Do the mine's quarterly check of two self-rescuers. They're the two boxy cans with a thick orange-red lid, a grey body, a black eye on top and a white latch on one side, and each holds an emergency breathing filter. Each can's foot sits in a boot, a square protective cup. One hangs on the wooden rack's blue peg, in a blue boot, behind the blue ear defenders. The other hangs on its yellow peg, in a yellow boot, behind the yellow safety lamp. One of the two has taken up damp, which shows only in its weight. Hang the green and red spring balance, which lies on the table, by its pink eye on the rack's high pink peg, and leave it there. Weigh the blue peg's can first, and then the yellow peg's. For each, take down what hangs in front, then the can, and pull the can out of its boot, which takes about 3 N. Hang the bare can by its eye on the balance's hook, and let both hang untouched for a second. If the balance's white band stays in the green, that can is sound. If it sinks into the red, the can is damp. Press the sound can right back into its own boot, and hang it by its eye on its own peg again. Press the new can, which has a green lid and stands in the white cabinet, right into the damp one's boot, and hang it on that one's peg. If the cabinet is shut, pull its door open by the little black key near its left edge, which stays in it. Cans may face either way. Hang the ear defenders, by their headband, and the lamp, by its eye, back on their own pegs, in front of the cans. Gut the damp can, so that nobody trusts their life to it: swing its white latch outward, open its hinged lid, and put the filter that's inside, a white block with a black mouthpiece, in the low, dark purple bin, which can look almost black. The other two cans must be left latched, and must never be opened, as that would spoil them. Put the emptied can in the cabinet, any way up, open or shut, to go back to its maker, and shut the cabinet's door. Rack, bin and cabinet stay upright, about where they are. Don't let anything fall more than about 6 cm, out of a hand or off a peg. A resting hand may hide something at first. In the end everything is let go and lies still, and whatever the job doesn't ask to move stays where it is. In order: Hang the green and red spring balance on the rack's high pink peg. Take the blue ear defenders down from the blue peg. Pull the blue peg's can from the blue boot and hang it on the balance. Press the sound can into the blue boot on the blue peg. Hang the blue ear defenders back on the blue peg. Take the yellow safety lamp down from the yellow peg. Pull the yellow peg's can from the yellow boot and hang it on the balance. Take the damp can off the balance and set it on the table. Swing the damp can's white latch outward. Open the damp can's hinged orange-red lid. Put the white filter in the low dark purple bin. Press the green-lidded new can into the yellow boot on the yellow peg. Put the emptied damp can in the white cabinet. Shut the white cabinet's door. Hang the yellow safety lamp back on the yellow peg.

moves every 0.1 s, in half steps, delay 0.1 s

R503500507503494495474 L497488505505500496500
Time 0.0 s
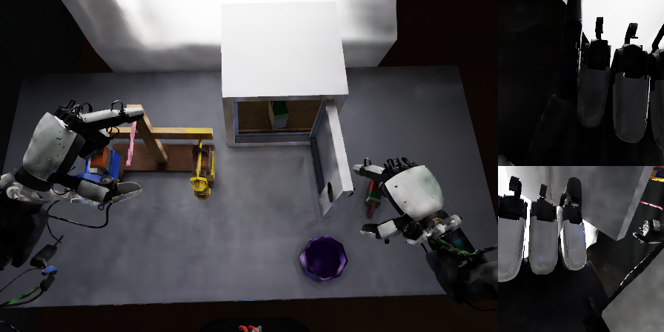C570 R561693302417554511513537408096 L457645308599510495510440579097

R510502515506486488474 L490472513511498494500
R522508531512472473482 L482442525521496488500
R535514544517460461494 L472414535532494482500
R549532545524452453500 L467400539537492478500
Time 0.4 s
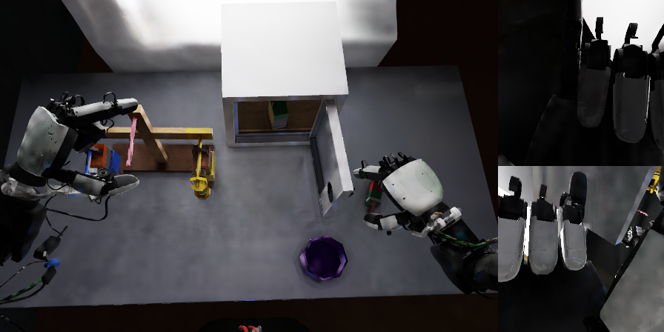C570 R564694306424565501533540414072 L454636311600504498504431572097

R557546539528448449500 L466400537538492477500
R555560530527446450500 L474428528529494482500
R551566526525446452500 L481454521518496488500
R549562530524448450500 L492480512509498495500
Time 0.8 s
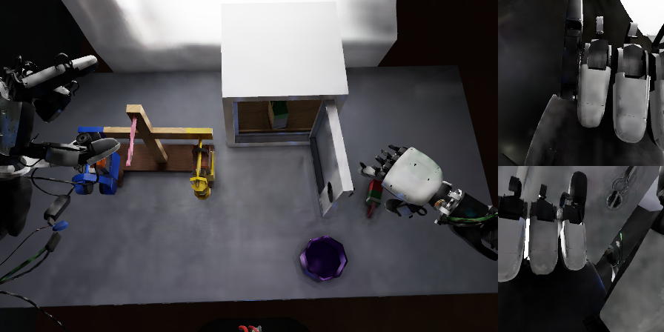C570 R574704311452587493573535441072 L449622317600491501492419557097

R547556534523448448500 L497490505
R543550535522452447500
R540548534520456448500 L497498502
R528536526516470462500 L496498501
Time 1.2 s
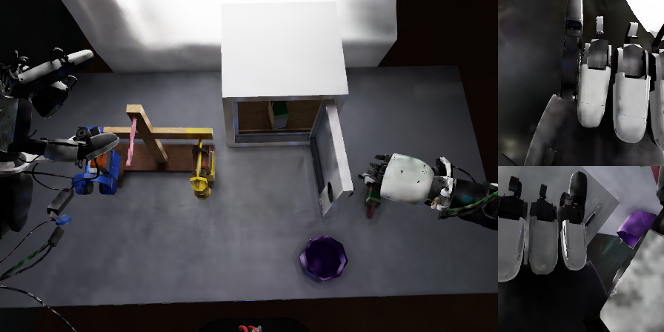C570 R581714316486599495596513474072 L450621317600490501491418557097

R521524519510480474500 L496498501
R512510511506492488500 L497498502
R506502508503496495500 L498498501
R504500505
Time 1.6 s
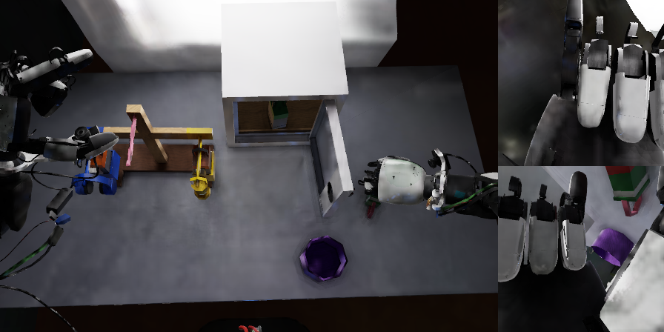C570 R583718318496600499598503482072 L449621317600490501491418556097

R504498505
R504498505
R504498505
R502498503
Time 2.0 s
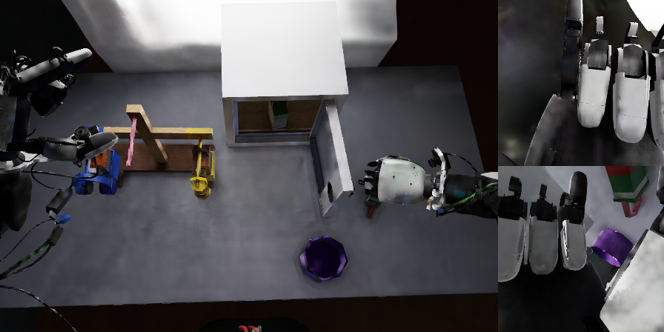C570 R583717319497600499598503483072 L449621317600490501491418556097

hold
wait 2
R496508495
R491516492
R486530486
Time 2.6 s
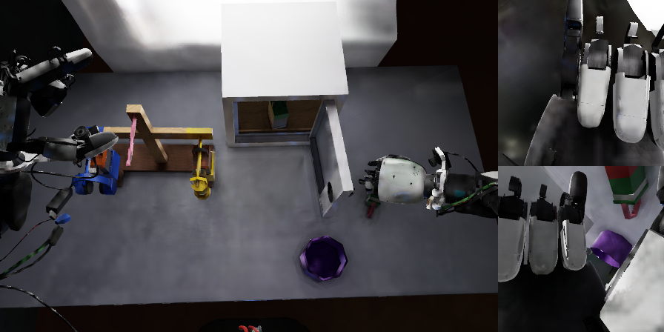C570 R583718319498600500599503483072 L449621317600490501491418556097

R477542478
R476542476
R476538476
R483526483
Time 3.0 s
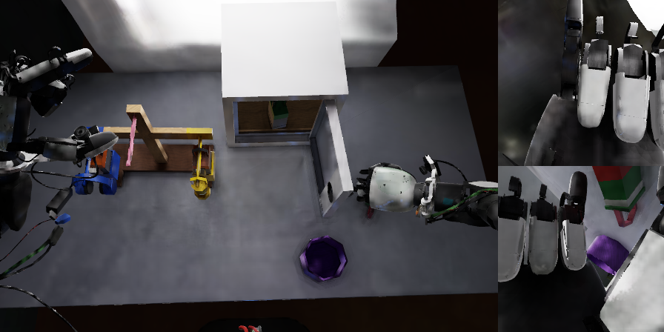C570 R579725316497600500599503483072 L449621317600490501491418556097

R490520488
R495510494
R498504497
hold
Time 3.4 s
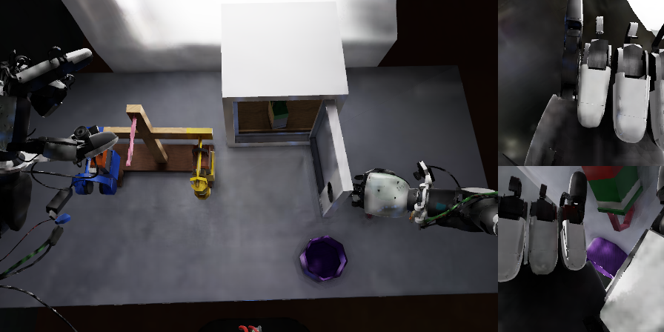C570 R578727314497600500599503483072 L449621317600490501491418556097

hold
R499502498500500500460
R499502498500500500460
R499500498500500500460
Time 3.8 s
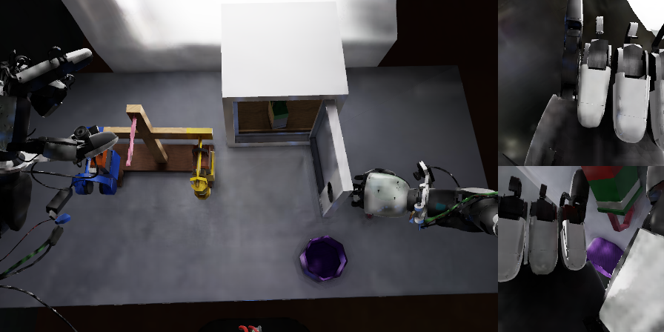C570 R578727314497600500599503483045 L449621317600490501491418556097

R499500498498500501460
R500500500500500500469
R501500502500500500480
R500500500500500500480
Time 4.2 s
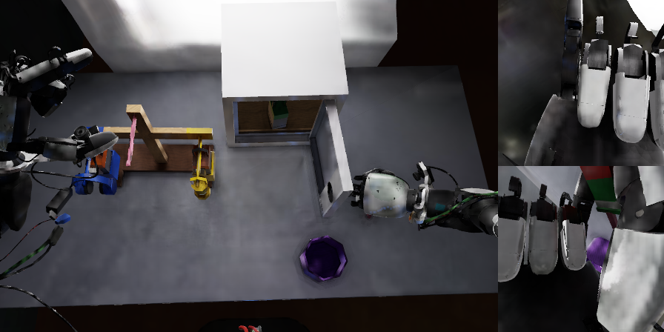C570 R578727314497600500599503483024 L449621317600490501491418556097

R500500500500500500480
R500494500
R500486500
R500464497
R502446499
R502420480499506506490
R502404460498514510490
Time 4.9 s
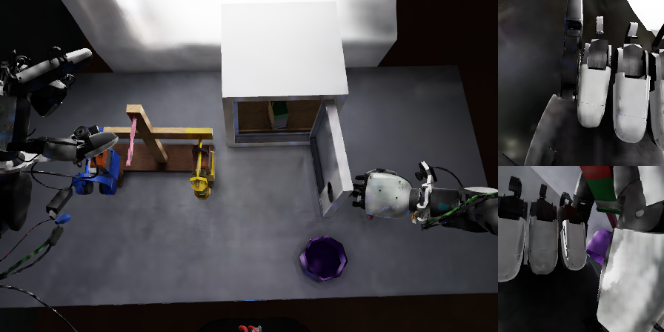C570 R577719312496600498598504481024 L449621317600490501491418556097

R487394429494520515490
R473388412493524516490
R447398402489524522490
R428408401489524524490
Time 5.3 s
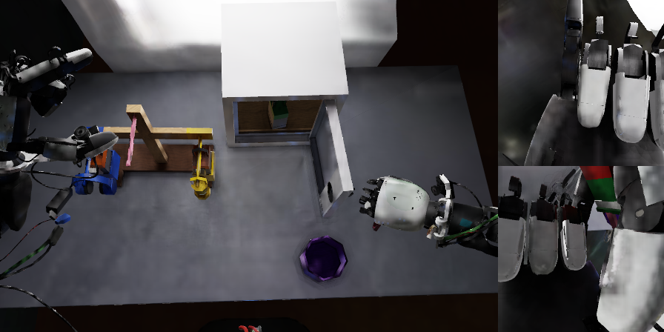C570 R573701297484599494593513467024 L449621317600490501491418556097

R405430407487520531490
R390446411483516537490
R375460434485518542490
R366470448485520548490
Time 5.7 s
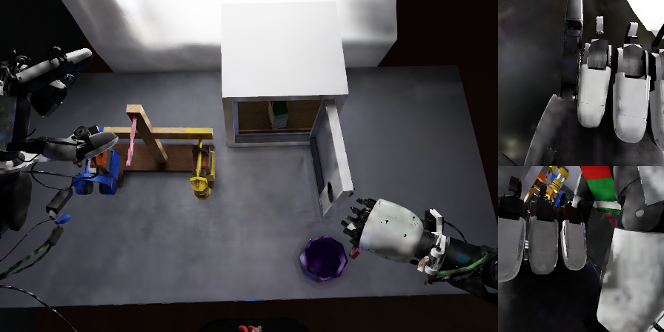C570 R553690281461591488583529453024 L449621317600490501491418556097

R357480484484524551490
R354486509482528551490
R349488526476526547490
R349486529469522545490
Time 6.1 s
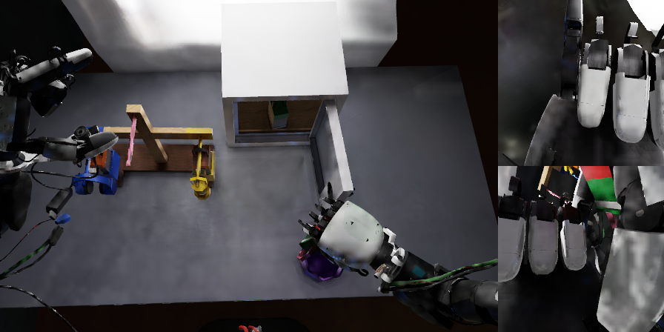C570 R528687282434574489561545436024 L449621317600490501491418556097

R345482524468516546490
R343478518468514549490
R343474515469514551490
R343472518470518549490
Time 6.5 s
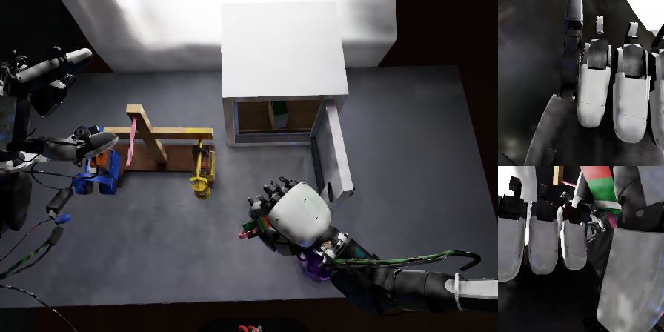C570 R501684288414549487538546420024 L449621317600490501491418556097

R344470520468518543490
R343468518466516537490
R343466521465512536490
R342464524465510536490
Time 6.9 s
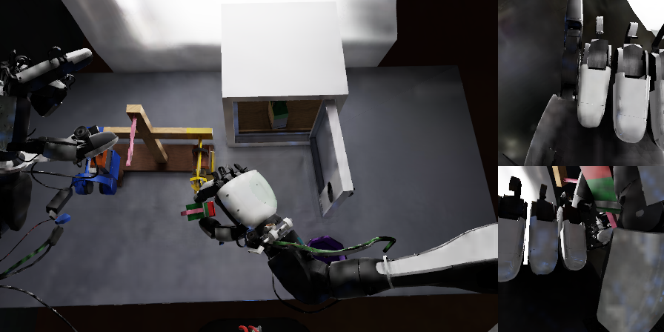C570 R474679293403525492517534407024 L449621317600490501491418556097

R366476531466512535490
R385486536471514534490
R424498530480514523490
R452502523488512514490
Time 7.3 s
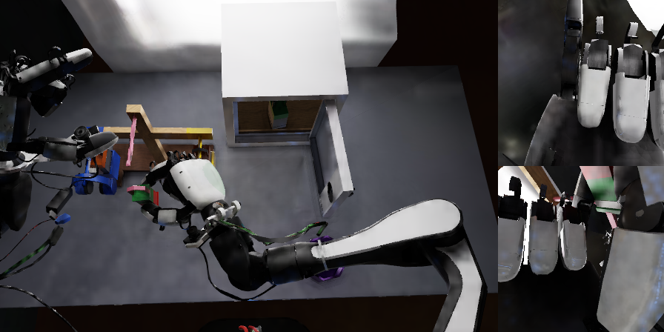C570 R453677300400503498503517401024 L449621317600490501491418556097

R477498513496506508490
R491496507
R497494502
R498494501
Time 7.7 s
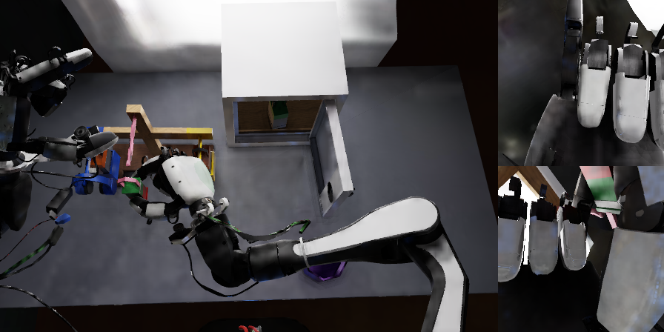C570 R450677301400500500500514401024 L449621317600490501491418556097

R498494501
R498496501
hold
hold
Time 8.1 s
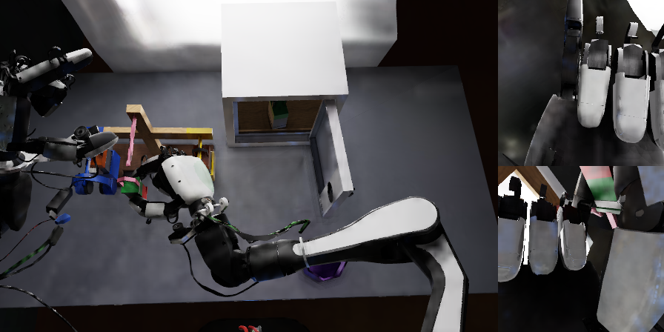C570 R450676301400500500500515401024 L449621317600490501491418556097

hold
R501498507
R500496513501502502490
R500494528503504500490
R498496540503506500490
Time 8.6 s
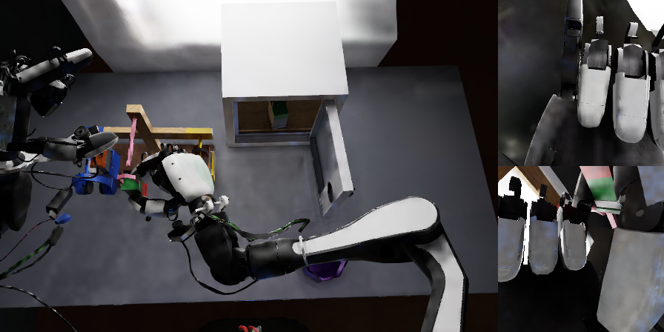C570 R450676304400499502498516401024 L449621317600490501491418556097

R499498550
R500502551
R501512543
R502518537
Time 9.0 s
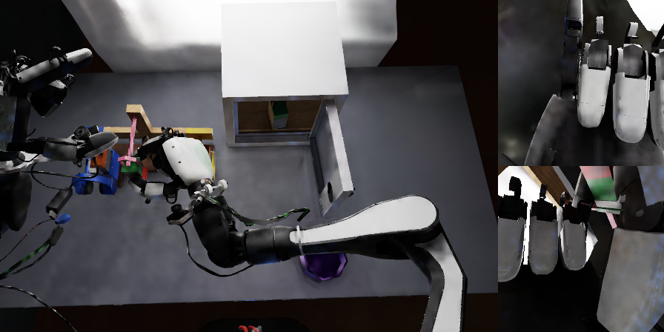C570 R450675312400498504496517401024 L449621317600490501491418556097

R502520522
R501520507
R500514500
R499508496
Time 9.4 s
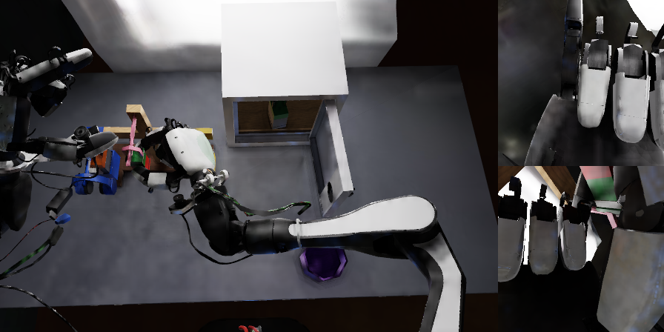C570 R450678316400498504495517402024 L449621317600490501491418556097

R499504496
hold
hold
R500502500500498500540 L500500500500500500460
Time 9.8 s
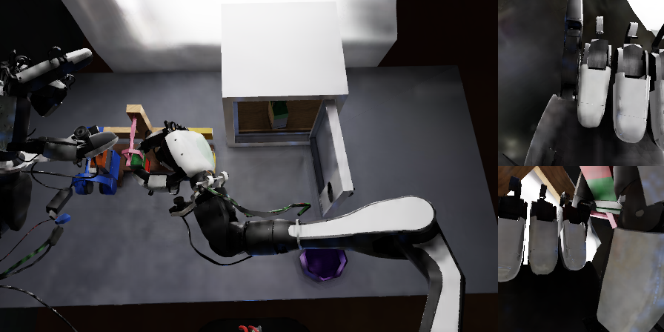C570 R450678315400499504496517401024 L449621317600490501491418556097

R502502499500498500540 L500500500500500500460
R502502499500500500540 L500500500500500500469
R502502499499500498529 L500500500500500500486
R510496497499500498520 L494512502495496504500
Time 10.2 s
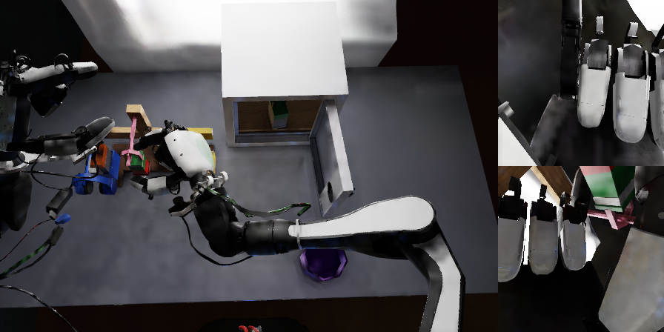C570 R450678315400498503496517402056 L449621317600490501491418556057

R518492493500500500512 L491522505492492506500
R537478488500500500508 L479552509483484517500
R552470484500502500506 L468574511475478523500
R572464497502508499505 L452602510464470532500
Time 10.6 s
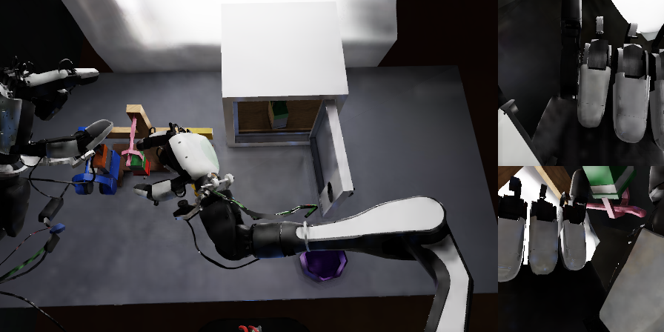C570 R454675312400499502497516401064 L446630319599501511494423564057

R583464508503512498500 L442618511460462537500
R607460527505520496500 L432622501458460541500
R625456544506526495500 L427620492461462541500
R637454549508532494500 L415614483463466543500
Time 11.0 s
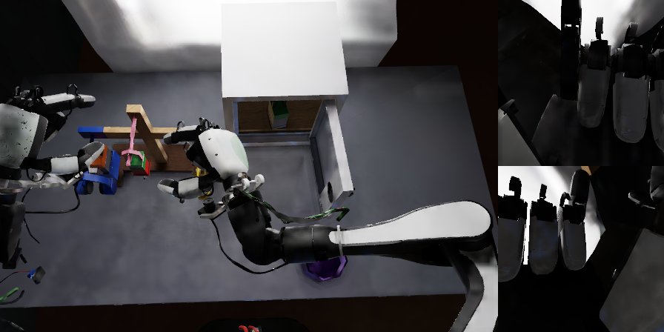C570 R472668315401501512488519403064 L433654320589533531494441580057

R641454551509532493500 L412608476463468543500
R637452546509532493500 L405604468459468545500
R638452548508532494500 L406600463457468545500
R637450546508532494500 L412592460456474541500
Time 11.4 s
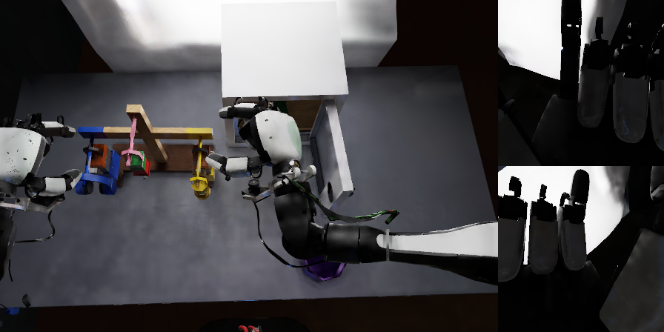C570 R496660324405504532470525408065 L415674314566567535491461592057

R640450547508534491500 L423582459457478532500
R639450545509532493500 L449566469465486523500
R637452544509532495500 L473554478473490514500
R641460541509532493500 L509540498487494506500
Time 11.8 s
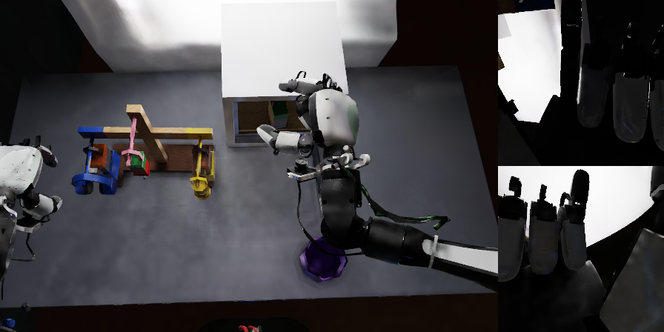C570 R521651333414507551453533418065 L404688308549585522486482597057

R641462541509532493500 L532538508493496501500
R642466543509532493500 L544532511498498494500
R645468543512532493500 L545530508498498494500
R645470543512530493500 L532524505
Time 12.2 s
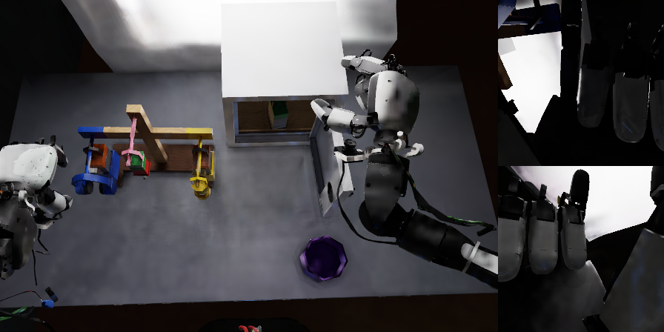C570 R546644341426506567440540431065 L409693310545587521486484598057

R643472541512530490500 L527518504499498493500
R645474540511530491500 L513510500
R644474539511530491500 L507506499
R644472539511528491500
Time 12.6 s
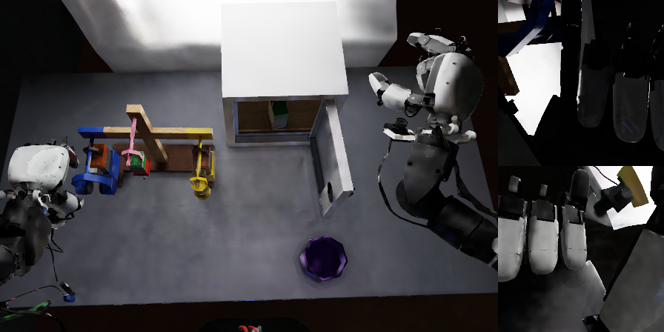C570 R571639349440503580430548446065 L412695311547586521485484598057

R644472539512528490500
R642472540511530491500
R642474540511530491500
R626474535511526494500
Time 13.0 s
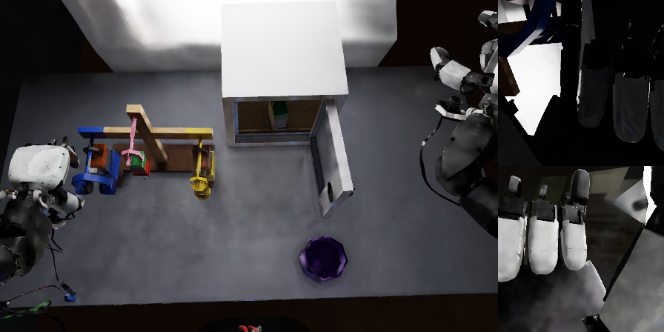C570 R598633356457498590424555465065 L412695311547585521485484598057

R610480532507522492500
R574486522505514493500
R548490515502510496500
R519496508
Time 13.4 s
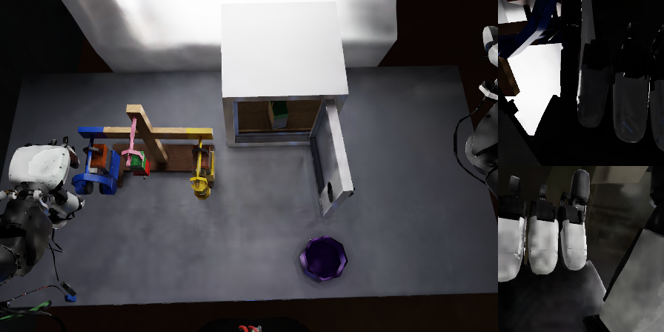C570 R615630360468496595423559476065 L412695311548585521485484598057

R502500506
hold
hold
hold
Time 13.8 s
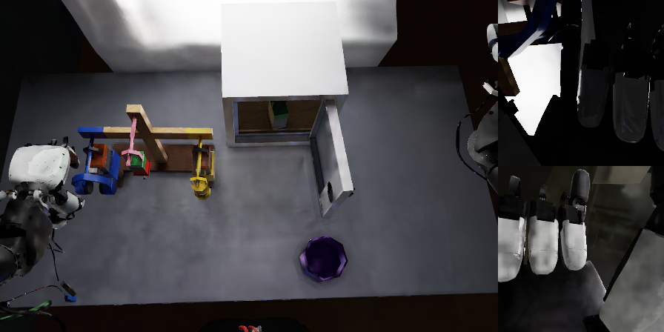C570 R615630361468497595423559476065 L412695311548585521485484598057

hold
L500500500500500500460
L500500500500500500460
L500500500500500500460
L500500500500500500473
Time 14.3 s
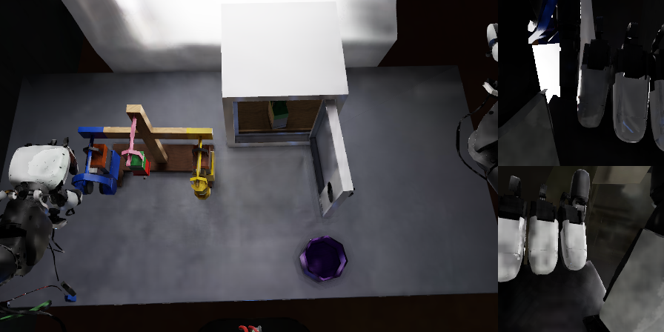C570 R615630361468497595423559476065 L412695311548585521485484598016

L500500500500500500485
L500500500500500500490
L500500500500500500490
L500500500500500500490
L500492500
L500484500
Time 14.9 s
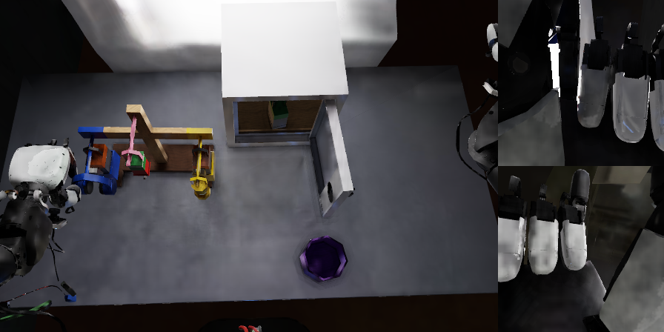C570 R615630361468497595423559476065 L412695311548585521484485598013

L501478494
L498470491
L494478464498500501490
L494488438
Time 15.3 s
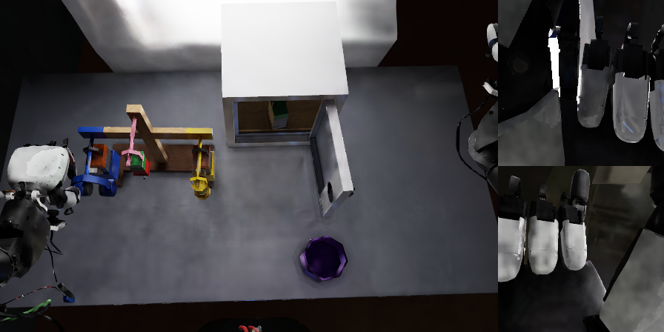C570 R615630361468497595423559476065 L414692308550584521484485598013

L479508429498492507490
L470520434496484508490
L447542456497464502490
L426564472496452501490
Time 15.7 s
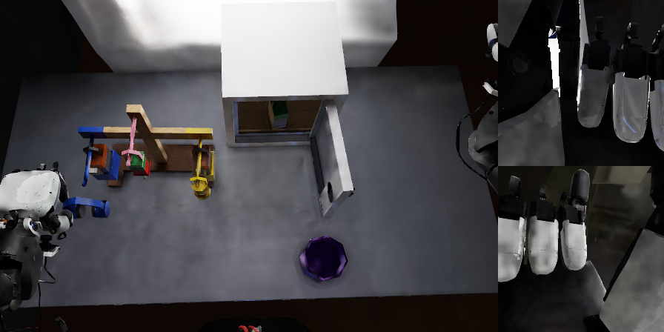C570 R615630361468497595423559476065 L408695295544587523473488596013

L413576475502444499490
L408580468504440499490
L432580470504456499490
L458578477504470499490
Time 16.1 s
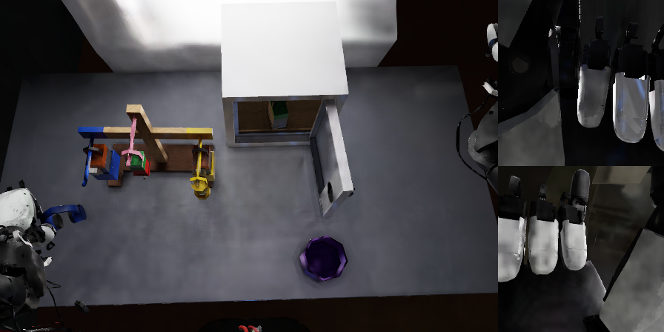C570 R615630361468497595423559476065 L392708291532586540441486580013

L482566487502486499490
L494554492
L502538496
L501524502
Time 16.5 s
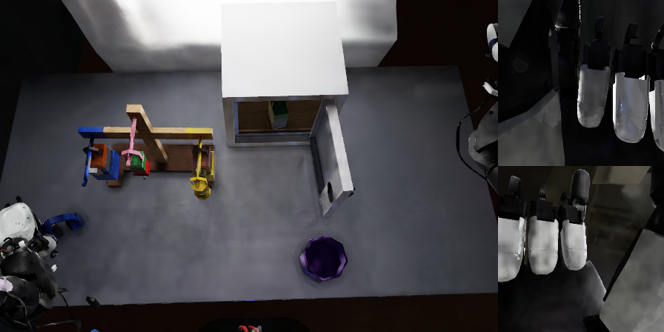C570 R615630361468497595423559476065 L390719289531586541437486576013

L500512503
L498504504
hold
hold
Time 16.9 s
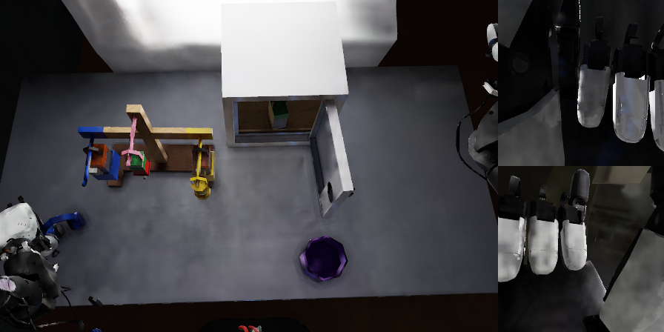C570 R615630361468497595423559476065 L389720290530585542437485576013

L500502500500500500540
L500500500500500500540
L502500499500500500540
L500498500500500500540
L500488500500500500535
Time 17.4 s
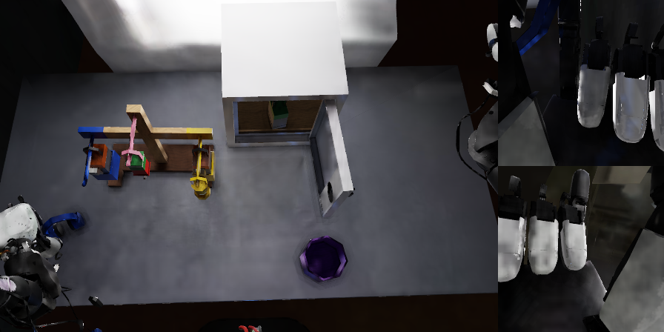C570 R615630361468497595423559476065 L389720289530585542437485576042

L502478499500500500525
L503454498501500502516
L505438496501500502510
L515434506505496496507
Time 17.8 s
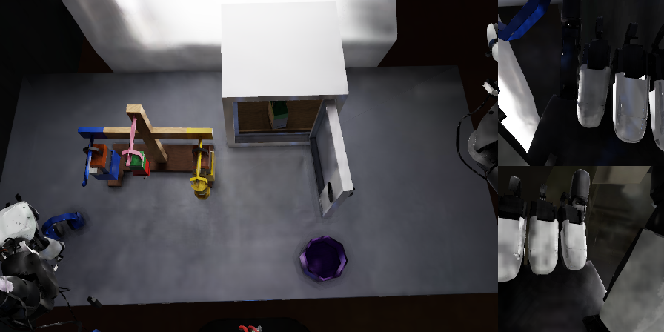C570 R615630361468497595423559476065 L391714289531585542436485576066

L522438515508490494506
L547446537517480479505
L566450550525470467505
L583444559532464459505
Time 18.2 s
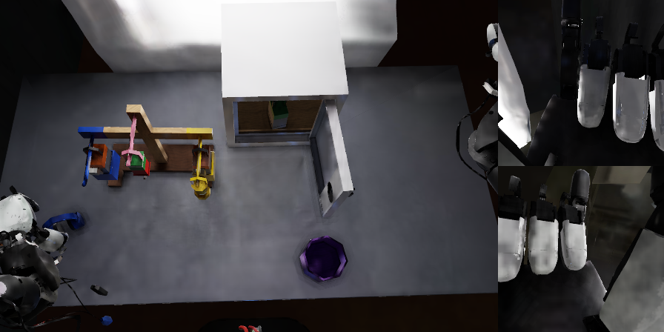C570 R615630361468497595423559476065 L399705295535577554426487566068

L592438560535462454505
L588438555532464454505
L577442548526466456500
L547458552523470458500
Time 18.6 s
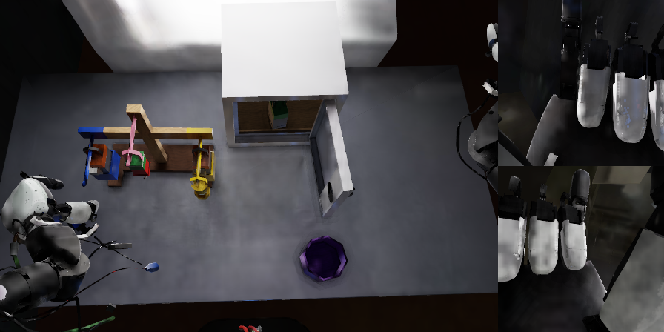C570 R615630361468497595423559476065 L416694305539553575411500546068

L522472559520474461500
L502496560514480473500
L499510560512484480500
L508532548504492489500
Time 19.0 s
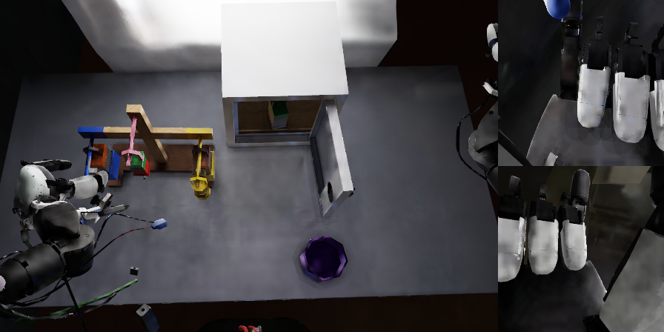C570 R615630361468497595423559476065 L418691316536536586407514533068

L518544539
L524544530
L523540522
L514528514
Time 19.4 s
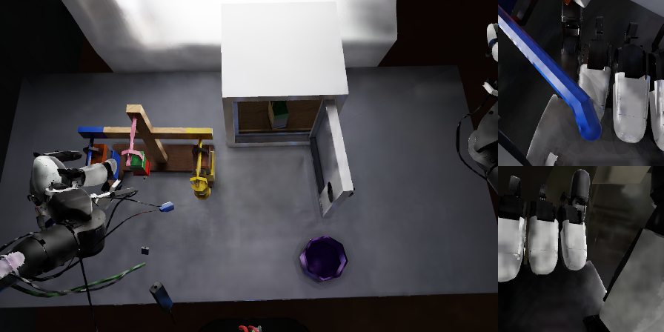C570 R615630361468497595423559476065 L421698323536534587407517532068

L507520509
L504510505
L501504502
hold
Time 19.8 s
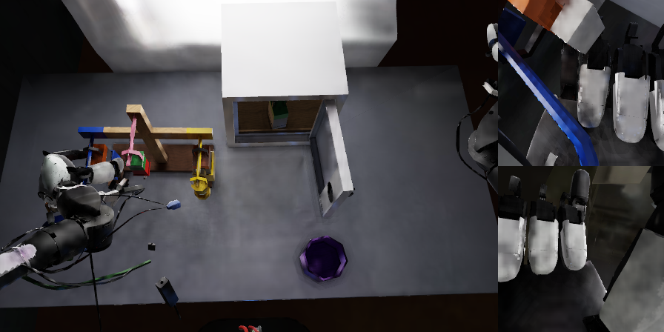C570 R615630361468497595423559476065 L422700324536535586407517532069

hold
hold
R500500500500500500518 L497498500503500500460
R500500500500500500518 L497496502503500500460
R500500500500500500515 L497496500500500500460
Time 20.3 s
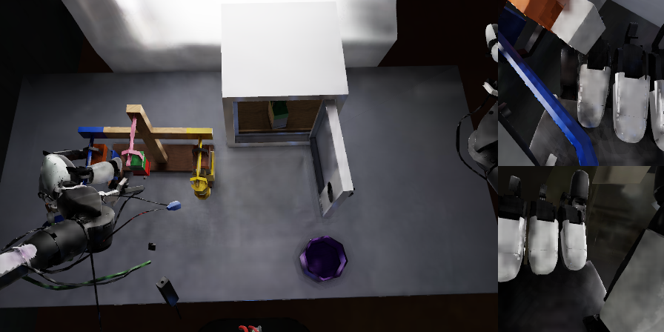C570 R615630361468497595423559476074 L422700324536534587407516532044

R500500500500500500510 L500498500500500500460
R500500500500500500507 L500498500500500500466
R500500500500500500505 L500498500500500500466
L500498500500500500466
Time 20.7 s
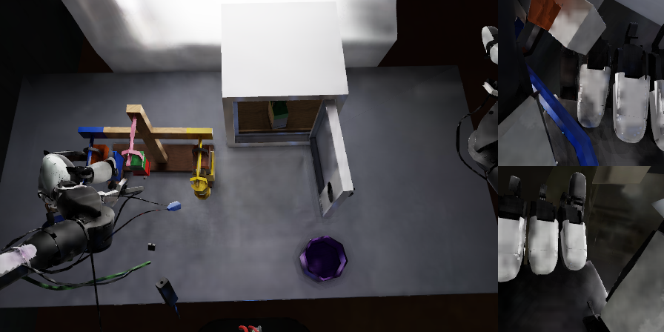C570 R615630361468497595423559476080 L422700324536534587407516532037

hold
R491506492499498498500 L498492501
R480510485496496498500 L500486500
R451524465492490496500 L499480493
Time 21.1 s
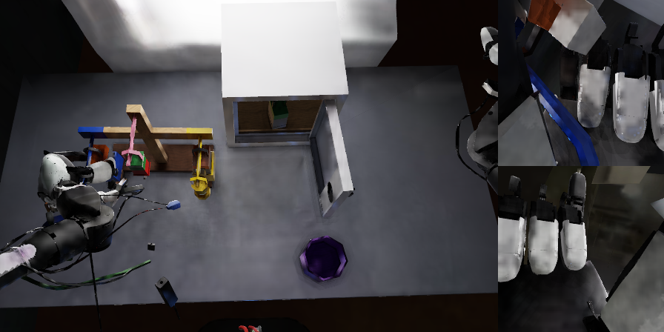C570 R613631360466498594424559474080 L422700324536535586407516532037

R430534448486486496500 L497478484
R411542430482482494500 L494482454
R399546422479480493500 L492488429
R394548416478480492500 L490494411
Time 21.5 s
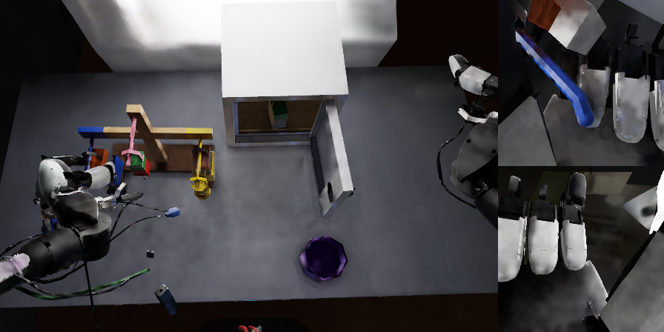C570 R597638349456510589430559459080 L423697317536534587407518532037

R393548414479478493500 L490492408
R393548414479478493500 L497494416501504504490
R394548416478478492500 L502496426499506506490
R393550417479478493500 L535510441497520505490
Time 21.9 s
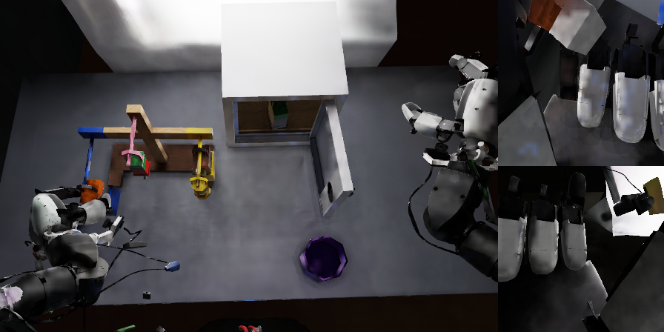C570 R576648334445525580441555442080 L423698300538535586407518533037

R393552417479478493500 L561518454497530502490
R391554415479478493500 L599518464498550501490
R390552417479478493500 L625516467498562501490
R390552414481478495500 L642514466499568498490
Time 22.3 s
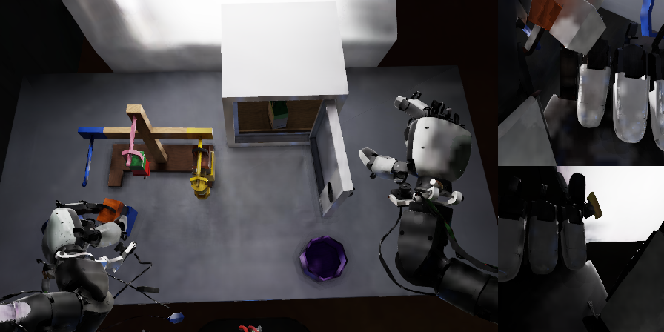C570 R558657318437538568453550428080 L438700292559537571420517558036

R386552412481476495500 L644516462500568497490
R388556411481474495500 L642514460502570496490
R387556414479472496500 L641512459503570495490
R388568421476466496500 L621510462503560495490
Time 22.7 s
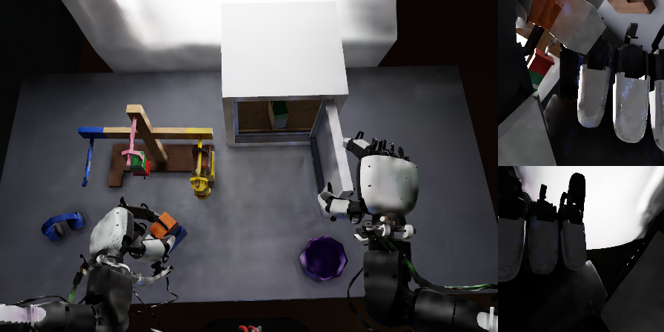C570 R538667302430549552467542415080 L464704285585537537455517587036

R387576426474464500500 L604508470505548493490
R393592443472460500500 L572520481503532495490
R395602458471458503500 L545532489502520496490
R404610477473456504500 L522540495502508499490
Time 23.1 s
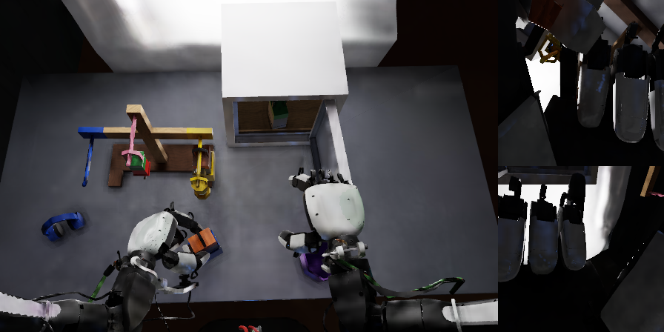C570 R518683292420555524490527404080 L479707281593534516478517596036

R409616486471456505500 L512538496
R414622492471454505500 L507528497
R417624495474452506500 L506518498
R427616492478456502500 L506508501
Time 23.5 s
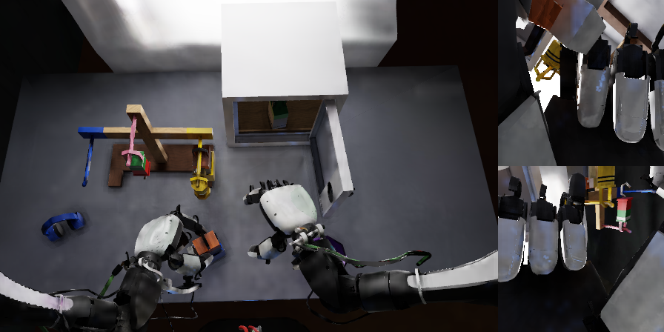C570 R501704290415551488519509402080 L479713280593535515478517596036

R436606487480462498500 L504500502
R440578479486476498500
R443556474492486499500
R449534472496494501500
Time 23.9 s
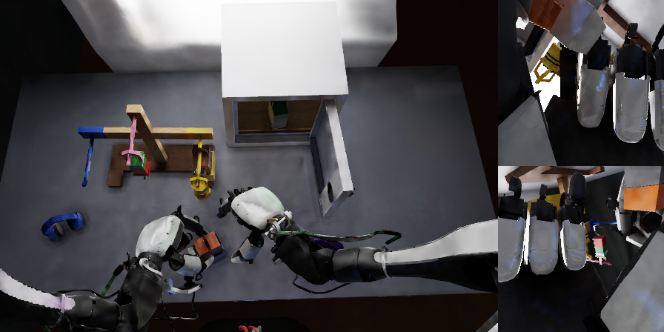C570 R490719287419550469536500407080 L479714280593535515478517596036

R458524473
R471516480
R480510488
R491506495
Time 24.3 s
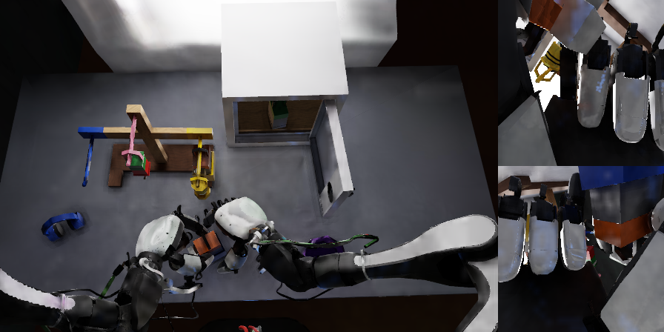C570 R483722283419549467538499407080 L479714281593535515478516596036

R499504498
hold
R504502502
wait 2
R500502497502502499460
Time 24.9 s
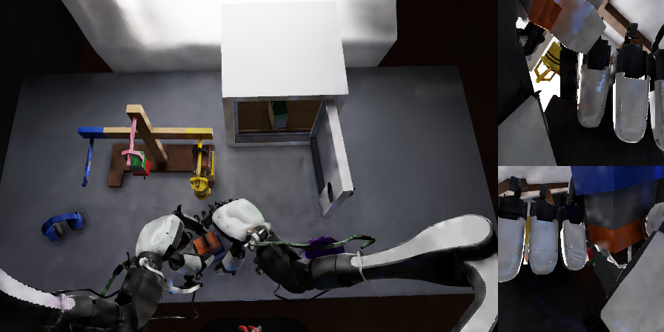C570 R483723282419549467537499407080 L479713281593534515478516596036

R498502494502502499460
R498500494498500501460
R497498493498498501460
R499498498500500500460 L502502496
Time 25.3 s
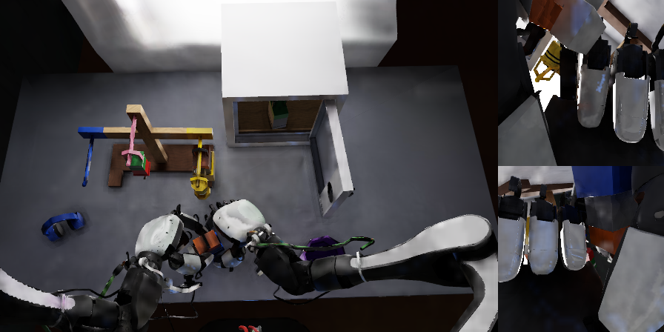C570 R483723283419550468536499407046 L479713281593535516478515596036

R499498498500500500460
R498498497500500500460
hold
L502494499
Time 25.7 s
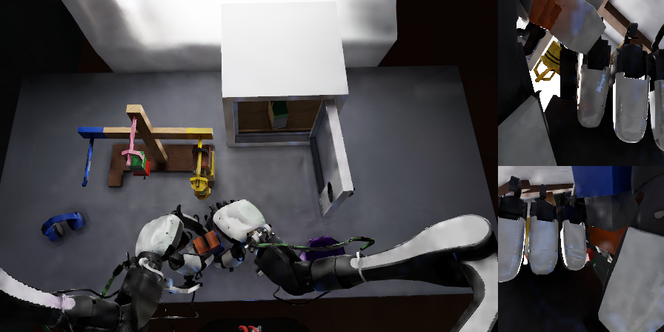C570 R483723282419550468536499407045 L479714281593534515478516596036

L502486499
L502472499
L501460502
L504450502
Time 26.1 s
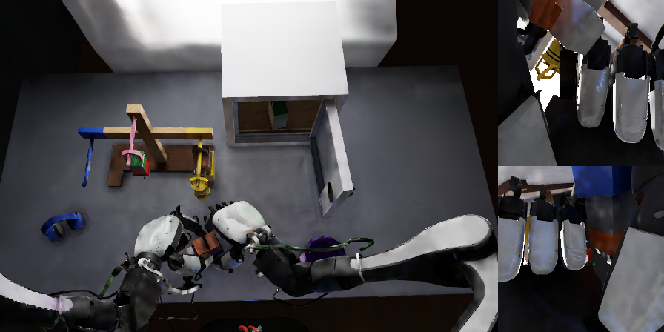C570 R483723282419549468536499407045 L479710280592535516478516596036

L502450503
L501456502
L495466504
L491482505
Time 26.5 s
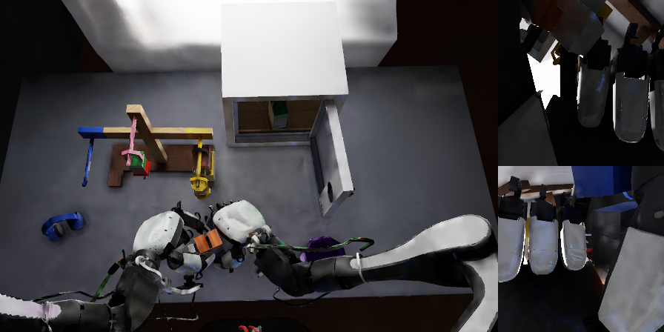C570 R483723282419550468536499407045 L481702280593533514480517596035

L491492505
L493500503
L495500504
L495500504
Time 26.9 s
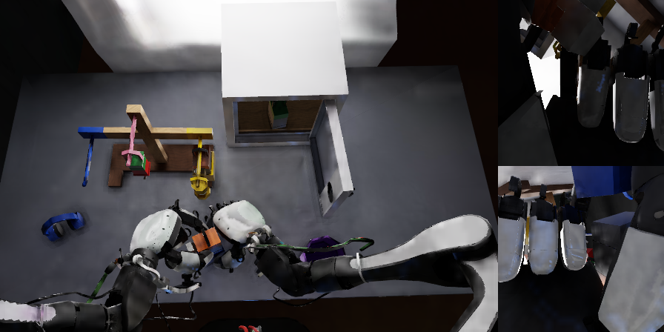C570 R483723282419550468536499407045 L480701280593533514479516596035

L495500504
L497500502
hold
hold
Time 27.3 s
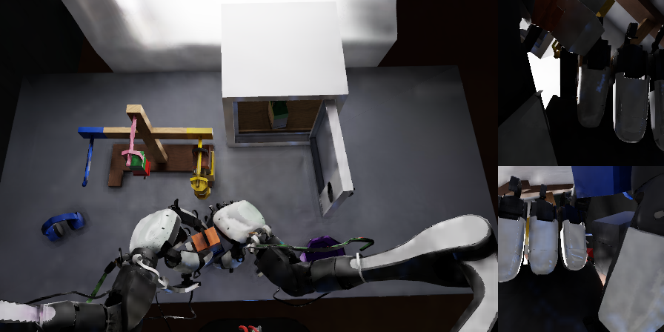C570 R483723282419550468536499407045 L480701280593534515479516596035

hold
R501500502500500500540
R501500502500500500540
R501500502500500500537
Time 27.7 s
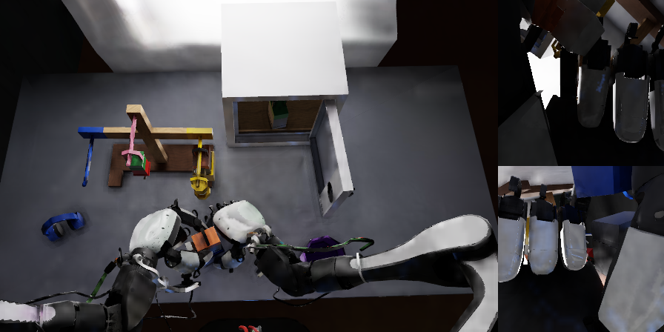C570 R483723282419550468536499407061 L480701280593534515479516596035

R503500500500500500523
R512496506500500500514 L489500506502494499490
R519492511500498500509 L480498513502486499490
R539482523502500499506 L453498530503470500490
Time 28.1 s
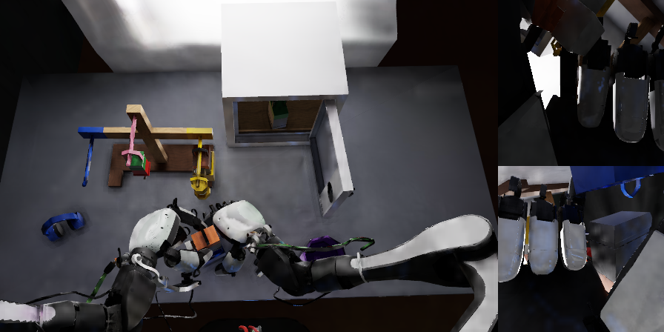C570 R484722282419549467537499407079 L479701282593533519475516596035

R553474532502502499505 L431496545503456500490
R563454534508504494500 L403502565503442500490
R569440535512504490500 L388508574500432500490
R574410528521506488500 L395510574504436502490
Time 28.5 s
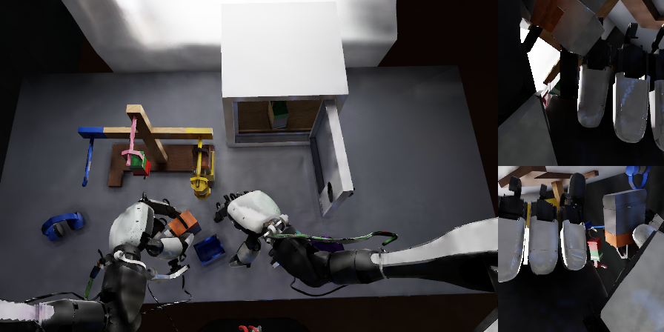C570 R493715287420552470536502407080 L462701292580533550443515581035

R582392526527510483500 L412512563507444502490
R588380524531512481500 L447512540503464500490
R591378524532512482500 L469512525502478499490
R601384524532512485500 L489506512502490499490
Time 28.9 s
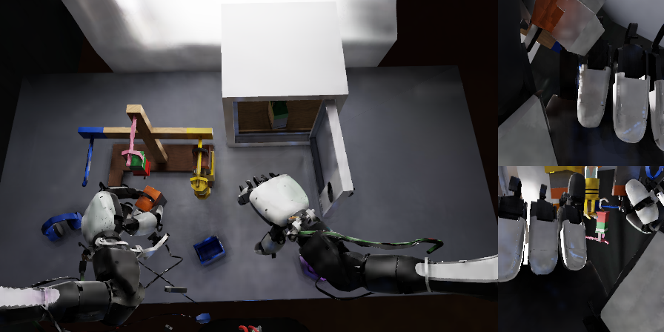C570 R508694292427567486533517407080 L449702302562532572422512562035

R607392525529514485500 L497504502
R622406528527518483500
R627412527524520486500
R642436530519524482500
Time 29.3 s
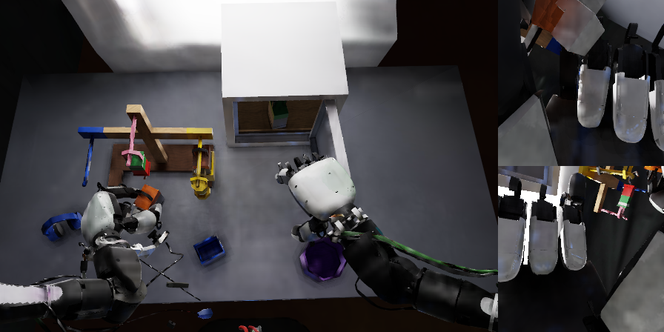C570 R525678296432573502529529409080 L449703302561532572422512561035

R648452535515528483500
R651478548509530483500
R648494561506530482500
R640510575505530481500
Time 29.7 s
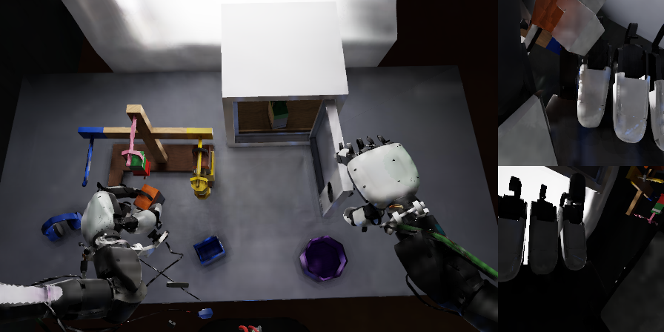C570 R554670305442579520515535407080 L449703302561531573422512561035

R627518582505528483500
R615526590506526488500
R612530592507524487500
R611530593507524487500
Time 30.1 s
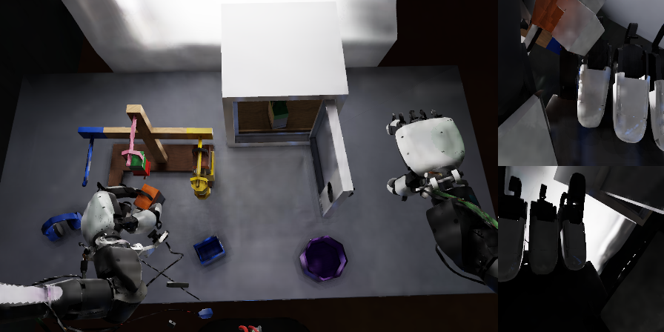C570 R577674321455583532501537407080 L449703302561531573422512561035

R611528593508522488500
R612526592508522491500
R617526591508522488500
R605526583508520488500
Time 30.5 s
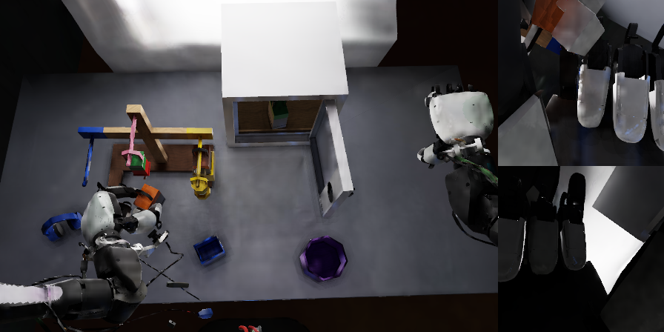C570 R598679338466584543491542410080 L449703302561531573422512561035

R593526574508518491500
R562522552505514493500
R543518535503510495500
R518510516
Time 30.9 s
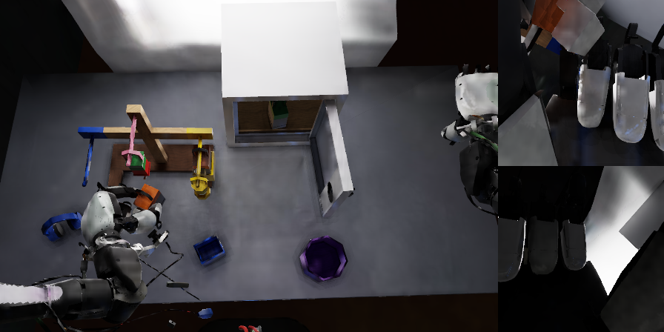C570 R612682349475583549484547413080 L449703302561531573422512561035

R505506506
hold
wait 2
L499500508
L499500518
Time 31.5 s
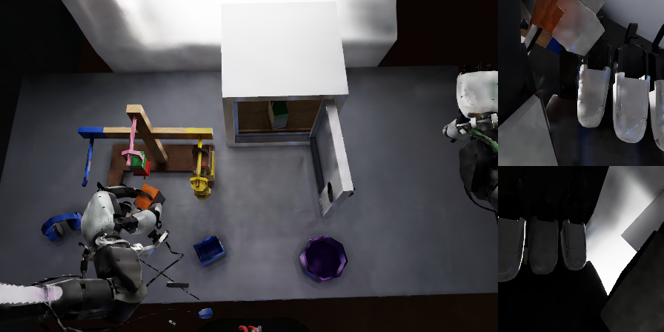C570 R612683350475583549484547413080 L449703303561532573422512561035

L500500536
L502500547
L503506546
L504514540
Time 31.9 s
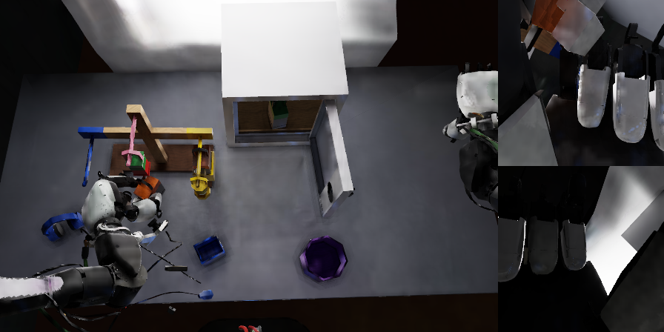C570 R612683350475583549483547413080 L448703310561531573421511561035

L505526522
L506534508
L506532501
L506528498
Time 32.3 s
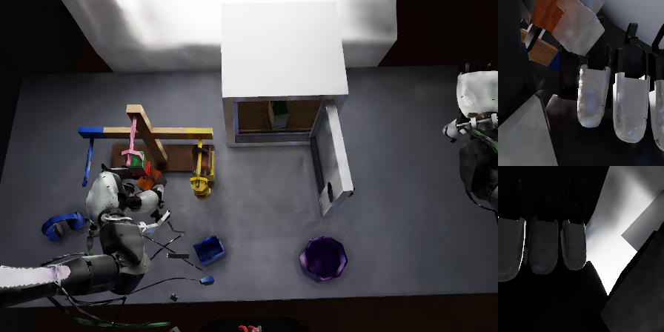C570 R612683350475583549483547413080 L449708314561530573421511561035

L503516498
L503510495
L502506496
L502506496
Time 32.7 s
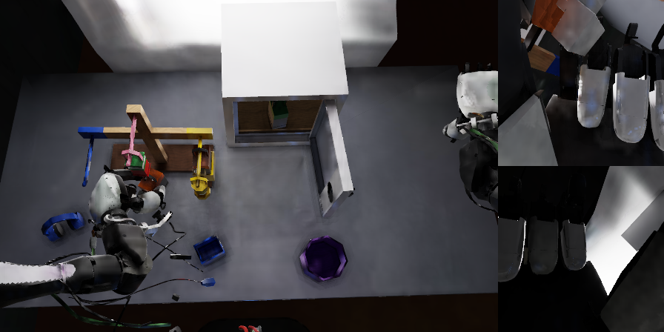C570 R612683350475583549483547413080 L449709314561531573422511561035

L502504496
L502504496
L502504499
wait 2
L499500498500500500540
L499500498500500500540
L499502498500500500537
L500500500500500500523
L498504494500500500515
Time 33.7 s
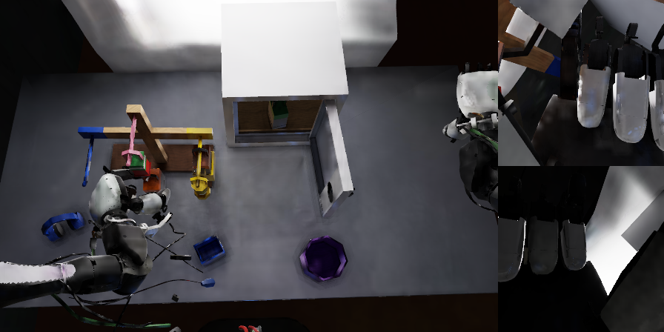C570 R612683350475583549483547413080 L449710313561531573421511561063

L497506490500500500510
L491514479500500500507
L489520470500500500506
L490520472498500501505
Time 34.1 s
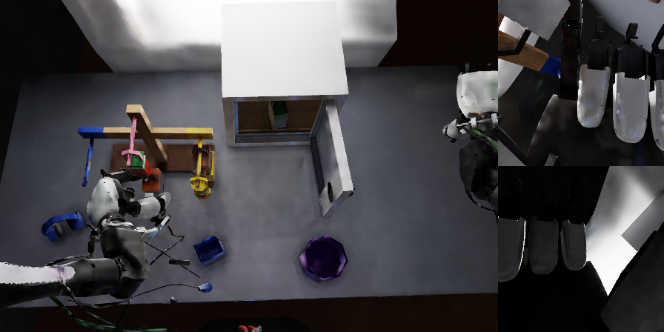C570 R612683350475583549483547413080 L447712311561530574421511560068

L495514478498502501505
L499506493500502500505
L500502497
hold
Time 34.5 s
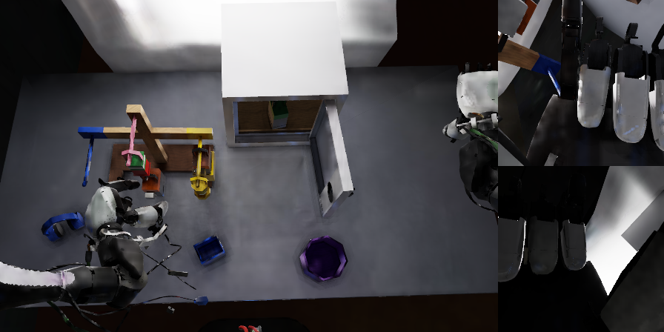C570 R612683350475583549483547413080 L446714308561531573421512561068

hold
hold
hold
hold
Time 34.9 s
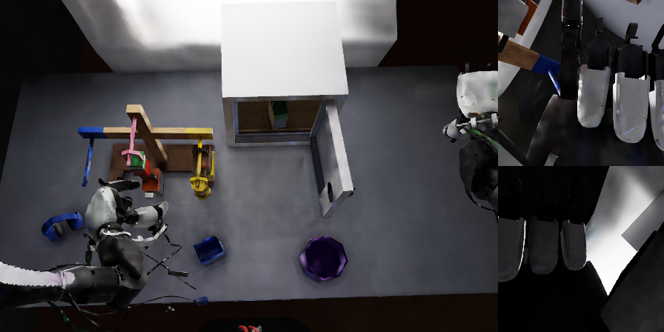C570 R612683350475583549483547413080 L446714308561531573421512561068

hold
hold
hold
hold
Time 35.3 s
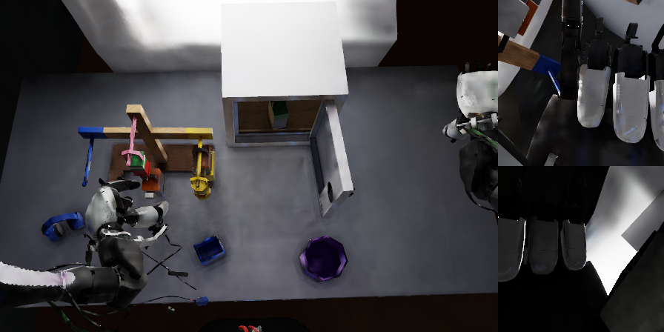C570 R612683350475583549483547413080 L446714308561531573421512561068

hold
hold
L501496504497496500500
L503494507496494501500
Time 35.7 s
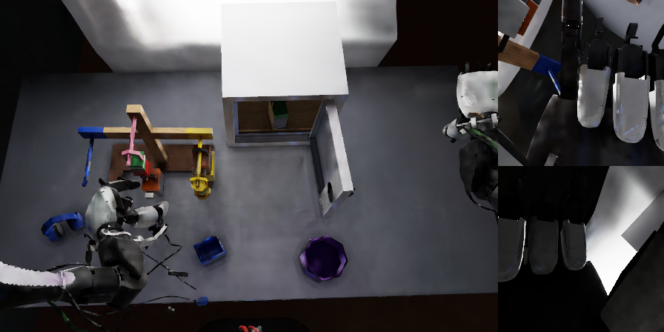C570 R612683350475583549483547413080 L446714308561532573421512560069

L508484517490488500500
L510478522486480501500
L515472529484476500500
L514472530484476500500
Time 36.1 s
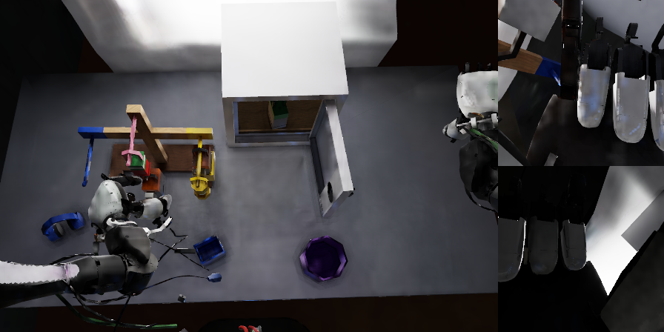C570 R612683350475583549483547413080 L448710311552540575415514551069

L513480520489482499500
L508486514492488499500
L504496505494494499500
hold
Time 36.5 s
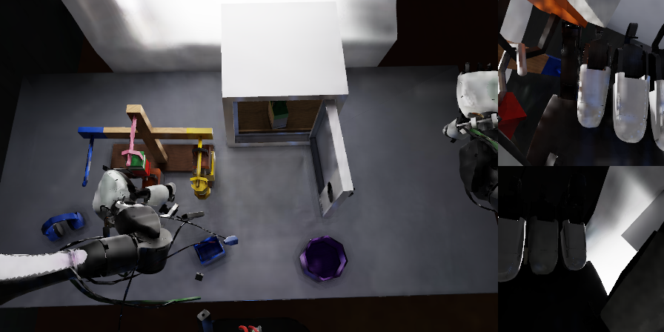C570 R612683350475583549483547413080 L450707314546545577411518543069

hold
hold
hold
L500500500500500500460
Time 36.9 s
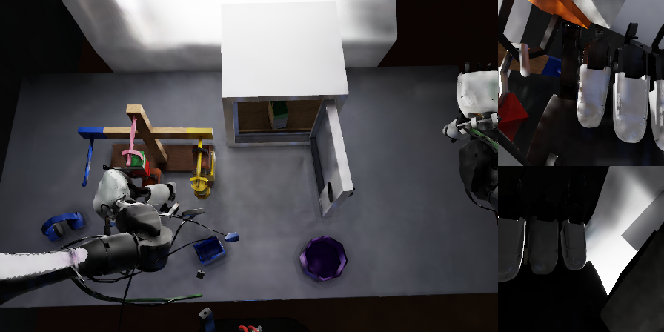C570 R612683350475583549483547413080 L450707314546545577411518542069

L500500500500500500460
L500500500500500500460
L500500500500500500460
L500500500500500500467
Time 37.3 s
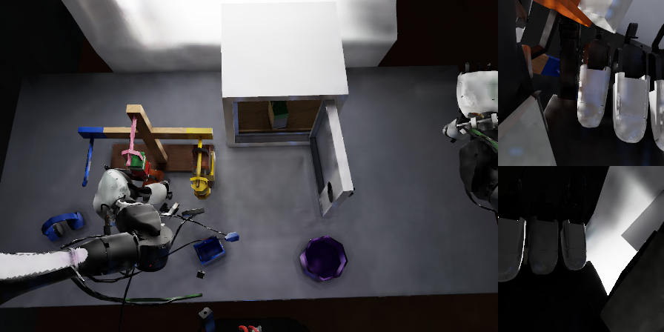C570 R612683350475583549483547413081 L450707314546545577411518542036

L500500500500500500468
L500500500500500500468
L500494500500504500490
L501488502500506500490
L498474501501512502490
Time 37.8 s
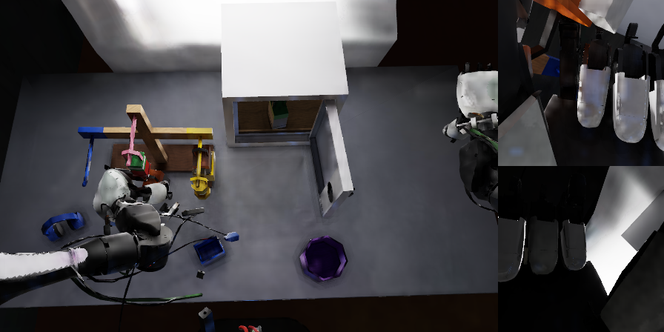C570 R612683350475583549483547413081 L450707314546546576412518543036

L497462502501518502490
L493464498503518500490
L489470493504514499490
L490484462501516502490
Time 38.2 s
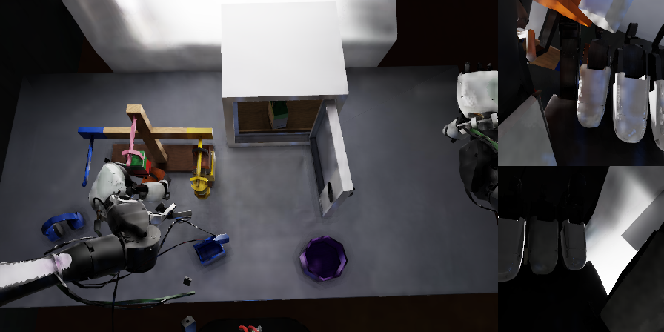C570 R612683350475583549483547413081 L450702314555545570418518554036

L493494434501522502490
L511500417500532497490
L523496417499540493490
L548490428499554486490
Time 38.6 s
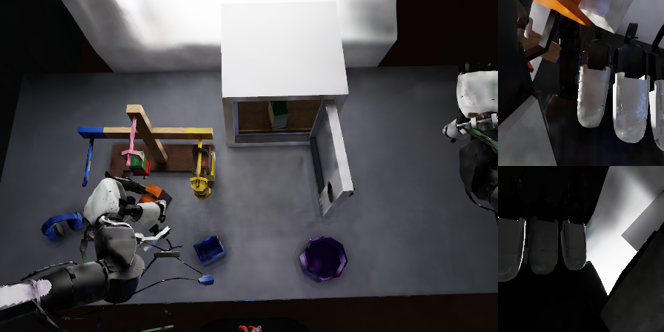C570 R612683350475583549483547413081 L454701300570543558430521569036

L564484439501566482490
L573482444501572479490
L573482444499574480490
L567494443496570485490
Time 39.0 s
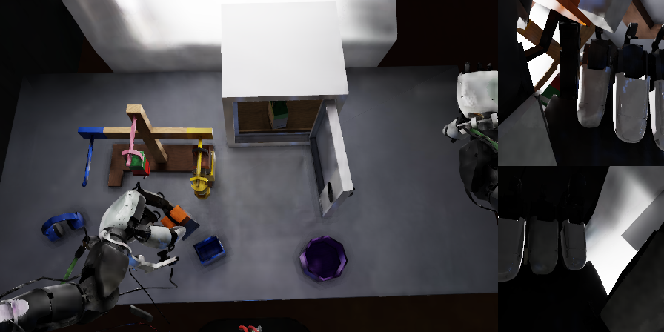C570 R612683350475583549483547413081 L469698288594527520472531591036

L558502448497564490490
L541508465498544491490
L528512475499530496490
L513510487499514498490
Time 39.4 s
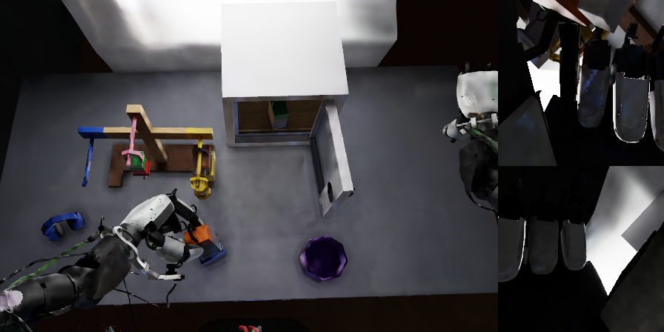C570 R612683350475583549483547413081 L478698281597520490503533594035

L505504493
hold
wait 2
L500500500501496502490
L500500503504492502490
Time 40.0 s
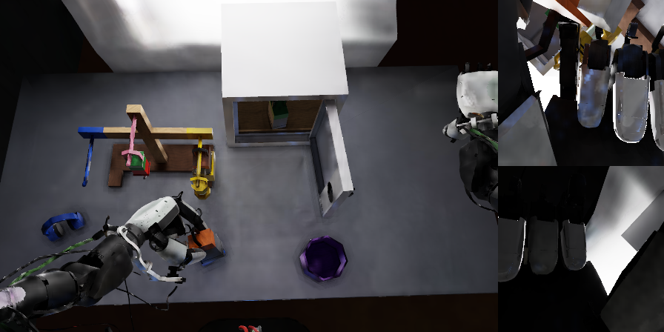C570 R612683350475583549483547413081 L478699281597521488505533594035

L501500504507480502490
L503502500508474504490
L504504499506474501490
L504504499504478502490
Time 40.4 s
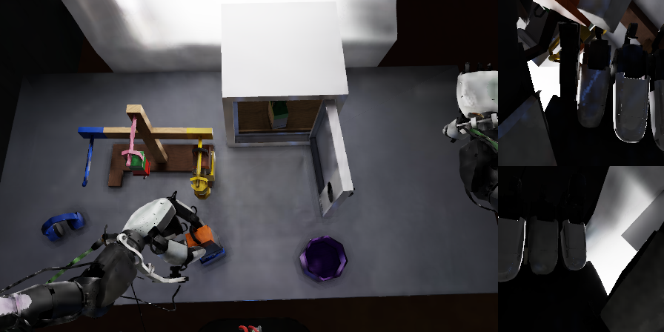C570 R612683350475583549483547413081 L478699282597524503491528596035

L503516498502488503490
L505526496
L505534496
L503534498
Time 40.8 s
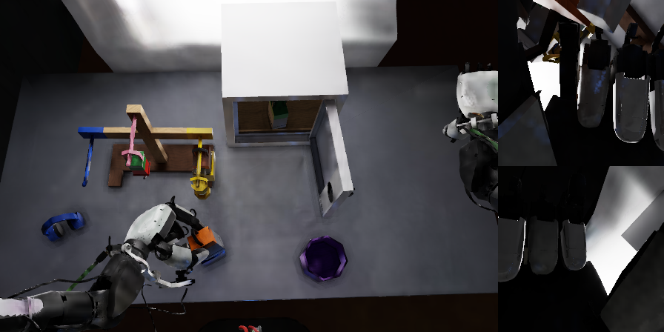C570 R612683350475583549483547413081 L478703281597525508485527595035

L497524500
L493518501
L483510504
L474508506
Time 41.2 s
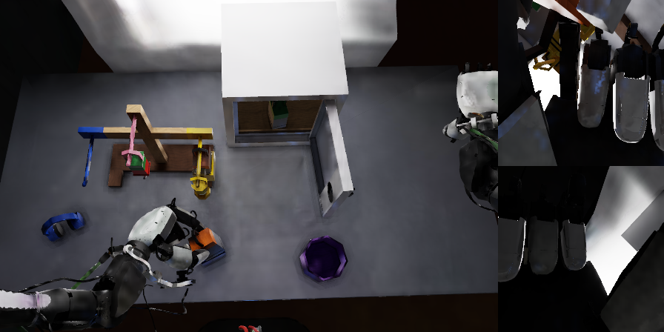C570 R612683350475583549483547413081 L478706282597523509485527595035

L475508504
L478506505
L491504502504500512490
L499506498508498519490
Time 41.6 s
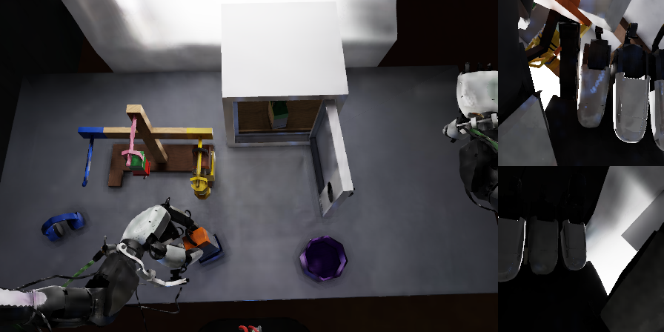C570 R612683350475583549483547413081 L474708282596527507485526596035

L509504498512496524490
L516504495511496527490
L519506492510494525490
L519504492509494521490
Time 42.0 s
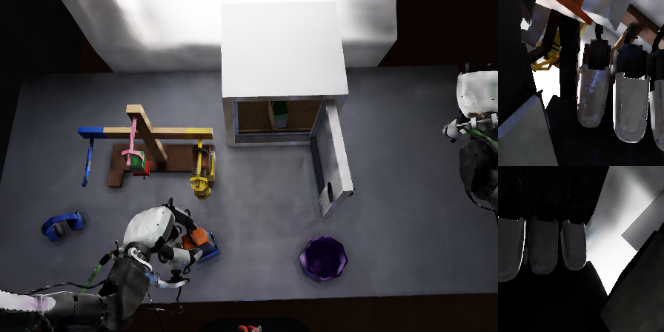C570 R612683350475583549483547413081 L475709282589545512480513597034

L518508493506496513490
L515512493502498506490
L509518493
L508524491
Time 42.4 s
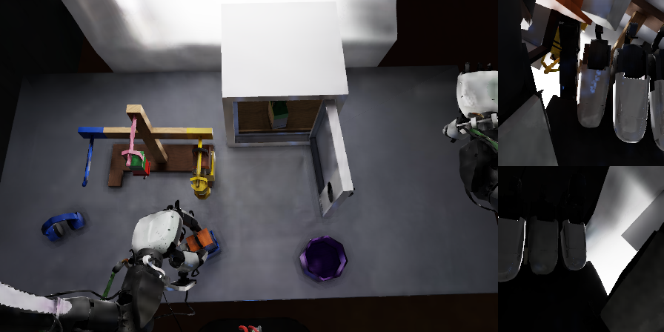C570 R612683350475583549483547413081 L477710282586549517477508597034

L504524492
L502526490
L502516493
L501510494
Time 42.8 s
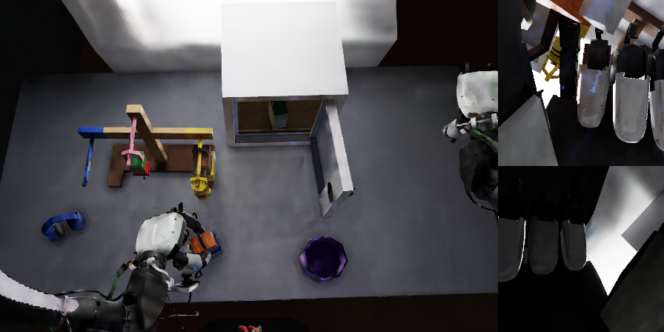C570 R612683350475583549483547413081 L478712282586548516477508597034

L499506496
L498506494
L498506494
L498506494
L498506497
L498506497
L498506497
L498504497
L498504497
L498504497
L498504497
L498504497
L499504498
L499504498
L499504498
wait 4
L499494498
L499484498
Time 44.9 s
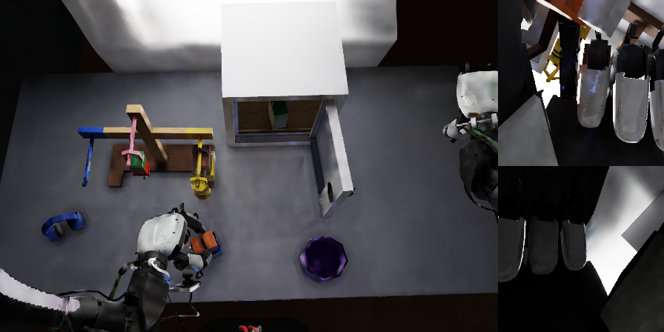C570 R612683350475583549483547413081 L478713281586549516478508597034

L497464500
L498444501
L486434514506490498490
L471432528510482497490
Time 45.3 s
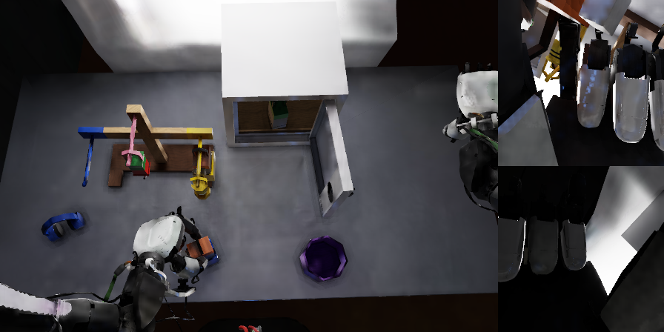C570 R612683350475583549483547413081 L476709278584552513476514596034

L428448542510462500490
L399458550510448500490
L370460555512436503490
L356458557514432504490
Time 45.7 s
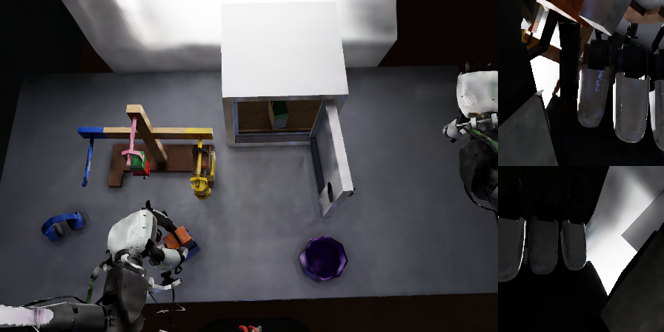C570 R612683350475583549483547413081 L460704284576553537448515584034

L350456556515430506490
L349456557515432506490
L367454561517440505490
L384454563517450502490
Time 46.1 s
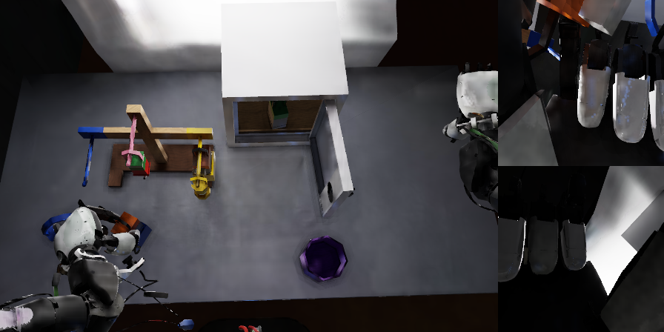C570 R612683350475583549483547413081 L433701290551555566417511554034

L420460551516466500490
L447466540514478502490
L476472527512490503490
L491478520510498502490
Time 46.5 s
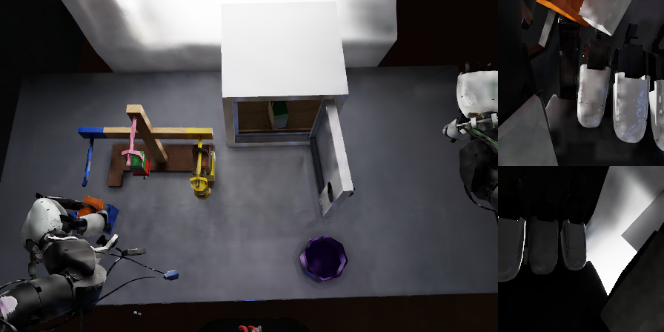C570 R612683350475583549483547413081 L421698296539553575409510540034

L497480515510500502490
L500478516511500501490
L498478514511500501490
L497478515510500502490
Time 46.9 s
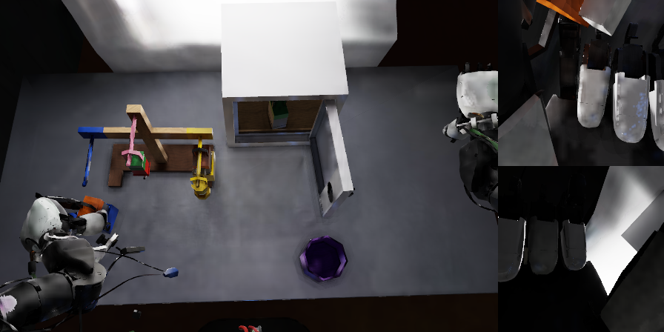C570 R612683350475583549483547413081 L422698297539552576409510540034

L496484511508500504490
L498490507
L500496503
hold
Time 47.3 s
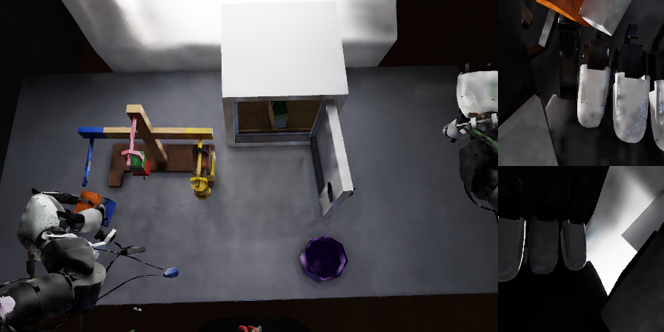C570 R612683350475583549483547413081 L421696298538550578409507540034

hold
L501498507
L500496516
L501496533501498502490
L499496547
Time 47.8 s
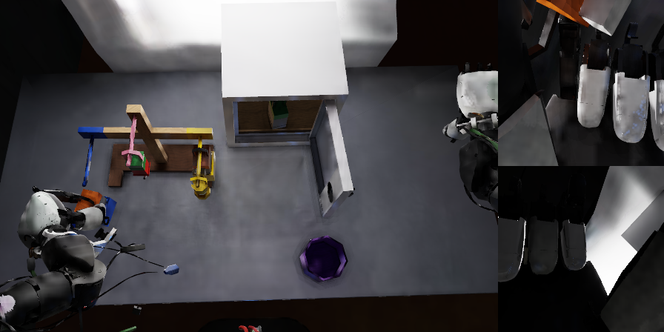C570 R612683350475583549483547413081 L421695300538552577409506541034

L503498554
L505502555
L504504563
L506506572
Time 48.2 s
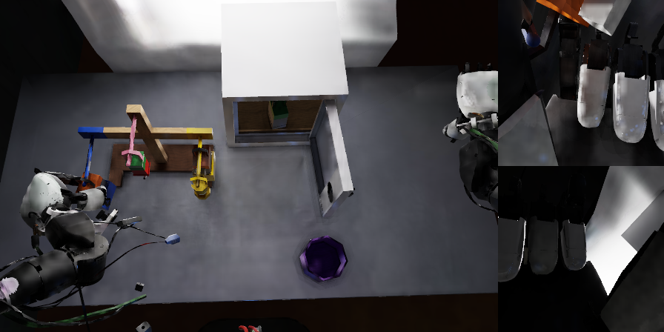C570 R612683350475583549483547413081 L420695311536552578408505540034

L507508576
L509508575
L512510560
L511512545
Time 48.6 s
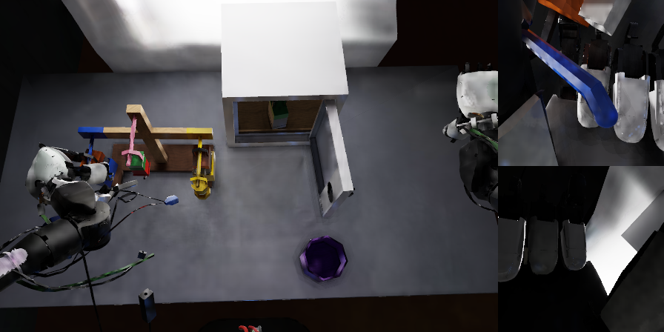C570 R612683350475583549483547413081 L420696324536551578408505540034

L510516522
L509516511
L508510504
L504504502
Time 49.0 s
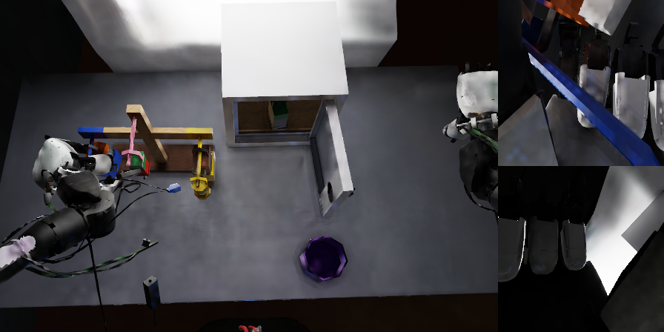C570 R612683350475583549483547413081 L421698327537550578408505540034

L503504500
L503504500
L503504500
hold
L500502500498500501524
L499500498500500500524
L500500500500500500521
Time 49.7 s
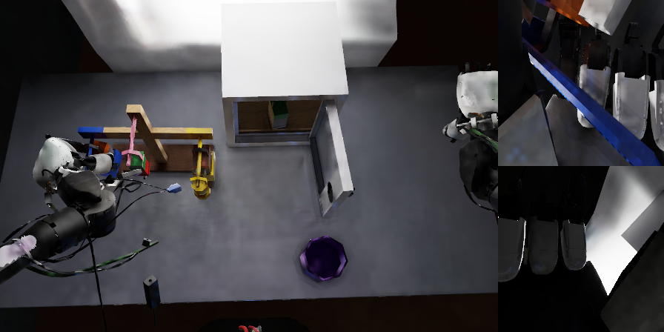C570 R612683350475583549483547413081 L421698327537550578408505540040

L503502498500502500513
L502492493500502500509
L500484487500500500507
L497464474500500500505
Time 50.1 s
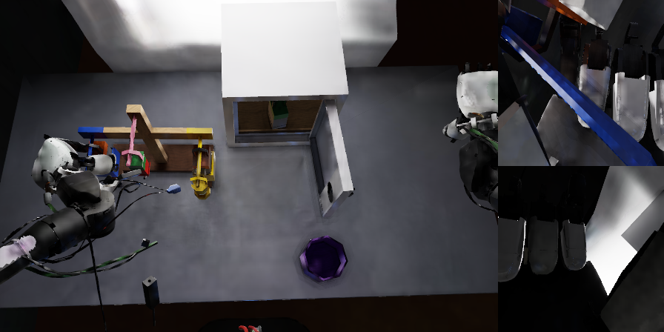C570 R612683350475583549483547413081 L421697326537550578409505540048

L497450464500500500505
L496448447498498504505
L493452434496496508500
L493476418491500515500
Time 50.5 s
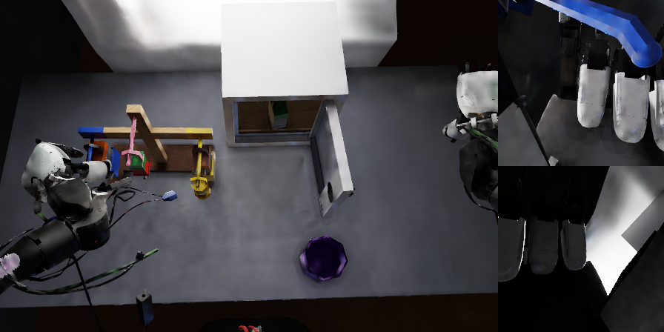C570 R612683350475583549483547413081 L421689317536554577409502541048

L491496412487504518500
L473522419481514528500
L456538433481522531500
L424548443474534538500
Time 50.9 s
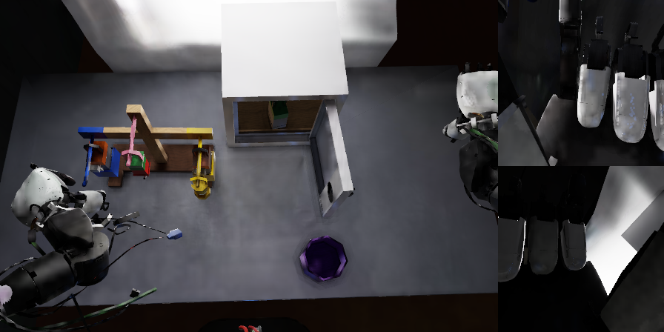C570 R612683350475583549483547413081 L417692302532566567413493548048

L400552449469540545500
L387552452463544547500
L386554450462544546500
L404548457467540539500
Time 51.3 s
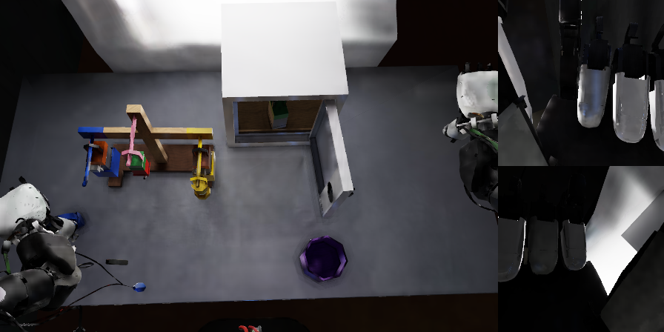C570 R612683350475583549483547413081 L397702293525587544433483572048

L422544460471534534500
L452534472478524520500
L471524480486516511500
L488512492494508505500
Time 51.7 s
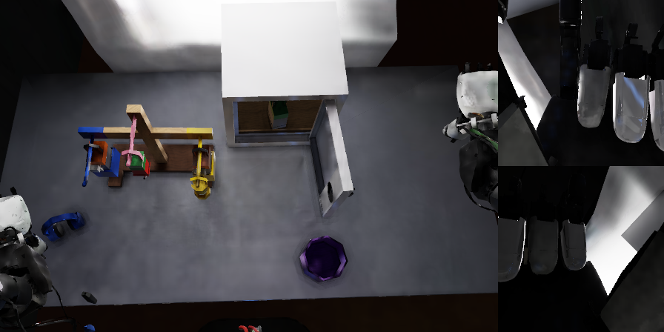C570 R612683350475583549483547413081 L385708287516595527449485584049

L498506494
hold
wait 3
L504512502
L508520504
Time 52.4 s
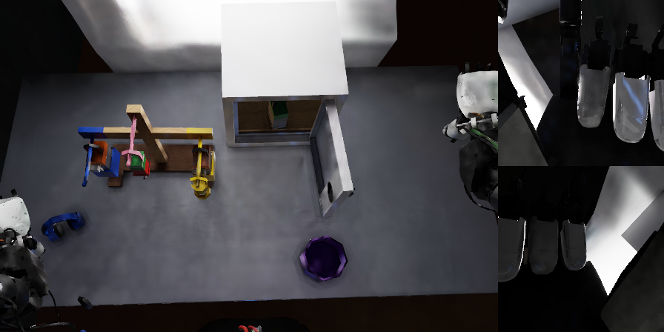C570 R612683350475583549483547413081 L385709286515596525450485585049

L516536507
L520546509
L522548508
L521544507
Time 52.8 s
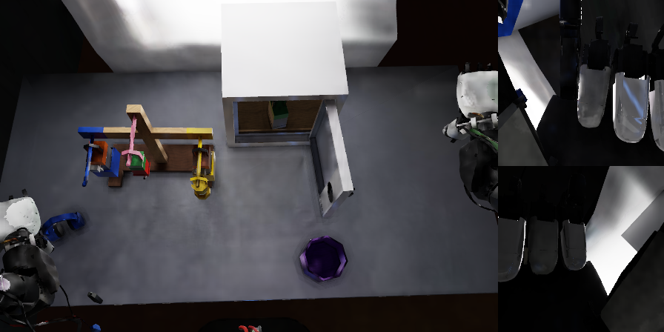C570 R612683350475583549483547413081 L387716288515596525451485586049

L517532505
L511524504
L504512502
L503506500
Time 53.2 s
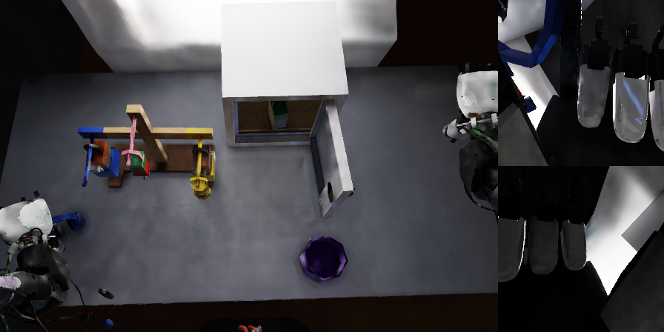C570 R612683350475583549483547413081 L390720289515596525451486586049

hold
hold
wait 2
L500500500500498500460
L500500500500498500460
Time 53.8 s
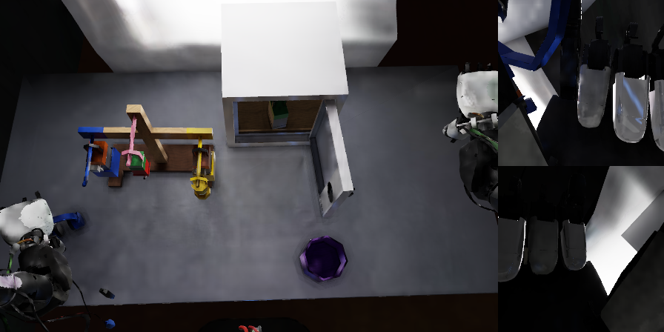C570 R612683350475583549483547413081 L390720289515596525450486585042

L500500500502500499460
L500500500500500500477
L500500500500500500490
L500500500500500500491
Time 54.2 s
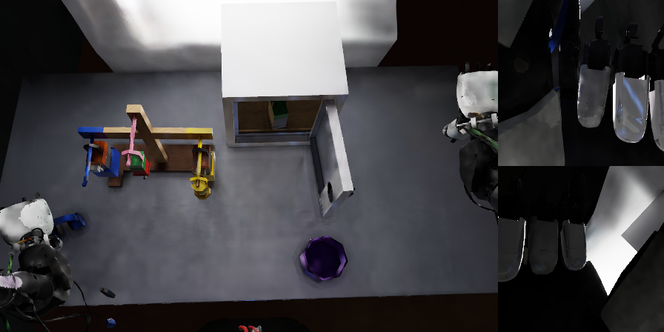C570 R612683350475583549483547413081 L390720289515596525450485585013

L500500500500500500491
L500492500
L500486500
L498466501
L498448504
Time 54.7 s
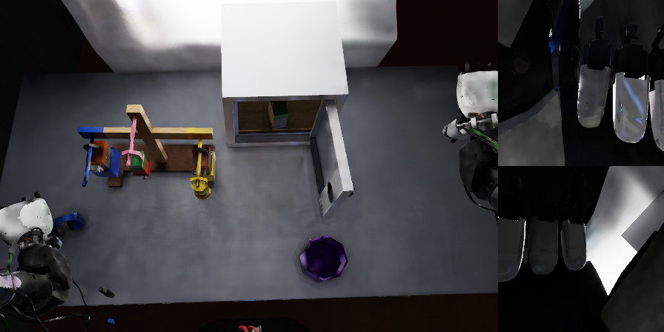C570 R612683350475583549483547413081 L390719289516596525450486585013

L516430510501510502491
L532420515501518502491
L563412521501532502491
L584404525501544504491
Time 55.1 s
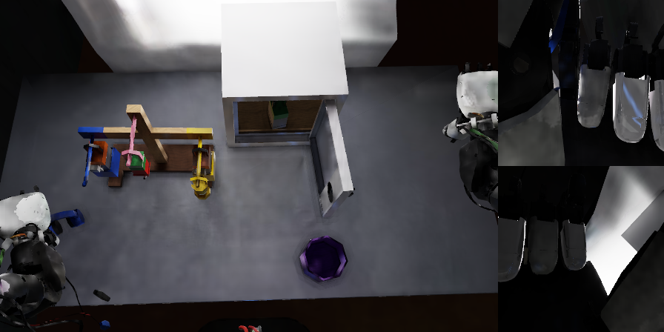C570 R612683350475583550483547413081 L397706290518596522459487591013

L583410533504544502491
L571420541506536501491
L543446537506524501491
L525464531506514498491
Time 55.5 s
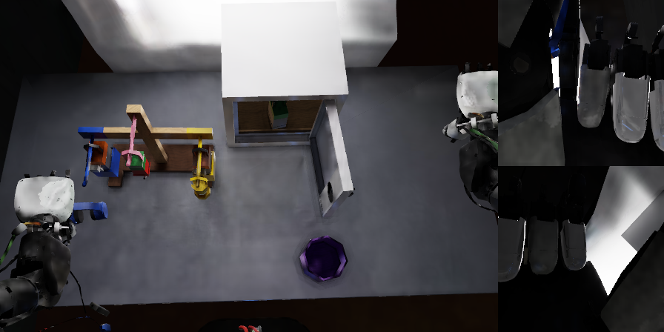C570 R612683350475583550483547413081 L412693297523596518485485598013

L507484515502506499491
L503492507
L498496504
L498496501
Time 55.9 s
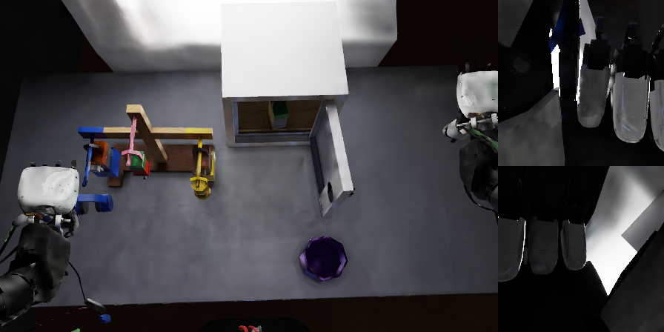C570 R612683350475583550483547413081 L413692298525595517487486598013

hold
L498496501
L498498501
hold
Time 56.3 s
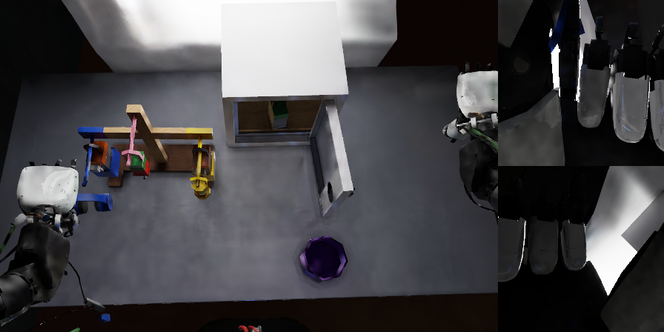C570 R612683350475583550483547413081 L413691298524595517487486598013

hold
L499500506498498501491
L499500511496498501491
L501500527495496497491
L502502537495496497491
L509504544497498493491
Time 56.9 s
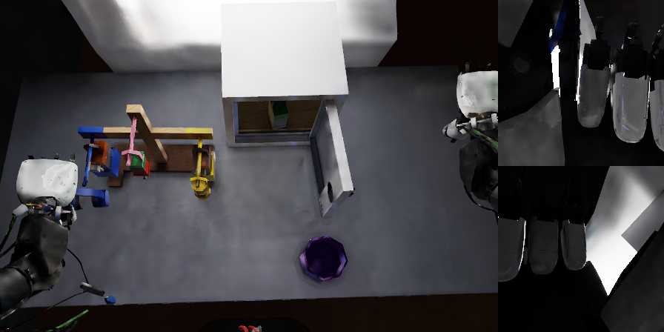C570 R612683350475583550483547413081 L411690303521597515486488598013

L512508544499498493491
L512520537499500493491
L510530528
L507530515
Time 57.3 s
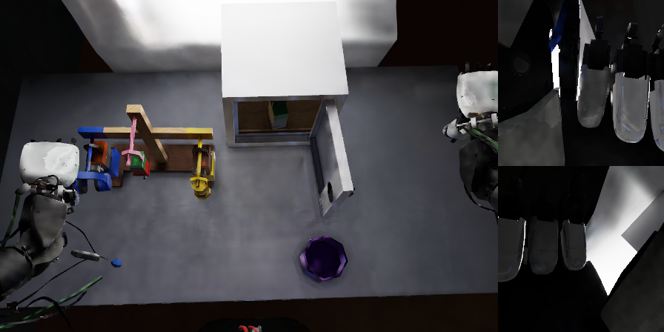C570 R612683350475583550483547413081 L412693310524596515484488598013

L507524505
L506514501
L503506500
hold
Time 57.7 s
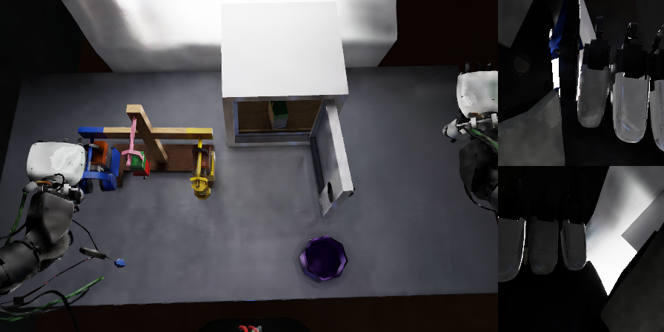C570 R612683350475583550483547413081 L413695310524596514485489598013

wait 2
L500500500500500503540
L498500501498500501540
L500500500500500500540
L500500500502500499539
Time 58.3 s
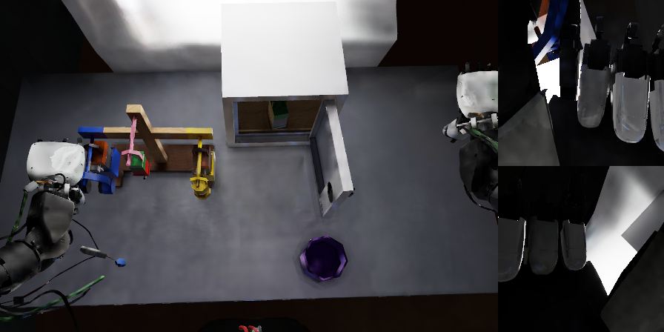C570 R612683350475583550483547413081 L412695310524596514485489598037

L491494495500500500530
L481488492498500501521
L463474486500500503513
L449464482502502503509
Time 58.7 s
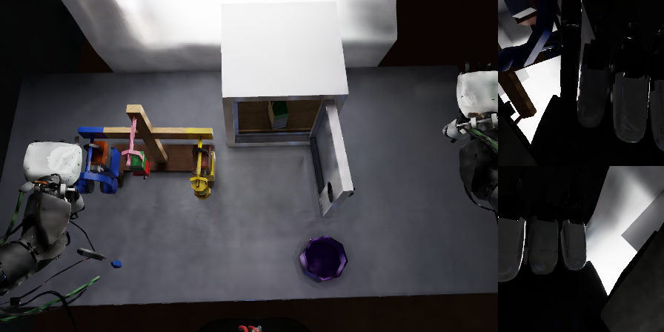C570 R612683350475583550483547413081 L411694309525596514485489598061

L462454482504508512507
L482450484508516522506
L533446484516528526505
L562444478520540535500
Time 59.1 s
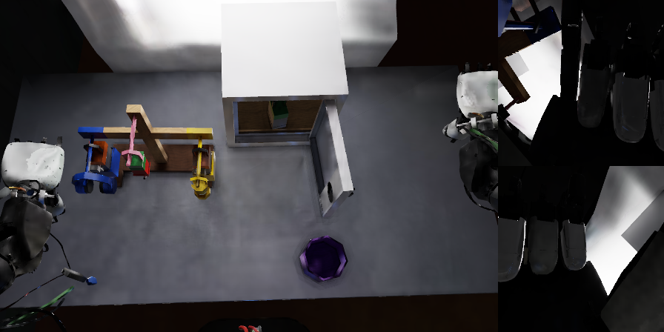C570 R612683350475583550483547413081 L407685307516597518496482598063

L586458470521552539500
L591474463517558543500
L597500458509562547500
L602520454505564545500
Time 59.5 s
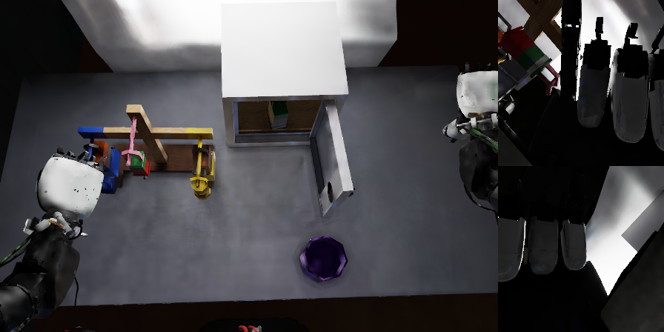C570 R612683350475583550483547413081 L423679301494596527539477589063

L609532464506564539500
L614538473507566538500
L617540486511566532500
L617542493511566530500
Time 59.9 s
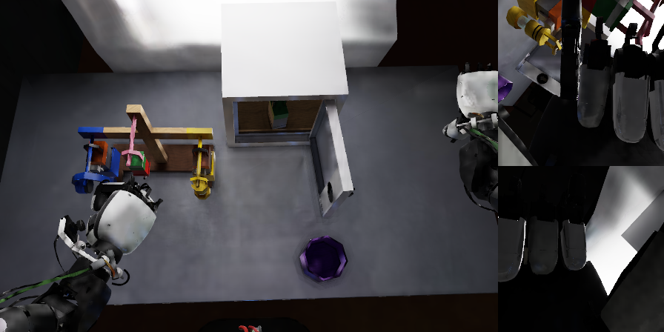C570 R612683350475583550483547413081 L443684296480589540578489562063

L619544495511568530500
L617540499515566532500
L616530504517562530500
L617520509520560528500
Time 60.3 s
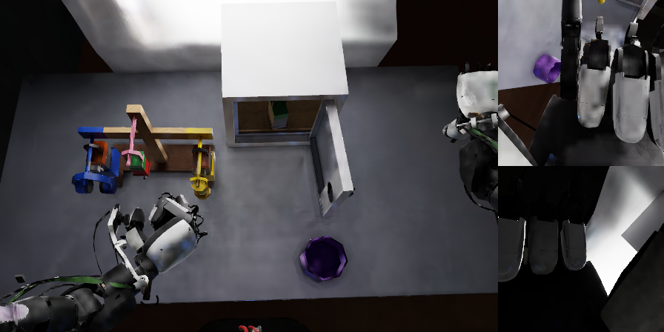C570 R612683350475583550483547413081 L464690297482580558597506522063

L593514520517546522500
L567514526515534516500
L533524538509518508500
L511532545504510505500
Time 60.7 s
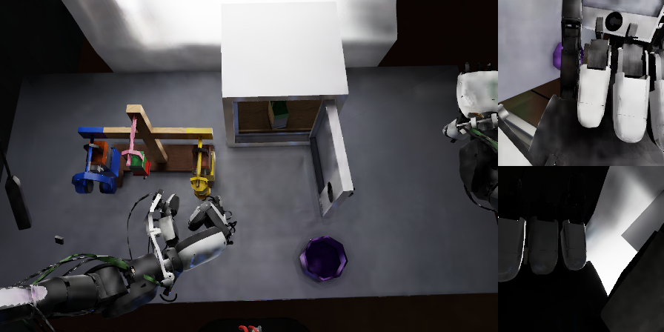C570 R612683350475583550483547413081 L478692302490571570599516499063

L498534542
L496526537
L497520525
L499514518
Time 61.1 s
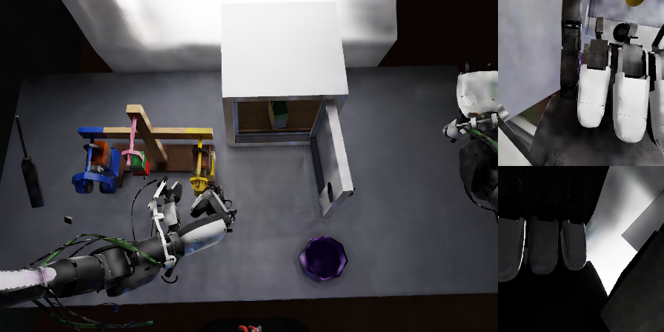C570 R612683350475583550483547413081 L477698309489571570598517498063

L501506507
hold
hold
hold
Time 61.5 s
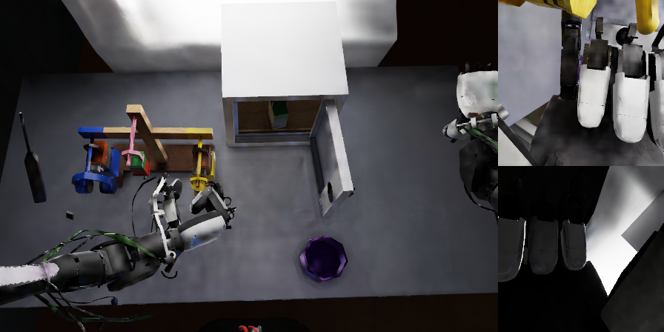C570 R612683350475583550483547413081 L476699310489570570598518497063

L501500502500498500460
L501500502500498500460
L500500500500500500460
L500500500500500500463
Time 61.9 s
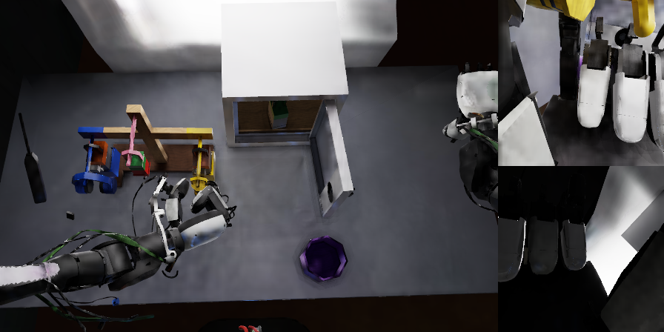C570 R612683350475583550483547413081 L477699310489570570598517498027

L500500500500500500474
L500500500500500500476
L500500500500500500476
L500500500500500500476
L500492500
L500486500
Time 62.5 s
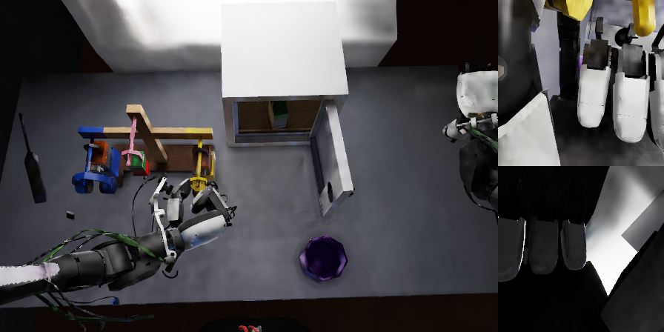C570 R612683350475583550483547413081 L477699310489571570599517498027

L501480494500504500490
L500476490503508500490
L498482468504520502490
L498490450503532500490
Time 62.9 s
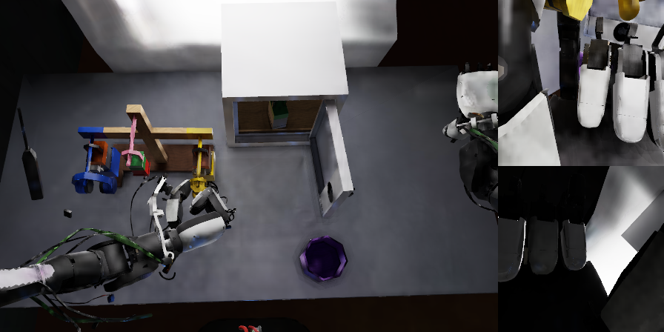C570 R612683350475583550483547413081 L477696307494571570598516492027

L480500449501528502490
L466502461504516502490
L427512479501494502490
L398522487500480500490
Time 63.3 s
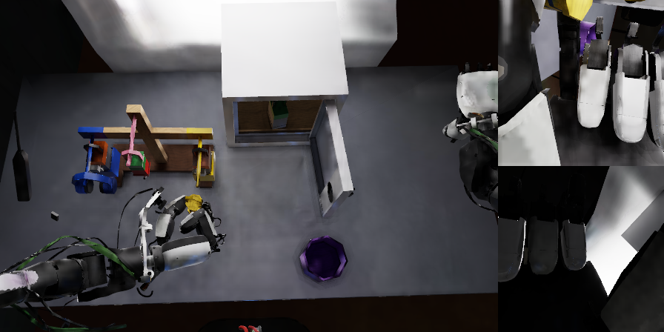C570 R612683350475583550483547413081 L472697298502571571597517481027

L370530494497468500490
L359534493499464498490
L354534491500462497490
L356536487500462497490
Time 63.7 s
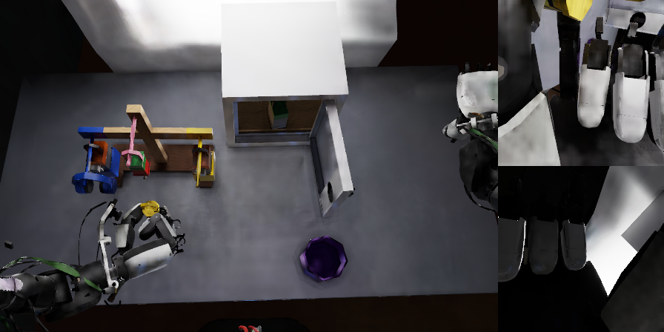C570 R612683350475583550483547413081 L445703297486571569598517503027

L368532488500466497490
L378530488502468499490
L414536489502478499490
L445546493502486499490
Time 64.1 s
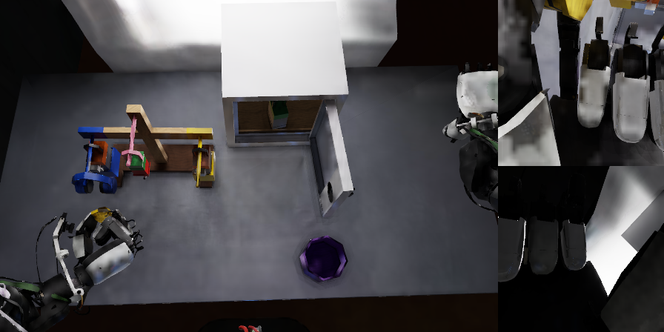C570 R612683350475583550483547413081 L421709295471570566596518523027

L478548495500494497490
L493546495
L501534494
L502524496
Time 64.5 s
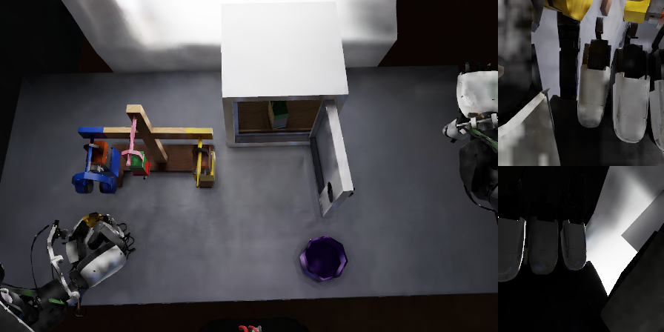C570 R612683350475583550483547413081 L419717294470570565595517525027

L502512499
L501504502
hold
hold
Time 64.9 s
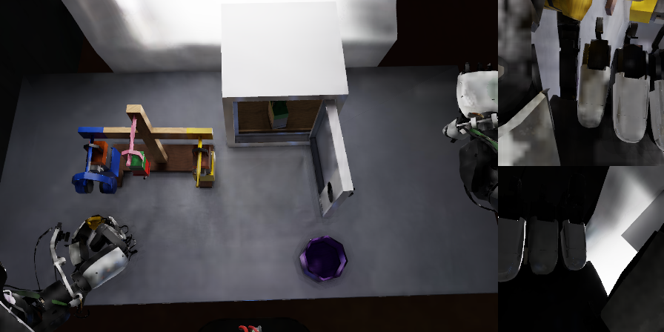C570 R612683350475583550483547413081 L419718294470570565595517525027

hold
R500500500500500500492 L501500502500498500540
R500500500500500500492 L500500500500498500540
R500500500500500500495 L500500500500500500539
L500500500500500500526
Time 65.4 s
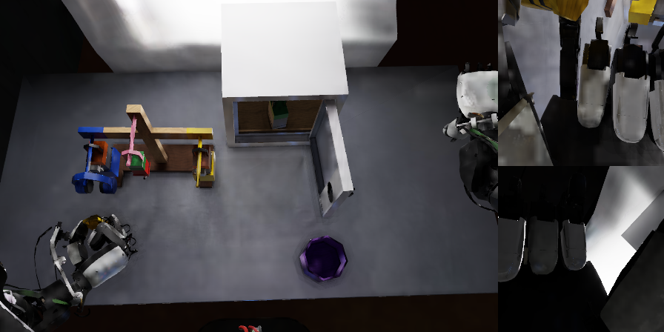C570 R612683350475583550483547413078 L419718295470570565595517526051

R492498493499500508500 L505496491500500500517
R484496487498500514500 L511494481500500500511
R466488471497500531500 L522484467499500498508
R451480458495502545500 L529478456499500498506
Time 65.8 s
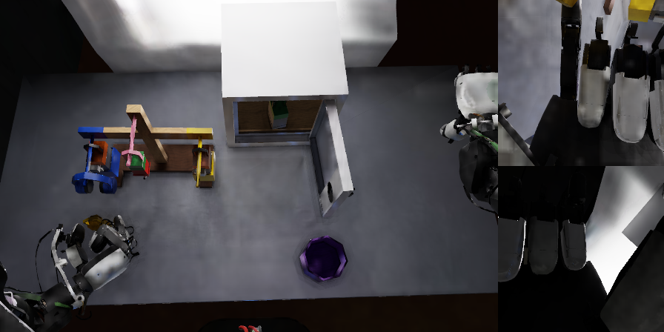C570 R608683348465580549478544413077 L421717292470570565595517526062

R435472442495504558500 L528464468498498501505
R422468432494504566500 L523456484498496501505
R418470427491504569500 L517426517500494500500
R417474428490504567500 L511402542501492502500
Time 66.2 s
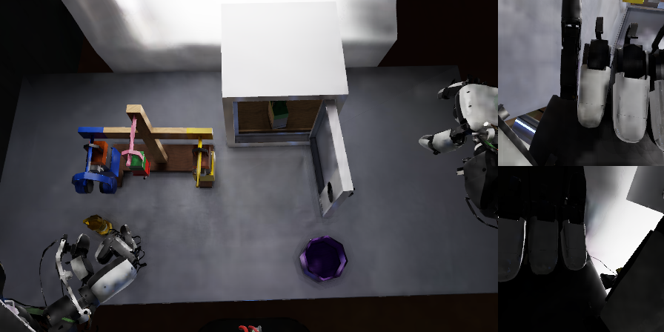C570 R593677336434558547460526412077 L426709287469571563595516528063

R418478430488506566500 L504380569510494500500
R418480430487508567500 L501370581515496496500
R417480431487508567500 L484380592521496494500
R415478429486508565500 L468390605525496496500
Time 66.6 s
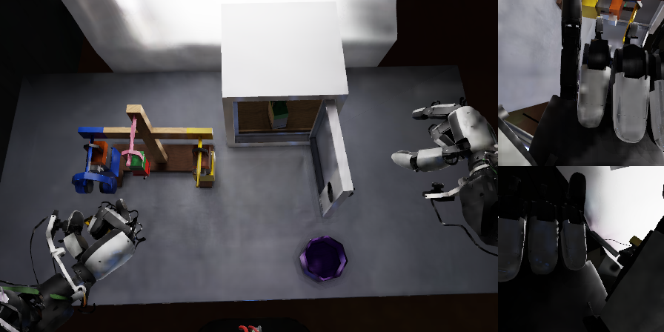C570 R576672324416523548449495414077 L427689301470569565594510533063

R411472428486508565500 L458414613527498492500
R409468424486508565500 L451432618528498487500
R405462423484508567500 L451436621527498483500
R401460418481506566500 L453440617523498481500
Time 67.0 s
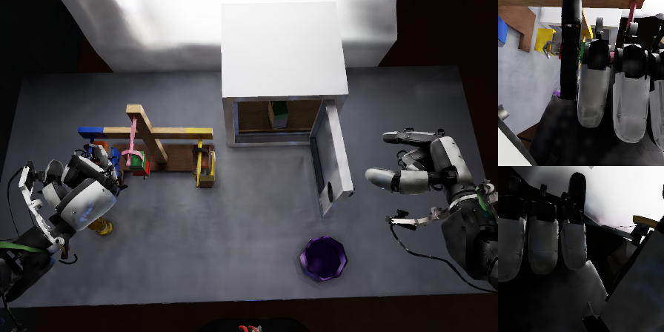C570 R559666310417487554454463420077 L418674323475560576593494535063

R398460418478506566500 L457446603520498484500
R399464419477504564500 L462452590519498485500
R401472428474504567500 L476470560512500490500
R408480436470504565500 L486484537508500494500
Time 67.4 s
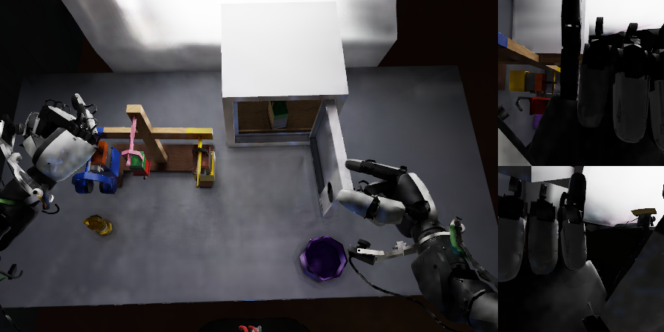C570 R541658296432460562474435429077 L410664340479552583592480535064

R416494452467502565500 L494496518
R419504463464500564500 L499502506
R424524479462500564500
R428532493460502565500
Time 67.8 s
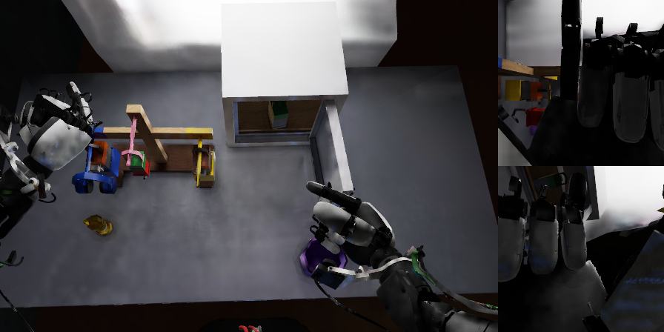C570 R527657290456450574505416446077 L410663342480552583591479535064

R424552504460502565500
R423562516462502564500
R415576519462504564500
R408582520463506563500
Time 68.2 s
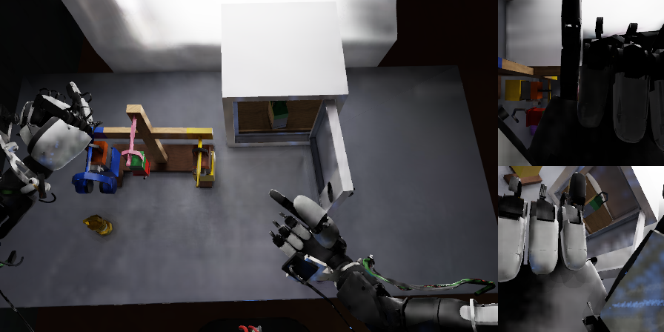C570 R515668294481458589541415468077 L410663342480552583591479535064

R398586517464508564500
R393584514464510564500
R393578514466512563500
R396572514468512562500
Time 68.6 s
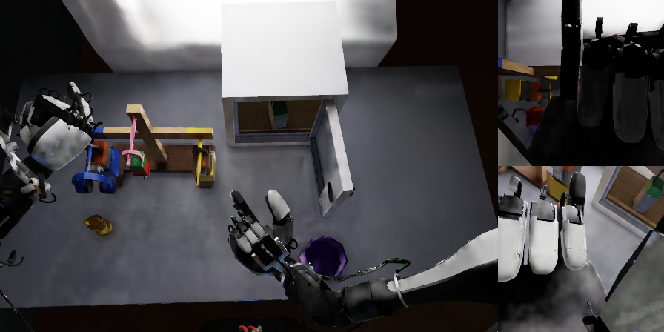C570 R499684299506479598572433481077 L410663342481552583591479535064

R402564522468514562500
R406560527469516561500
R415550535471516559500
R422546540469516558500
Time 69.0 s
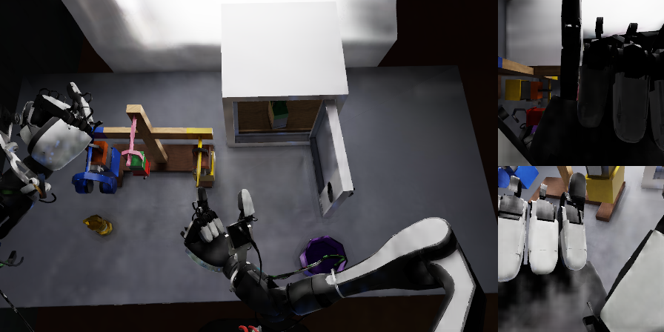C570 R484696305522509597592465483077 L410663342481552583591479535064

R440530543477512544500
R457516545485508532500
R480502552493504516500
R496494559
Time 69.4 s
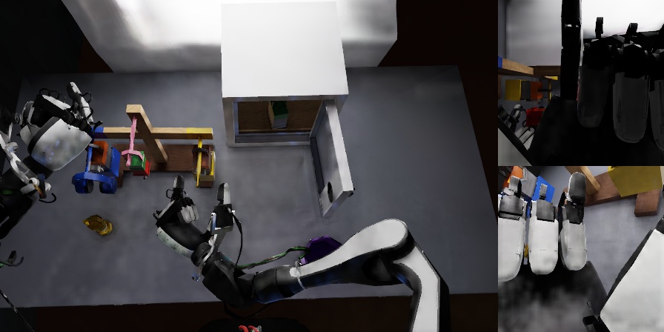C570 R476701313524528593597486480077 L410663342481552583591479535064

R507492553
R512492550
R509494534
R506494523
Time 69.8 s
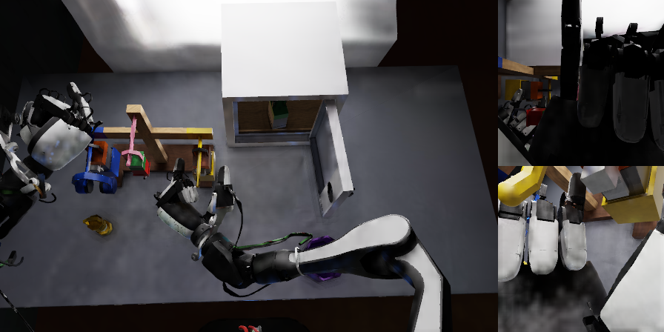C570 R477700322524528593597486479077 L410663342481552583591479535064

R502496512
R502498506
hold
hold
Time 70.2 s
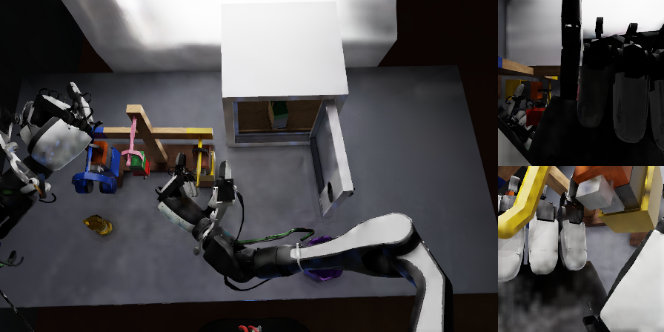C570 R477699323524528593597486479077 L410663342481552583591479535064

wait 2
R500500500501500502460 L500500500500500500519
R498500501501500502460 L500500500500500500519
R500500500500500500460 L500500500500500500515
R500500500500500500460 L500500500500500500510
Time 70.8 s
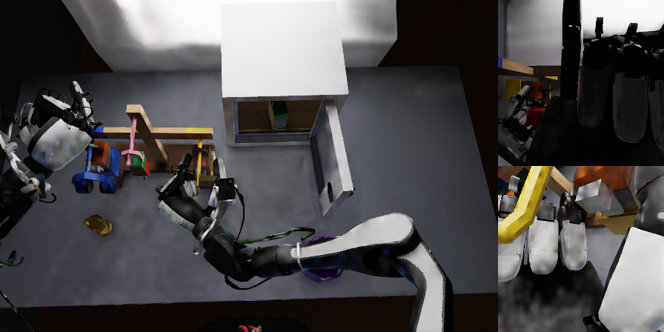C570 R477699324524527593597487479038 L410663342481552583591479535076

R500500500500500500464 L500500500500500500507
R500502500500500500468 L500500500500500500505
R500500500500500500468
R500500500500500500468
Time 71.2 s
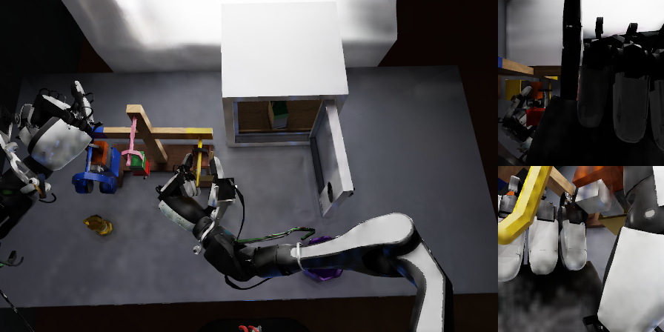C570 R477699324524527593597487479036 L410663342481552583591479535079

hold
R500494500
R498486501
R500482490
R501480482
R498482453 L511496491498502497500
R498482427 L522494485492504493500
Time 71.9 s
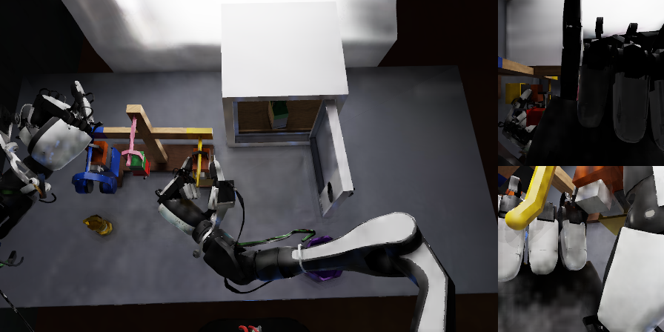C570 R478698320525530592597485479036 L410664342481553583591478535079

R496484408 L550482463485510484500
R492484404 L568470448481514479500
R500490410 L592466426474518477500
R510492420502502503490 L603466418470520475500
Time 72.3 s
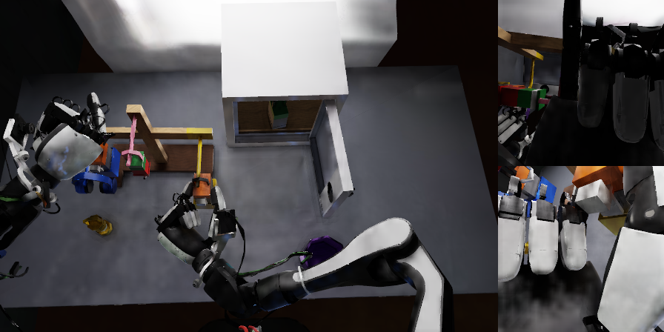C570 R478697303524529593597485479036 L424662333497567574590470531079

R552510433501510502490 L609480413464522478500
R583520444501516502490 L608496414461522483500
R615514452507522502490 L605522416454520491500
R631508456508524501490 L600540420452518495500
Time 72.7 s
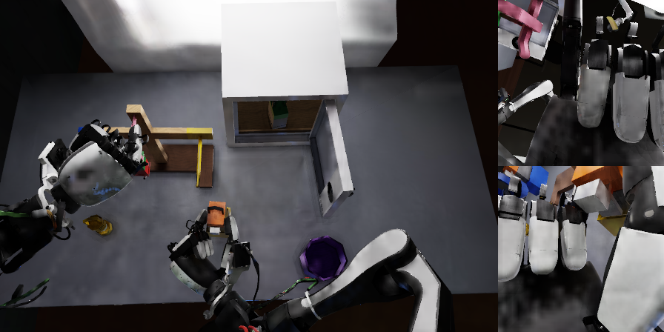C570 R492703291533531589594485471036 L446664316519585549589464527079

R627504460508524501490 L598552427452518500500
R615502462508522501490 L599562431450518502500
R577512474508514501490 L603558443455520505500
R547522485506508501490 L611558447455524505500
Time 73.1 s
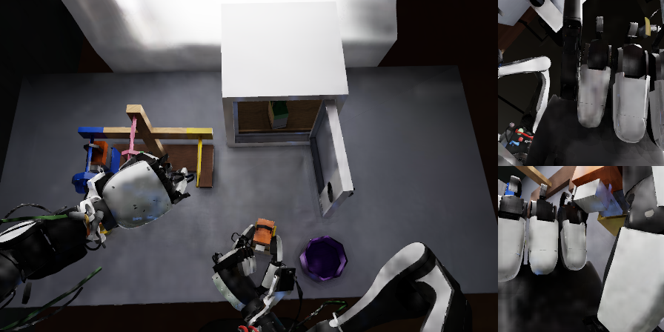C570 R514707283545530584589485457036 L465676301525596510591473530079

R517526496506504501490 L619552456460528504500
R504524499506502501490 L622550461461530503500
R496516501507500502490 L635548467458534503500
R496510501506498501490 L640548473454536503500
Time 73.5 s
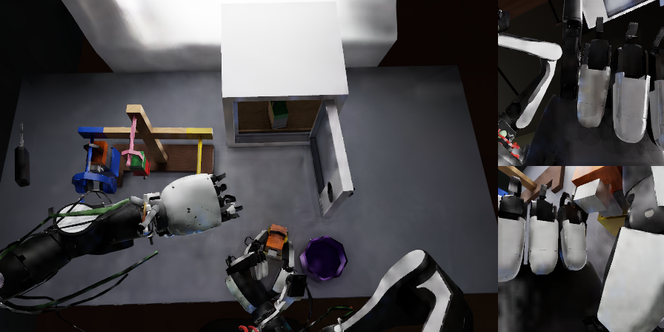C570 R517713283548529583588485455036 L487686291524593471596482523079

R496502501 L643556490452540510500
L642566499447544514500
L622582515448546521500
L609596521446548528500
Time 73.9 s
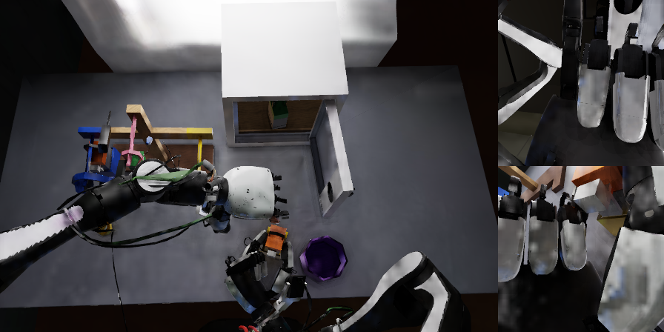C570 R516713283547527584588486455036 L508697291509578438600495507079

L581600512447548533500
L560604498443550535500
L539600479456540528500
L527596466468530521500
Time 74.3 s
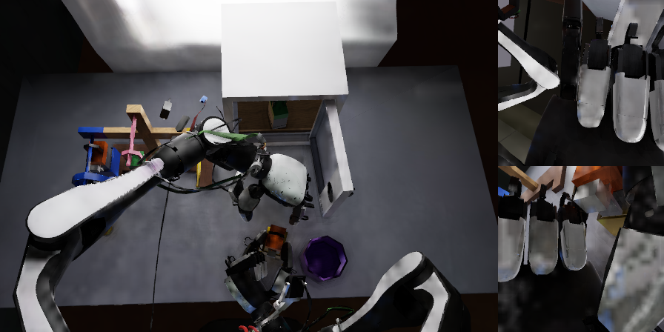C570 R516713283547527584588486455036 L516711295482559421598510485079

L517580458480520511500
L511556463491510505500
L505530478
L501518492
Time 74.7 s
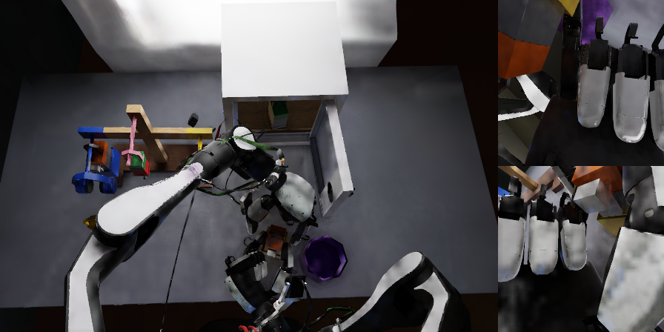C570 R516713283547527584588486455036 L518724289471550419596514475079

L498510497
L499506498
hold
hold
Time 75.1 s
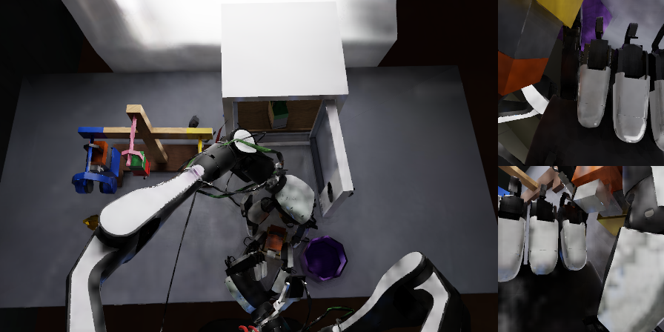C570 R516713283547527584588486455036 L517725289472551418596514476079

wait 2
L499500496500500497460
L501500492500500500460
L501502494500500500460
L499502498500500500460
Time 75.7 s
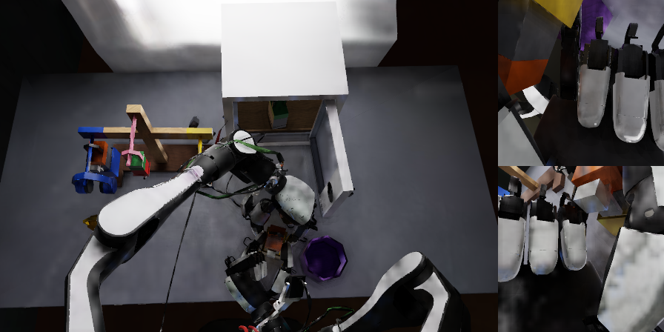C570 R516713283547527584588486455036 L518725288472551418596513476046

L499500498500500500460
L499502498500500500460
L498502501500500500460
hold
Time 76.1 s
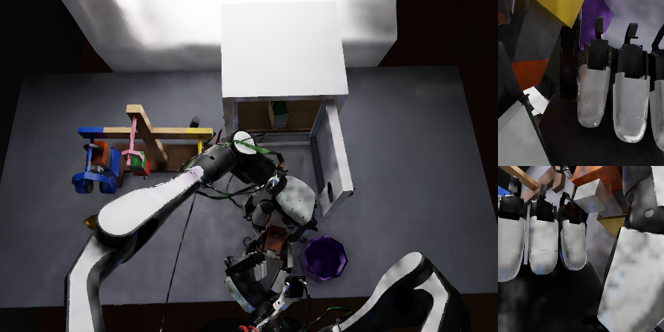C570 R516713283547527584588486455036 L518725288472551418596513476046

R500492500
R500486500
R500472500
R498460501
R500448503
R498438504508500504490 L498504507
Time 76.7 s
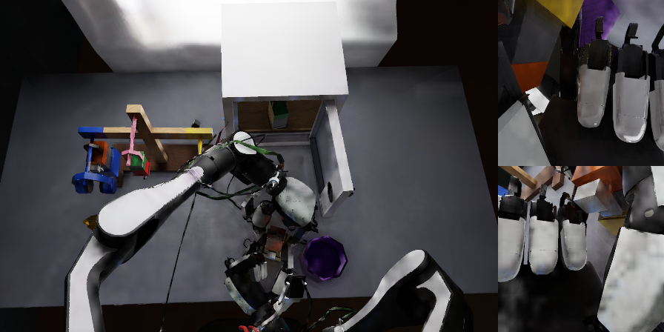C570 R516710282547529583588484456035 L518724287472550418596512475046

R501444504505500503490
R502458503
R505478503
R505490503
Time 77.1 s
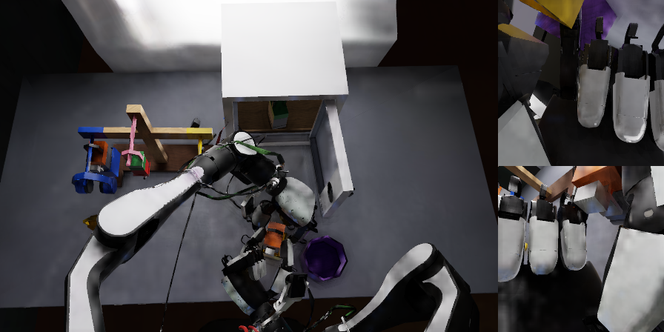C570 R515701282545528585589486457035 L518725287472551418596513475046

R504496502
R504496502
R504496502
R504498502
hold
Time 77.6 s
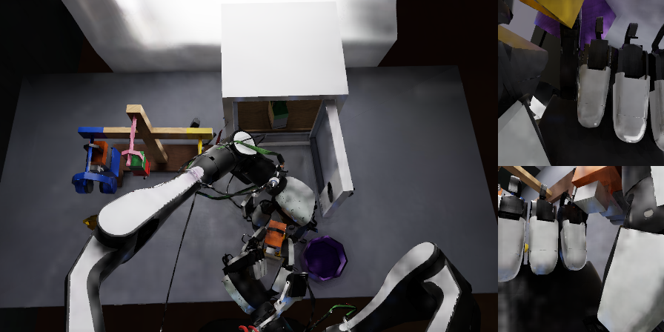C570 R516701283546528584589486456035 L518725287472551418596513475046

hold
hold
L502500499500500500540
L499500498500500500540
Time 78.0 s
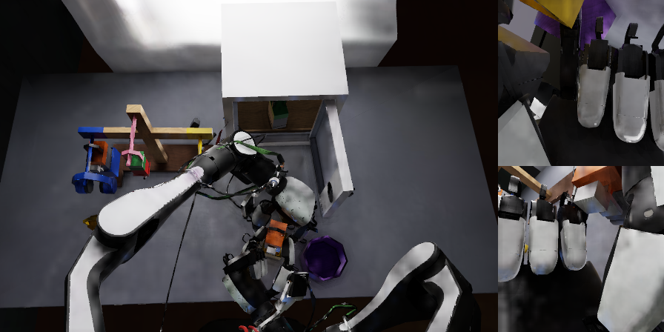C570 R516701283546528584589486456035 L518725287472551418596513475046

L500498500500500500536
L500494497497500500522
L499486496497500500514
L498478497500500500509
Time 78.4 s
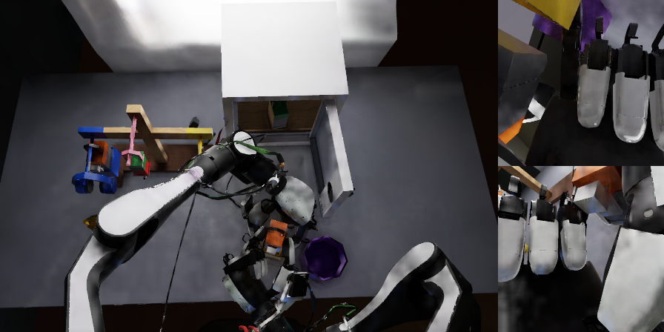C570 R516701283546528584589486456035 L518725288473551418596514476076

L494454502500500500506
L492438506500500497505
L496430524504494492500
L498428535506486485500
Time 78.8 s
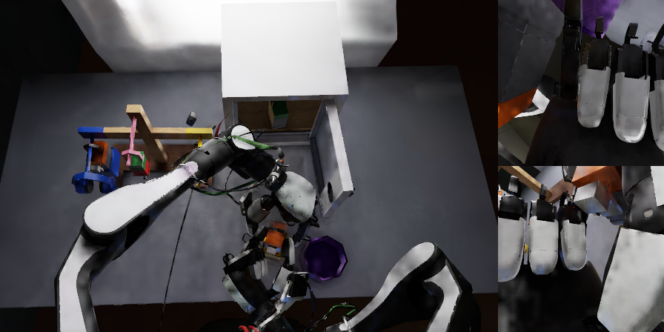C570 R516701283546528584589486456035 L517715289474552419596513477079

L498418555508476475500
L497406569511468468500
R487496503 L473392568510464464500
R471494505501498502490 L450384556507464464500
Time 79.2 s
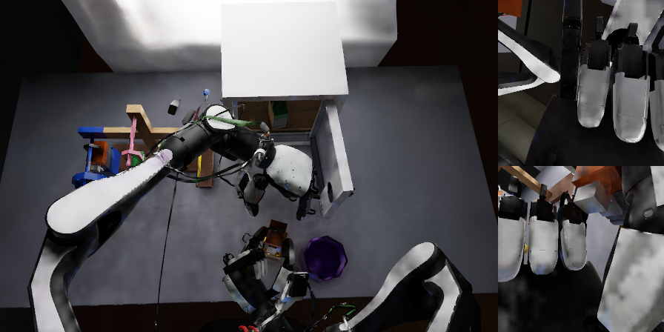C570 R516701283547527584588486456035 L518698301499560420600494495079

R433492515501492502490 L424380540504466466500
R401494523501486502490 L411382533502466468500
R372502528500482503490 L405384535501464463500
R359512528501482504490 L406388539502460460500
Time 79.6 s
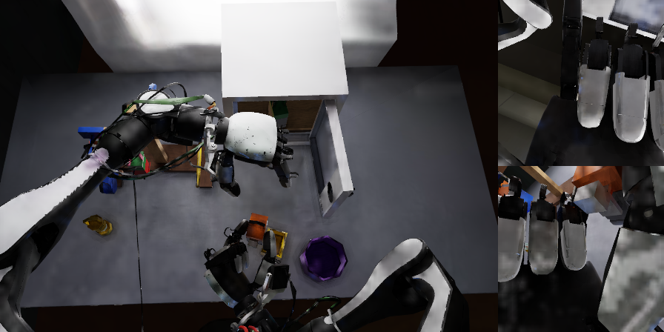C570 R500699288541526588591487461035 L505676307529559424595471514079

R352516529500482503490 L405390545501458453500
R350516530500482503490 L405392548500458449500
R349514529500482503490 L403394545497458446500
R348514527498482501490 L400398539497460446500
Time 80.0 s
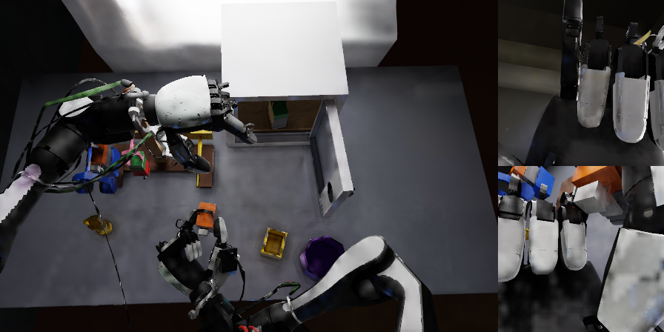C570 R474702294530526592595489472035 L489656317565544439573443537079

R363504533498484501490 L401396533497460446500
R378494539500486503490 L401394530497460446500
R415486535501492502490 L404392533497460448500
R447488527 L408392538498460450500
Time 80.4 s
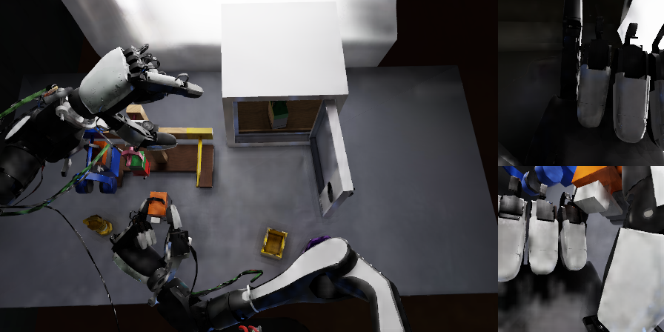C570 R453703300522527594597490480035 L473639323588520457542425551079

R477496513 L412394540500460452500
R488500504 L415394538501462450500
R493500498 L424410530499468454500
R493498498 L433424523500474459500
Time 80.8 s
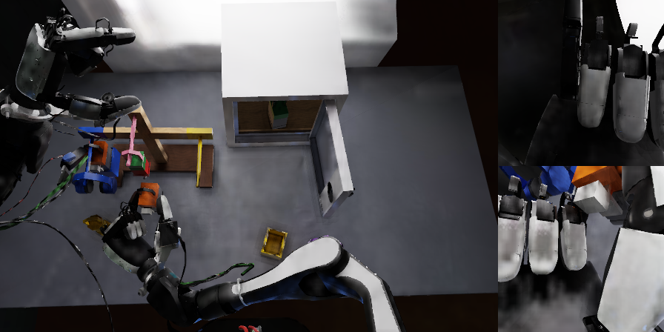C570 R450702303523526594597489479035 L455618332598486484498418557079

R493498498 L454448513500482472500
R496498498 L469466507501488482500
R496498498 L486484501500494490500
L494492499
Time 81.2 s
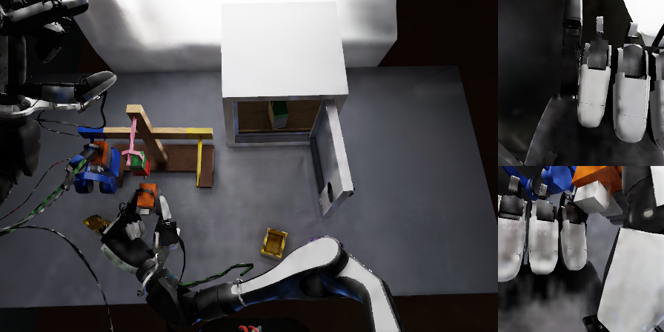C570 R449702303522526594597489480035 L449611334596474493481419555079

hold
hold
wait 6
R499500508501498502490
R498500517
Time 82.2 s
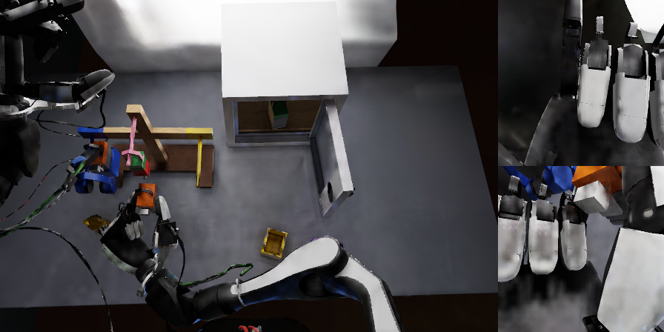C570 R449702303521527594598490481035 L449611334596473493481419556079

R499496534
R502496547
R505502547
R507510543
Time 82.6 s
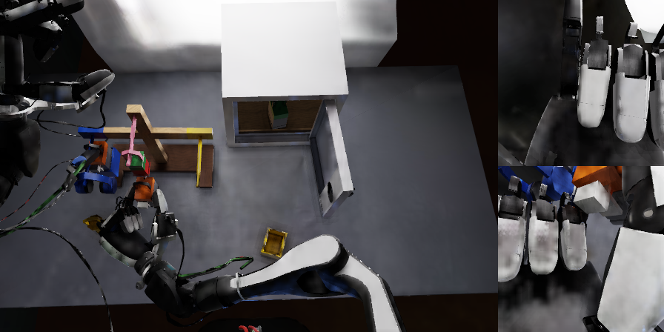C570 R448702309520527594598491482035 L449611334596473493481419556079

R504524525
R502532512
R501530502
R499526496
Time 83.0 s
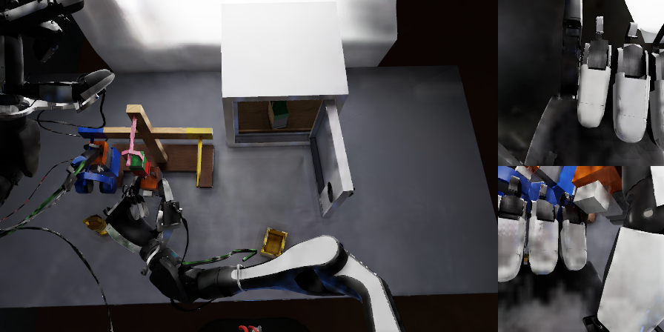C570 R449706314521526594598491480035 L449611334596473493481419556079

R499516496
R500512497
R504510499
R504508499
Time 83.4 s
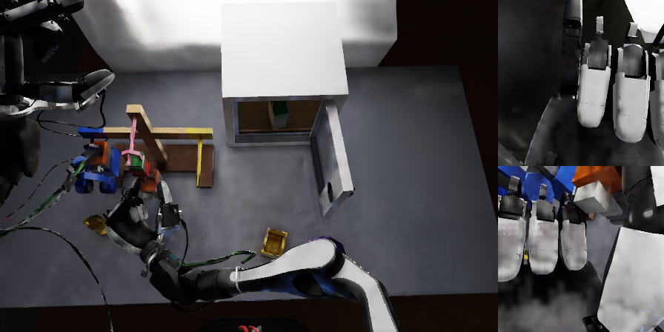C570 R448707313521525594598491481035 L449611334596473493481419556079

R503508498
R504510499
R504508499
R503506500
R502504499
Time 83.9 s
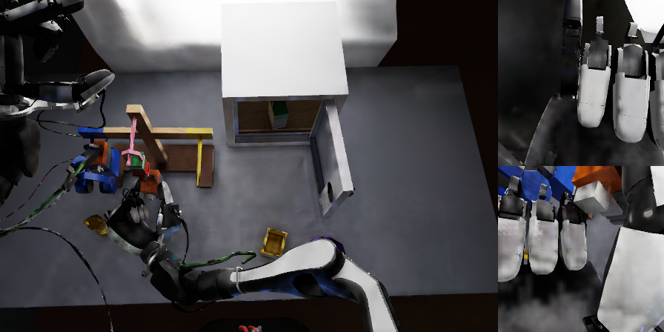C570 R449708313521526594598491481035 L449611334596473493481419556079

hold
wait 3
R500500500500500500540
R500500500500500500540
R500500500500500500537
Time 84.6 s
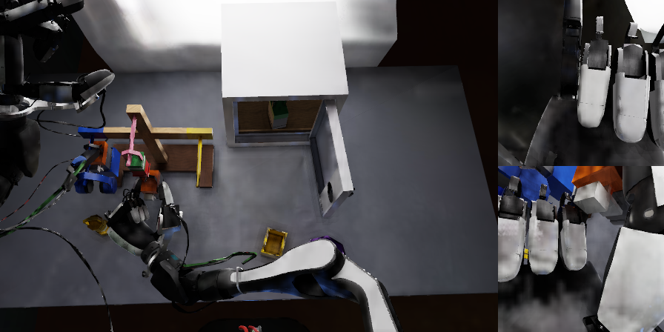C570 R449708313521526594598490481050 L449611334596473493481419556079

R499500498499500498523
R498502491499500498514
R497502487498500501509
R496506475500500500507
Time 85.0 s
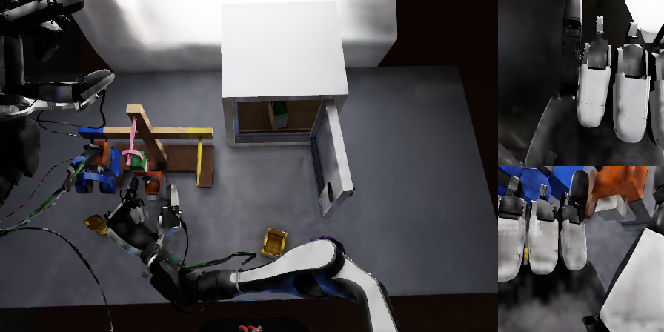C570 R449708312521525594598490481068 L449611334596473493481419556079

R493508462500500500505
R490510462497498500505
R491510469
R496506485
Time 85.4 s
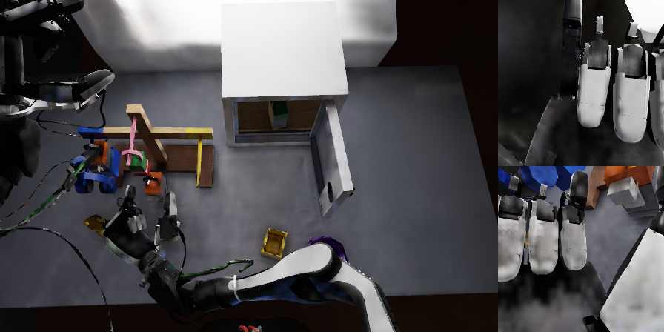C570 R447709306520526594598490482070 L449611334596473493481419556079

R501502494
hold
hold
hold
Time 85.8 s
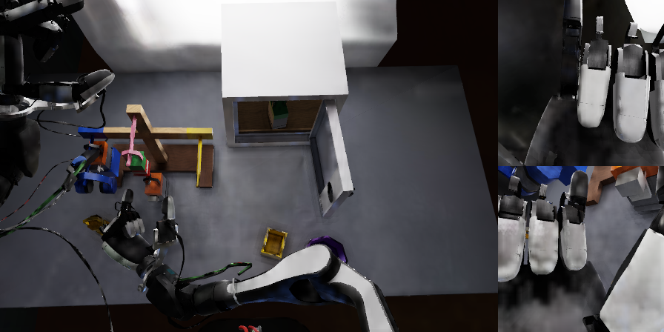C570 R447708306520526594598491482070 L449611334596473493481419556079

hold
hold
hold
hold
hold
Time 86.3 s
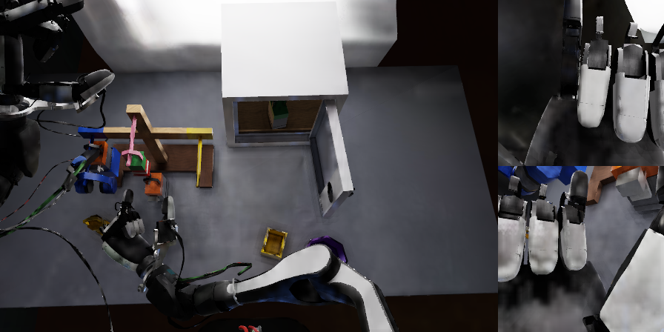C570 R447709306520526594598490482070 L449611334596473493481419556079

hold
hold
hold
hold
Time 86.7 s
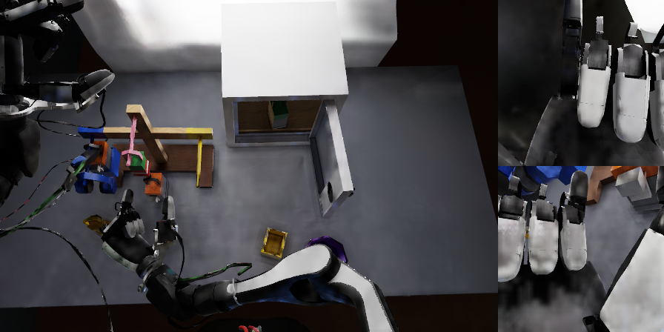C570 R447709306520526594598490482070 L449611334596473493481419556079

hold
hold
R501504504497500500500
R502508509493498498500
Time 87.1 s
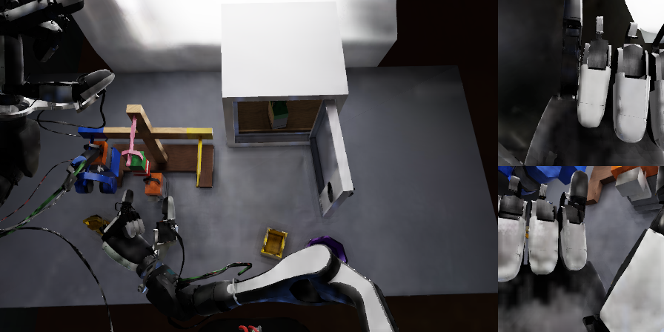C570 R447709306520526594598490482070 L449611334596473493481419556079

R506516521483496495500
R509524531477494493500
R510522538474492493500
R513524541474492493500
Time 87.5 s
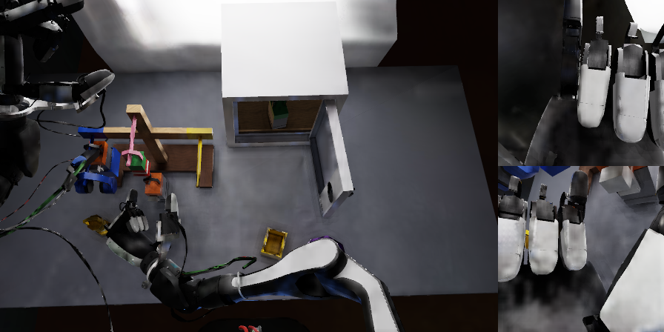C570 R448714309518539590598484487070 L449611334596473493481419556079

R509518531479494493500
R508510522486496496500
R502504512494498499500
R498500504
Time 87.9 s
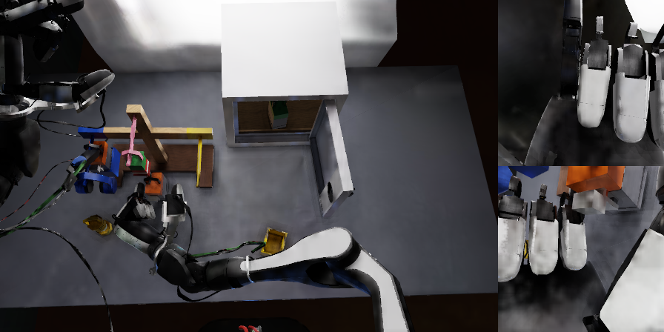C570 R450717314518547586597479491070 L449611334596473493481419556079

hold
hold
hold
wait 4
R500500500500500500460
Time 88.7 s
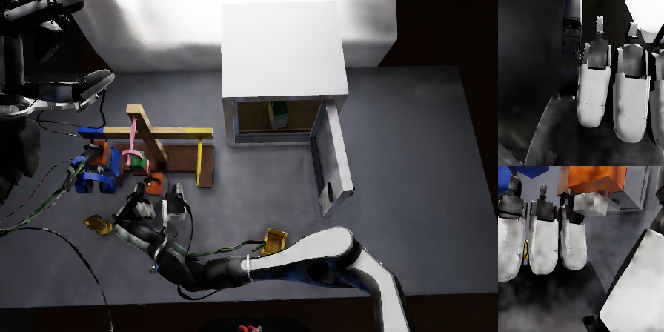C570 R450717314517547586598480492070 L449611334596473493481419556079

R500498500500500500460
R500498500500500500460
R500498500500500500460
R500500500500500500469
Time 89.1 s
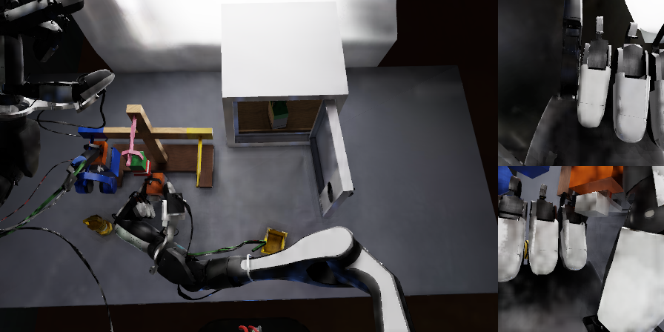C570 R450717314517547586598480492035 L449611334596473493481419556079

R500500500500500500469
R500500500500500500469
R500494500
R500486500
R500472500
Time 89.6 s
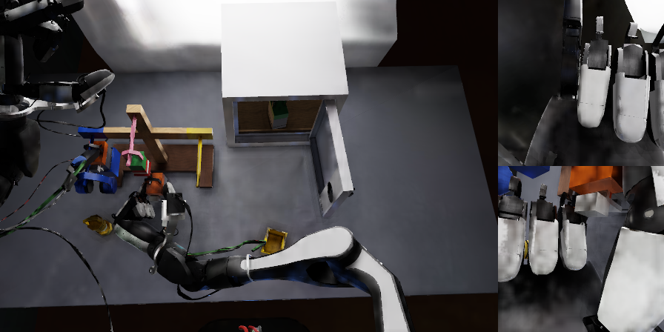C570 R449716314517548586598480492035 L449611334596473493481419556079

R500460503502500499490
R502452506
R502448506
R501450504
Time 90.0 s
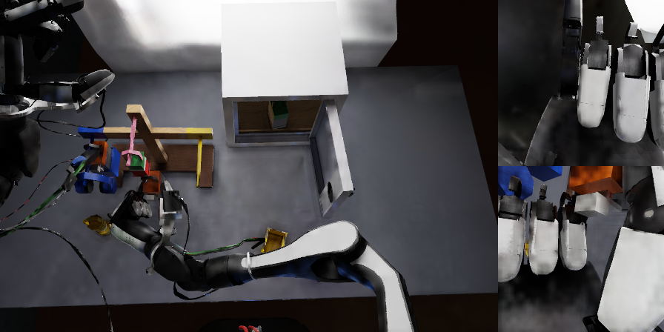C570 R449710313517548586597478493035 L449611334596473493481419556079

R500454503
R499466483
R500476464
R503494443504502499490
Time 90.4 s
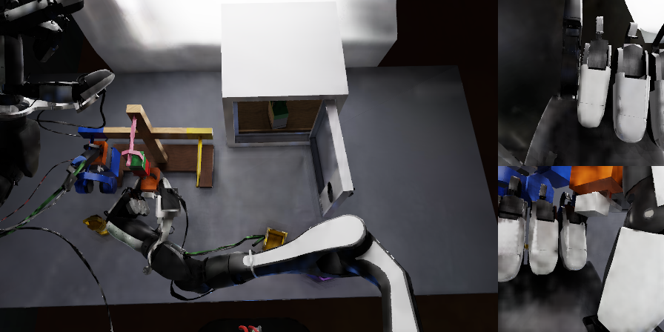C570 R450704311518548586597478492035 L449611334596473493481419556079

R509506431502504499490
R533518433500514500490
R555520441500522500490
R591510453501534502490
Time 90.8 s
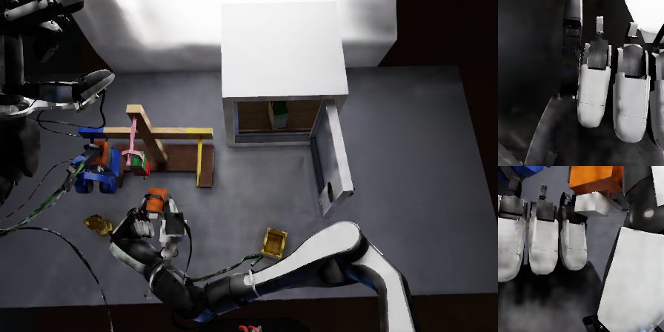C570 R456709299526549583596477484035 L449611334596473493481419556079

R616498459502540503490
R627490460505540503490
R628492459505540503490
R611498462502534503490
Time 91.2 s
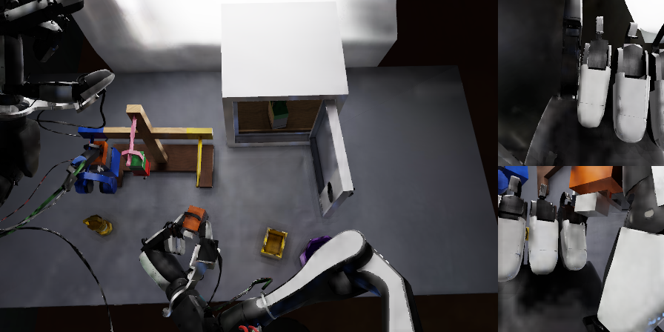C570 R479710290546550573588478459035 L449611334596473493481419556079

R590498469501530502490
R555508482504518502490
R532522492504510502490
R513530497
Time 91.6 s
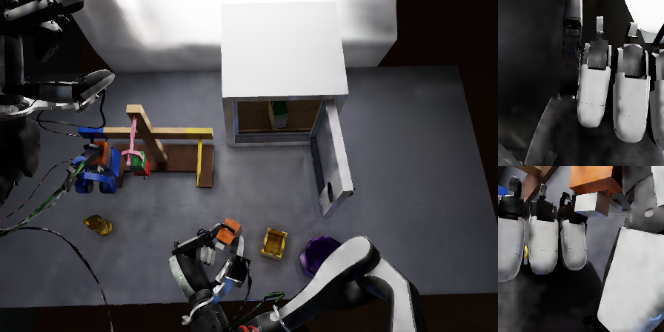C570 R492713286555552565582479447035 L449611334596473493481419556079

R506528501
R497518502
R494510502
R495502504
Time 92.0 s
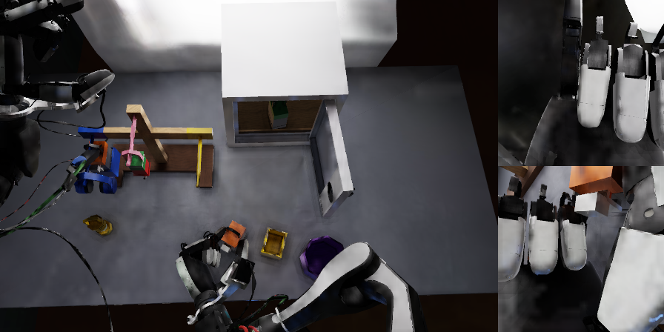C570 R493718286556551565581479446035 L449611334596473493481419556079

hold
hold
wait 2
R499498498502500499540
R499498498502500499540
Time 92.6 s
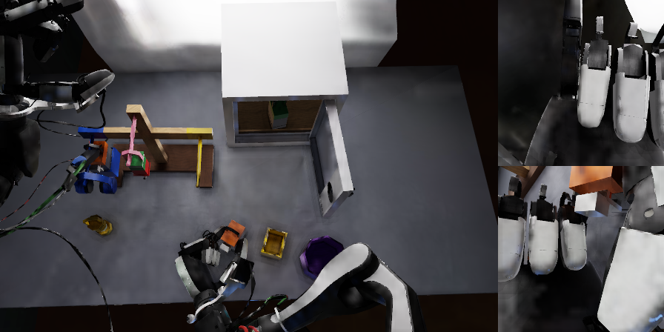C570 R493718286556550566581479446035 L449611334596473493481419556079

R499498498500500500537
R502500499500500500523
R498490497500500500514
R493482495500502500509
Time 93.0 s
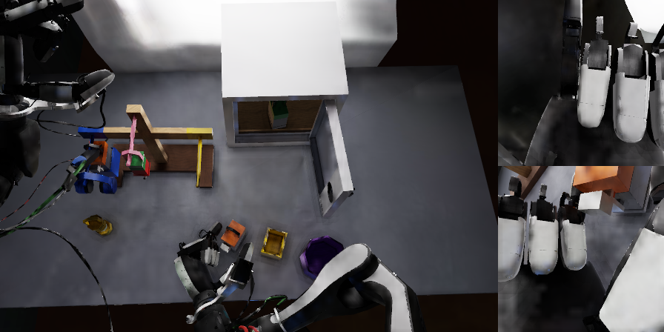C570 R493717286556549566581480446067 L449611334596473493481419556079

R484462490498500501507
R478448485497500502505
R477452480486496508505
R478464479474494513500
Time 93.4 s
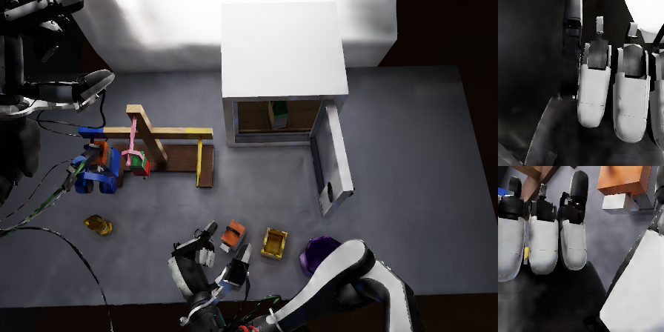C570 R489709284556552565582480446069 L449611334596473493481419556079

R484482474455494521500
R490492475442498526500
R489492473436500528500
R487490472434500530500
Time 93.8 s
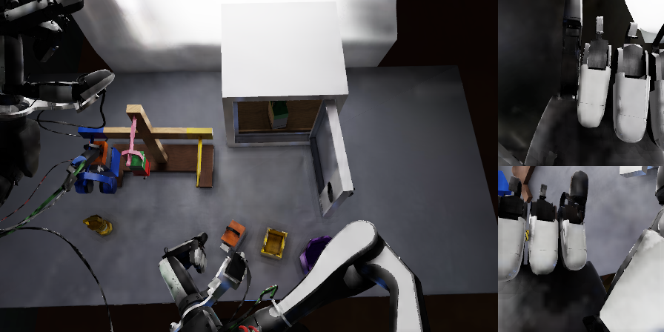C570 R486708278543581541586476456070 L449611334596473493481419556079

R489490473437502527500
R491490476440502528500
R495492484457502519500
R500494490472502513500
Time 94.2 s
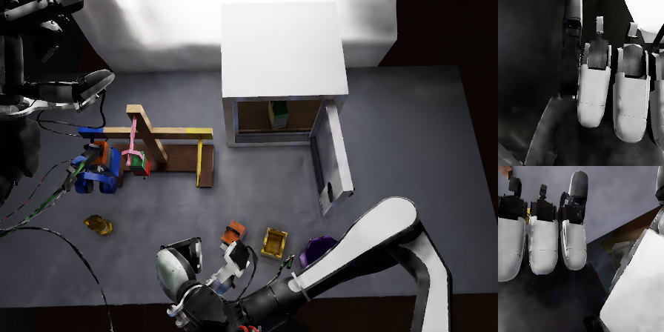C570 R483706273527596505590476464070 L449611334596473493481419556079

R502498496487502506500
R502500496494500502500
hold
hold
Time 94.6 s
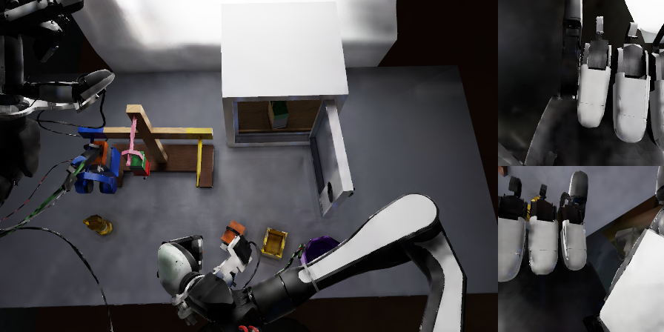C570 R483706272525597500590476465070 L449611334596473493481419556079

hold
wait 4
R505508506500502500473
R510514512500502500473
R519524523500502500481
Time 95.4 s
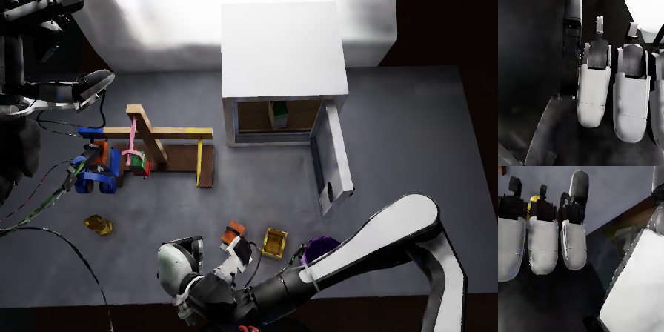C570 R484707272525597499591477465054 L449611334596473493481419556080

R526532533500504500493
R529534536
R526530533
R519522523
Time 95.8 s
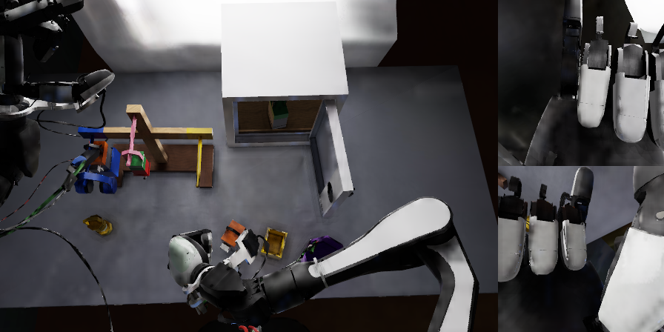C570 R487712277524597498590477464047 L449611334596473493481419556080

R511514517
R505508509
R502502506
hold
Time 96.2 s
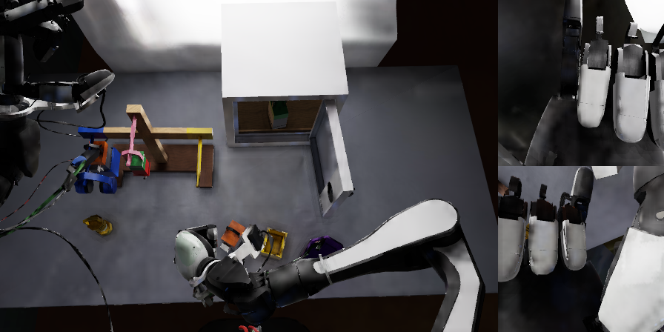C570 R489714279524597498590477464047 L449611334596473493481419556080

hold
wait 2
R501500502502500499460
R500500500500500500460
R500502500500500500467
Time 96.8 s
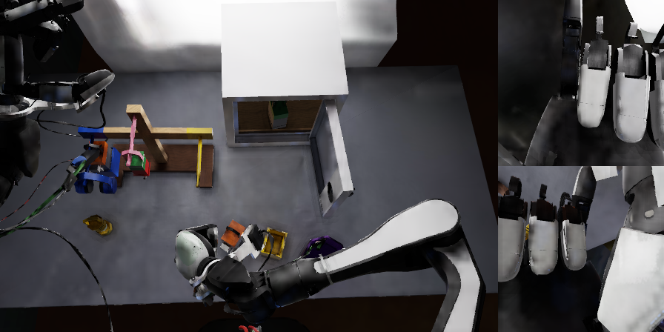C570 R489714279524597498590477463018 L449611334596473493481419556080

R500502500500500500486
R500500500500500500486
R500500500500500500486
R500502500503500498490
R499502498506500495490
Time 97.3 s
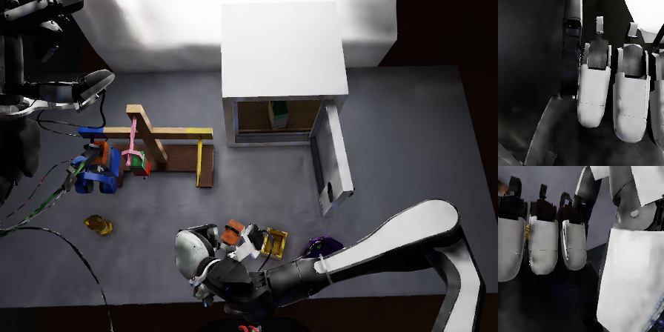C570 R489714280524597499590477463018 L449611334596473493481419556080

R500504497515500490490
R499504496520500487490
R495506491529500482490
R494508489535500477490
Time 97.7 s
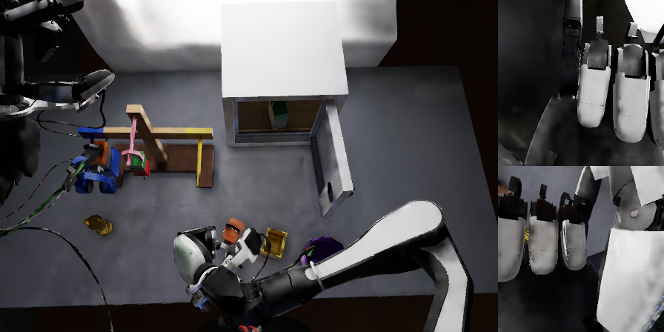C570 R489715280532594512588475460018 L449611334596473493481419556080

R490510485540500476490
R489510483540502476490
R491510482540502476490
R492510483538500477490
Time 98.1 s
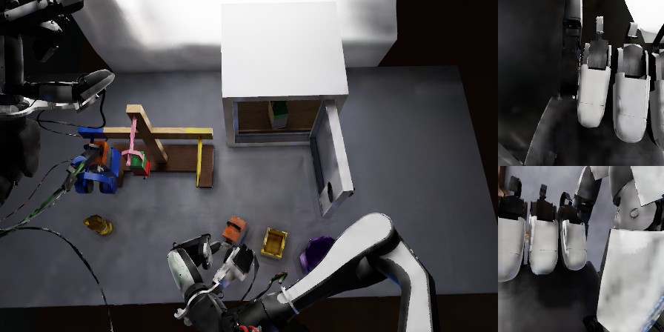C570 R489717279548580536583472452018 L449611334596473493481419556080

R490508485532500482490
R491508489527500486490
R494504492518502491490
R495502494512500493490
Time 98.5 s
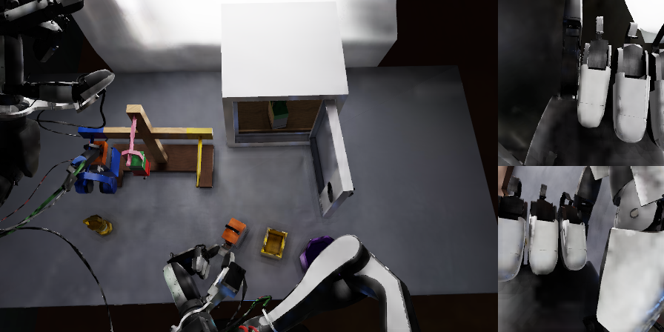C570 R488718277556566550580473447018 L449611334596473493481419556080

R496502495
hold
hold
hold
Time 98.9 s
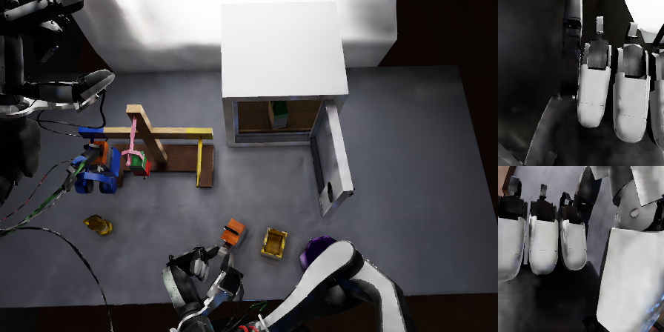C570 R488718277557564551580472446018 L449611334596473493481419556080

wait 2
L508508494501504507460
L516516488502508512460
L534538473502516524460
L548556461503524533460
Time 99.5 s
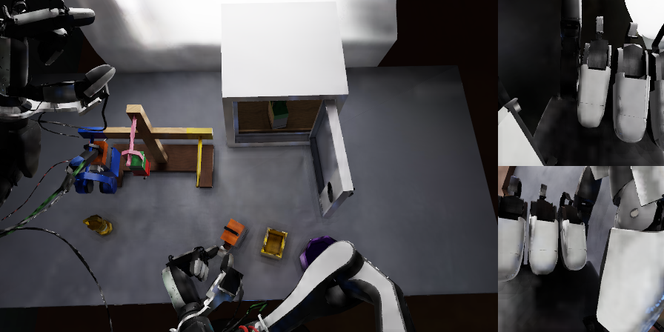C570 R488718277557564551580472446018 L452614331597479488489418556043

L566580445508530548460
L576592434510532554471
L583598428511536555487
L588596424510538554500
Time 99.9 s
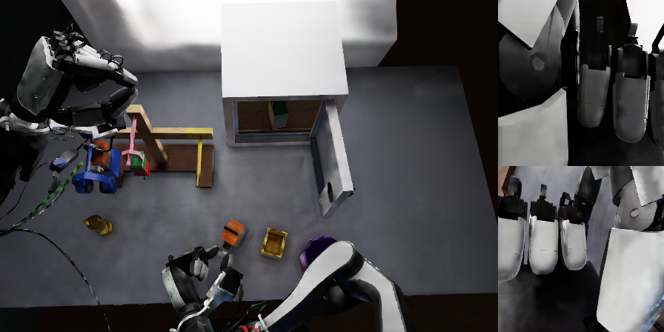C570 R488718277557564551580472446018 L465630320594513468529418550000

L583600428510538554500
L577606430505538555500
L562616430506540559500
L549620427510540561500
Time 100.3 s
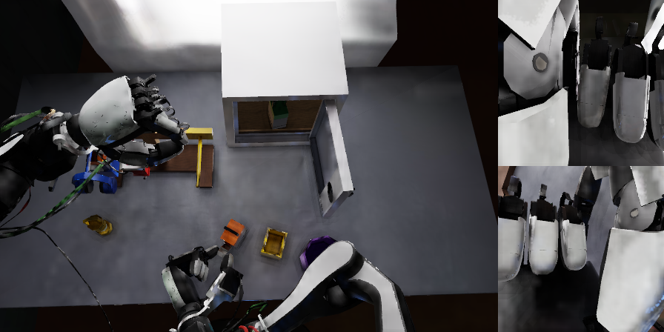C570 R488718277557564551580472446018 L479650305571546447567434534000

L538624429513540561500
L535624428515540560500
L536626433511536558500
L540626435505532557500
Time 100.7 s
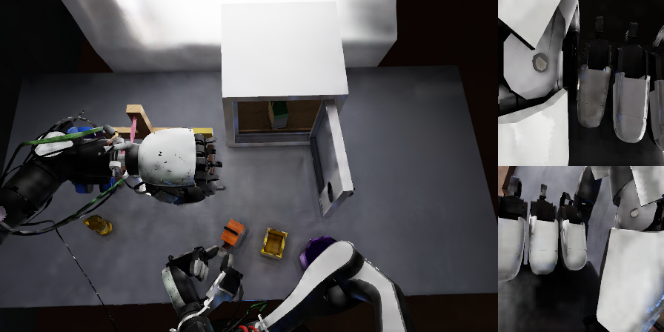C570 R488718277557564551580472446018 L485673292533571438593465509000

L539622440505534555500
L536618443508542552500
L522598457513554546500
L509580470516566539500
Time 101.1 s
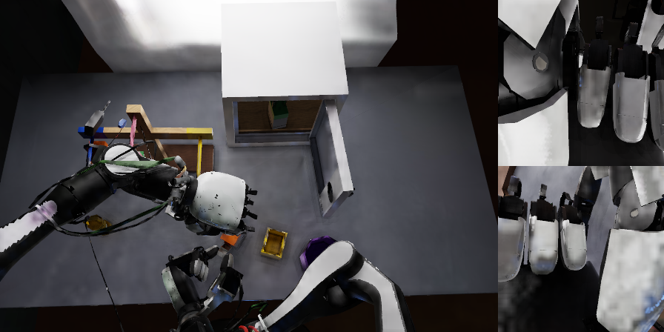C570 R488718277557564551580472446018 L489692283496578438599496489000

L502560486511560530500
L501552504509546524500
L510540515506528513500
L516532523502514506500
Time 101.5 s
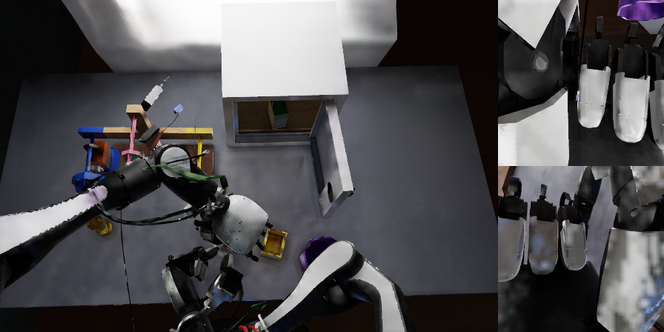C570 R488718277557564551580472446018 L489704282460578452588517455000

L520514525
L518502526
L518492526
L520484528
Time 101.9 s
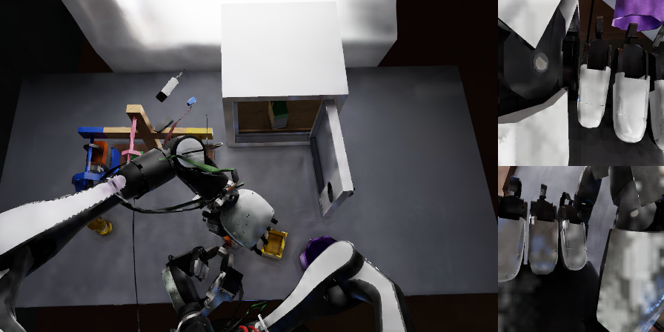C570 R488718277557564552580473446018 L492706286458577452586518453000

L522484531
L522486534
L526494538
L529500543
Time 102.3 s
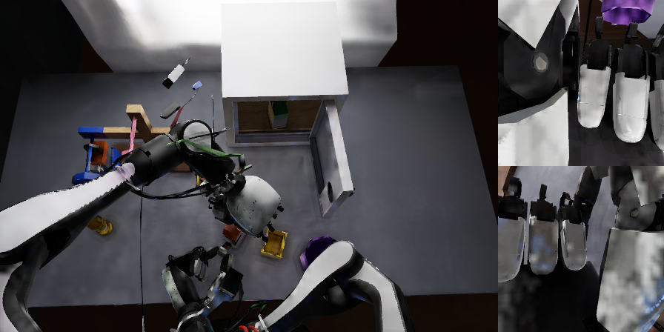C570 R488718277557564552580473446017 L495703292458577452587518453000

L531510545
L531516542
L529526536
L528532532
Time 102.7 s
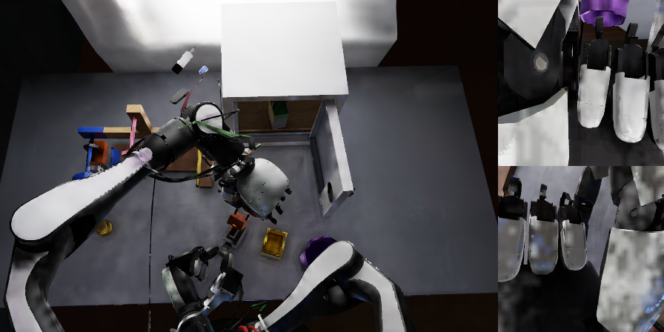C570 R488718277557564552580473446017 L500706302459578453587518454000

L522530518
L516524510
L510514502
L504506499
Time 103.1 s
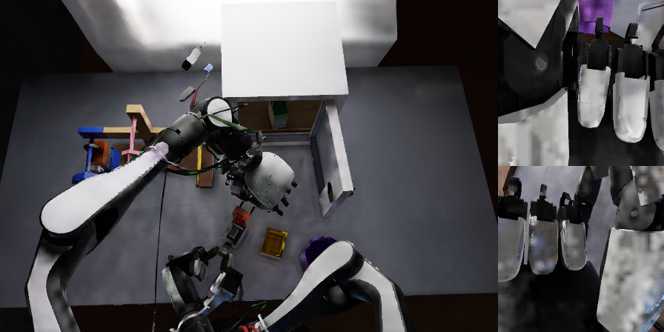C570 R488718277557564552580473446017 L503710305459578453587518454000

L502502496
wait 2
R500498500500500500531 L500502500500500500534
R500498500500500500531 L500502500500500500534
R500500500500502500525 L502502499500500500529
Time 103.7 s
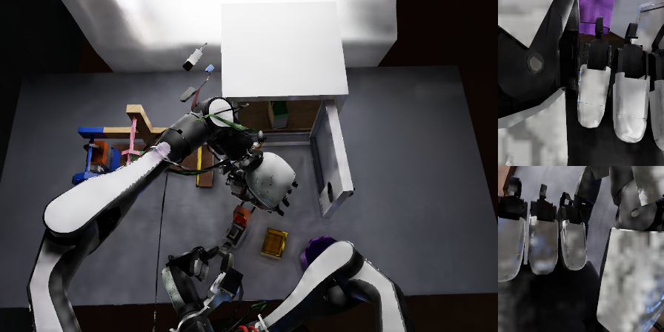C570 R488718277557564552580473446028 L503710305459578453587518454014

R500500500500500500515 L502502499500500500517
R492492499500500500509 L502500499500500500511
R487484500500500500507 L500500500500500500508
R480468503500498500505 L500500500500500500506
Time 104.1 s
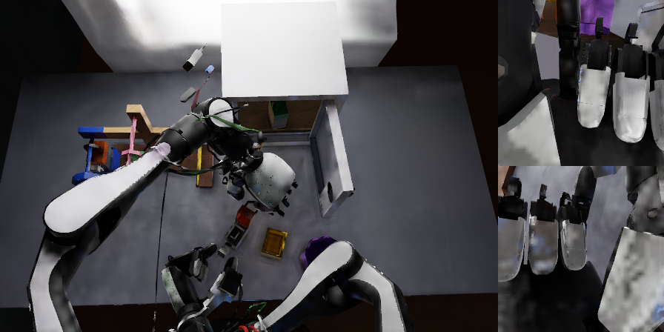C570 R487718276557564551579472446038 L503710305458578453587518454026

R479456506502496499505 L500500500500500500505
R504448515505486491500 L500500500500500500505
R531448519507478484500 L500500500500500500505
R577446523513472469500 L505492503500500500505
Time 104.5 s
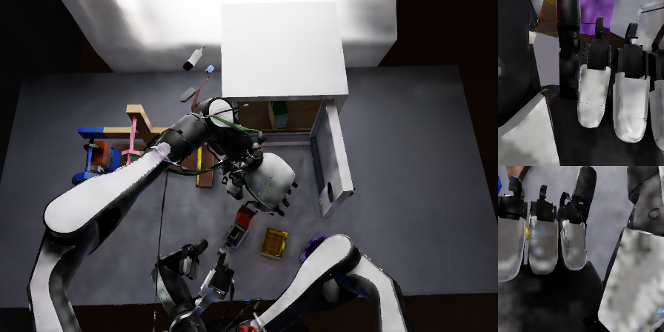C570 R485708278555559559583469454039 L503710305458578453587518454027

R610444525517468458500 L510482510
R633454519523472448500 L518466513505500496500
R643458516529476443500 L524454517509500493500
R645460512531478442500 L516452497525500480500
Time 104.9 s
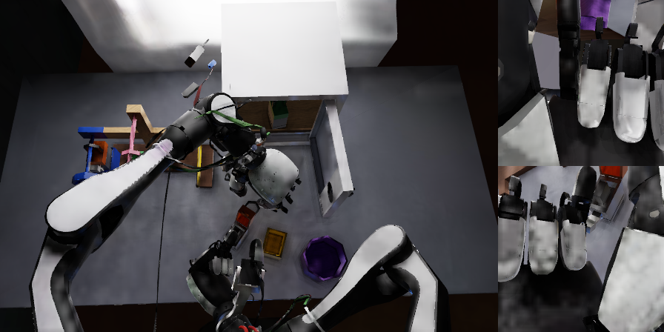C570 R506698282555528579578448465039 L506705307460580455587517454027

R642456512533478443500 L504456476536500468500
R638450512535476441500 L480466447546496458500
R638446512535476441500 L462474433552492453500
R635450512537476440500 L451500426549488458500
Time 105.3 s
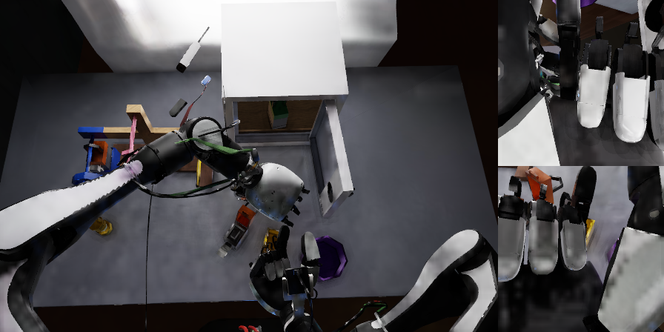C570 R531690283544491589561430463039 L509699299484597483589507455028

R634454513540476438500 L447518427545486464500
R623462522540474438500 L443528445534484475500
R619466533541472436500 L442530459524484486500
R606464556544472439500 L442526472519484492500
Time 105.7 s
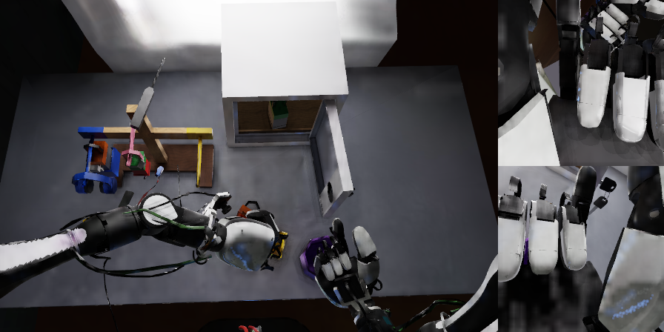C570 R554683286518457588539420453039 L502703286506599512591500457028

R597462573545472441500 L441524471515486493500
R587458589545472441500 L450518473511488494500
R582460599545472441500 L457516475506488498500
R571464589538476449500 L474508487502492499500
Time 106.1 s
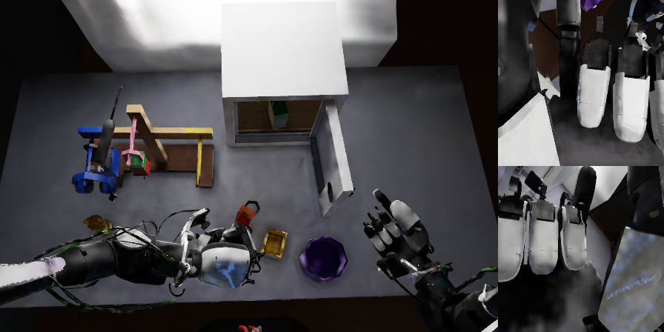C570 R571677301482433572519426436039 L494706282509596525593501463028

R560470575532478457500 L488502494
R539480548522484470500 L496498501
R525488531514488479500
R511496514505494491500
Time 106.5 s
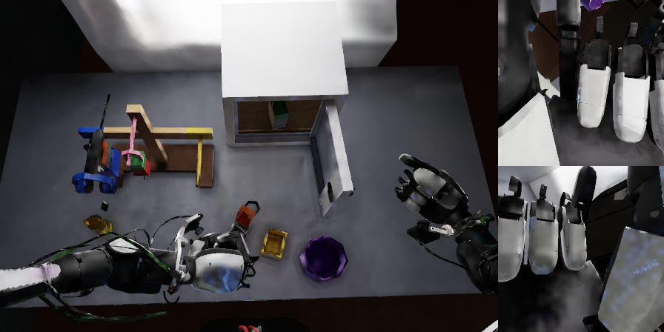C570 R579672312459429557511434426039 L492707281508597524594501465028

R504500505
hold
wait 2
L502508506500504500500
L505514509500506500500
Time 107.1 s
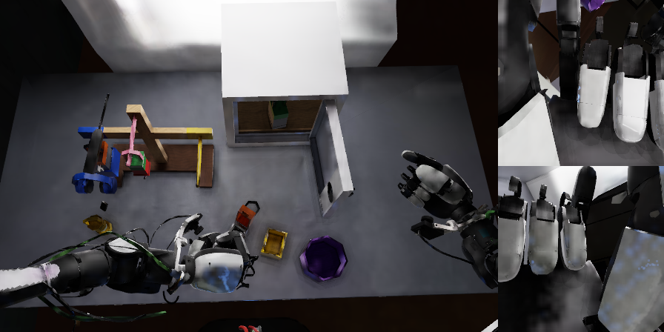C570 R580672312458429557511434425039 L492707281509597523594500465028

L511526517500510500500
L515534522500514500500
L517534525502512499500
L517530522502506499500
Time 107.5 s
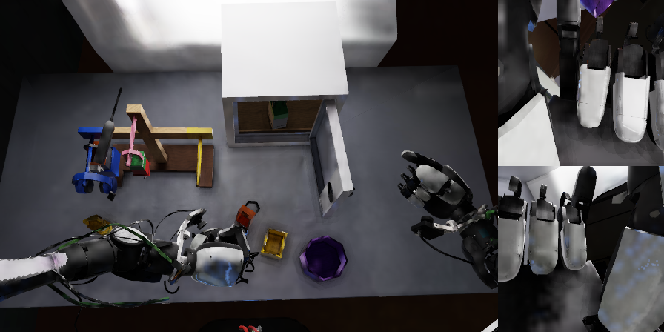C570 R580672312458429557511434426039 L493712286510597523591501459028

L516522513
L512516508
L508508504
L504504502
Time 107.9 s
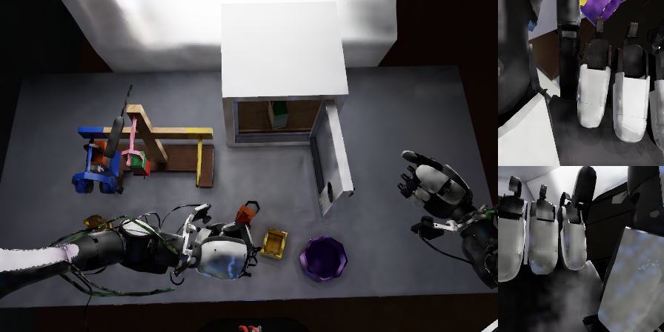C570 R580672312458429557511434426040 L495715288510597523591500459028

hold
hold
hold
L503500498500502500470
L502500499500500500470
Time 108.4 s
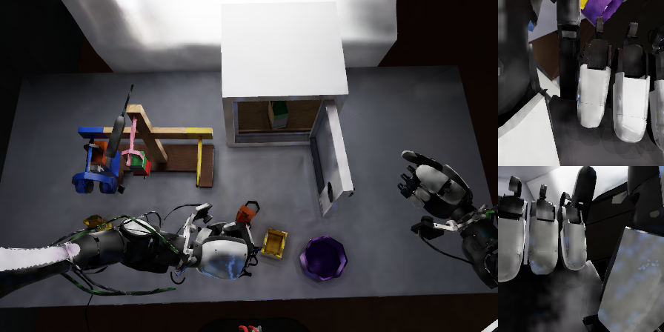C570 R580672312458429557511434426040 L495715288511597523591500458022

L502500499500500500481
L500502500498500501493
L500500500500500500493
L500500500500500500493
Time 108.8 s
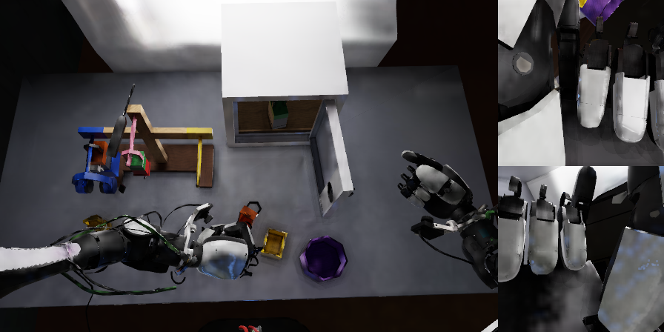C570 R580672312458429557511434426040 L495715288511597523591500458011

L500494500
L500486500
L498472501
L498458504
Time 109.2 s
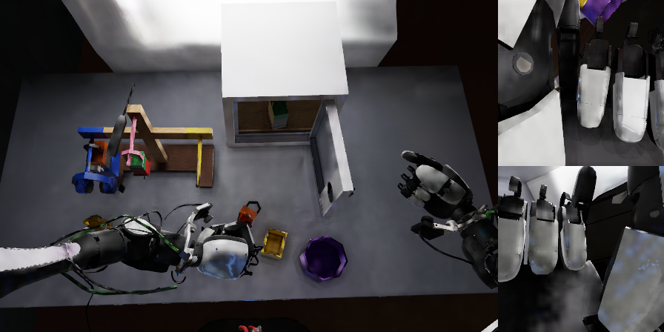C570 R580672312458429557511434426040 L495714288510597522591500458011

L499446506
L498442504
L508446494502506499493
L518452481502512499493
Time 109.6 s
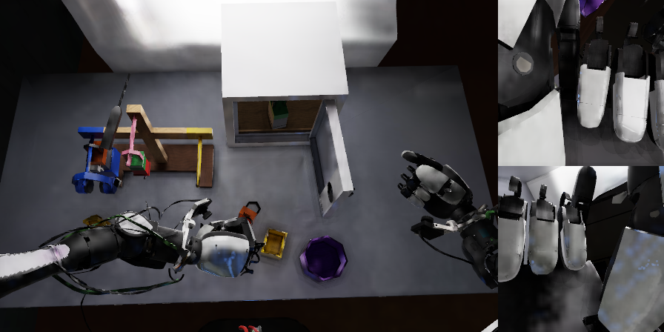C570 R580672312458429557511434426040 L496705287510597521591500458011

L549468466502526496493
L575480456501538494493
L611492462501550494493
L636498471503558495493
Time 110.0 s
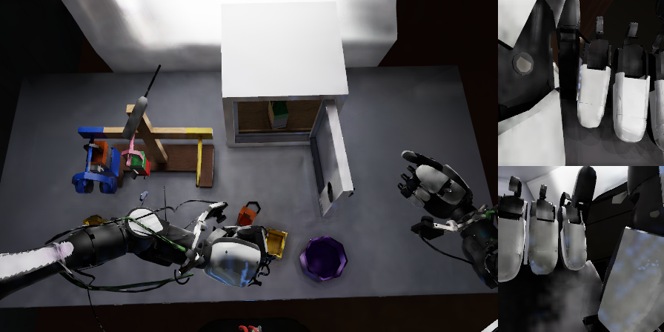C570 R580672312458429557511434426040 L507701280516597517580498439011

L651498477505564496493
L654496474503564498493
L638500471503558498493
L621506469503550500493
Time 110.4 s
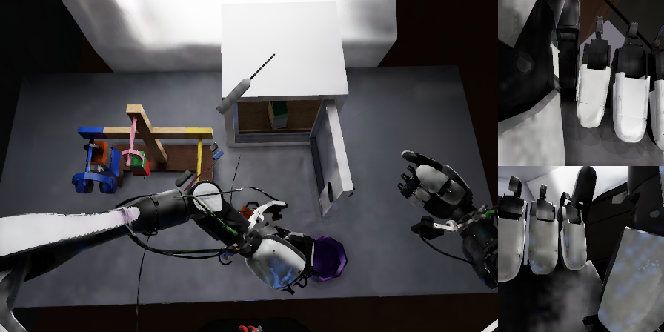C570 R580672312458429557511434426040 L532701278522597513552499415011

L584510474501536502493
L557506482502524499493
L527502489500512500493
L512498493
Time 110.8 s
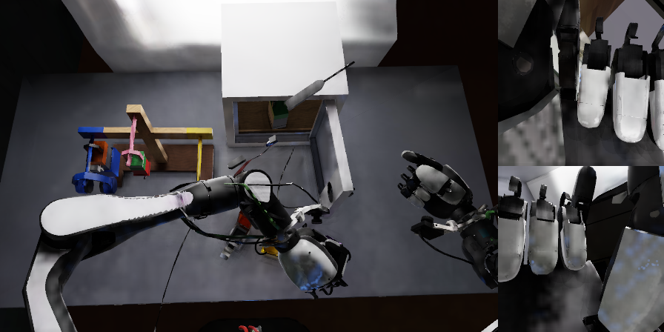C570 R580672312458429557511434426040 L543703275523597509537500407011

L504496499
L502498503
hold
hold
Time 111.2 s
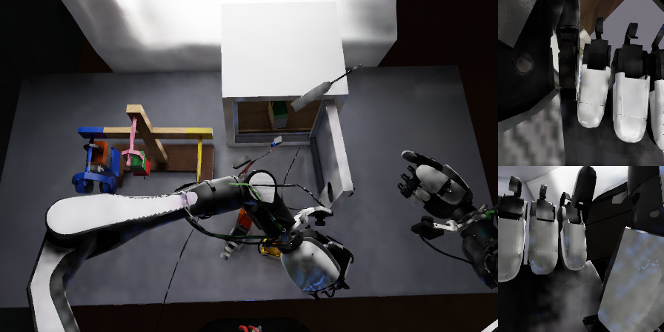C570 R580672312458429557511434426040 L544703275523597509537500407011

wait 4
L498506501
L497514500
L498536497
L498554497
L498554497
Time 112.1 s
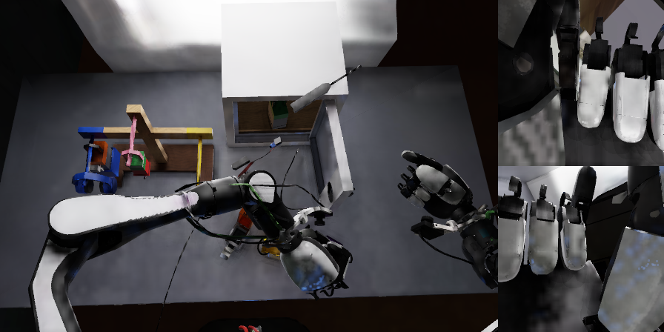C570 R580672312458429557511434426040 L544708275523597509536500407011

L500544497
L502528499
L502520499
L500510497
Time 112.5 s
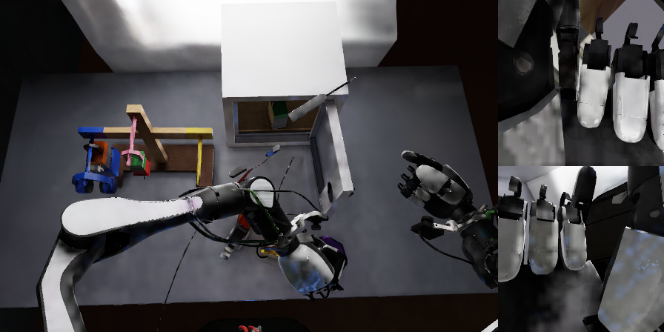C570 R580672312458429557511434426040 L543714275523597509536500407011

L500506497
hold
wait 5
L500500500499500498527
L500500500500500500527
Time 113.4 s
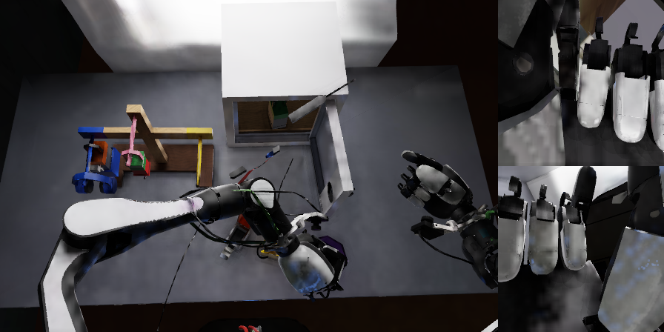C570 R580672312458429557511434426040 L544714275523597509536500407011

L497500500500500500520
L497500500500500500512
L494490499500500500508
L492482496500500500506
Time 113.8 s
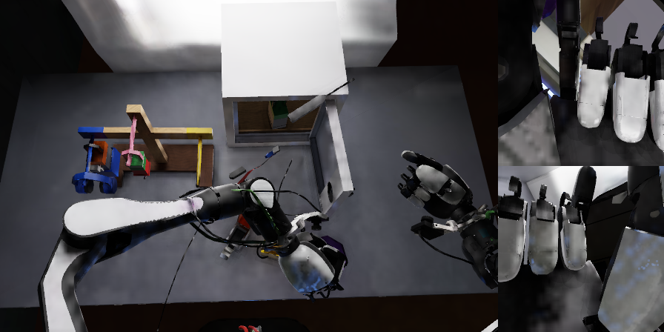C570 R580672312458429557511434426040 L544714275524597509536499407026

L482462494500500500506
L477448493502498499505
L473452508505490496505
L473466524506484495505
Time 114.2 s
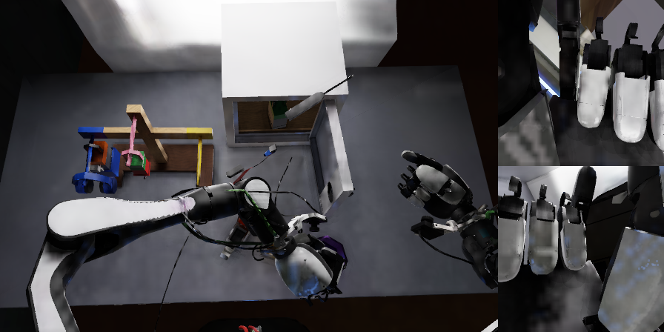C570 R580672312458429557511434426040 L541706272525596509537499407027

L469486558509468493500
L467498583511456488500
L458508611514440486500
L449512625516432485500
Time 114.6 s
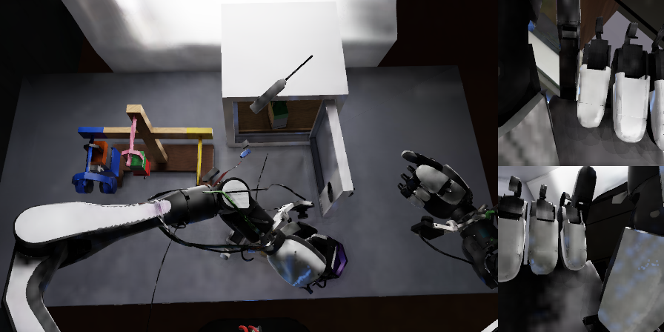C570 R580672312458429557511434426040 L537704286529593523559502420027

L445508636516426488500
L446506631514426489500
L449502631515426493500
L449506628510426497500
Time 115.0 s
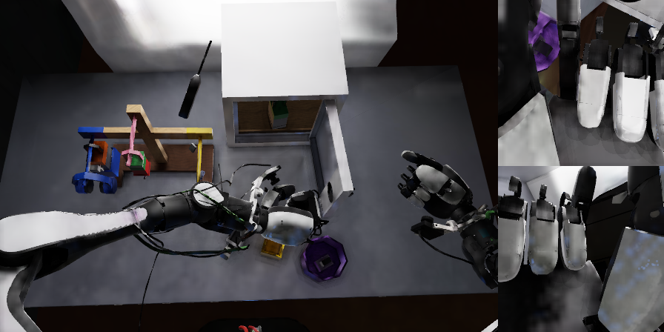C570 R580672312458429557511434426040 L528704312520585548590503456027

L453504620506432501500
L456506612498438504500
L465512607497450502500
L474514602498458501500
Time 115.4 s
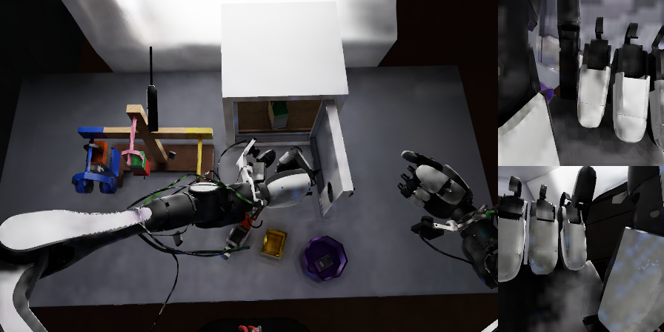C570 R580672312458429557511434426040 L520704334499581558599507492028

L486520572497470500500
L497520541493480498500
L504514515492490496500
L507504502
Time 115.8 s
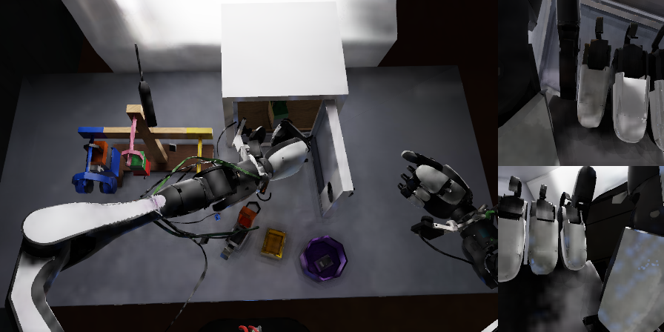C570 R580672312458429557511434426040 L517707345489582557599508508028

L504498499
L503496500
hold
hold
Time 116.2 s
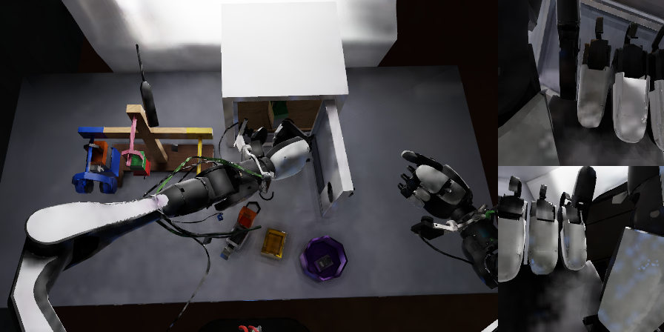C570 R580672312458429557511434426040 L517707345490582556599507508028

hold
hold
L500500500501500502540
L500500503503500500540
L503500510499500498537
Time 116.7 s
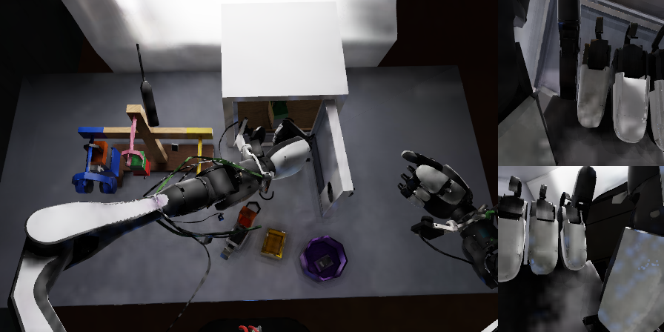C570 R580672312458429557511434426040 L517707345489581557599508508049

L505498519500502500523
L508488539508504504515
L509484549508504504510
L513482548509504505507
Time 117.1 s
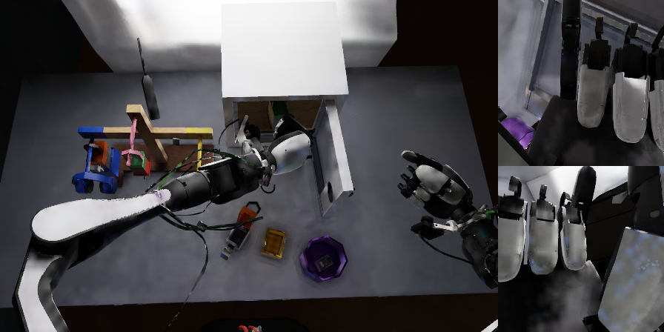C570 R580672312458429557511434426040 L518707350491585552599506509066

L515482544512504506506
L513488533508504504505
L511494520504504502505
L506494511506504501505
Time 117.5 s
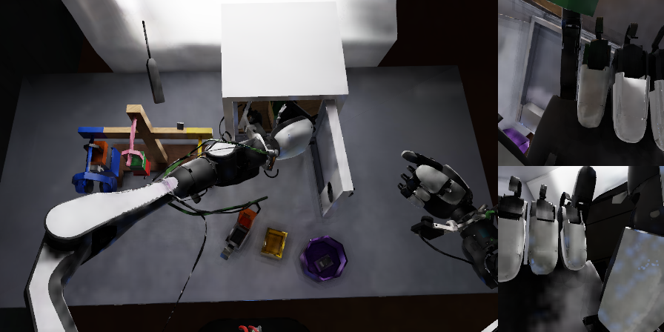C570 R580672312458429557511434426040 L520705356490582556599507508068

L504496505503502500505
hold
hold
hold
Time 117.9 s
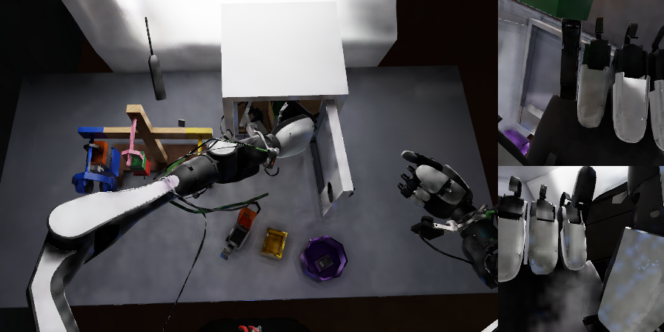C570 R580672312458429557511434426040 L520705356490582556600507507068

hold
hold
hold
hold
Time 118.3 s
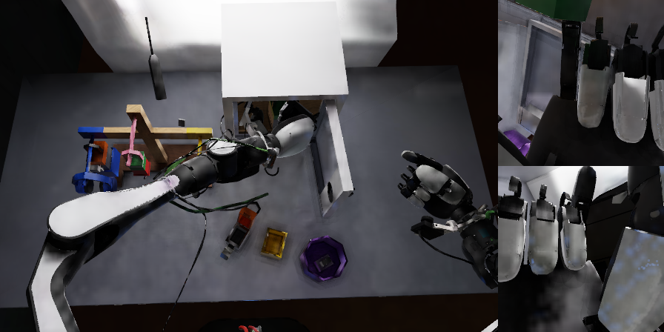C570 R580672312458429557511434426040 L520705357490582557599507507068

L500500500500500500460
L500500500500500500460
L500500500500500500460
L500500500500500500460
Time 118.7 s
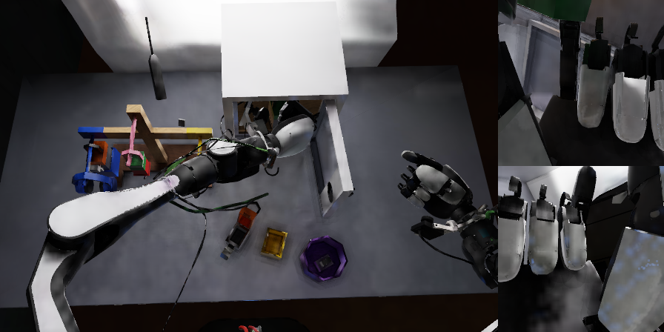C570 R580672312458429557511434426040 L520705357490582557600507507033

L500500500500500500470
L500500500500500500470
L500500500500500500470
L500492500
L500486500
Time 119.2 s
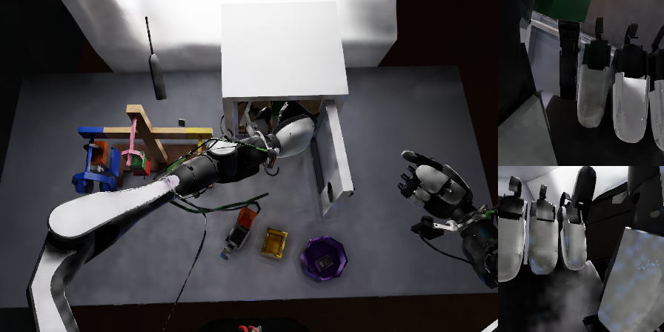C570 R580672312458429557511434426040 L520705357490582556599507507033

L499480493503504500490
L499476486503508500490
L497478458503518500490
L498478437506526501490
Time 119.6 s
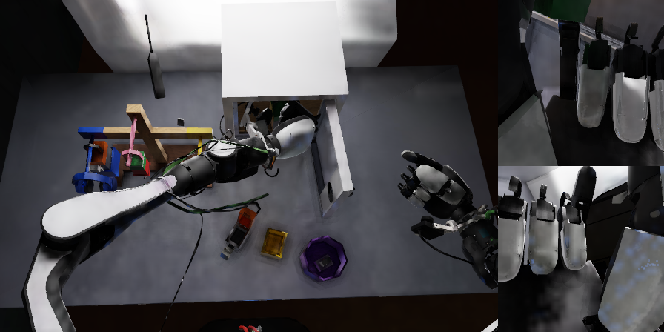C570 R580672312458429557511434426040 L521702353493582556600507502033

L497482407505530496490
L494484390505530493490
L484490372503528488490
L477494365502526483490
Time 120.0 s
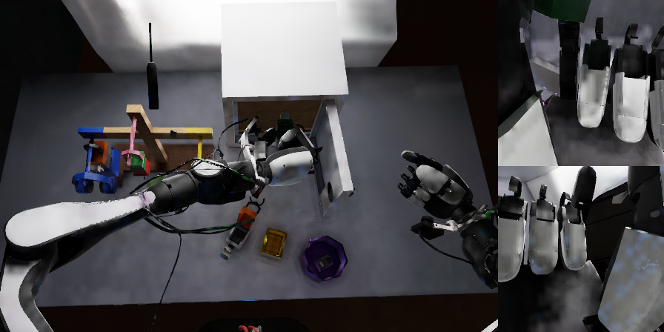C570 R580672312458429557511434426040 L522698332509578562598504480033

L471498362501522482490
L470496363502520480490
L473496360502518480490
L474494359505516481490
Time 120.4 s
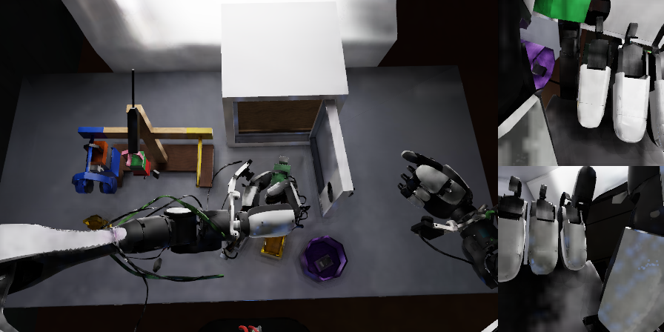C570 R580672312458429557511434426040 L518698306528573563593494465033

L477502372505514483490
L480510385503512485490
L484512423503508488490
L490510449500504490490
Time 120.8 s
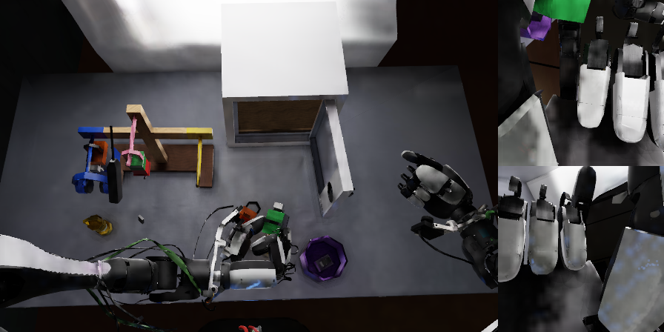C570 R580672312458429557511434426040 L514699284539567563589489457033

L498502476499502493490
L501500489
L502496496
L500496497
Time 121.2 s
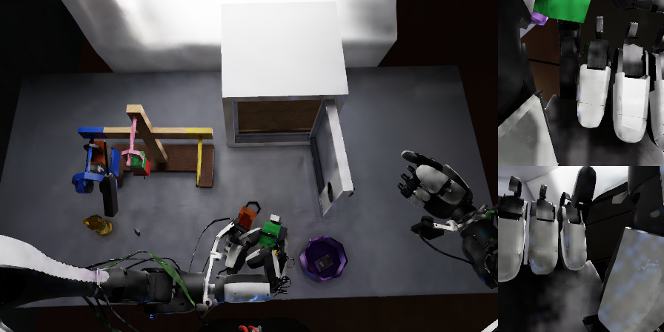C570 R580672312458429557511434426040 L514700282541566563589486456033

L500496497
L500496497
hold
hold
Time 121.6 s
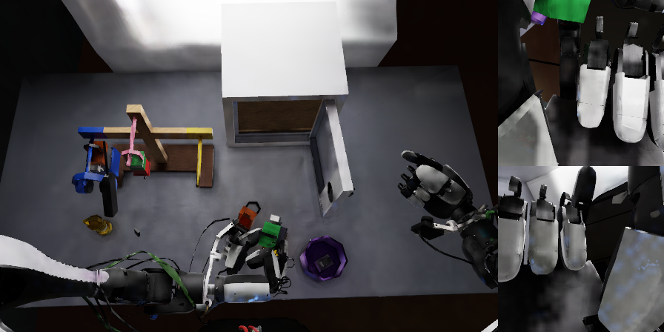C570 R580672312458429557511434426040 L514700282541566563589486456033

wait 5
L503506500
L504512502500498500490
L504524502499496498490
L506532501497494500490
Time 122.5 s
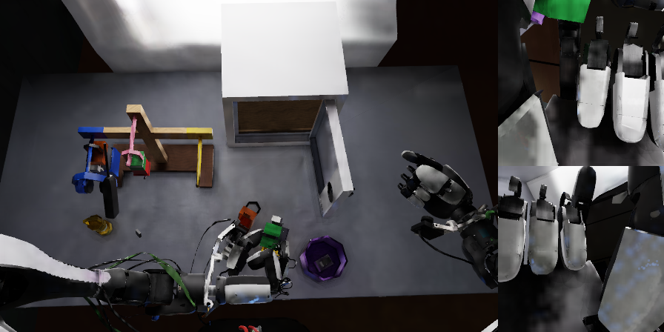C570 R580672312458429557511434426040 L515701281542565564589485457033

L504536499
L504534499
L496522495
L489512493
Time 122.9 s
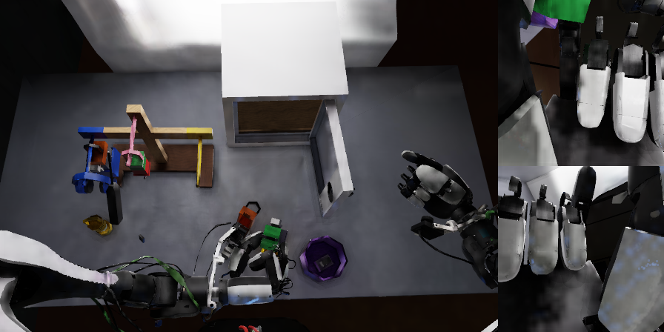C570 R580672312458429557511434426040 L514707281540566564590485459033

L483506491
L478506489
L480506491
L487504493498500504490
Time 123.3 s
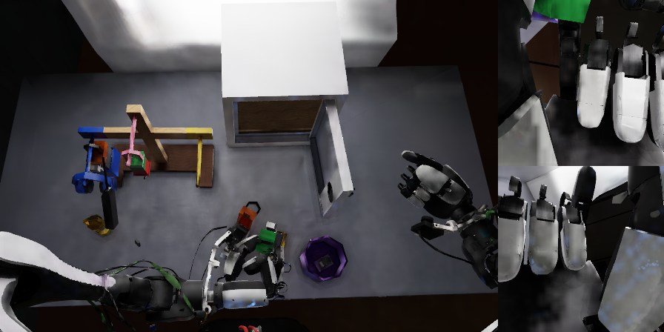C570 R580672312458429557511434426040 L511708279541566564590485459033

L497506500494500512490
L502508503491498520490
L507508509488498527490
L510506510488496530490
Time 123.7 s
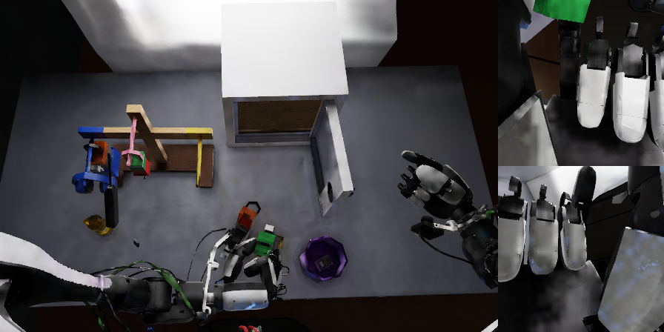C570 R580672312458429557511434426040 L512709279533573559591492459033

L509504511490496529490
L507504509488498527490
L503508507492498519490
L502512506499498511490
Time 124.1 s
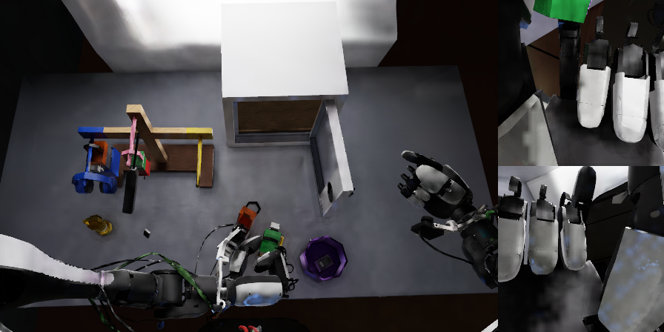C570 R580672312458429557511434426040 L514710280519581555592504461033

L501520504
L501524502
L502524499
L500524500
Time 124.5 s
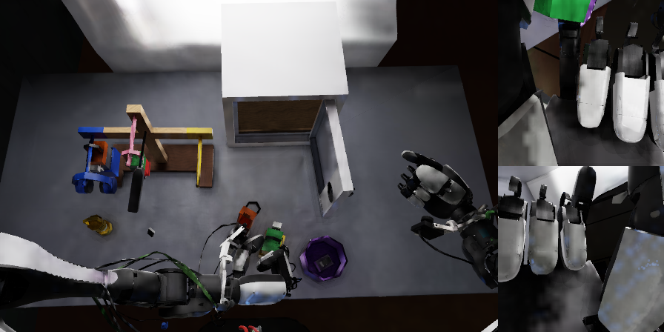C570 R580672312458429557511434426040 L515711280520580556592505461033

L497520500
L494516499
L494512499
L494512499
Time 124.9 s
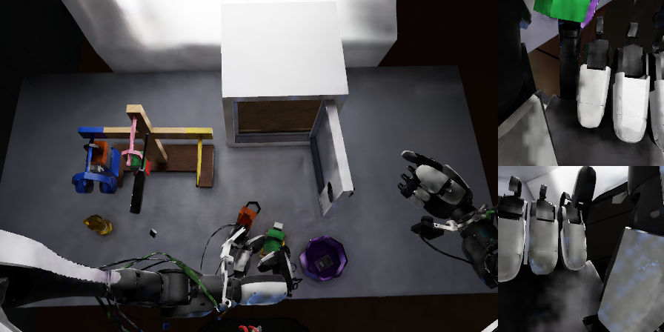C570 R580672312458429557511434426040 L515712280520580556592505461033

L494512499
L494510499
L494510499
L494508499
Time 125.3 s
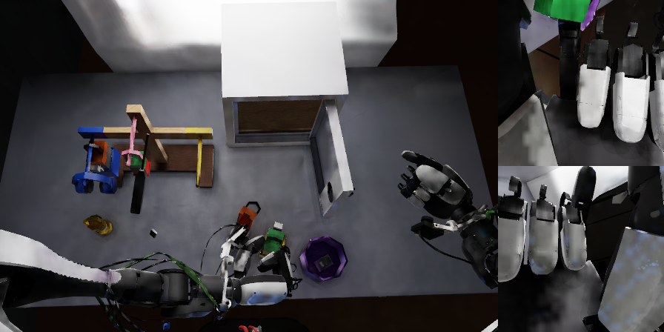C570 R580672312458429557511434426040 L515713280519581556592505461033

L497504500
hold
hold
L500492500
L500486500
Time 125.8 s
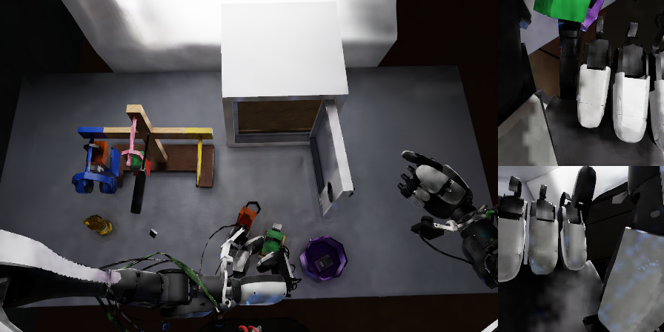C570 R580672312458429557511434426040 L515713280518581555592506461033

L501468502
L500450503
L493426498495496494490
L486408496491490492490
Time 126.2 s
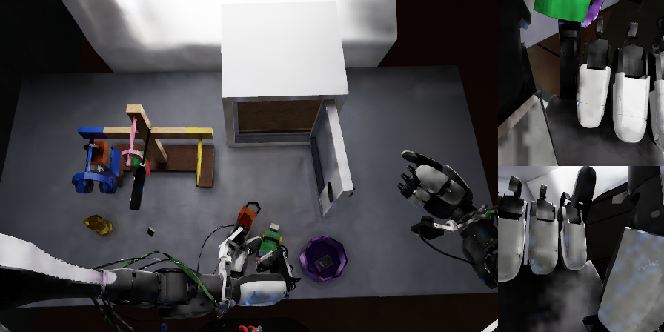C570 R580672312458429557511434426040 L513709279515585550593506463033

L462402494488478492490
L439406495485468494490
L413432510486458498490
L399452527491454505490
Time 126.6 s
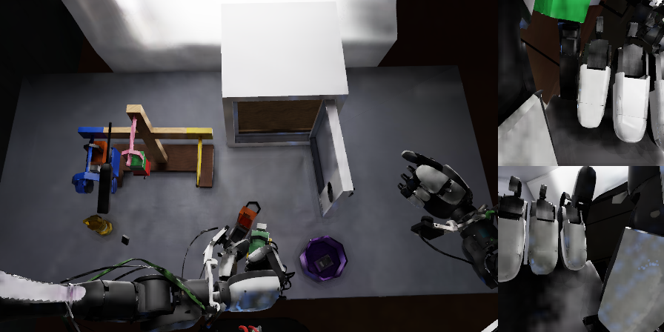C570 R580672312458429557511434426040 L505696276510590542597501476033

L388484552488454504490
L383504565490456503490
L407504582506470501490
L432502585513478497490
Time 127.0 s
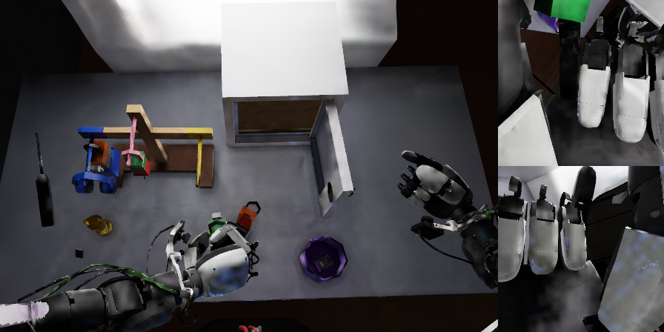C570 R580672312458429557511434426040 L483696285494595532600504507033

L468494569519488495490
L489492547516492495490
L506492521509498493490
L509490508505500493490
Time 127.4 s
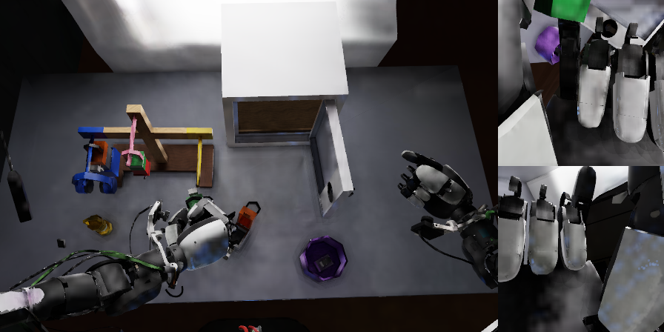C570 R580672312458429557511434426040 L477697295492592539599503514033

L509488505505502496490
L508488507506502498490
L508488507506502498490
L508486507506502495490
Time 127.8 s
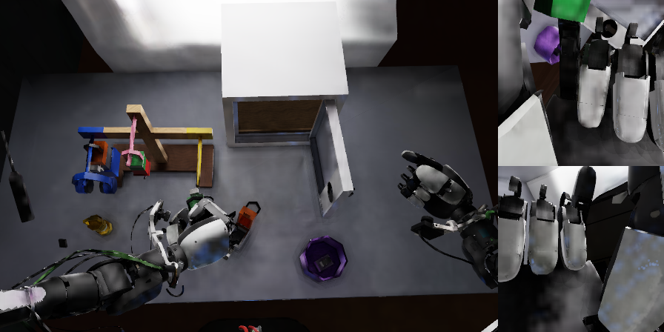C570 R580672312458429557511434426040 L477697295492592539599503514033

L507488505
L502494503
hold
hold
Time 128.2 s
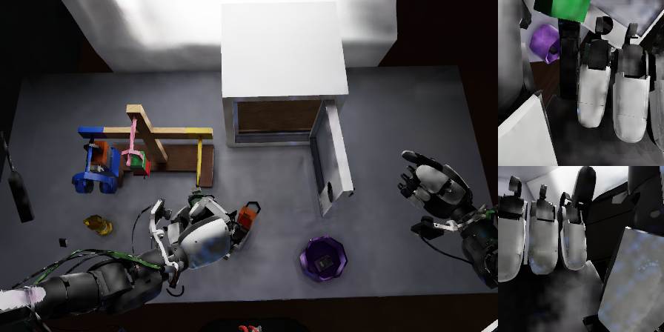C570 R580672312458429557511434426040 L478696296494591541599500513033

hold
L501498507
L501496514
L501494533
L501496546
L499498557
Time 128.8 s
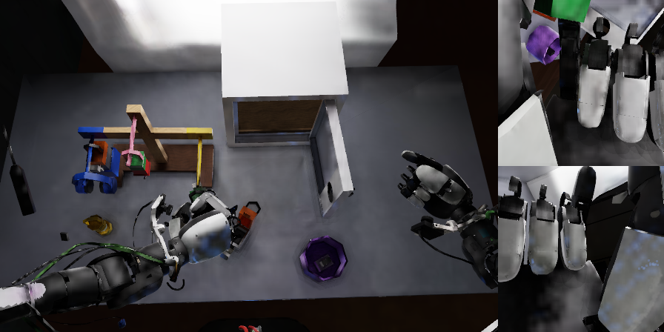C570 R580672312458429557511434426040 L478695301495592540599500514033

L502500560
L501504566
L501506571
L503506564
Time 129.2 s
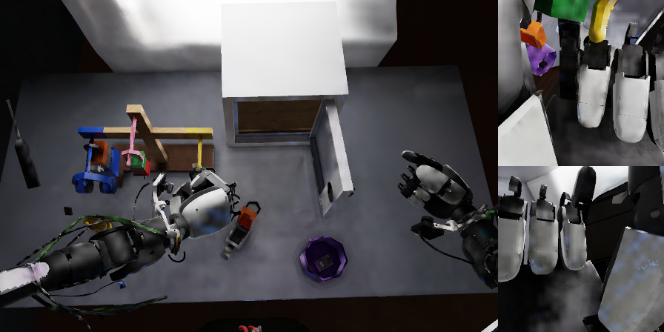C570 R580672312458429557511434426040 L478696312495592539599500514033

L504506553
L502510532
L501510514
L501508504
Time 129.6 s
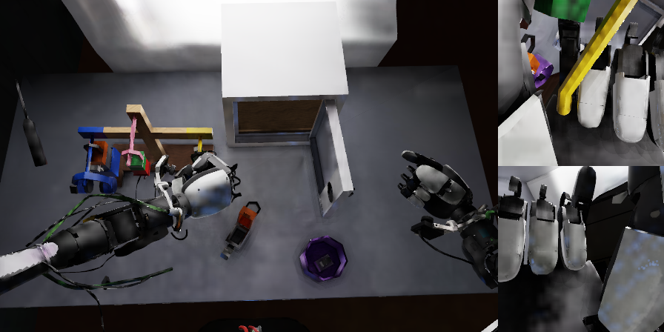C570 R580672312458429557511434426040 L478698320494591542599500513033

L500504500
L502504499
hold
hold
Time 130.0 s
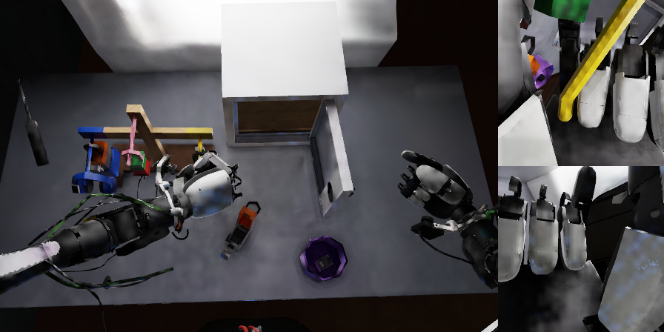C570 R580672312458429557511434426040 L479698319495591541599500513033

hold
L497500500498498501540
L497500500498498501540
L497500500498500501534
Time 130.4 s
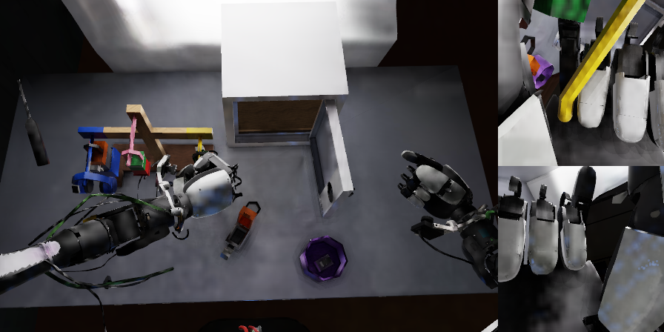C570 R580672312458429557511434426040 L479698320495591542599500513048

L497502500498500501520
L501494492501500502512
L503488482500498500508
L508478463497498500506
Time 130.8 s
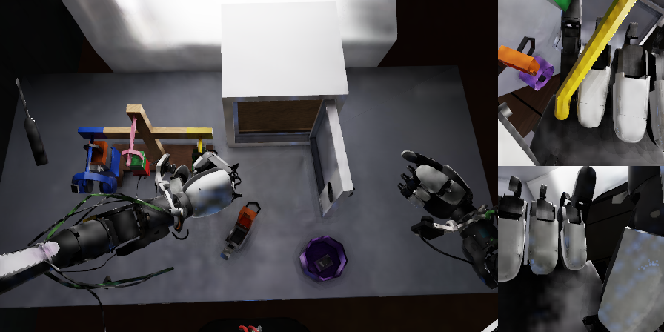C570 R580672312458429557511434426040 L479697319494590543599501513062

L511468450497500500506
L511480437499508506505
L508494430502514512505
L514518412508532517505
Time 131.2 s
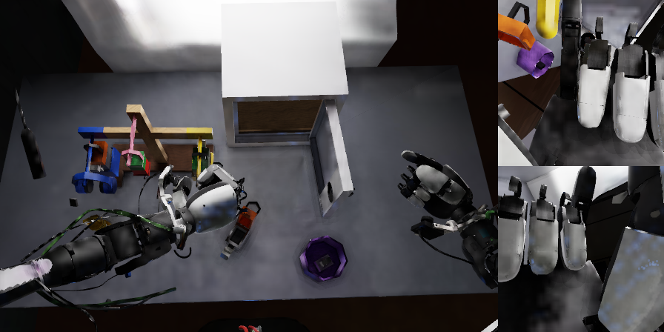C570 R580672312458429557511434426040 L482692308494590544600503508063

L522532396513548520505
L536552392517562522500
L547562396518566519500
L548568410515558516500
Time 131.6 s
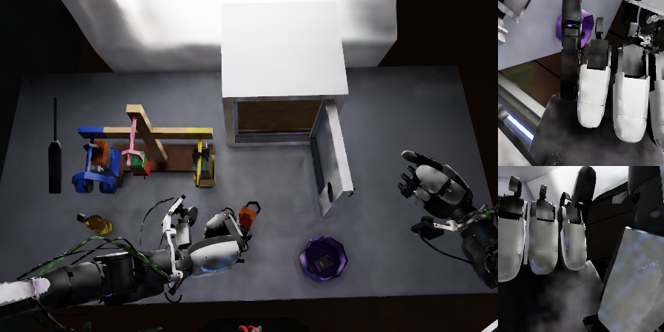C570 R580672312458429557511434426040 L488700289500583556594519473063

L542566425511550514500
L530548448506534511500
L521532465505524506500
L510516484501512502500
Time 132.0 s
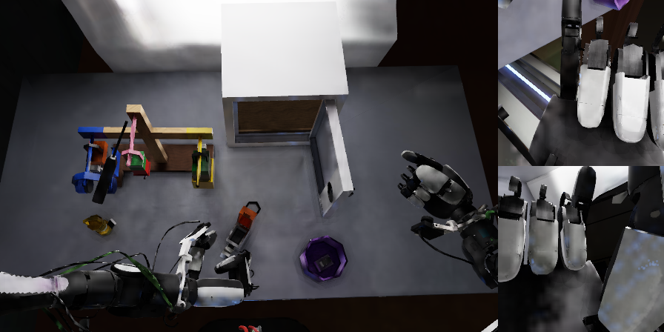C570 R580672312458429557511434426040 L494709278510579561583527452063

L502510493
L500504497
L500504497
hold
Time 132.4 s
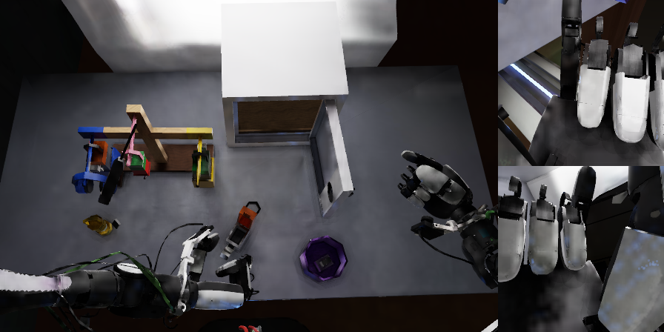C570 R580672312458429557511434426040 L494710278510579561582528450064

hold
hold
hold
hold
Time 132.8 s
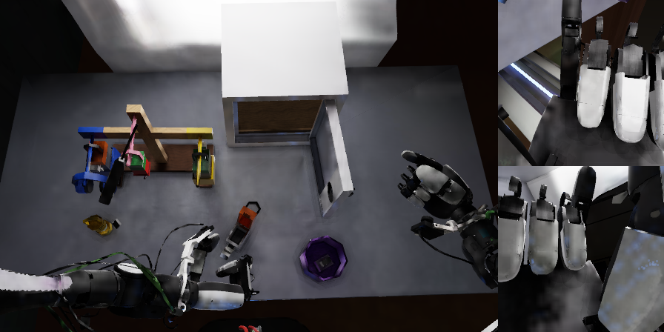C570 R580672312458429557511434426040 L494710278510579560582528450064

hold
hold
hold
hold
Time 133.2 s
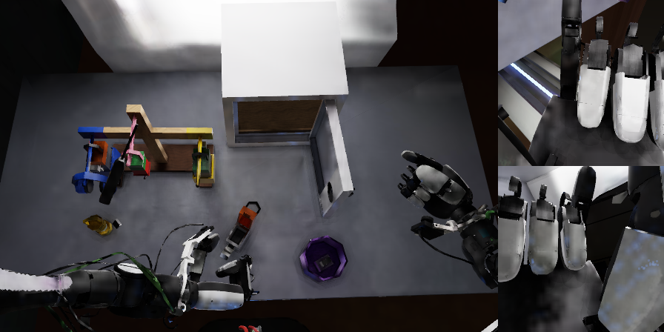C570 R580672312458429557511434426040 L494710278510579560582528450064

hold
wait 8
L501508504
L502516512
L502530522
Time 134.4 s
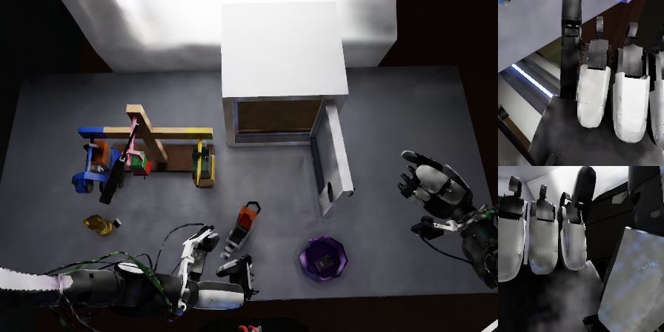C570 R580672312458429557511434426040 L494712279510579560582528450064

L504538527
L506538526
L506534521
L506524513
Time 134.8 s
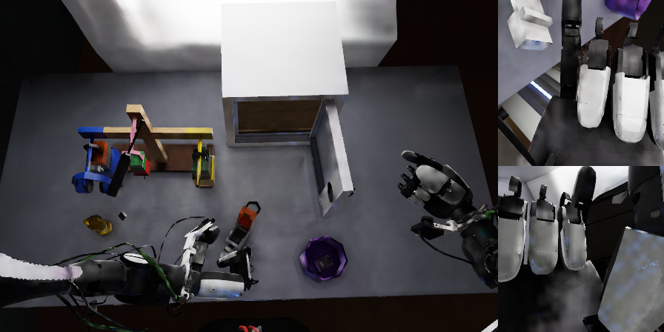C570 R580672312458429557511434426040 L494718284510579561582528451064

L505518509
L505508503
L503504500
hold
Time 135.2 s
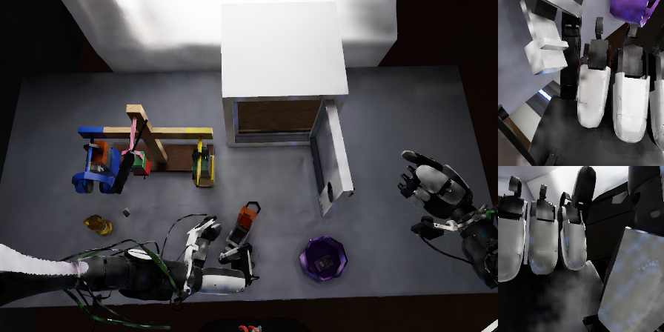C570 R580672312458429557511434426040 L495721285510579560582528450064

hold
hold
L500500500501500502460
L500500500501500502460
L500500500500500500460
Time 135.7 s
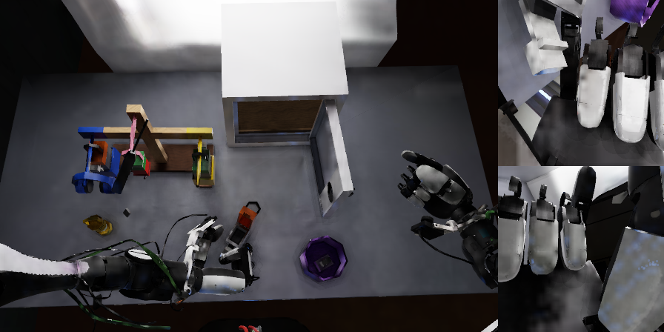C570 R580672312458429557511434426040 L495721285510579560582528450039

L500500500500500500462
L500500500500500500468
L500500500500500500468
L500500500500500500468
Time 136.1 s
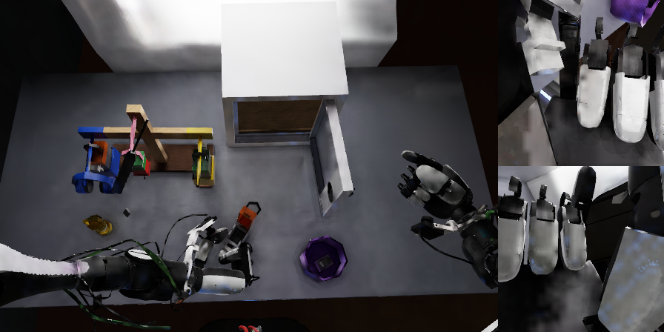C570 R580672312458429557511434426040 L495721285510579560582528450036

L500492500
L500486500
L500470503
L499454506
L510446522506498498490
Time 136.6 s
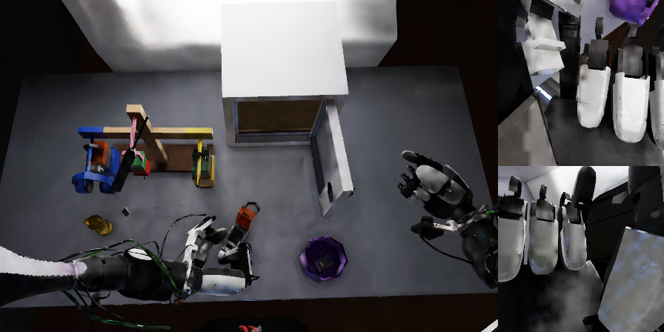C570 R580672312458429557511434426040 L495717285509581559582527450036

L516452539507496499490
L532466575507492499490
L544476600507490499490
L556474621510490497490
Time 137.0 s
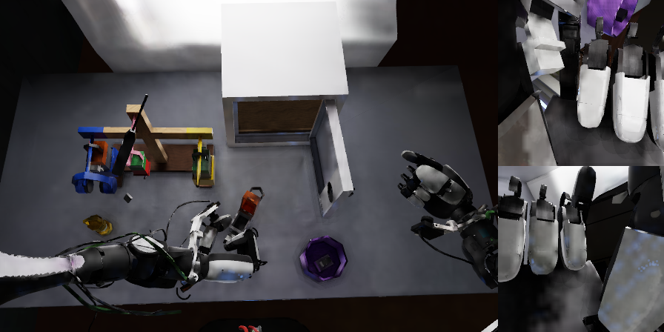C570 R580672312458429557511434426040 L499711296505581559586527456036

L560470626512492498490
L566468627512492498490
L568468627511490501490
L572470625508492501490
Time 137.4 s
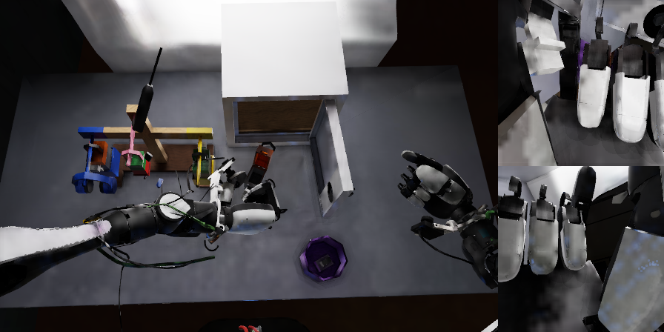C570 R580672312458429557511434426040 L508707321498579561590528467036

L574468625510496502490
L559476619507490502490
L546482612505486503490
L525494595502474499490
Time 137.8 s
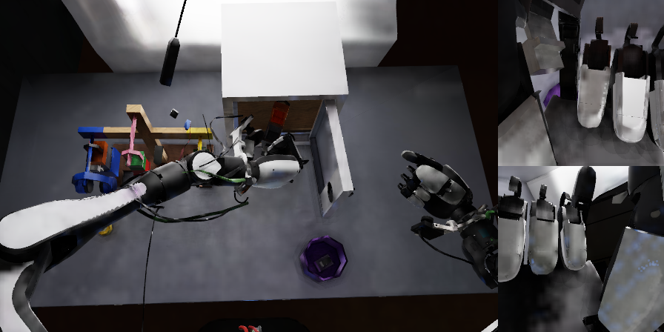C570 R580672312458429557511434426040 L516704344490578562592531475035

L512502585499464496490
L503506559499470496490
L507502538502482496490
L503496520503490498490
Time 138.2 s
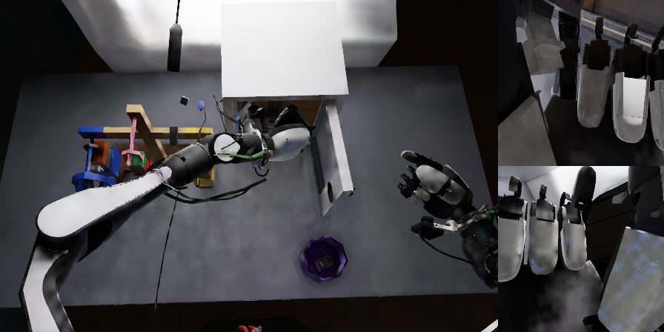C570 R580672312458429557511434426040 L518706355481579558595529492035

L502496509
L501494504
L498496504
L500496503
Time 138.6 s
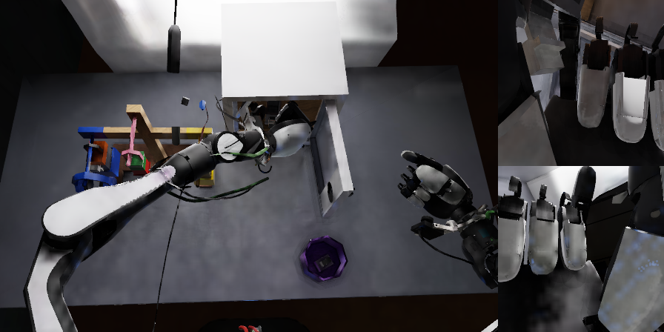C570 R580672312458429557511434426040 L517705357480579558596528495035

L500496503
L500496503
L500496503
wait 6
L501502507
L500502516
L501506530499498498490
L501510543499496498490
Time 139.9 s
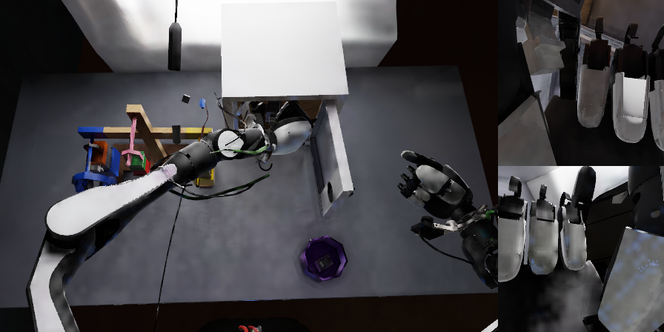C570 R580672312458429557511434426041 L518705359480579559596528494035

L500512538
L497514528498494501490
L502516512
L507516499
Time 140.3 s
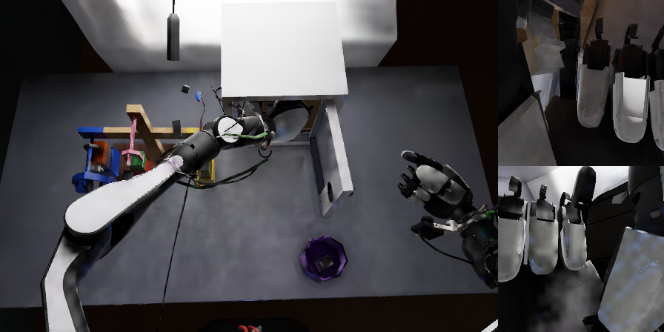C570 R580672312458429557511434426041 L516707367477578558596529500035

L508514494
L505510493
L502506496
L500504497
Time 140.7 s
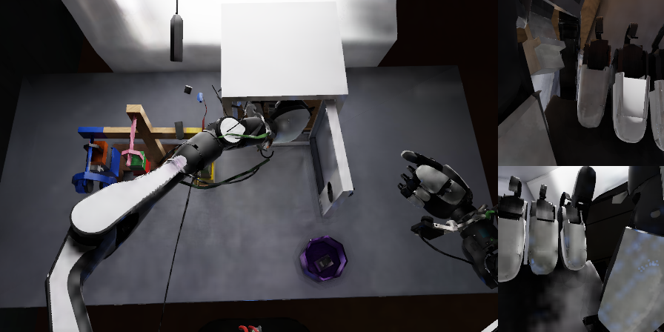C570 R580672312458429557511434426041 L517708366478578558596529498035

L500504497
L500504497
L500504497
hold
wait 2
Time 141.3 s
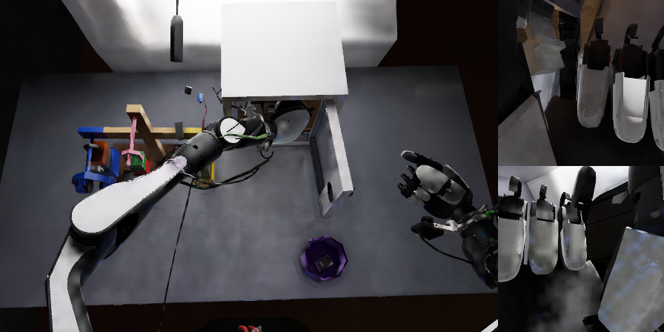C570 R580672312458429557511434426041 L517708366478579558596529498035

hold
R500500500500500500460 L500500500500500500538
R500500500500500500460 L500500500500500500538
R500500500500500500472 L500500500500500500532
R500500500500500500492 L500500500500500500519
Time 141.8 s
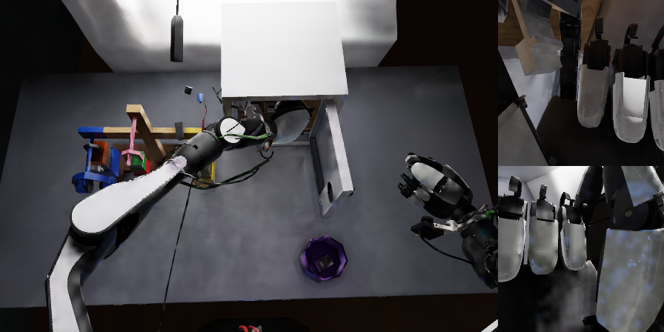C570 R580672312458429557511434426000 L517708366478578558596529498056

R489504496499498498500 L499490493500500500512
R478508492 L499482486500500500508
R445518483493494498500 L500468472503504500506
R419526475489490499500 L496462463503506500505
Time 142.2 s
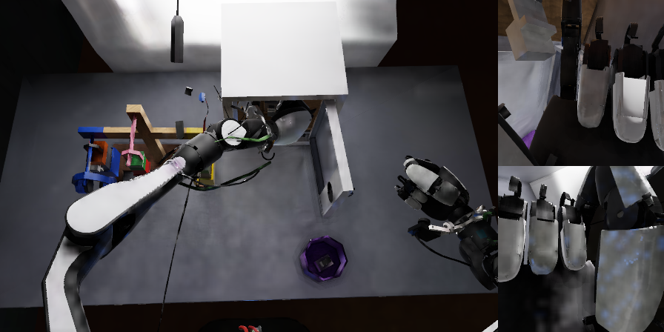C570 R576675311456431557510433427000 L518706363479579558596528497063

R407528470487488500500 L498476437504520502505
R408528471489490499500 L500494420507532505505
R431520481492494499500 L497510390503536500505
R453510486493496501500 L492518365500538497500
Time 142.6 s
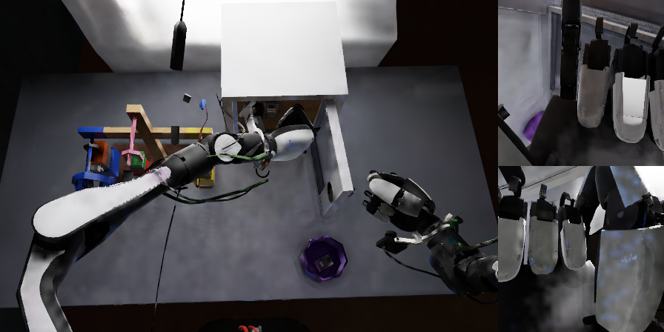C570 R559680305450436558514427433000 L521702348490575566593530481063

R479504493 L472518356494526489500
R494500499 L453516361489514486500
L434528379484500487500
L425538394486494488500
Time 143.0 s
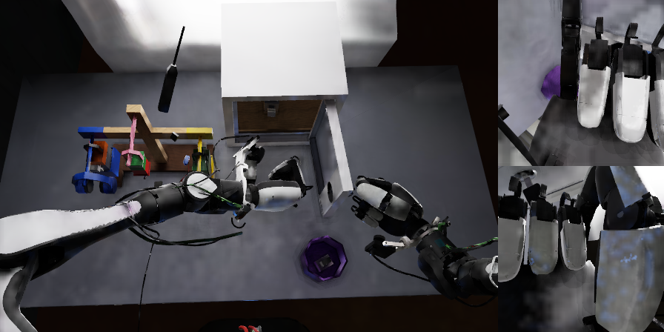C570 R556681305449437559515426434000 L517704321508575565591522464063

L421544407485488491500
L418544414485486491500
L397538426491480492500
L381532434495476494500
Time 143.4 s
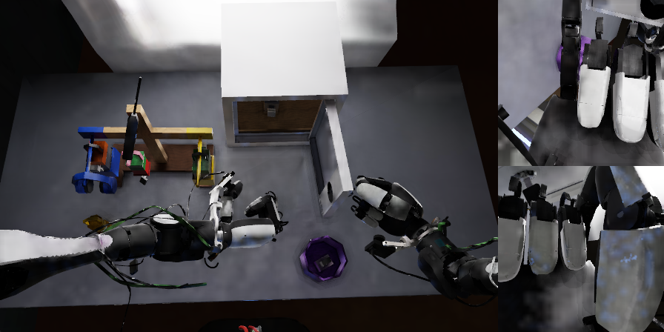C570 R556681305449437559515426434000 L503711305509576565593517468063

L356520454495468497500
L344512469494464499500
L348500476497468500500
L349500472494470499500
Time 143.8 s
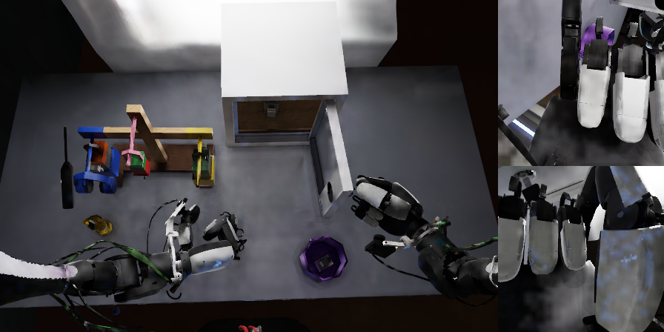C570 R556681305449437559515426434000 L477714297498577564598515486063

L354498465498472497500
L356496461502472496500
L358498463506472498500
L357500466510470502500
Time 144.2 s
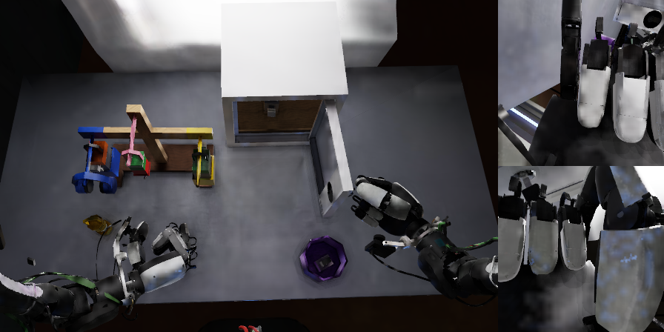C570 R556681305449437559515426434000 L450713289487577563599513504063

L372500472511470504500
L388504472509472505500
L423504480507480502500
L449504484504488502500
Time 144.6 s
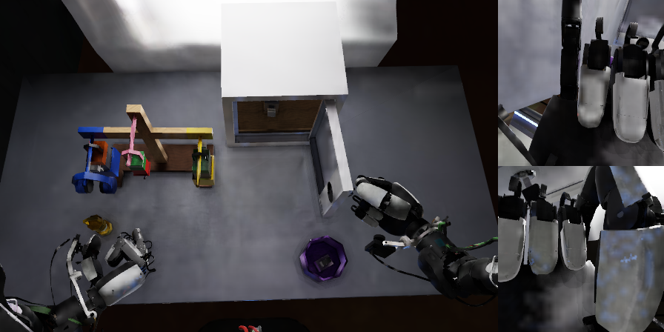C570 R556681305449437559515426434000 L428713285473571565596516523063

L478502492
L491502495
hold
hold
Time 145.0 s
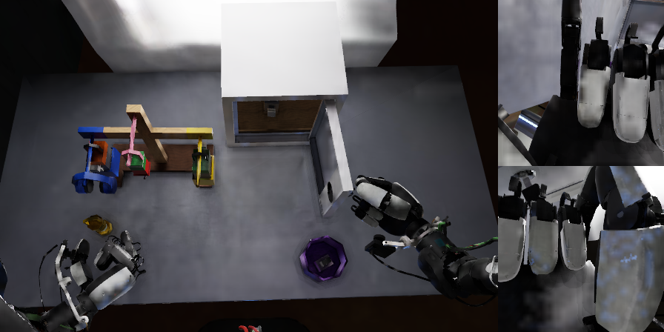C570 R556681305449437559515426434000 L425713284472570565596516524063

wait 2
R492498499 L493504508
R486498498 L490506516
R473498498498504501500 L480512529
R463498499497506502500 L474514538
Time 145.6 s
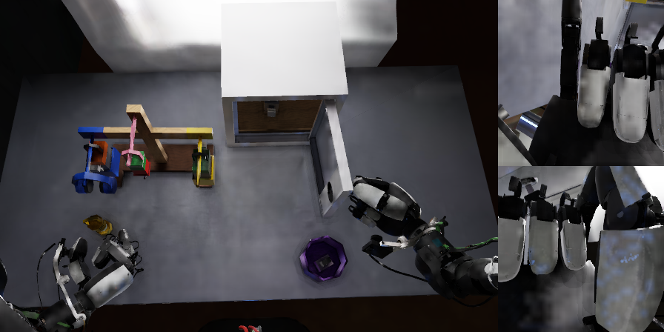C570 R554681305449437559514426434000 L423715287472571565596516524063

R439498498492514506500 L474516538
R421498497488522507500 L479514535
R407496503483528511500 L486510524
R404494508482528512500 L491508517
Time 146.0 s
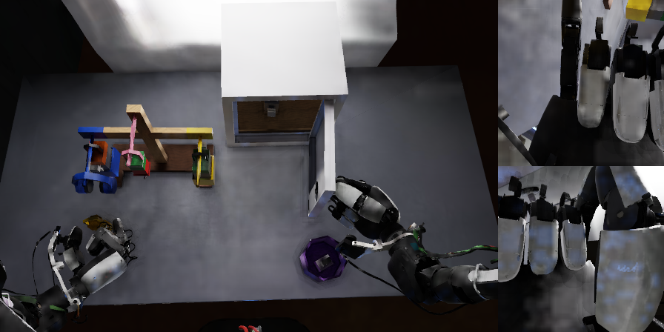C570 R541681305457440568505423436000 L418717293472570565596516524063

R404496518481528515500 L496504508
R406496524481530515500
R409498534481530515500
R411498543483528517500
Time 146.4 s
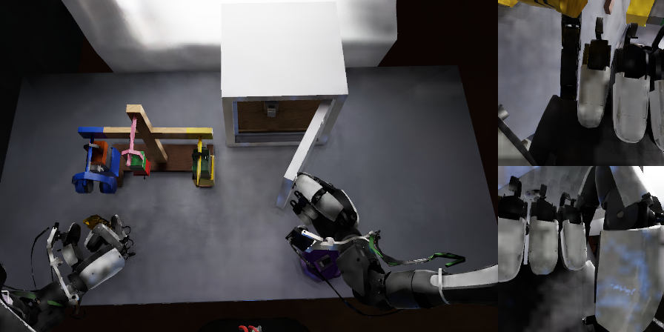C570 R524680310474447581497417444000 L418717294471570565596516524063

R416498552484528512500
R418498558485528510500
R427498566485528510500
R432500572485526510500
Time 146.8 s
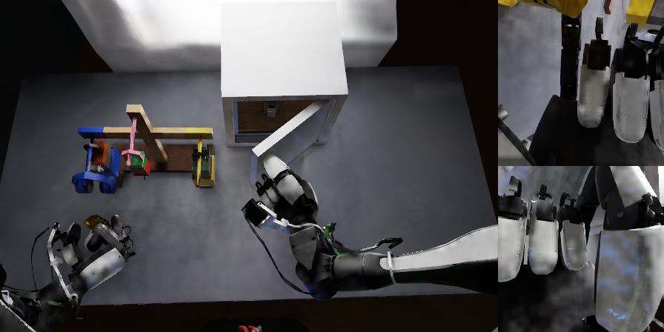C570 R510680321494455589493411454000 L418718294472570565596516524063

R443500579485526507500
R451500583485528507500
R466500573488524507500
R475500561491518505500
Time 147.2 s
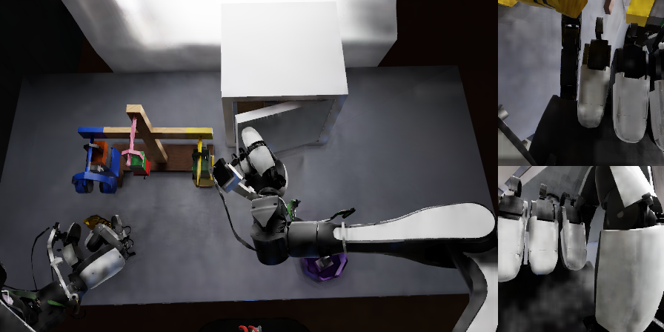C570 R501679336511463592490407464000 L418718294472570565596516524064

R484502544493514501500
R488502533494512502500
R492502522496508501500
R493502516
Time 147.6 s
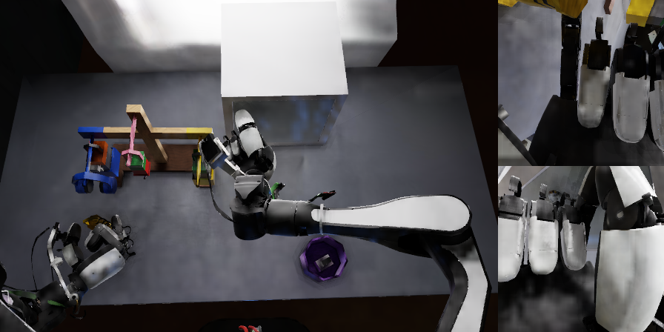C570 R499680343519467593489406469000 L418718294472570565596516524064

R496502508
R498502504
hold
hold
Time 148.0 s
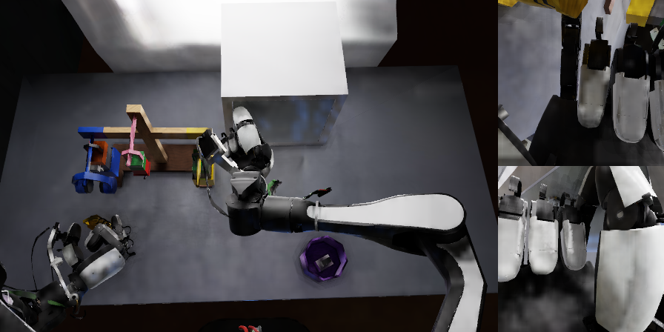C570 R499680344519467593488406469000 L418718294472570565596516524064

hold
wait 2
L500500500500500500460
L500500500500500500460
L500500500500500500460
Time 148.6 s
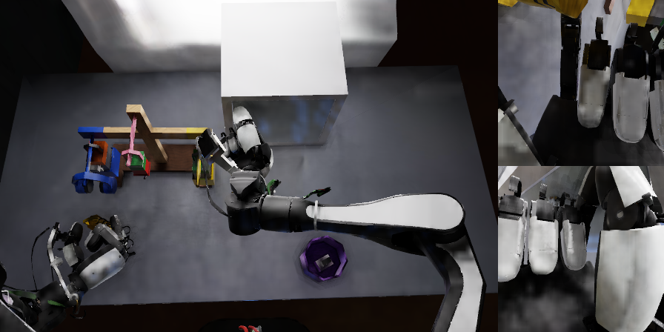C570 R499680344519467593488406469000 L418718294472570565596516524039

L500500500500500500462
L500500500500500500474
L500500500500500500477
L500500500500500500477
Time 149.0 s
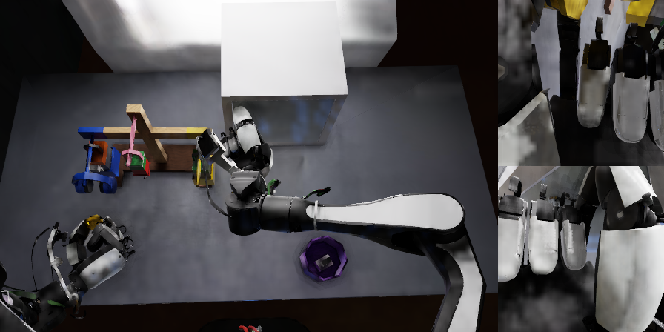C570 R499680344519467593488406469000 L418718294472570565596516524026

L500500500500500500477
R502500490 L500492500
R502496480 L500486500
R508490465 L501468502
R514484453502502499500 L502450503
R551470467506508495500 L522444505501504502490
R576460483511510491500 L542448510501508502490
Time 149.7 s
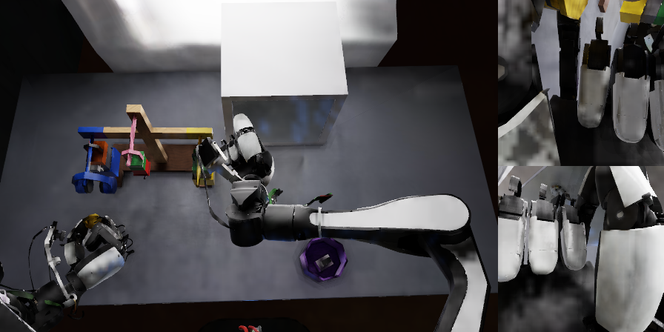C570 R501677337519467592488406469000 L419712294472571564596516524026

R614448498517514489500 L581458515501516502490
R636440507518518488500 L611462517501524502490
R649436507520520487500 L631462516503528500490
R650434505522522485500 L635458515503528500490
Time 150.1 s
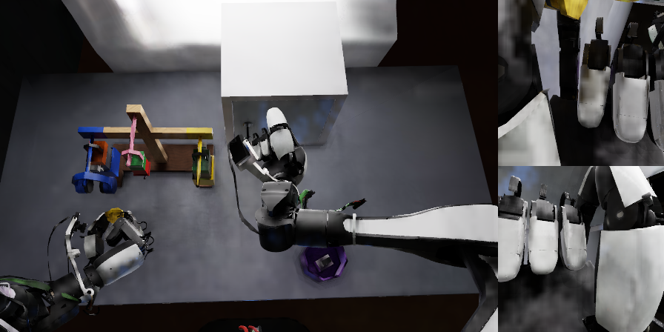C570 R522667338525455586479411460000 L439706296480571567598517511026

R646434503520522484500 L637458514503528500490
R646436503520524484500 L637456514503528500490
R645434502520526484500 L624462511504524502490
R645434499519526482500 L610464509504522502490
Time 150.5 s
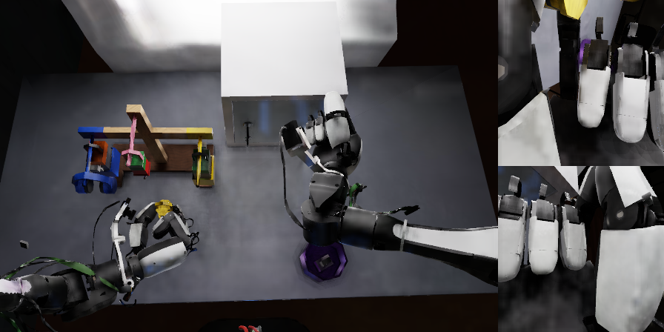C570 R548655340531442575464420452000 L465698298493571570599516494026

R643432496519528482500 L578476504503516500490
R643432496519530482500 L552482504503510500490
R641432497519530482500 L524492501
R641430497521532481500 L510496500
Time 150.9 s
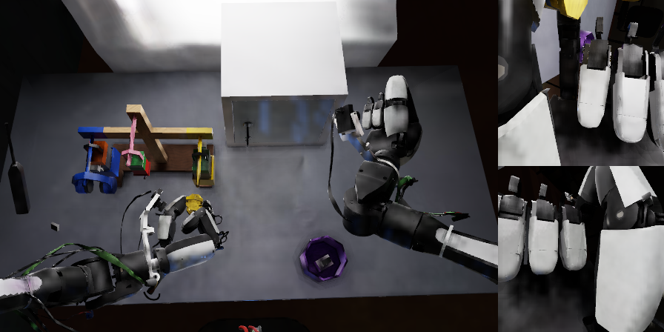C570 R573643340535430562447431451000 L476695300497570571598517487026

R643428496521532481500
R639430494521532481500
R640430493519532482500
R637430492518532481500
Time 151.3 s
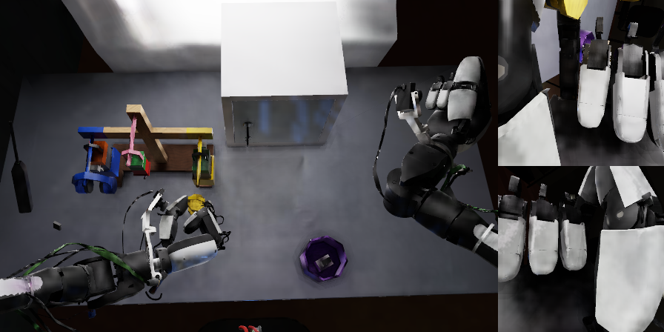C570 R599630341537418545430444455000 L476695299498570571598517487026

R637428492519532482500
R637428492519532482500
R623436494517528483500
R612444492516524485500
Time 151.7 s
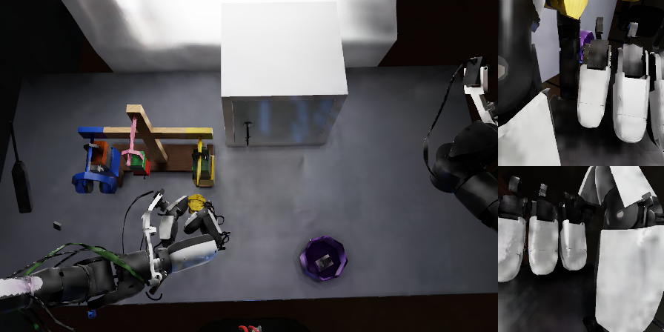C570 R624617340533410528417458464000 L476695299498570571598517487026

R577460494510518490500
R550474496507512492500
R520488497505504496500
hold
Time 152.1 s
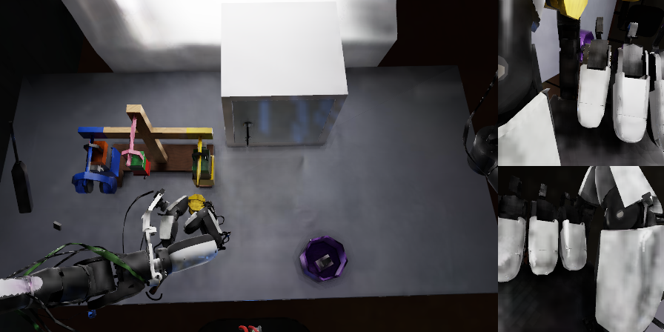C570 R636611339531407520411464470000 L476695299498570571598517487026

R493500501
R493500501
R494500499
R496500501
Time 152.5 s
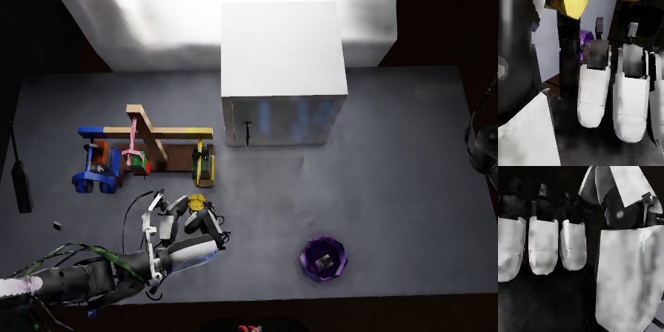C570 R636611340531407520412465470000 L476695299498570571598517487026

hold
hold
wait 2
L499500506500502497490
L502500512499502496490
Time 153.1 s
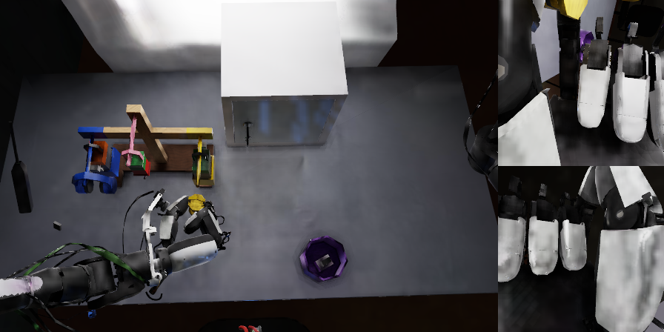C570 R635611340530407520412465469000 L477695299499570571598516486026

L503498520498502491490
L501498530498502491490
L501498540501502494490
L501500546
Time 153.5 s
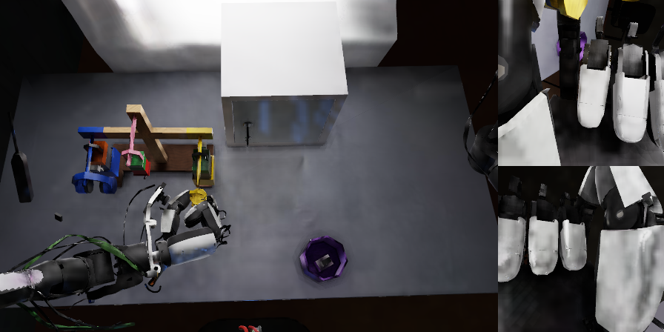C570 R635611340530407520412465469000 L477695304504572570598510484026

L501510540
L499518531
L500522516
L502518506
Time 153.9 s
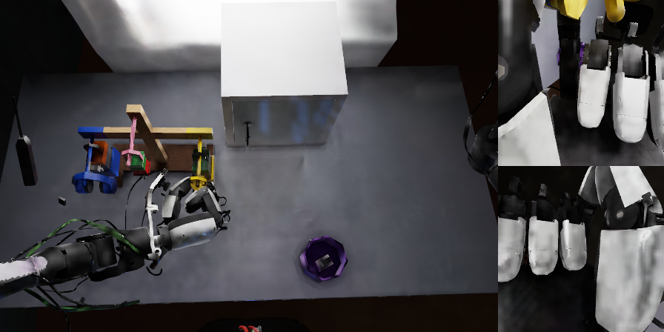C570 R635611340530407520412465469000 L477697310504571570598510485026

L501512502
L500508500
L497504500
L497504500
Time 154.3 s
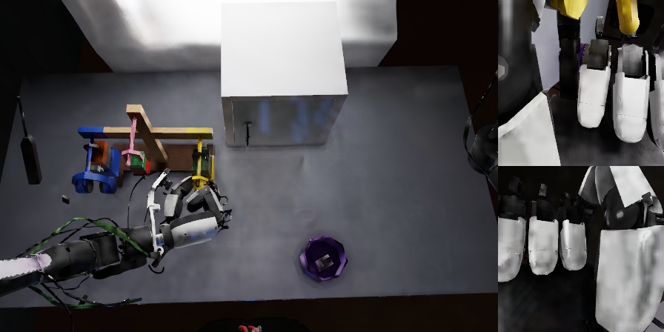C570 R635611340530407520412465469000 L478697310504571571598510484026

L497502500
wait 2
R500500500500500500540 L499502498498500501540
R500500500500500500540 L499502498498500501540
R500500500500500500540 L499500498500500500539
R500500500500500500540 L500500500500500500526
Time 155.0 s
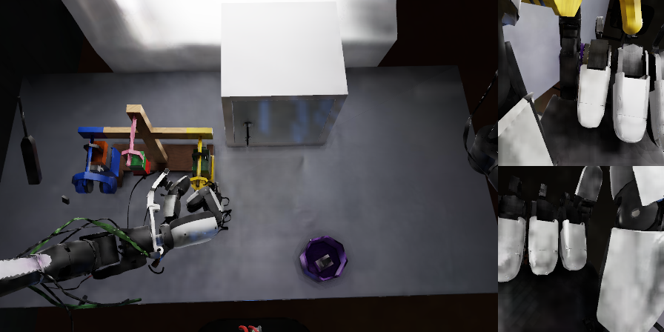C570 R635611340530407520412465469027 L478698310504571570598510484050

R502500499500502500540 L500500490500500500517
R502500499500502500531 L502496480500500500511
R500500500500500500520 L502492460497500500508
R500500500498500501512 L502486445499500498506
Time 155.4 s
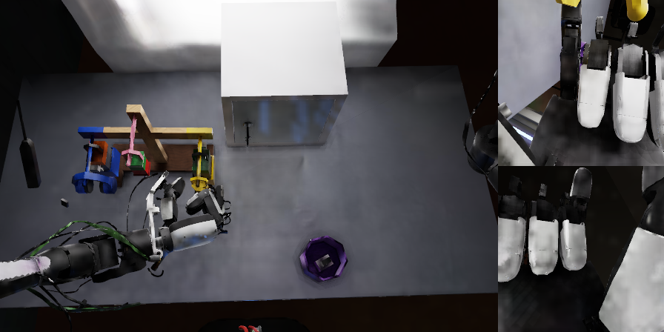C570 R635611340530407520411465470060 L478697307504571570598510484062

R500500500498500501508 L499478434500500500505
R502500499500500500506 L498474430497498500505
R500500500500500500505 L498460424497498500505
R500500500500500500505 L499452422497498500505
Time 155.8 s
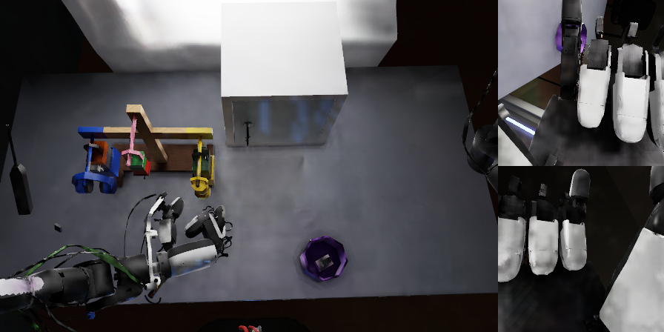C570 R635611340530407520412465470064 L478692293504571570598510483063

L497458441
L496472463
L496486485
L496496495
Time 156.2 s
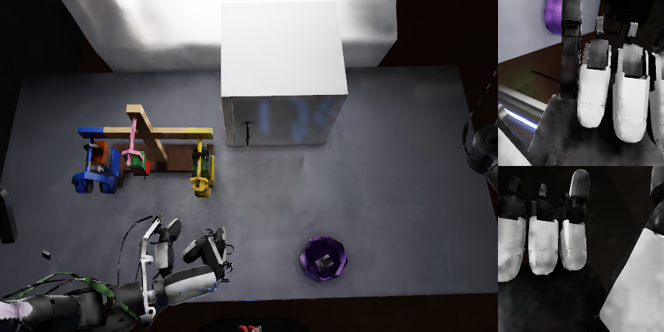C570 R635611340530407520412465470065 L479686284505572570598510484063

hold
hold
hold
hold
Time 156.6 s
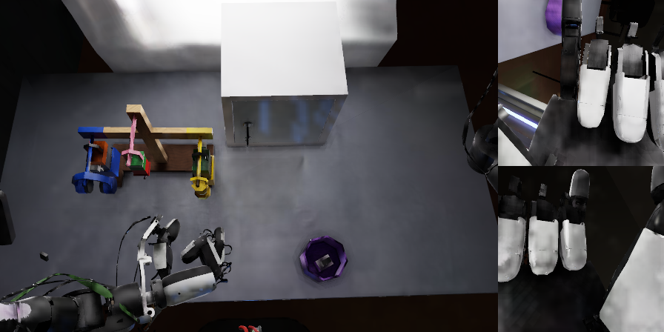C570 R635611340530407520412465470065 L478686285504571570598510484063

hold
hold
hold
hold
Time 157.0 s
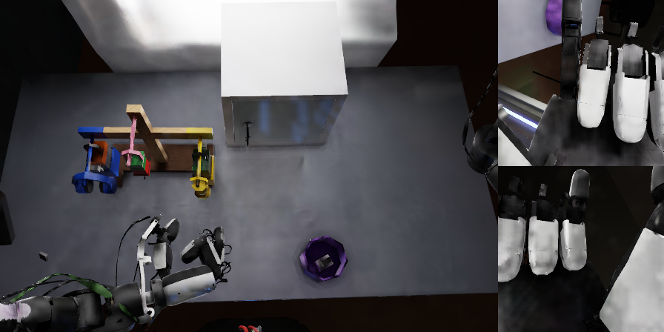C570 R635611340530407520412465470065 L478686285504571570598510484063

hold
hold
hold
hold
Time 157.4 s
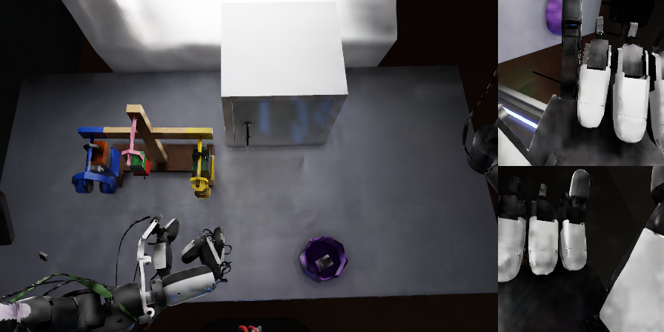C570 R635611340530407520412465470065 L478686285504571570598510484063

hold
hold
hold
hold
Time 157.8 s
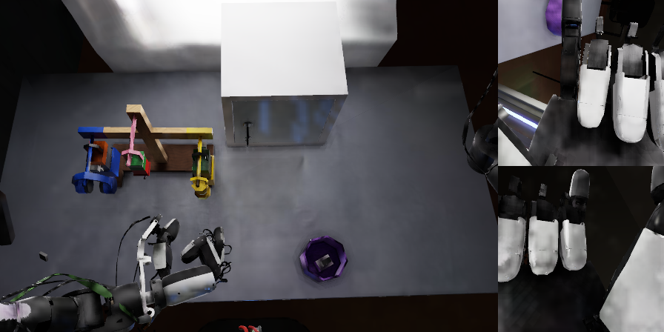C570 R635611340530407520412465470065 L478686285504571570598510484063

done
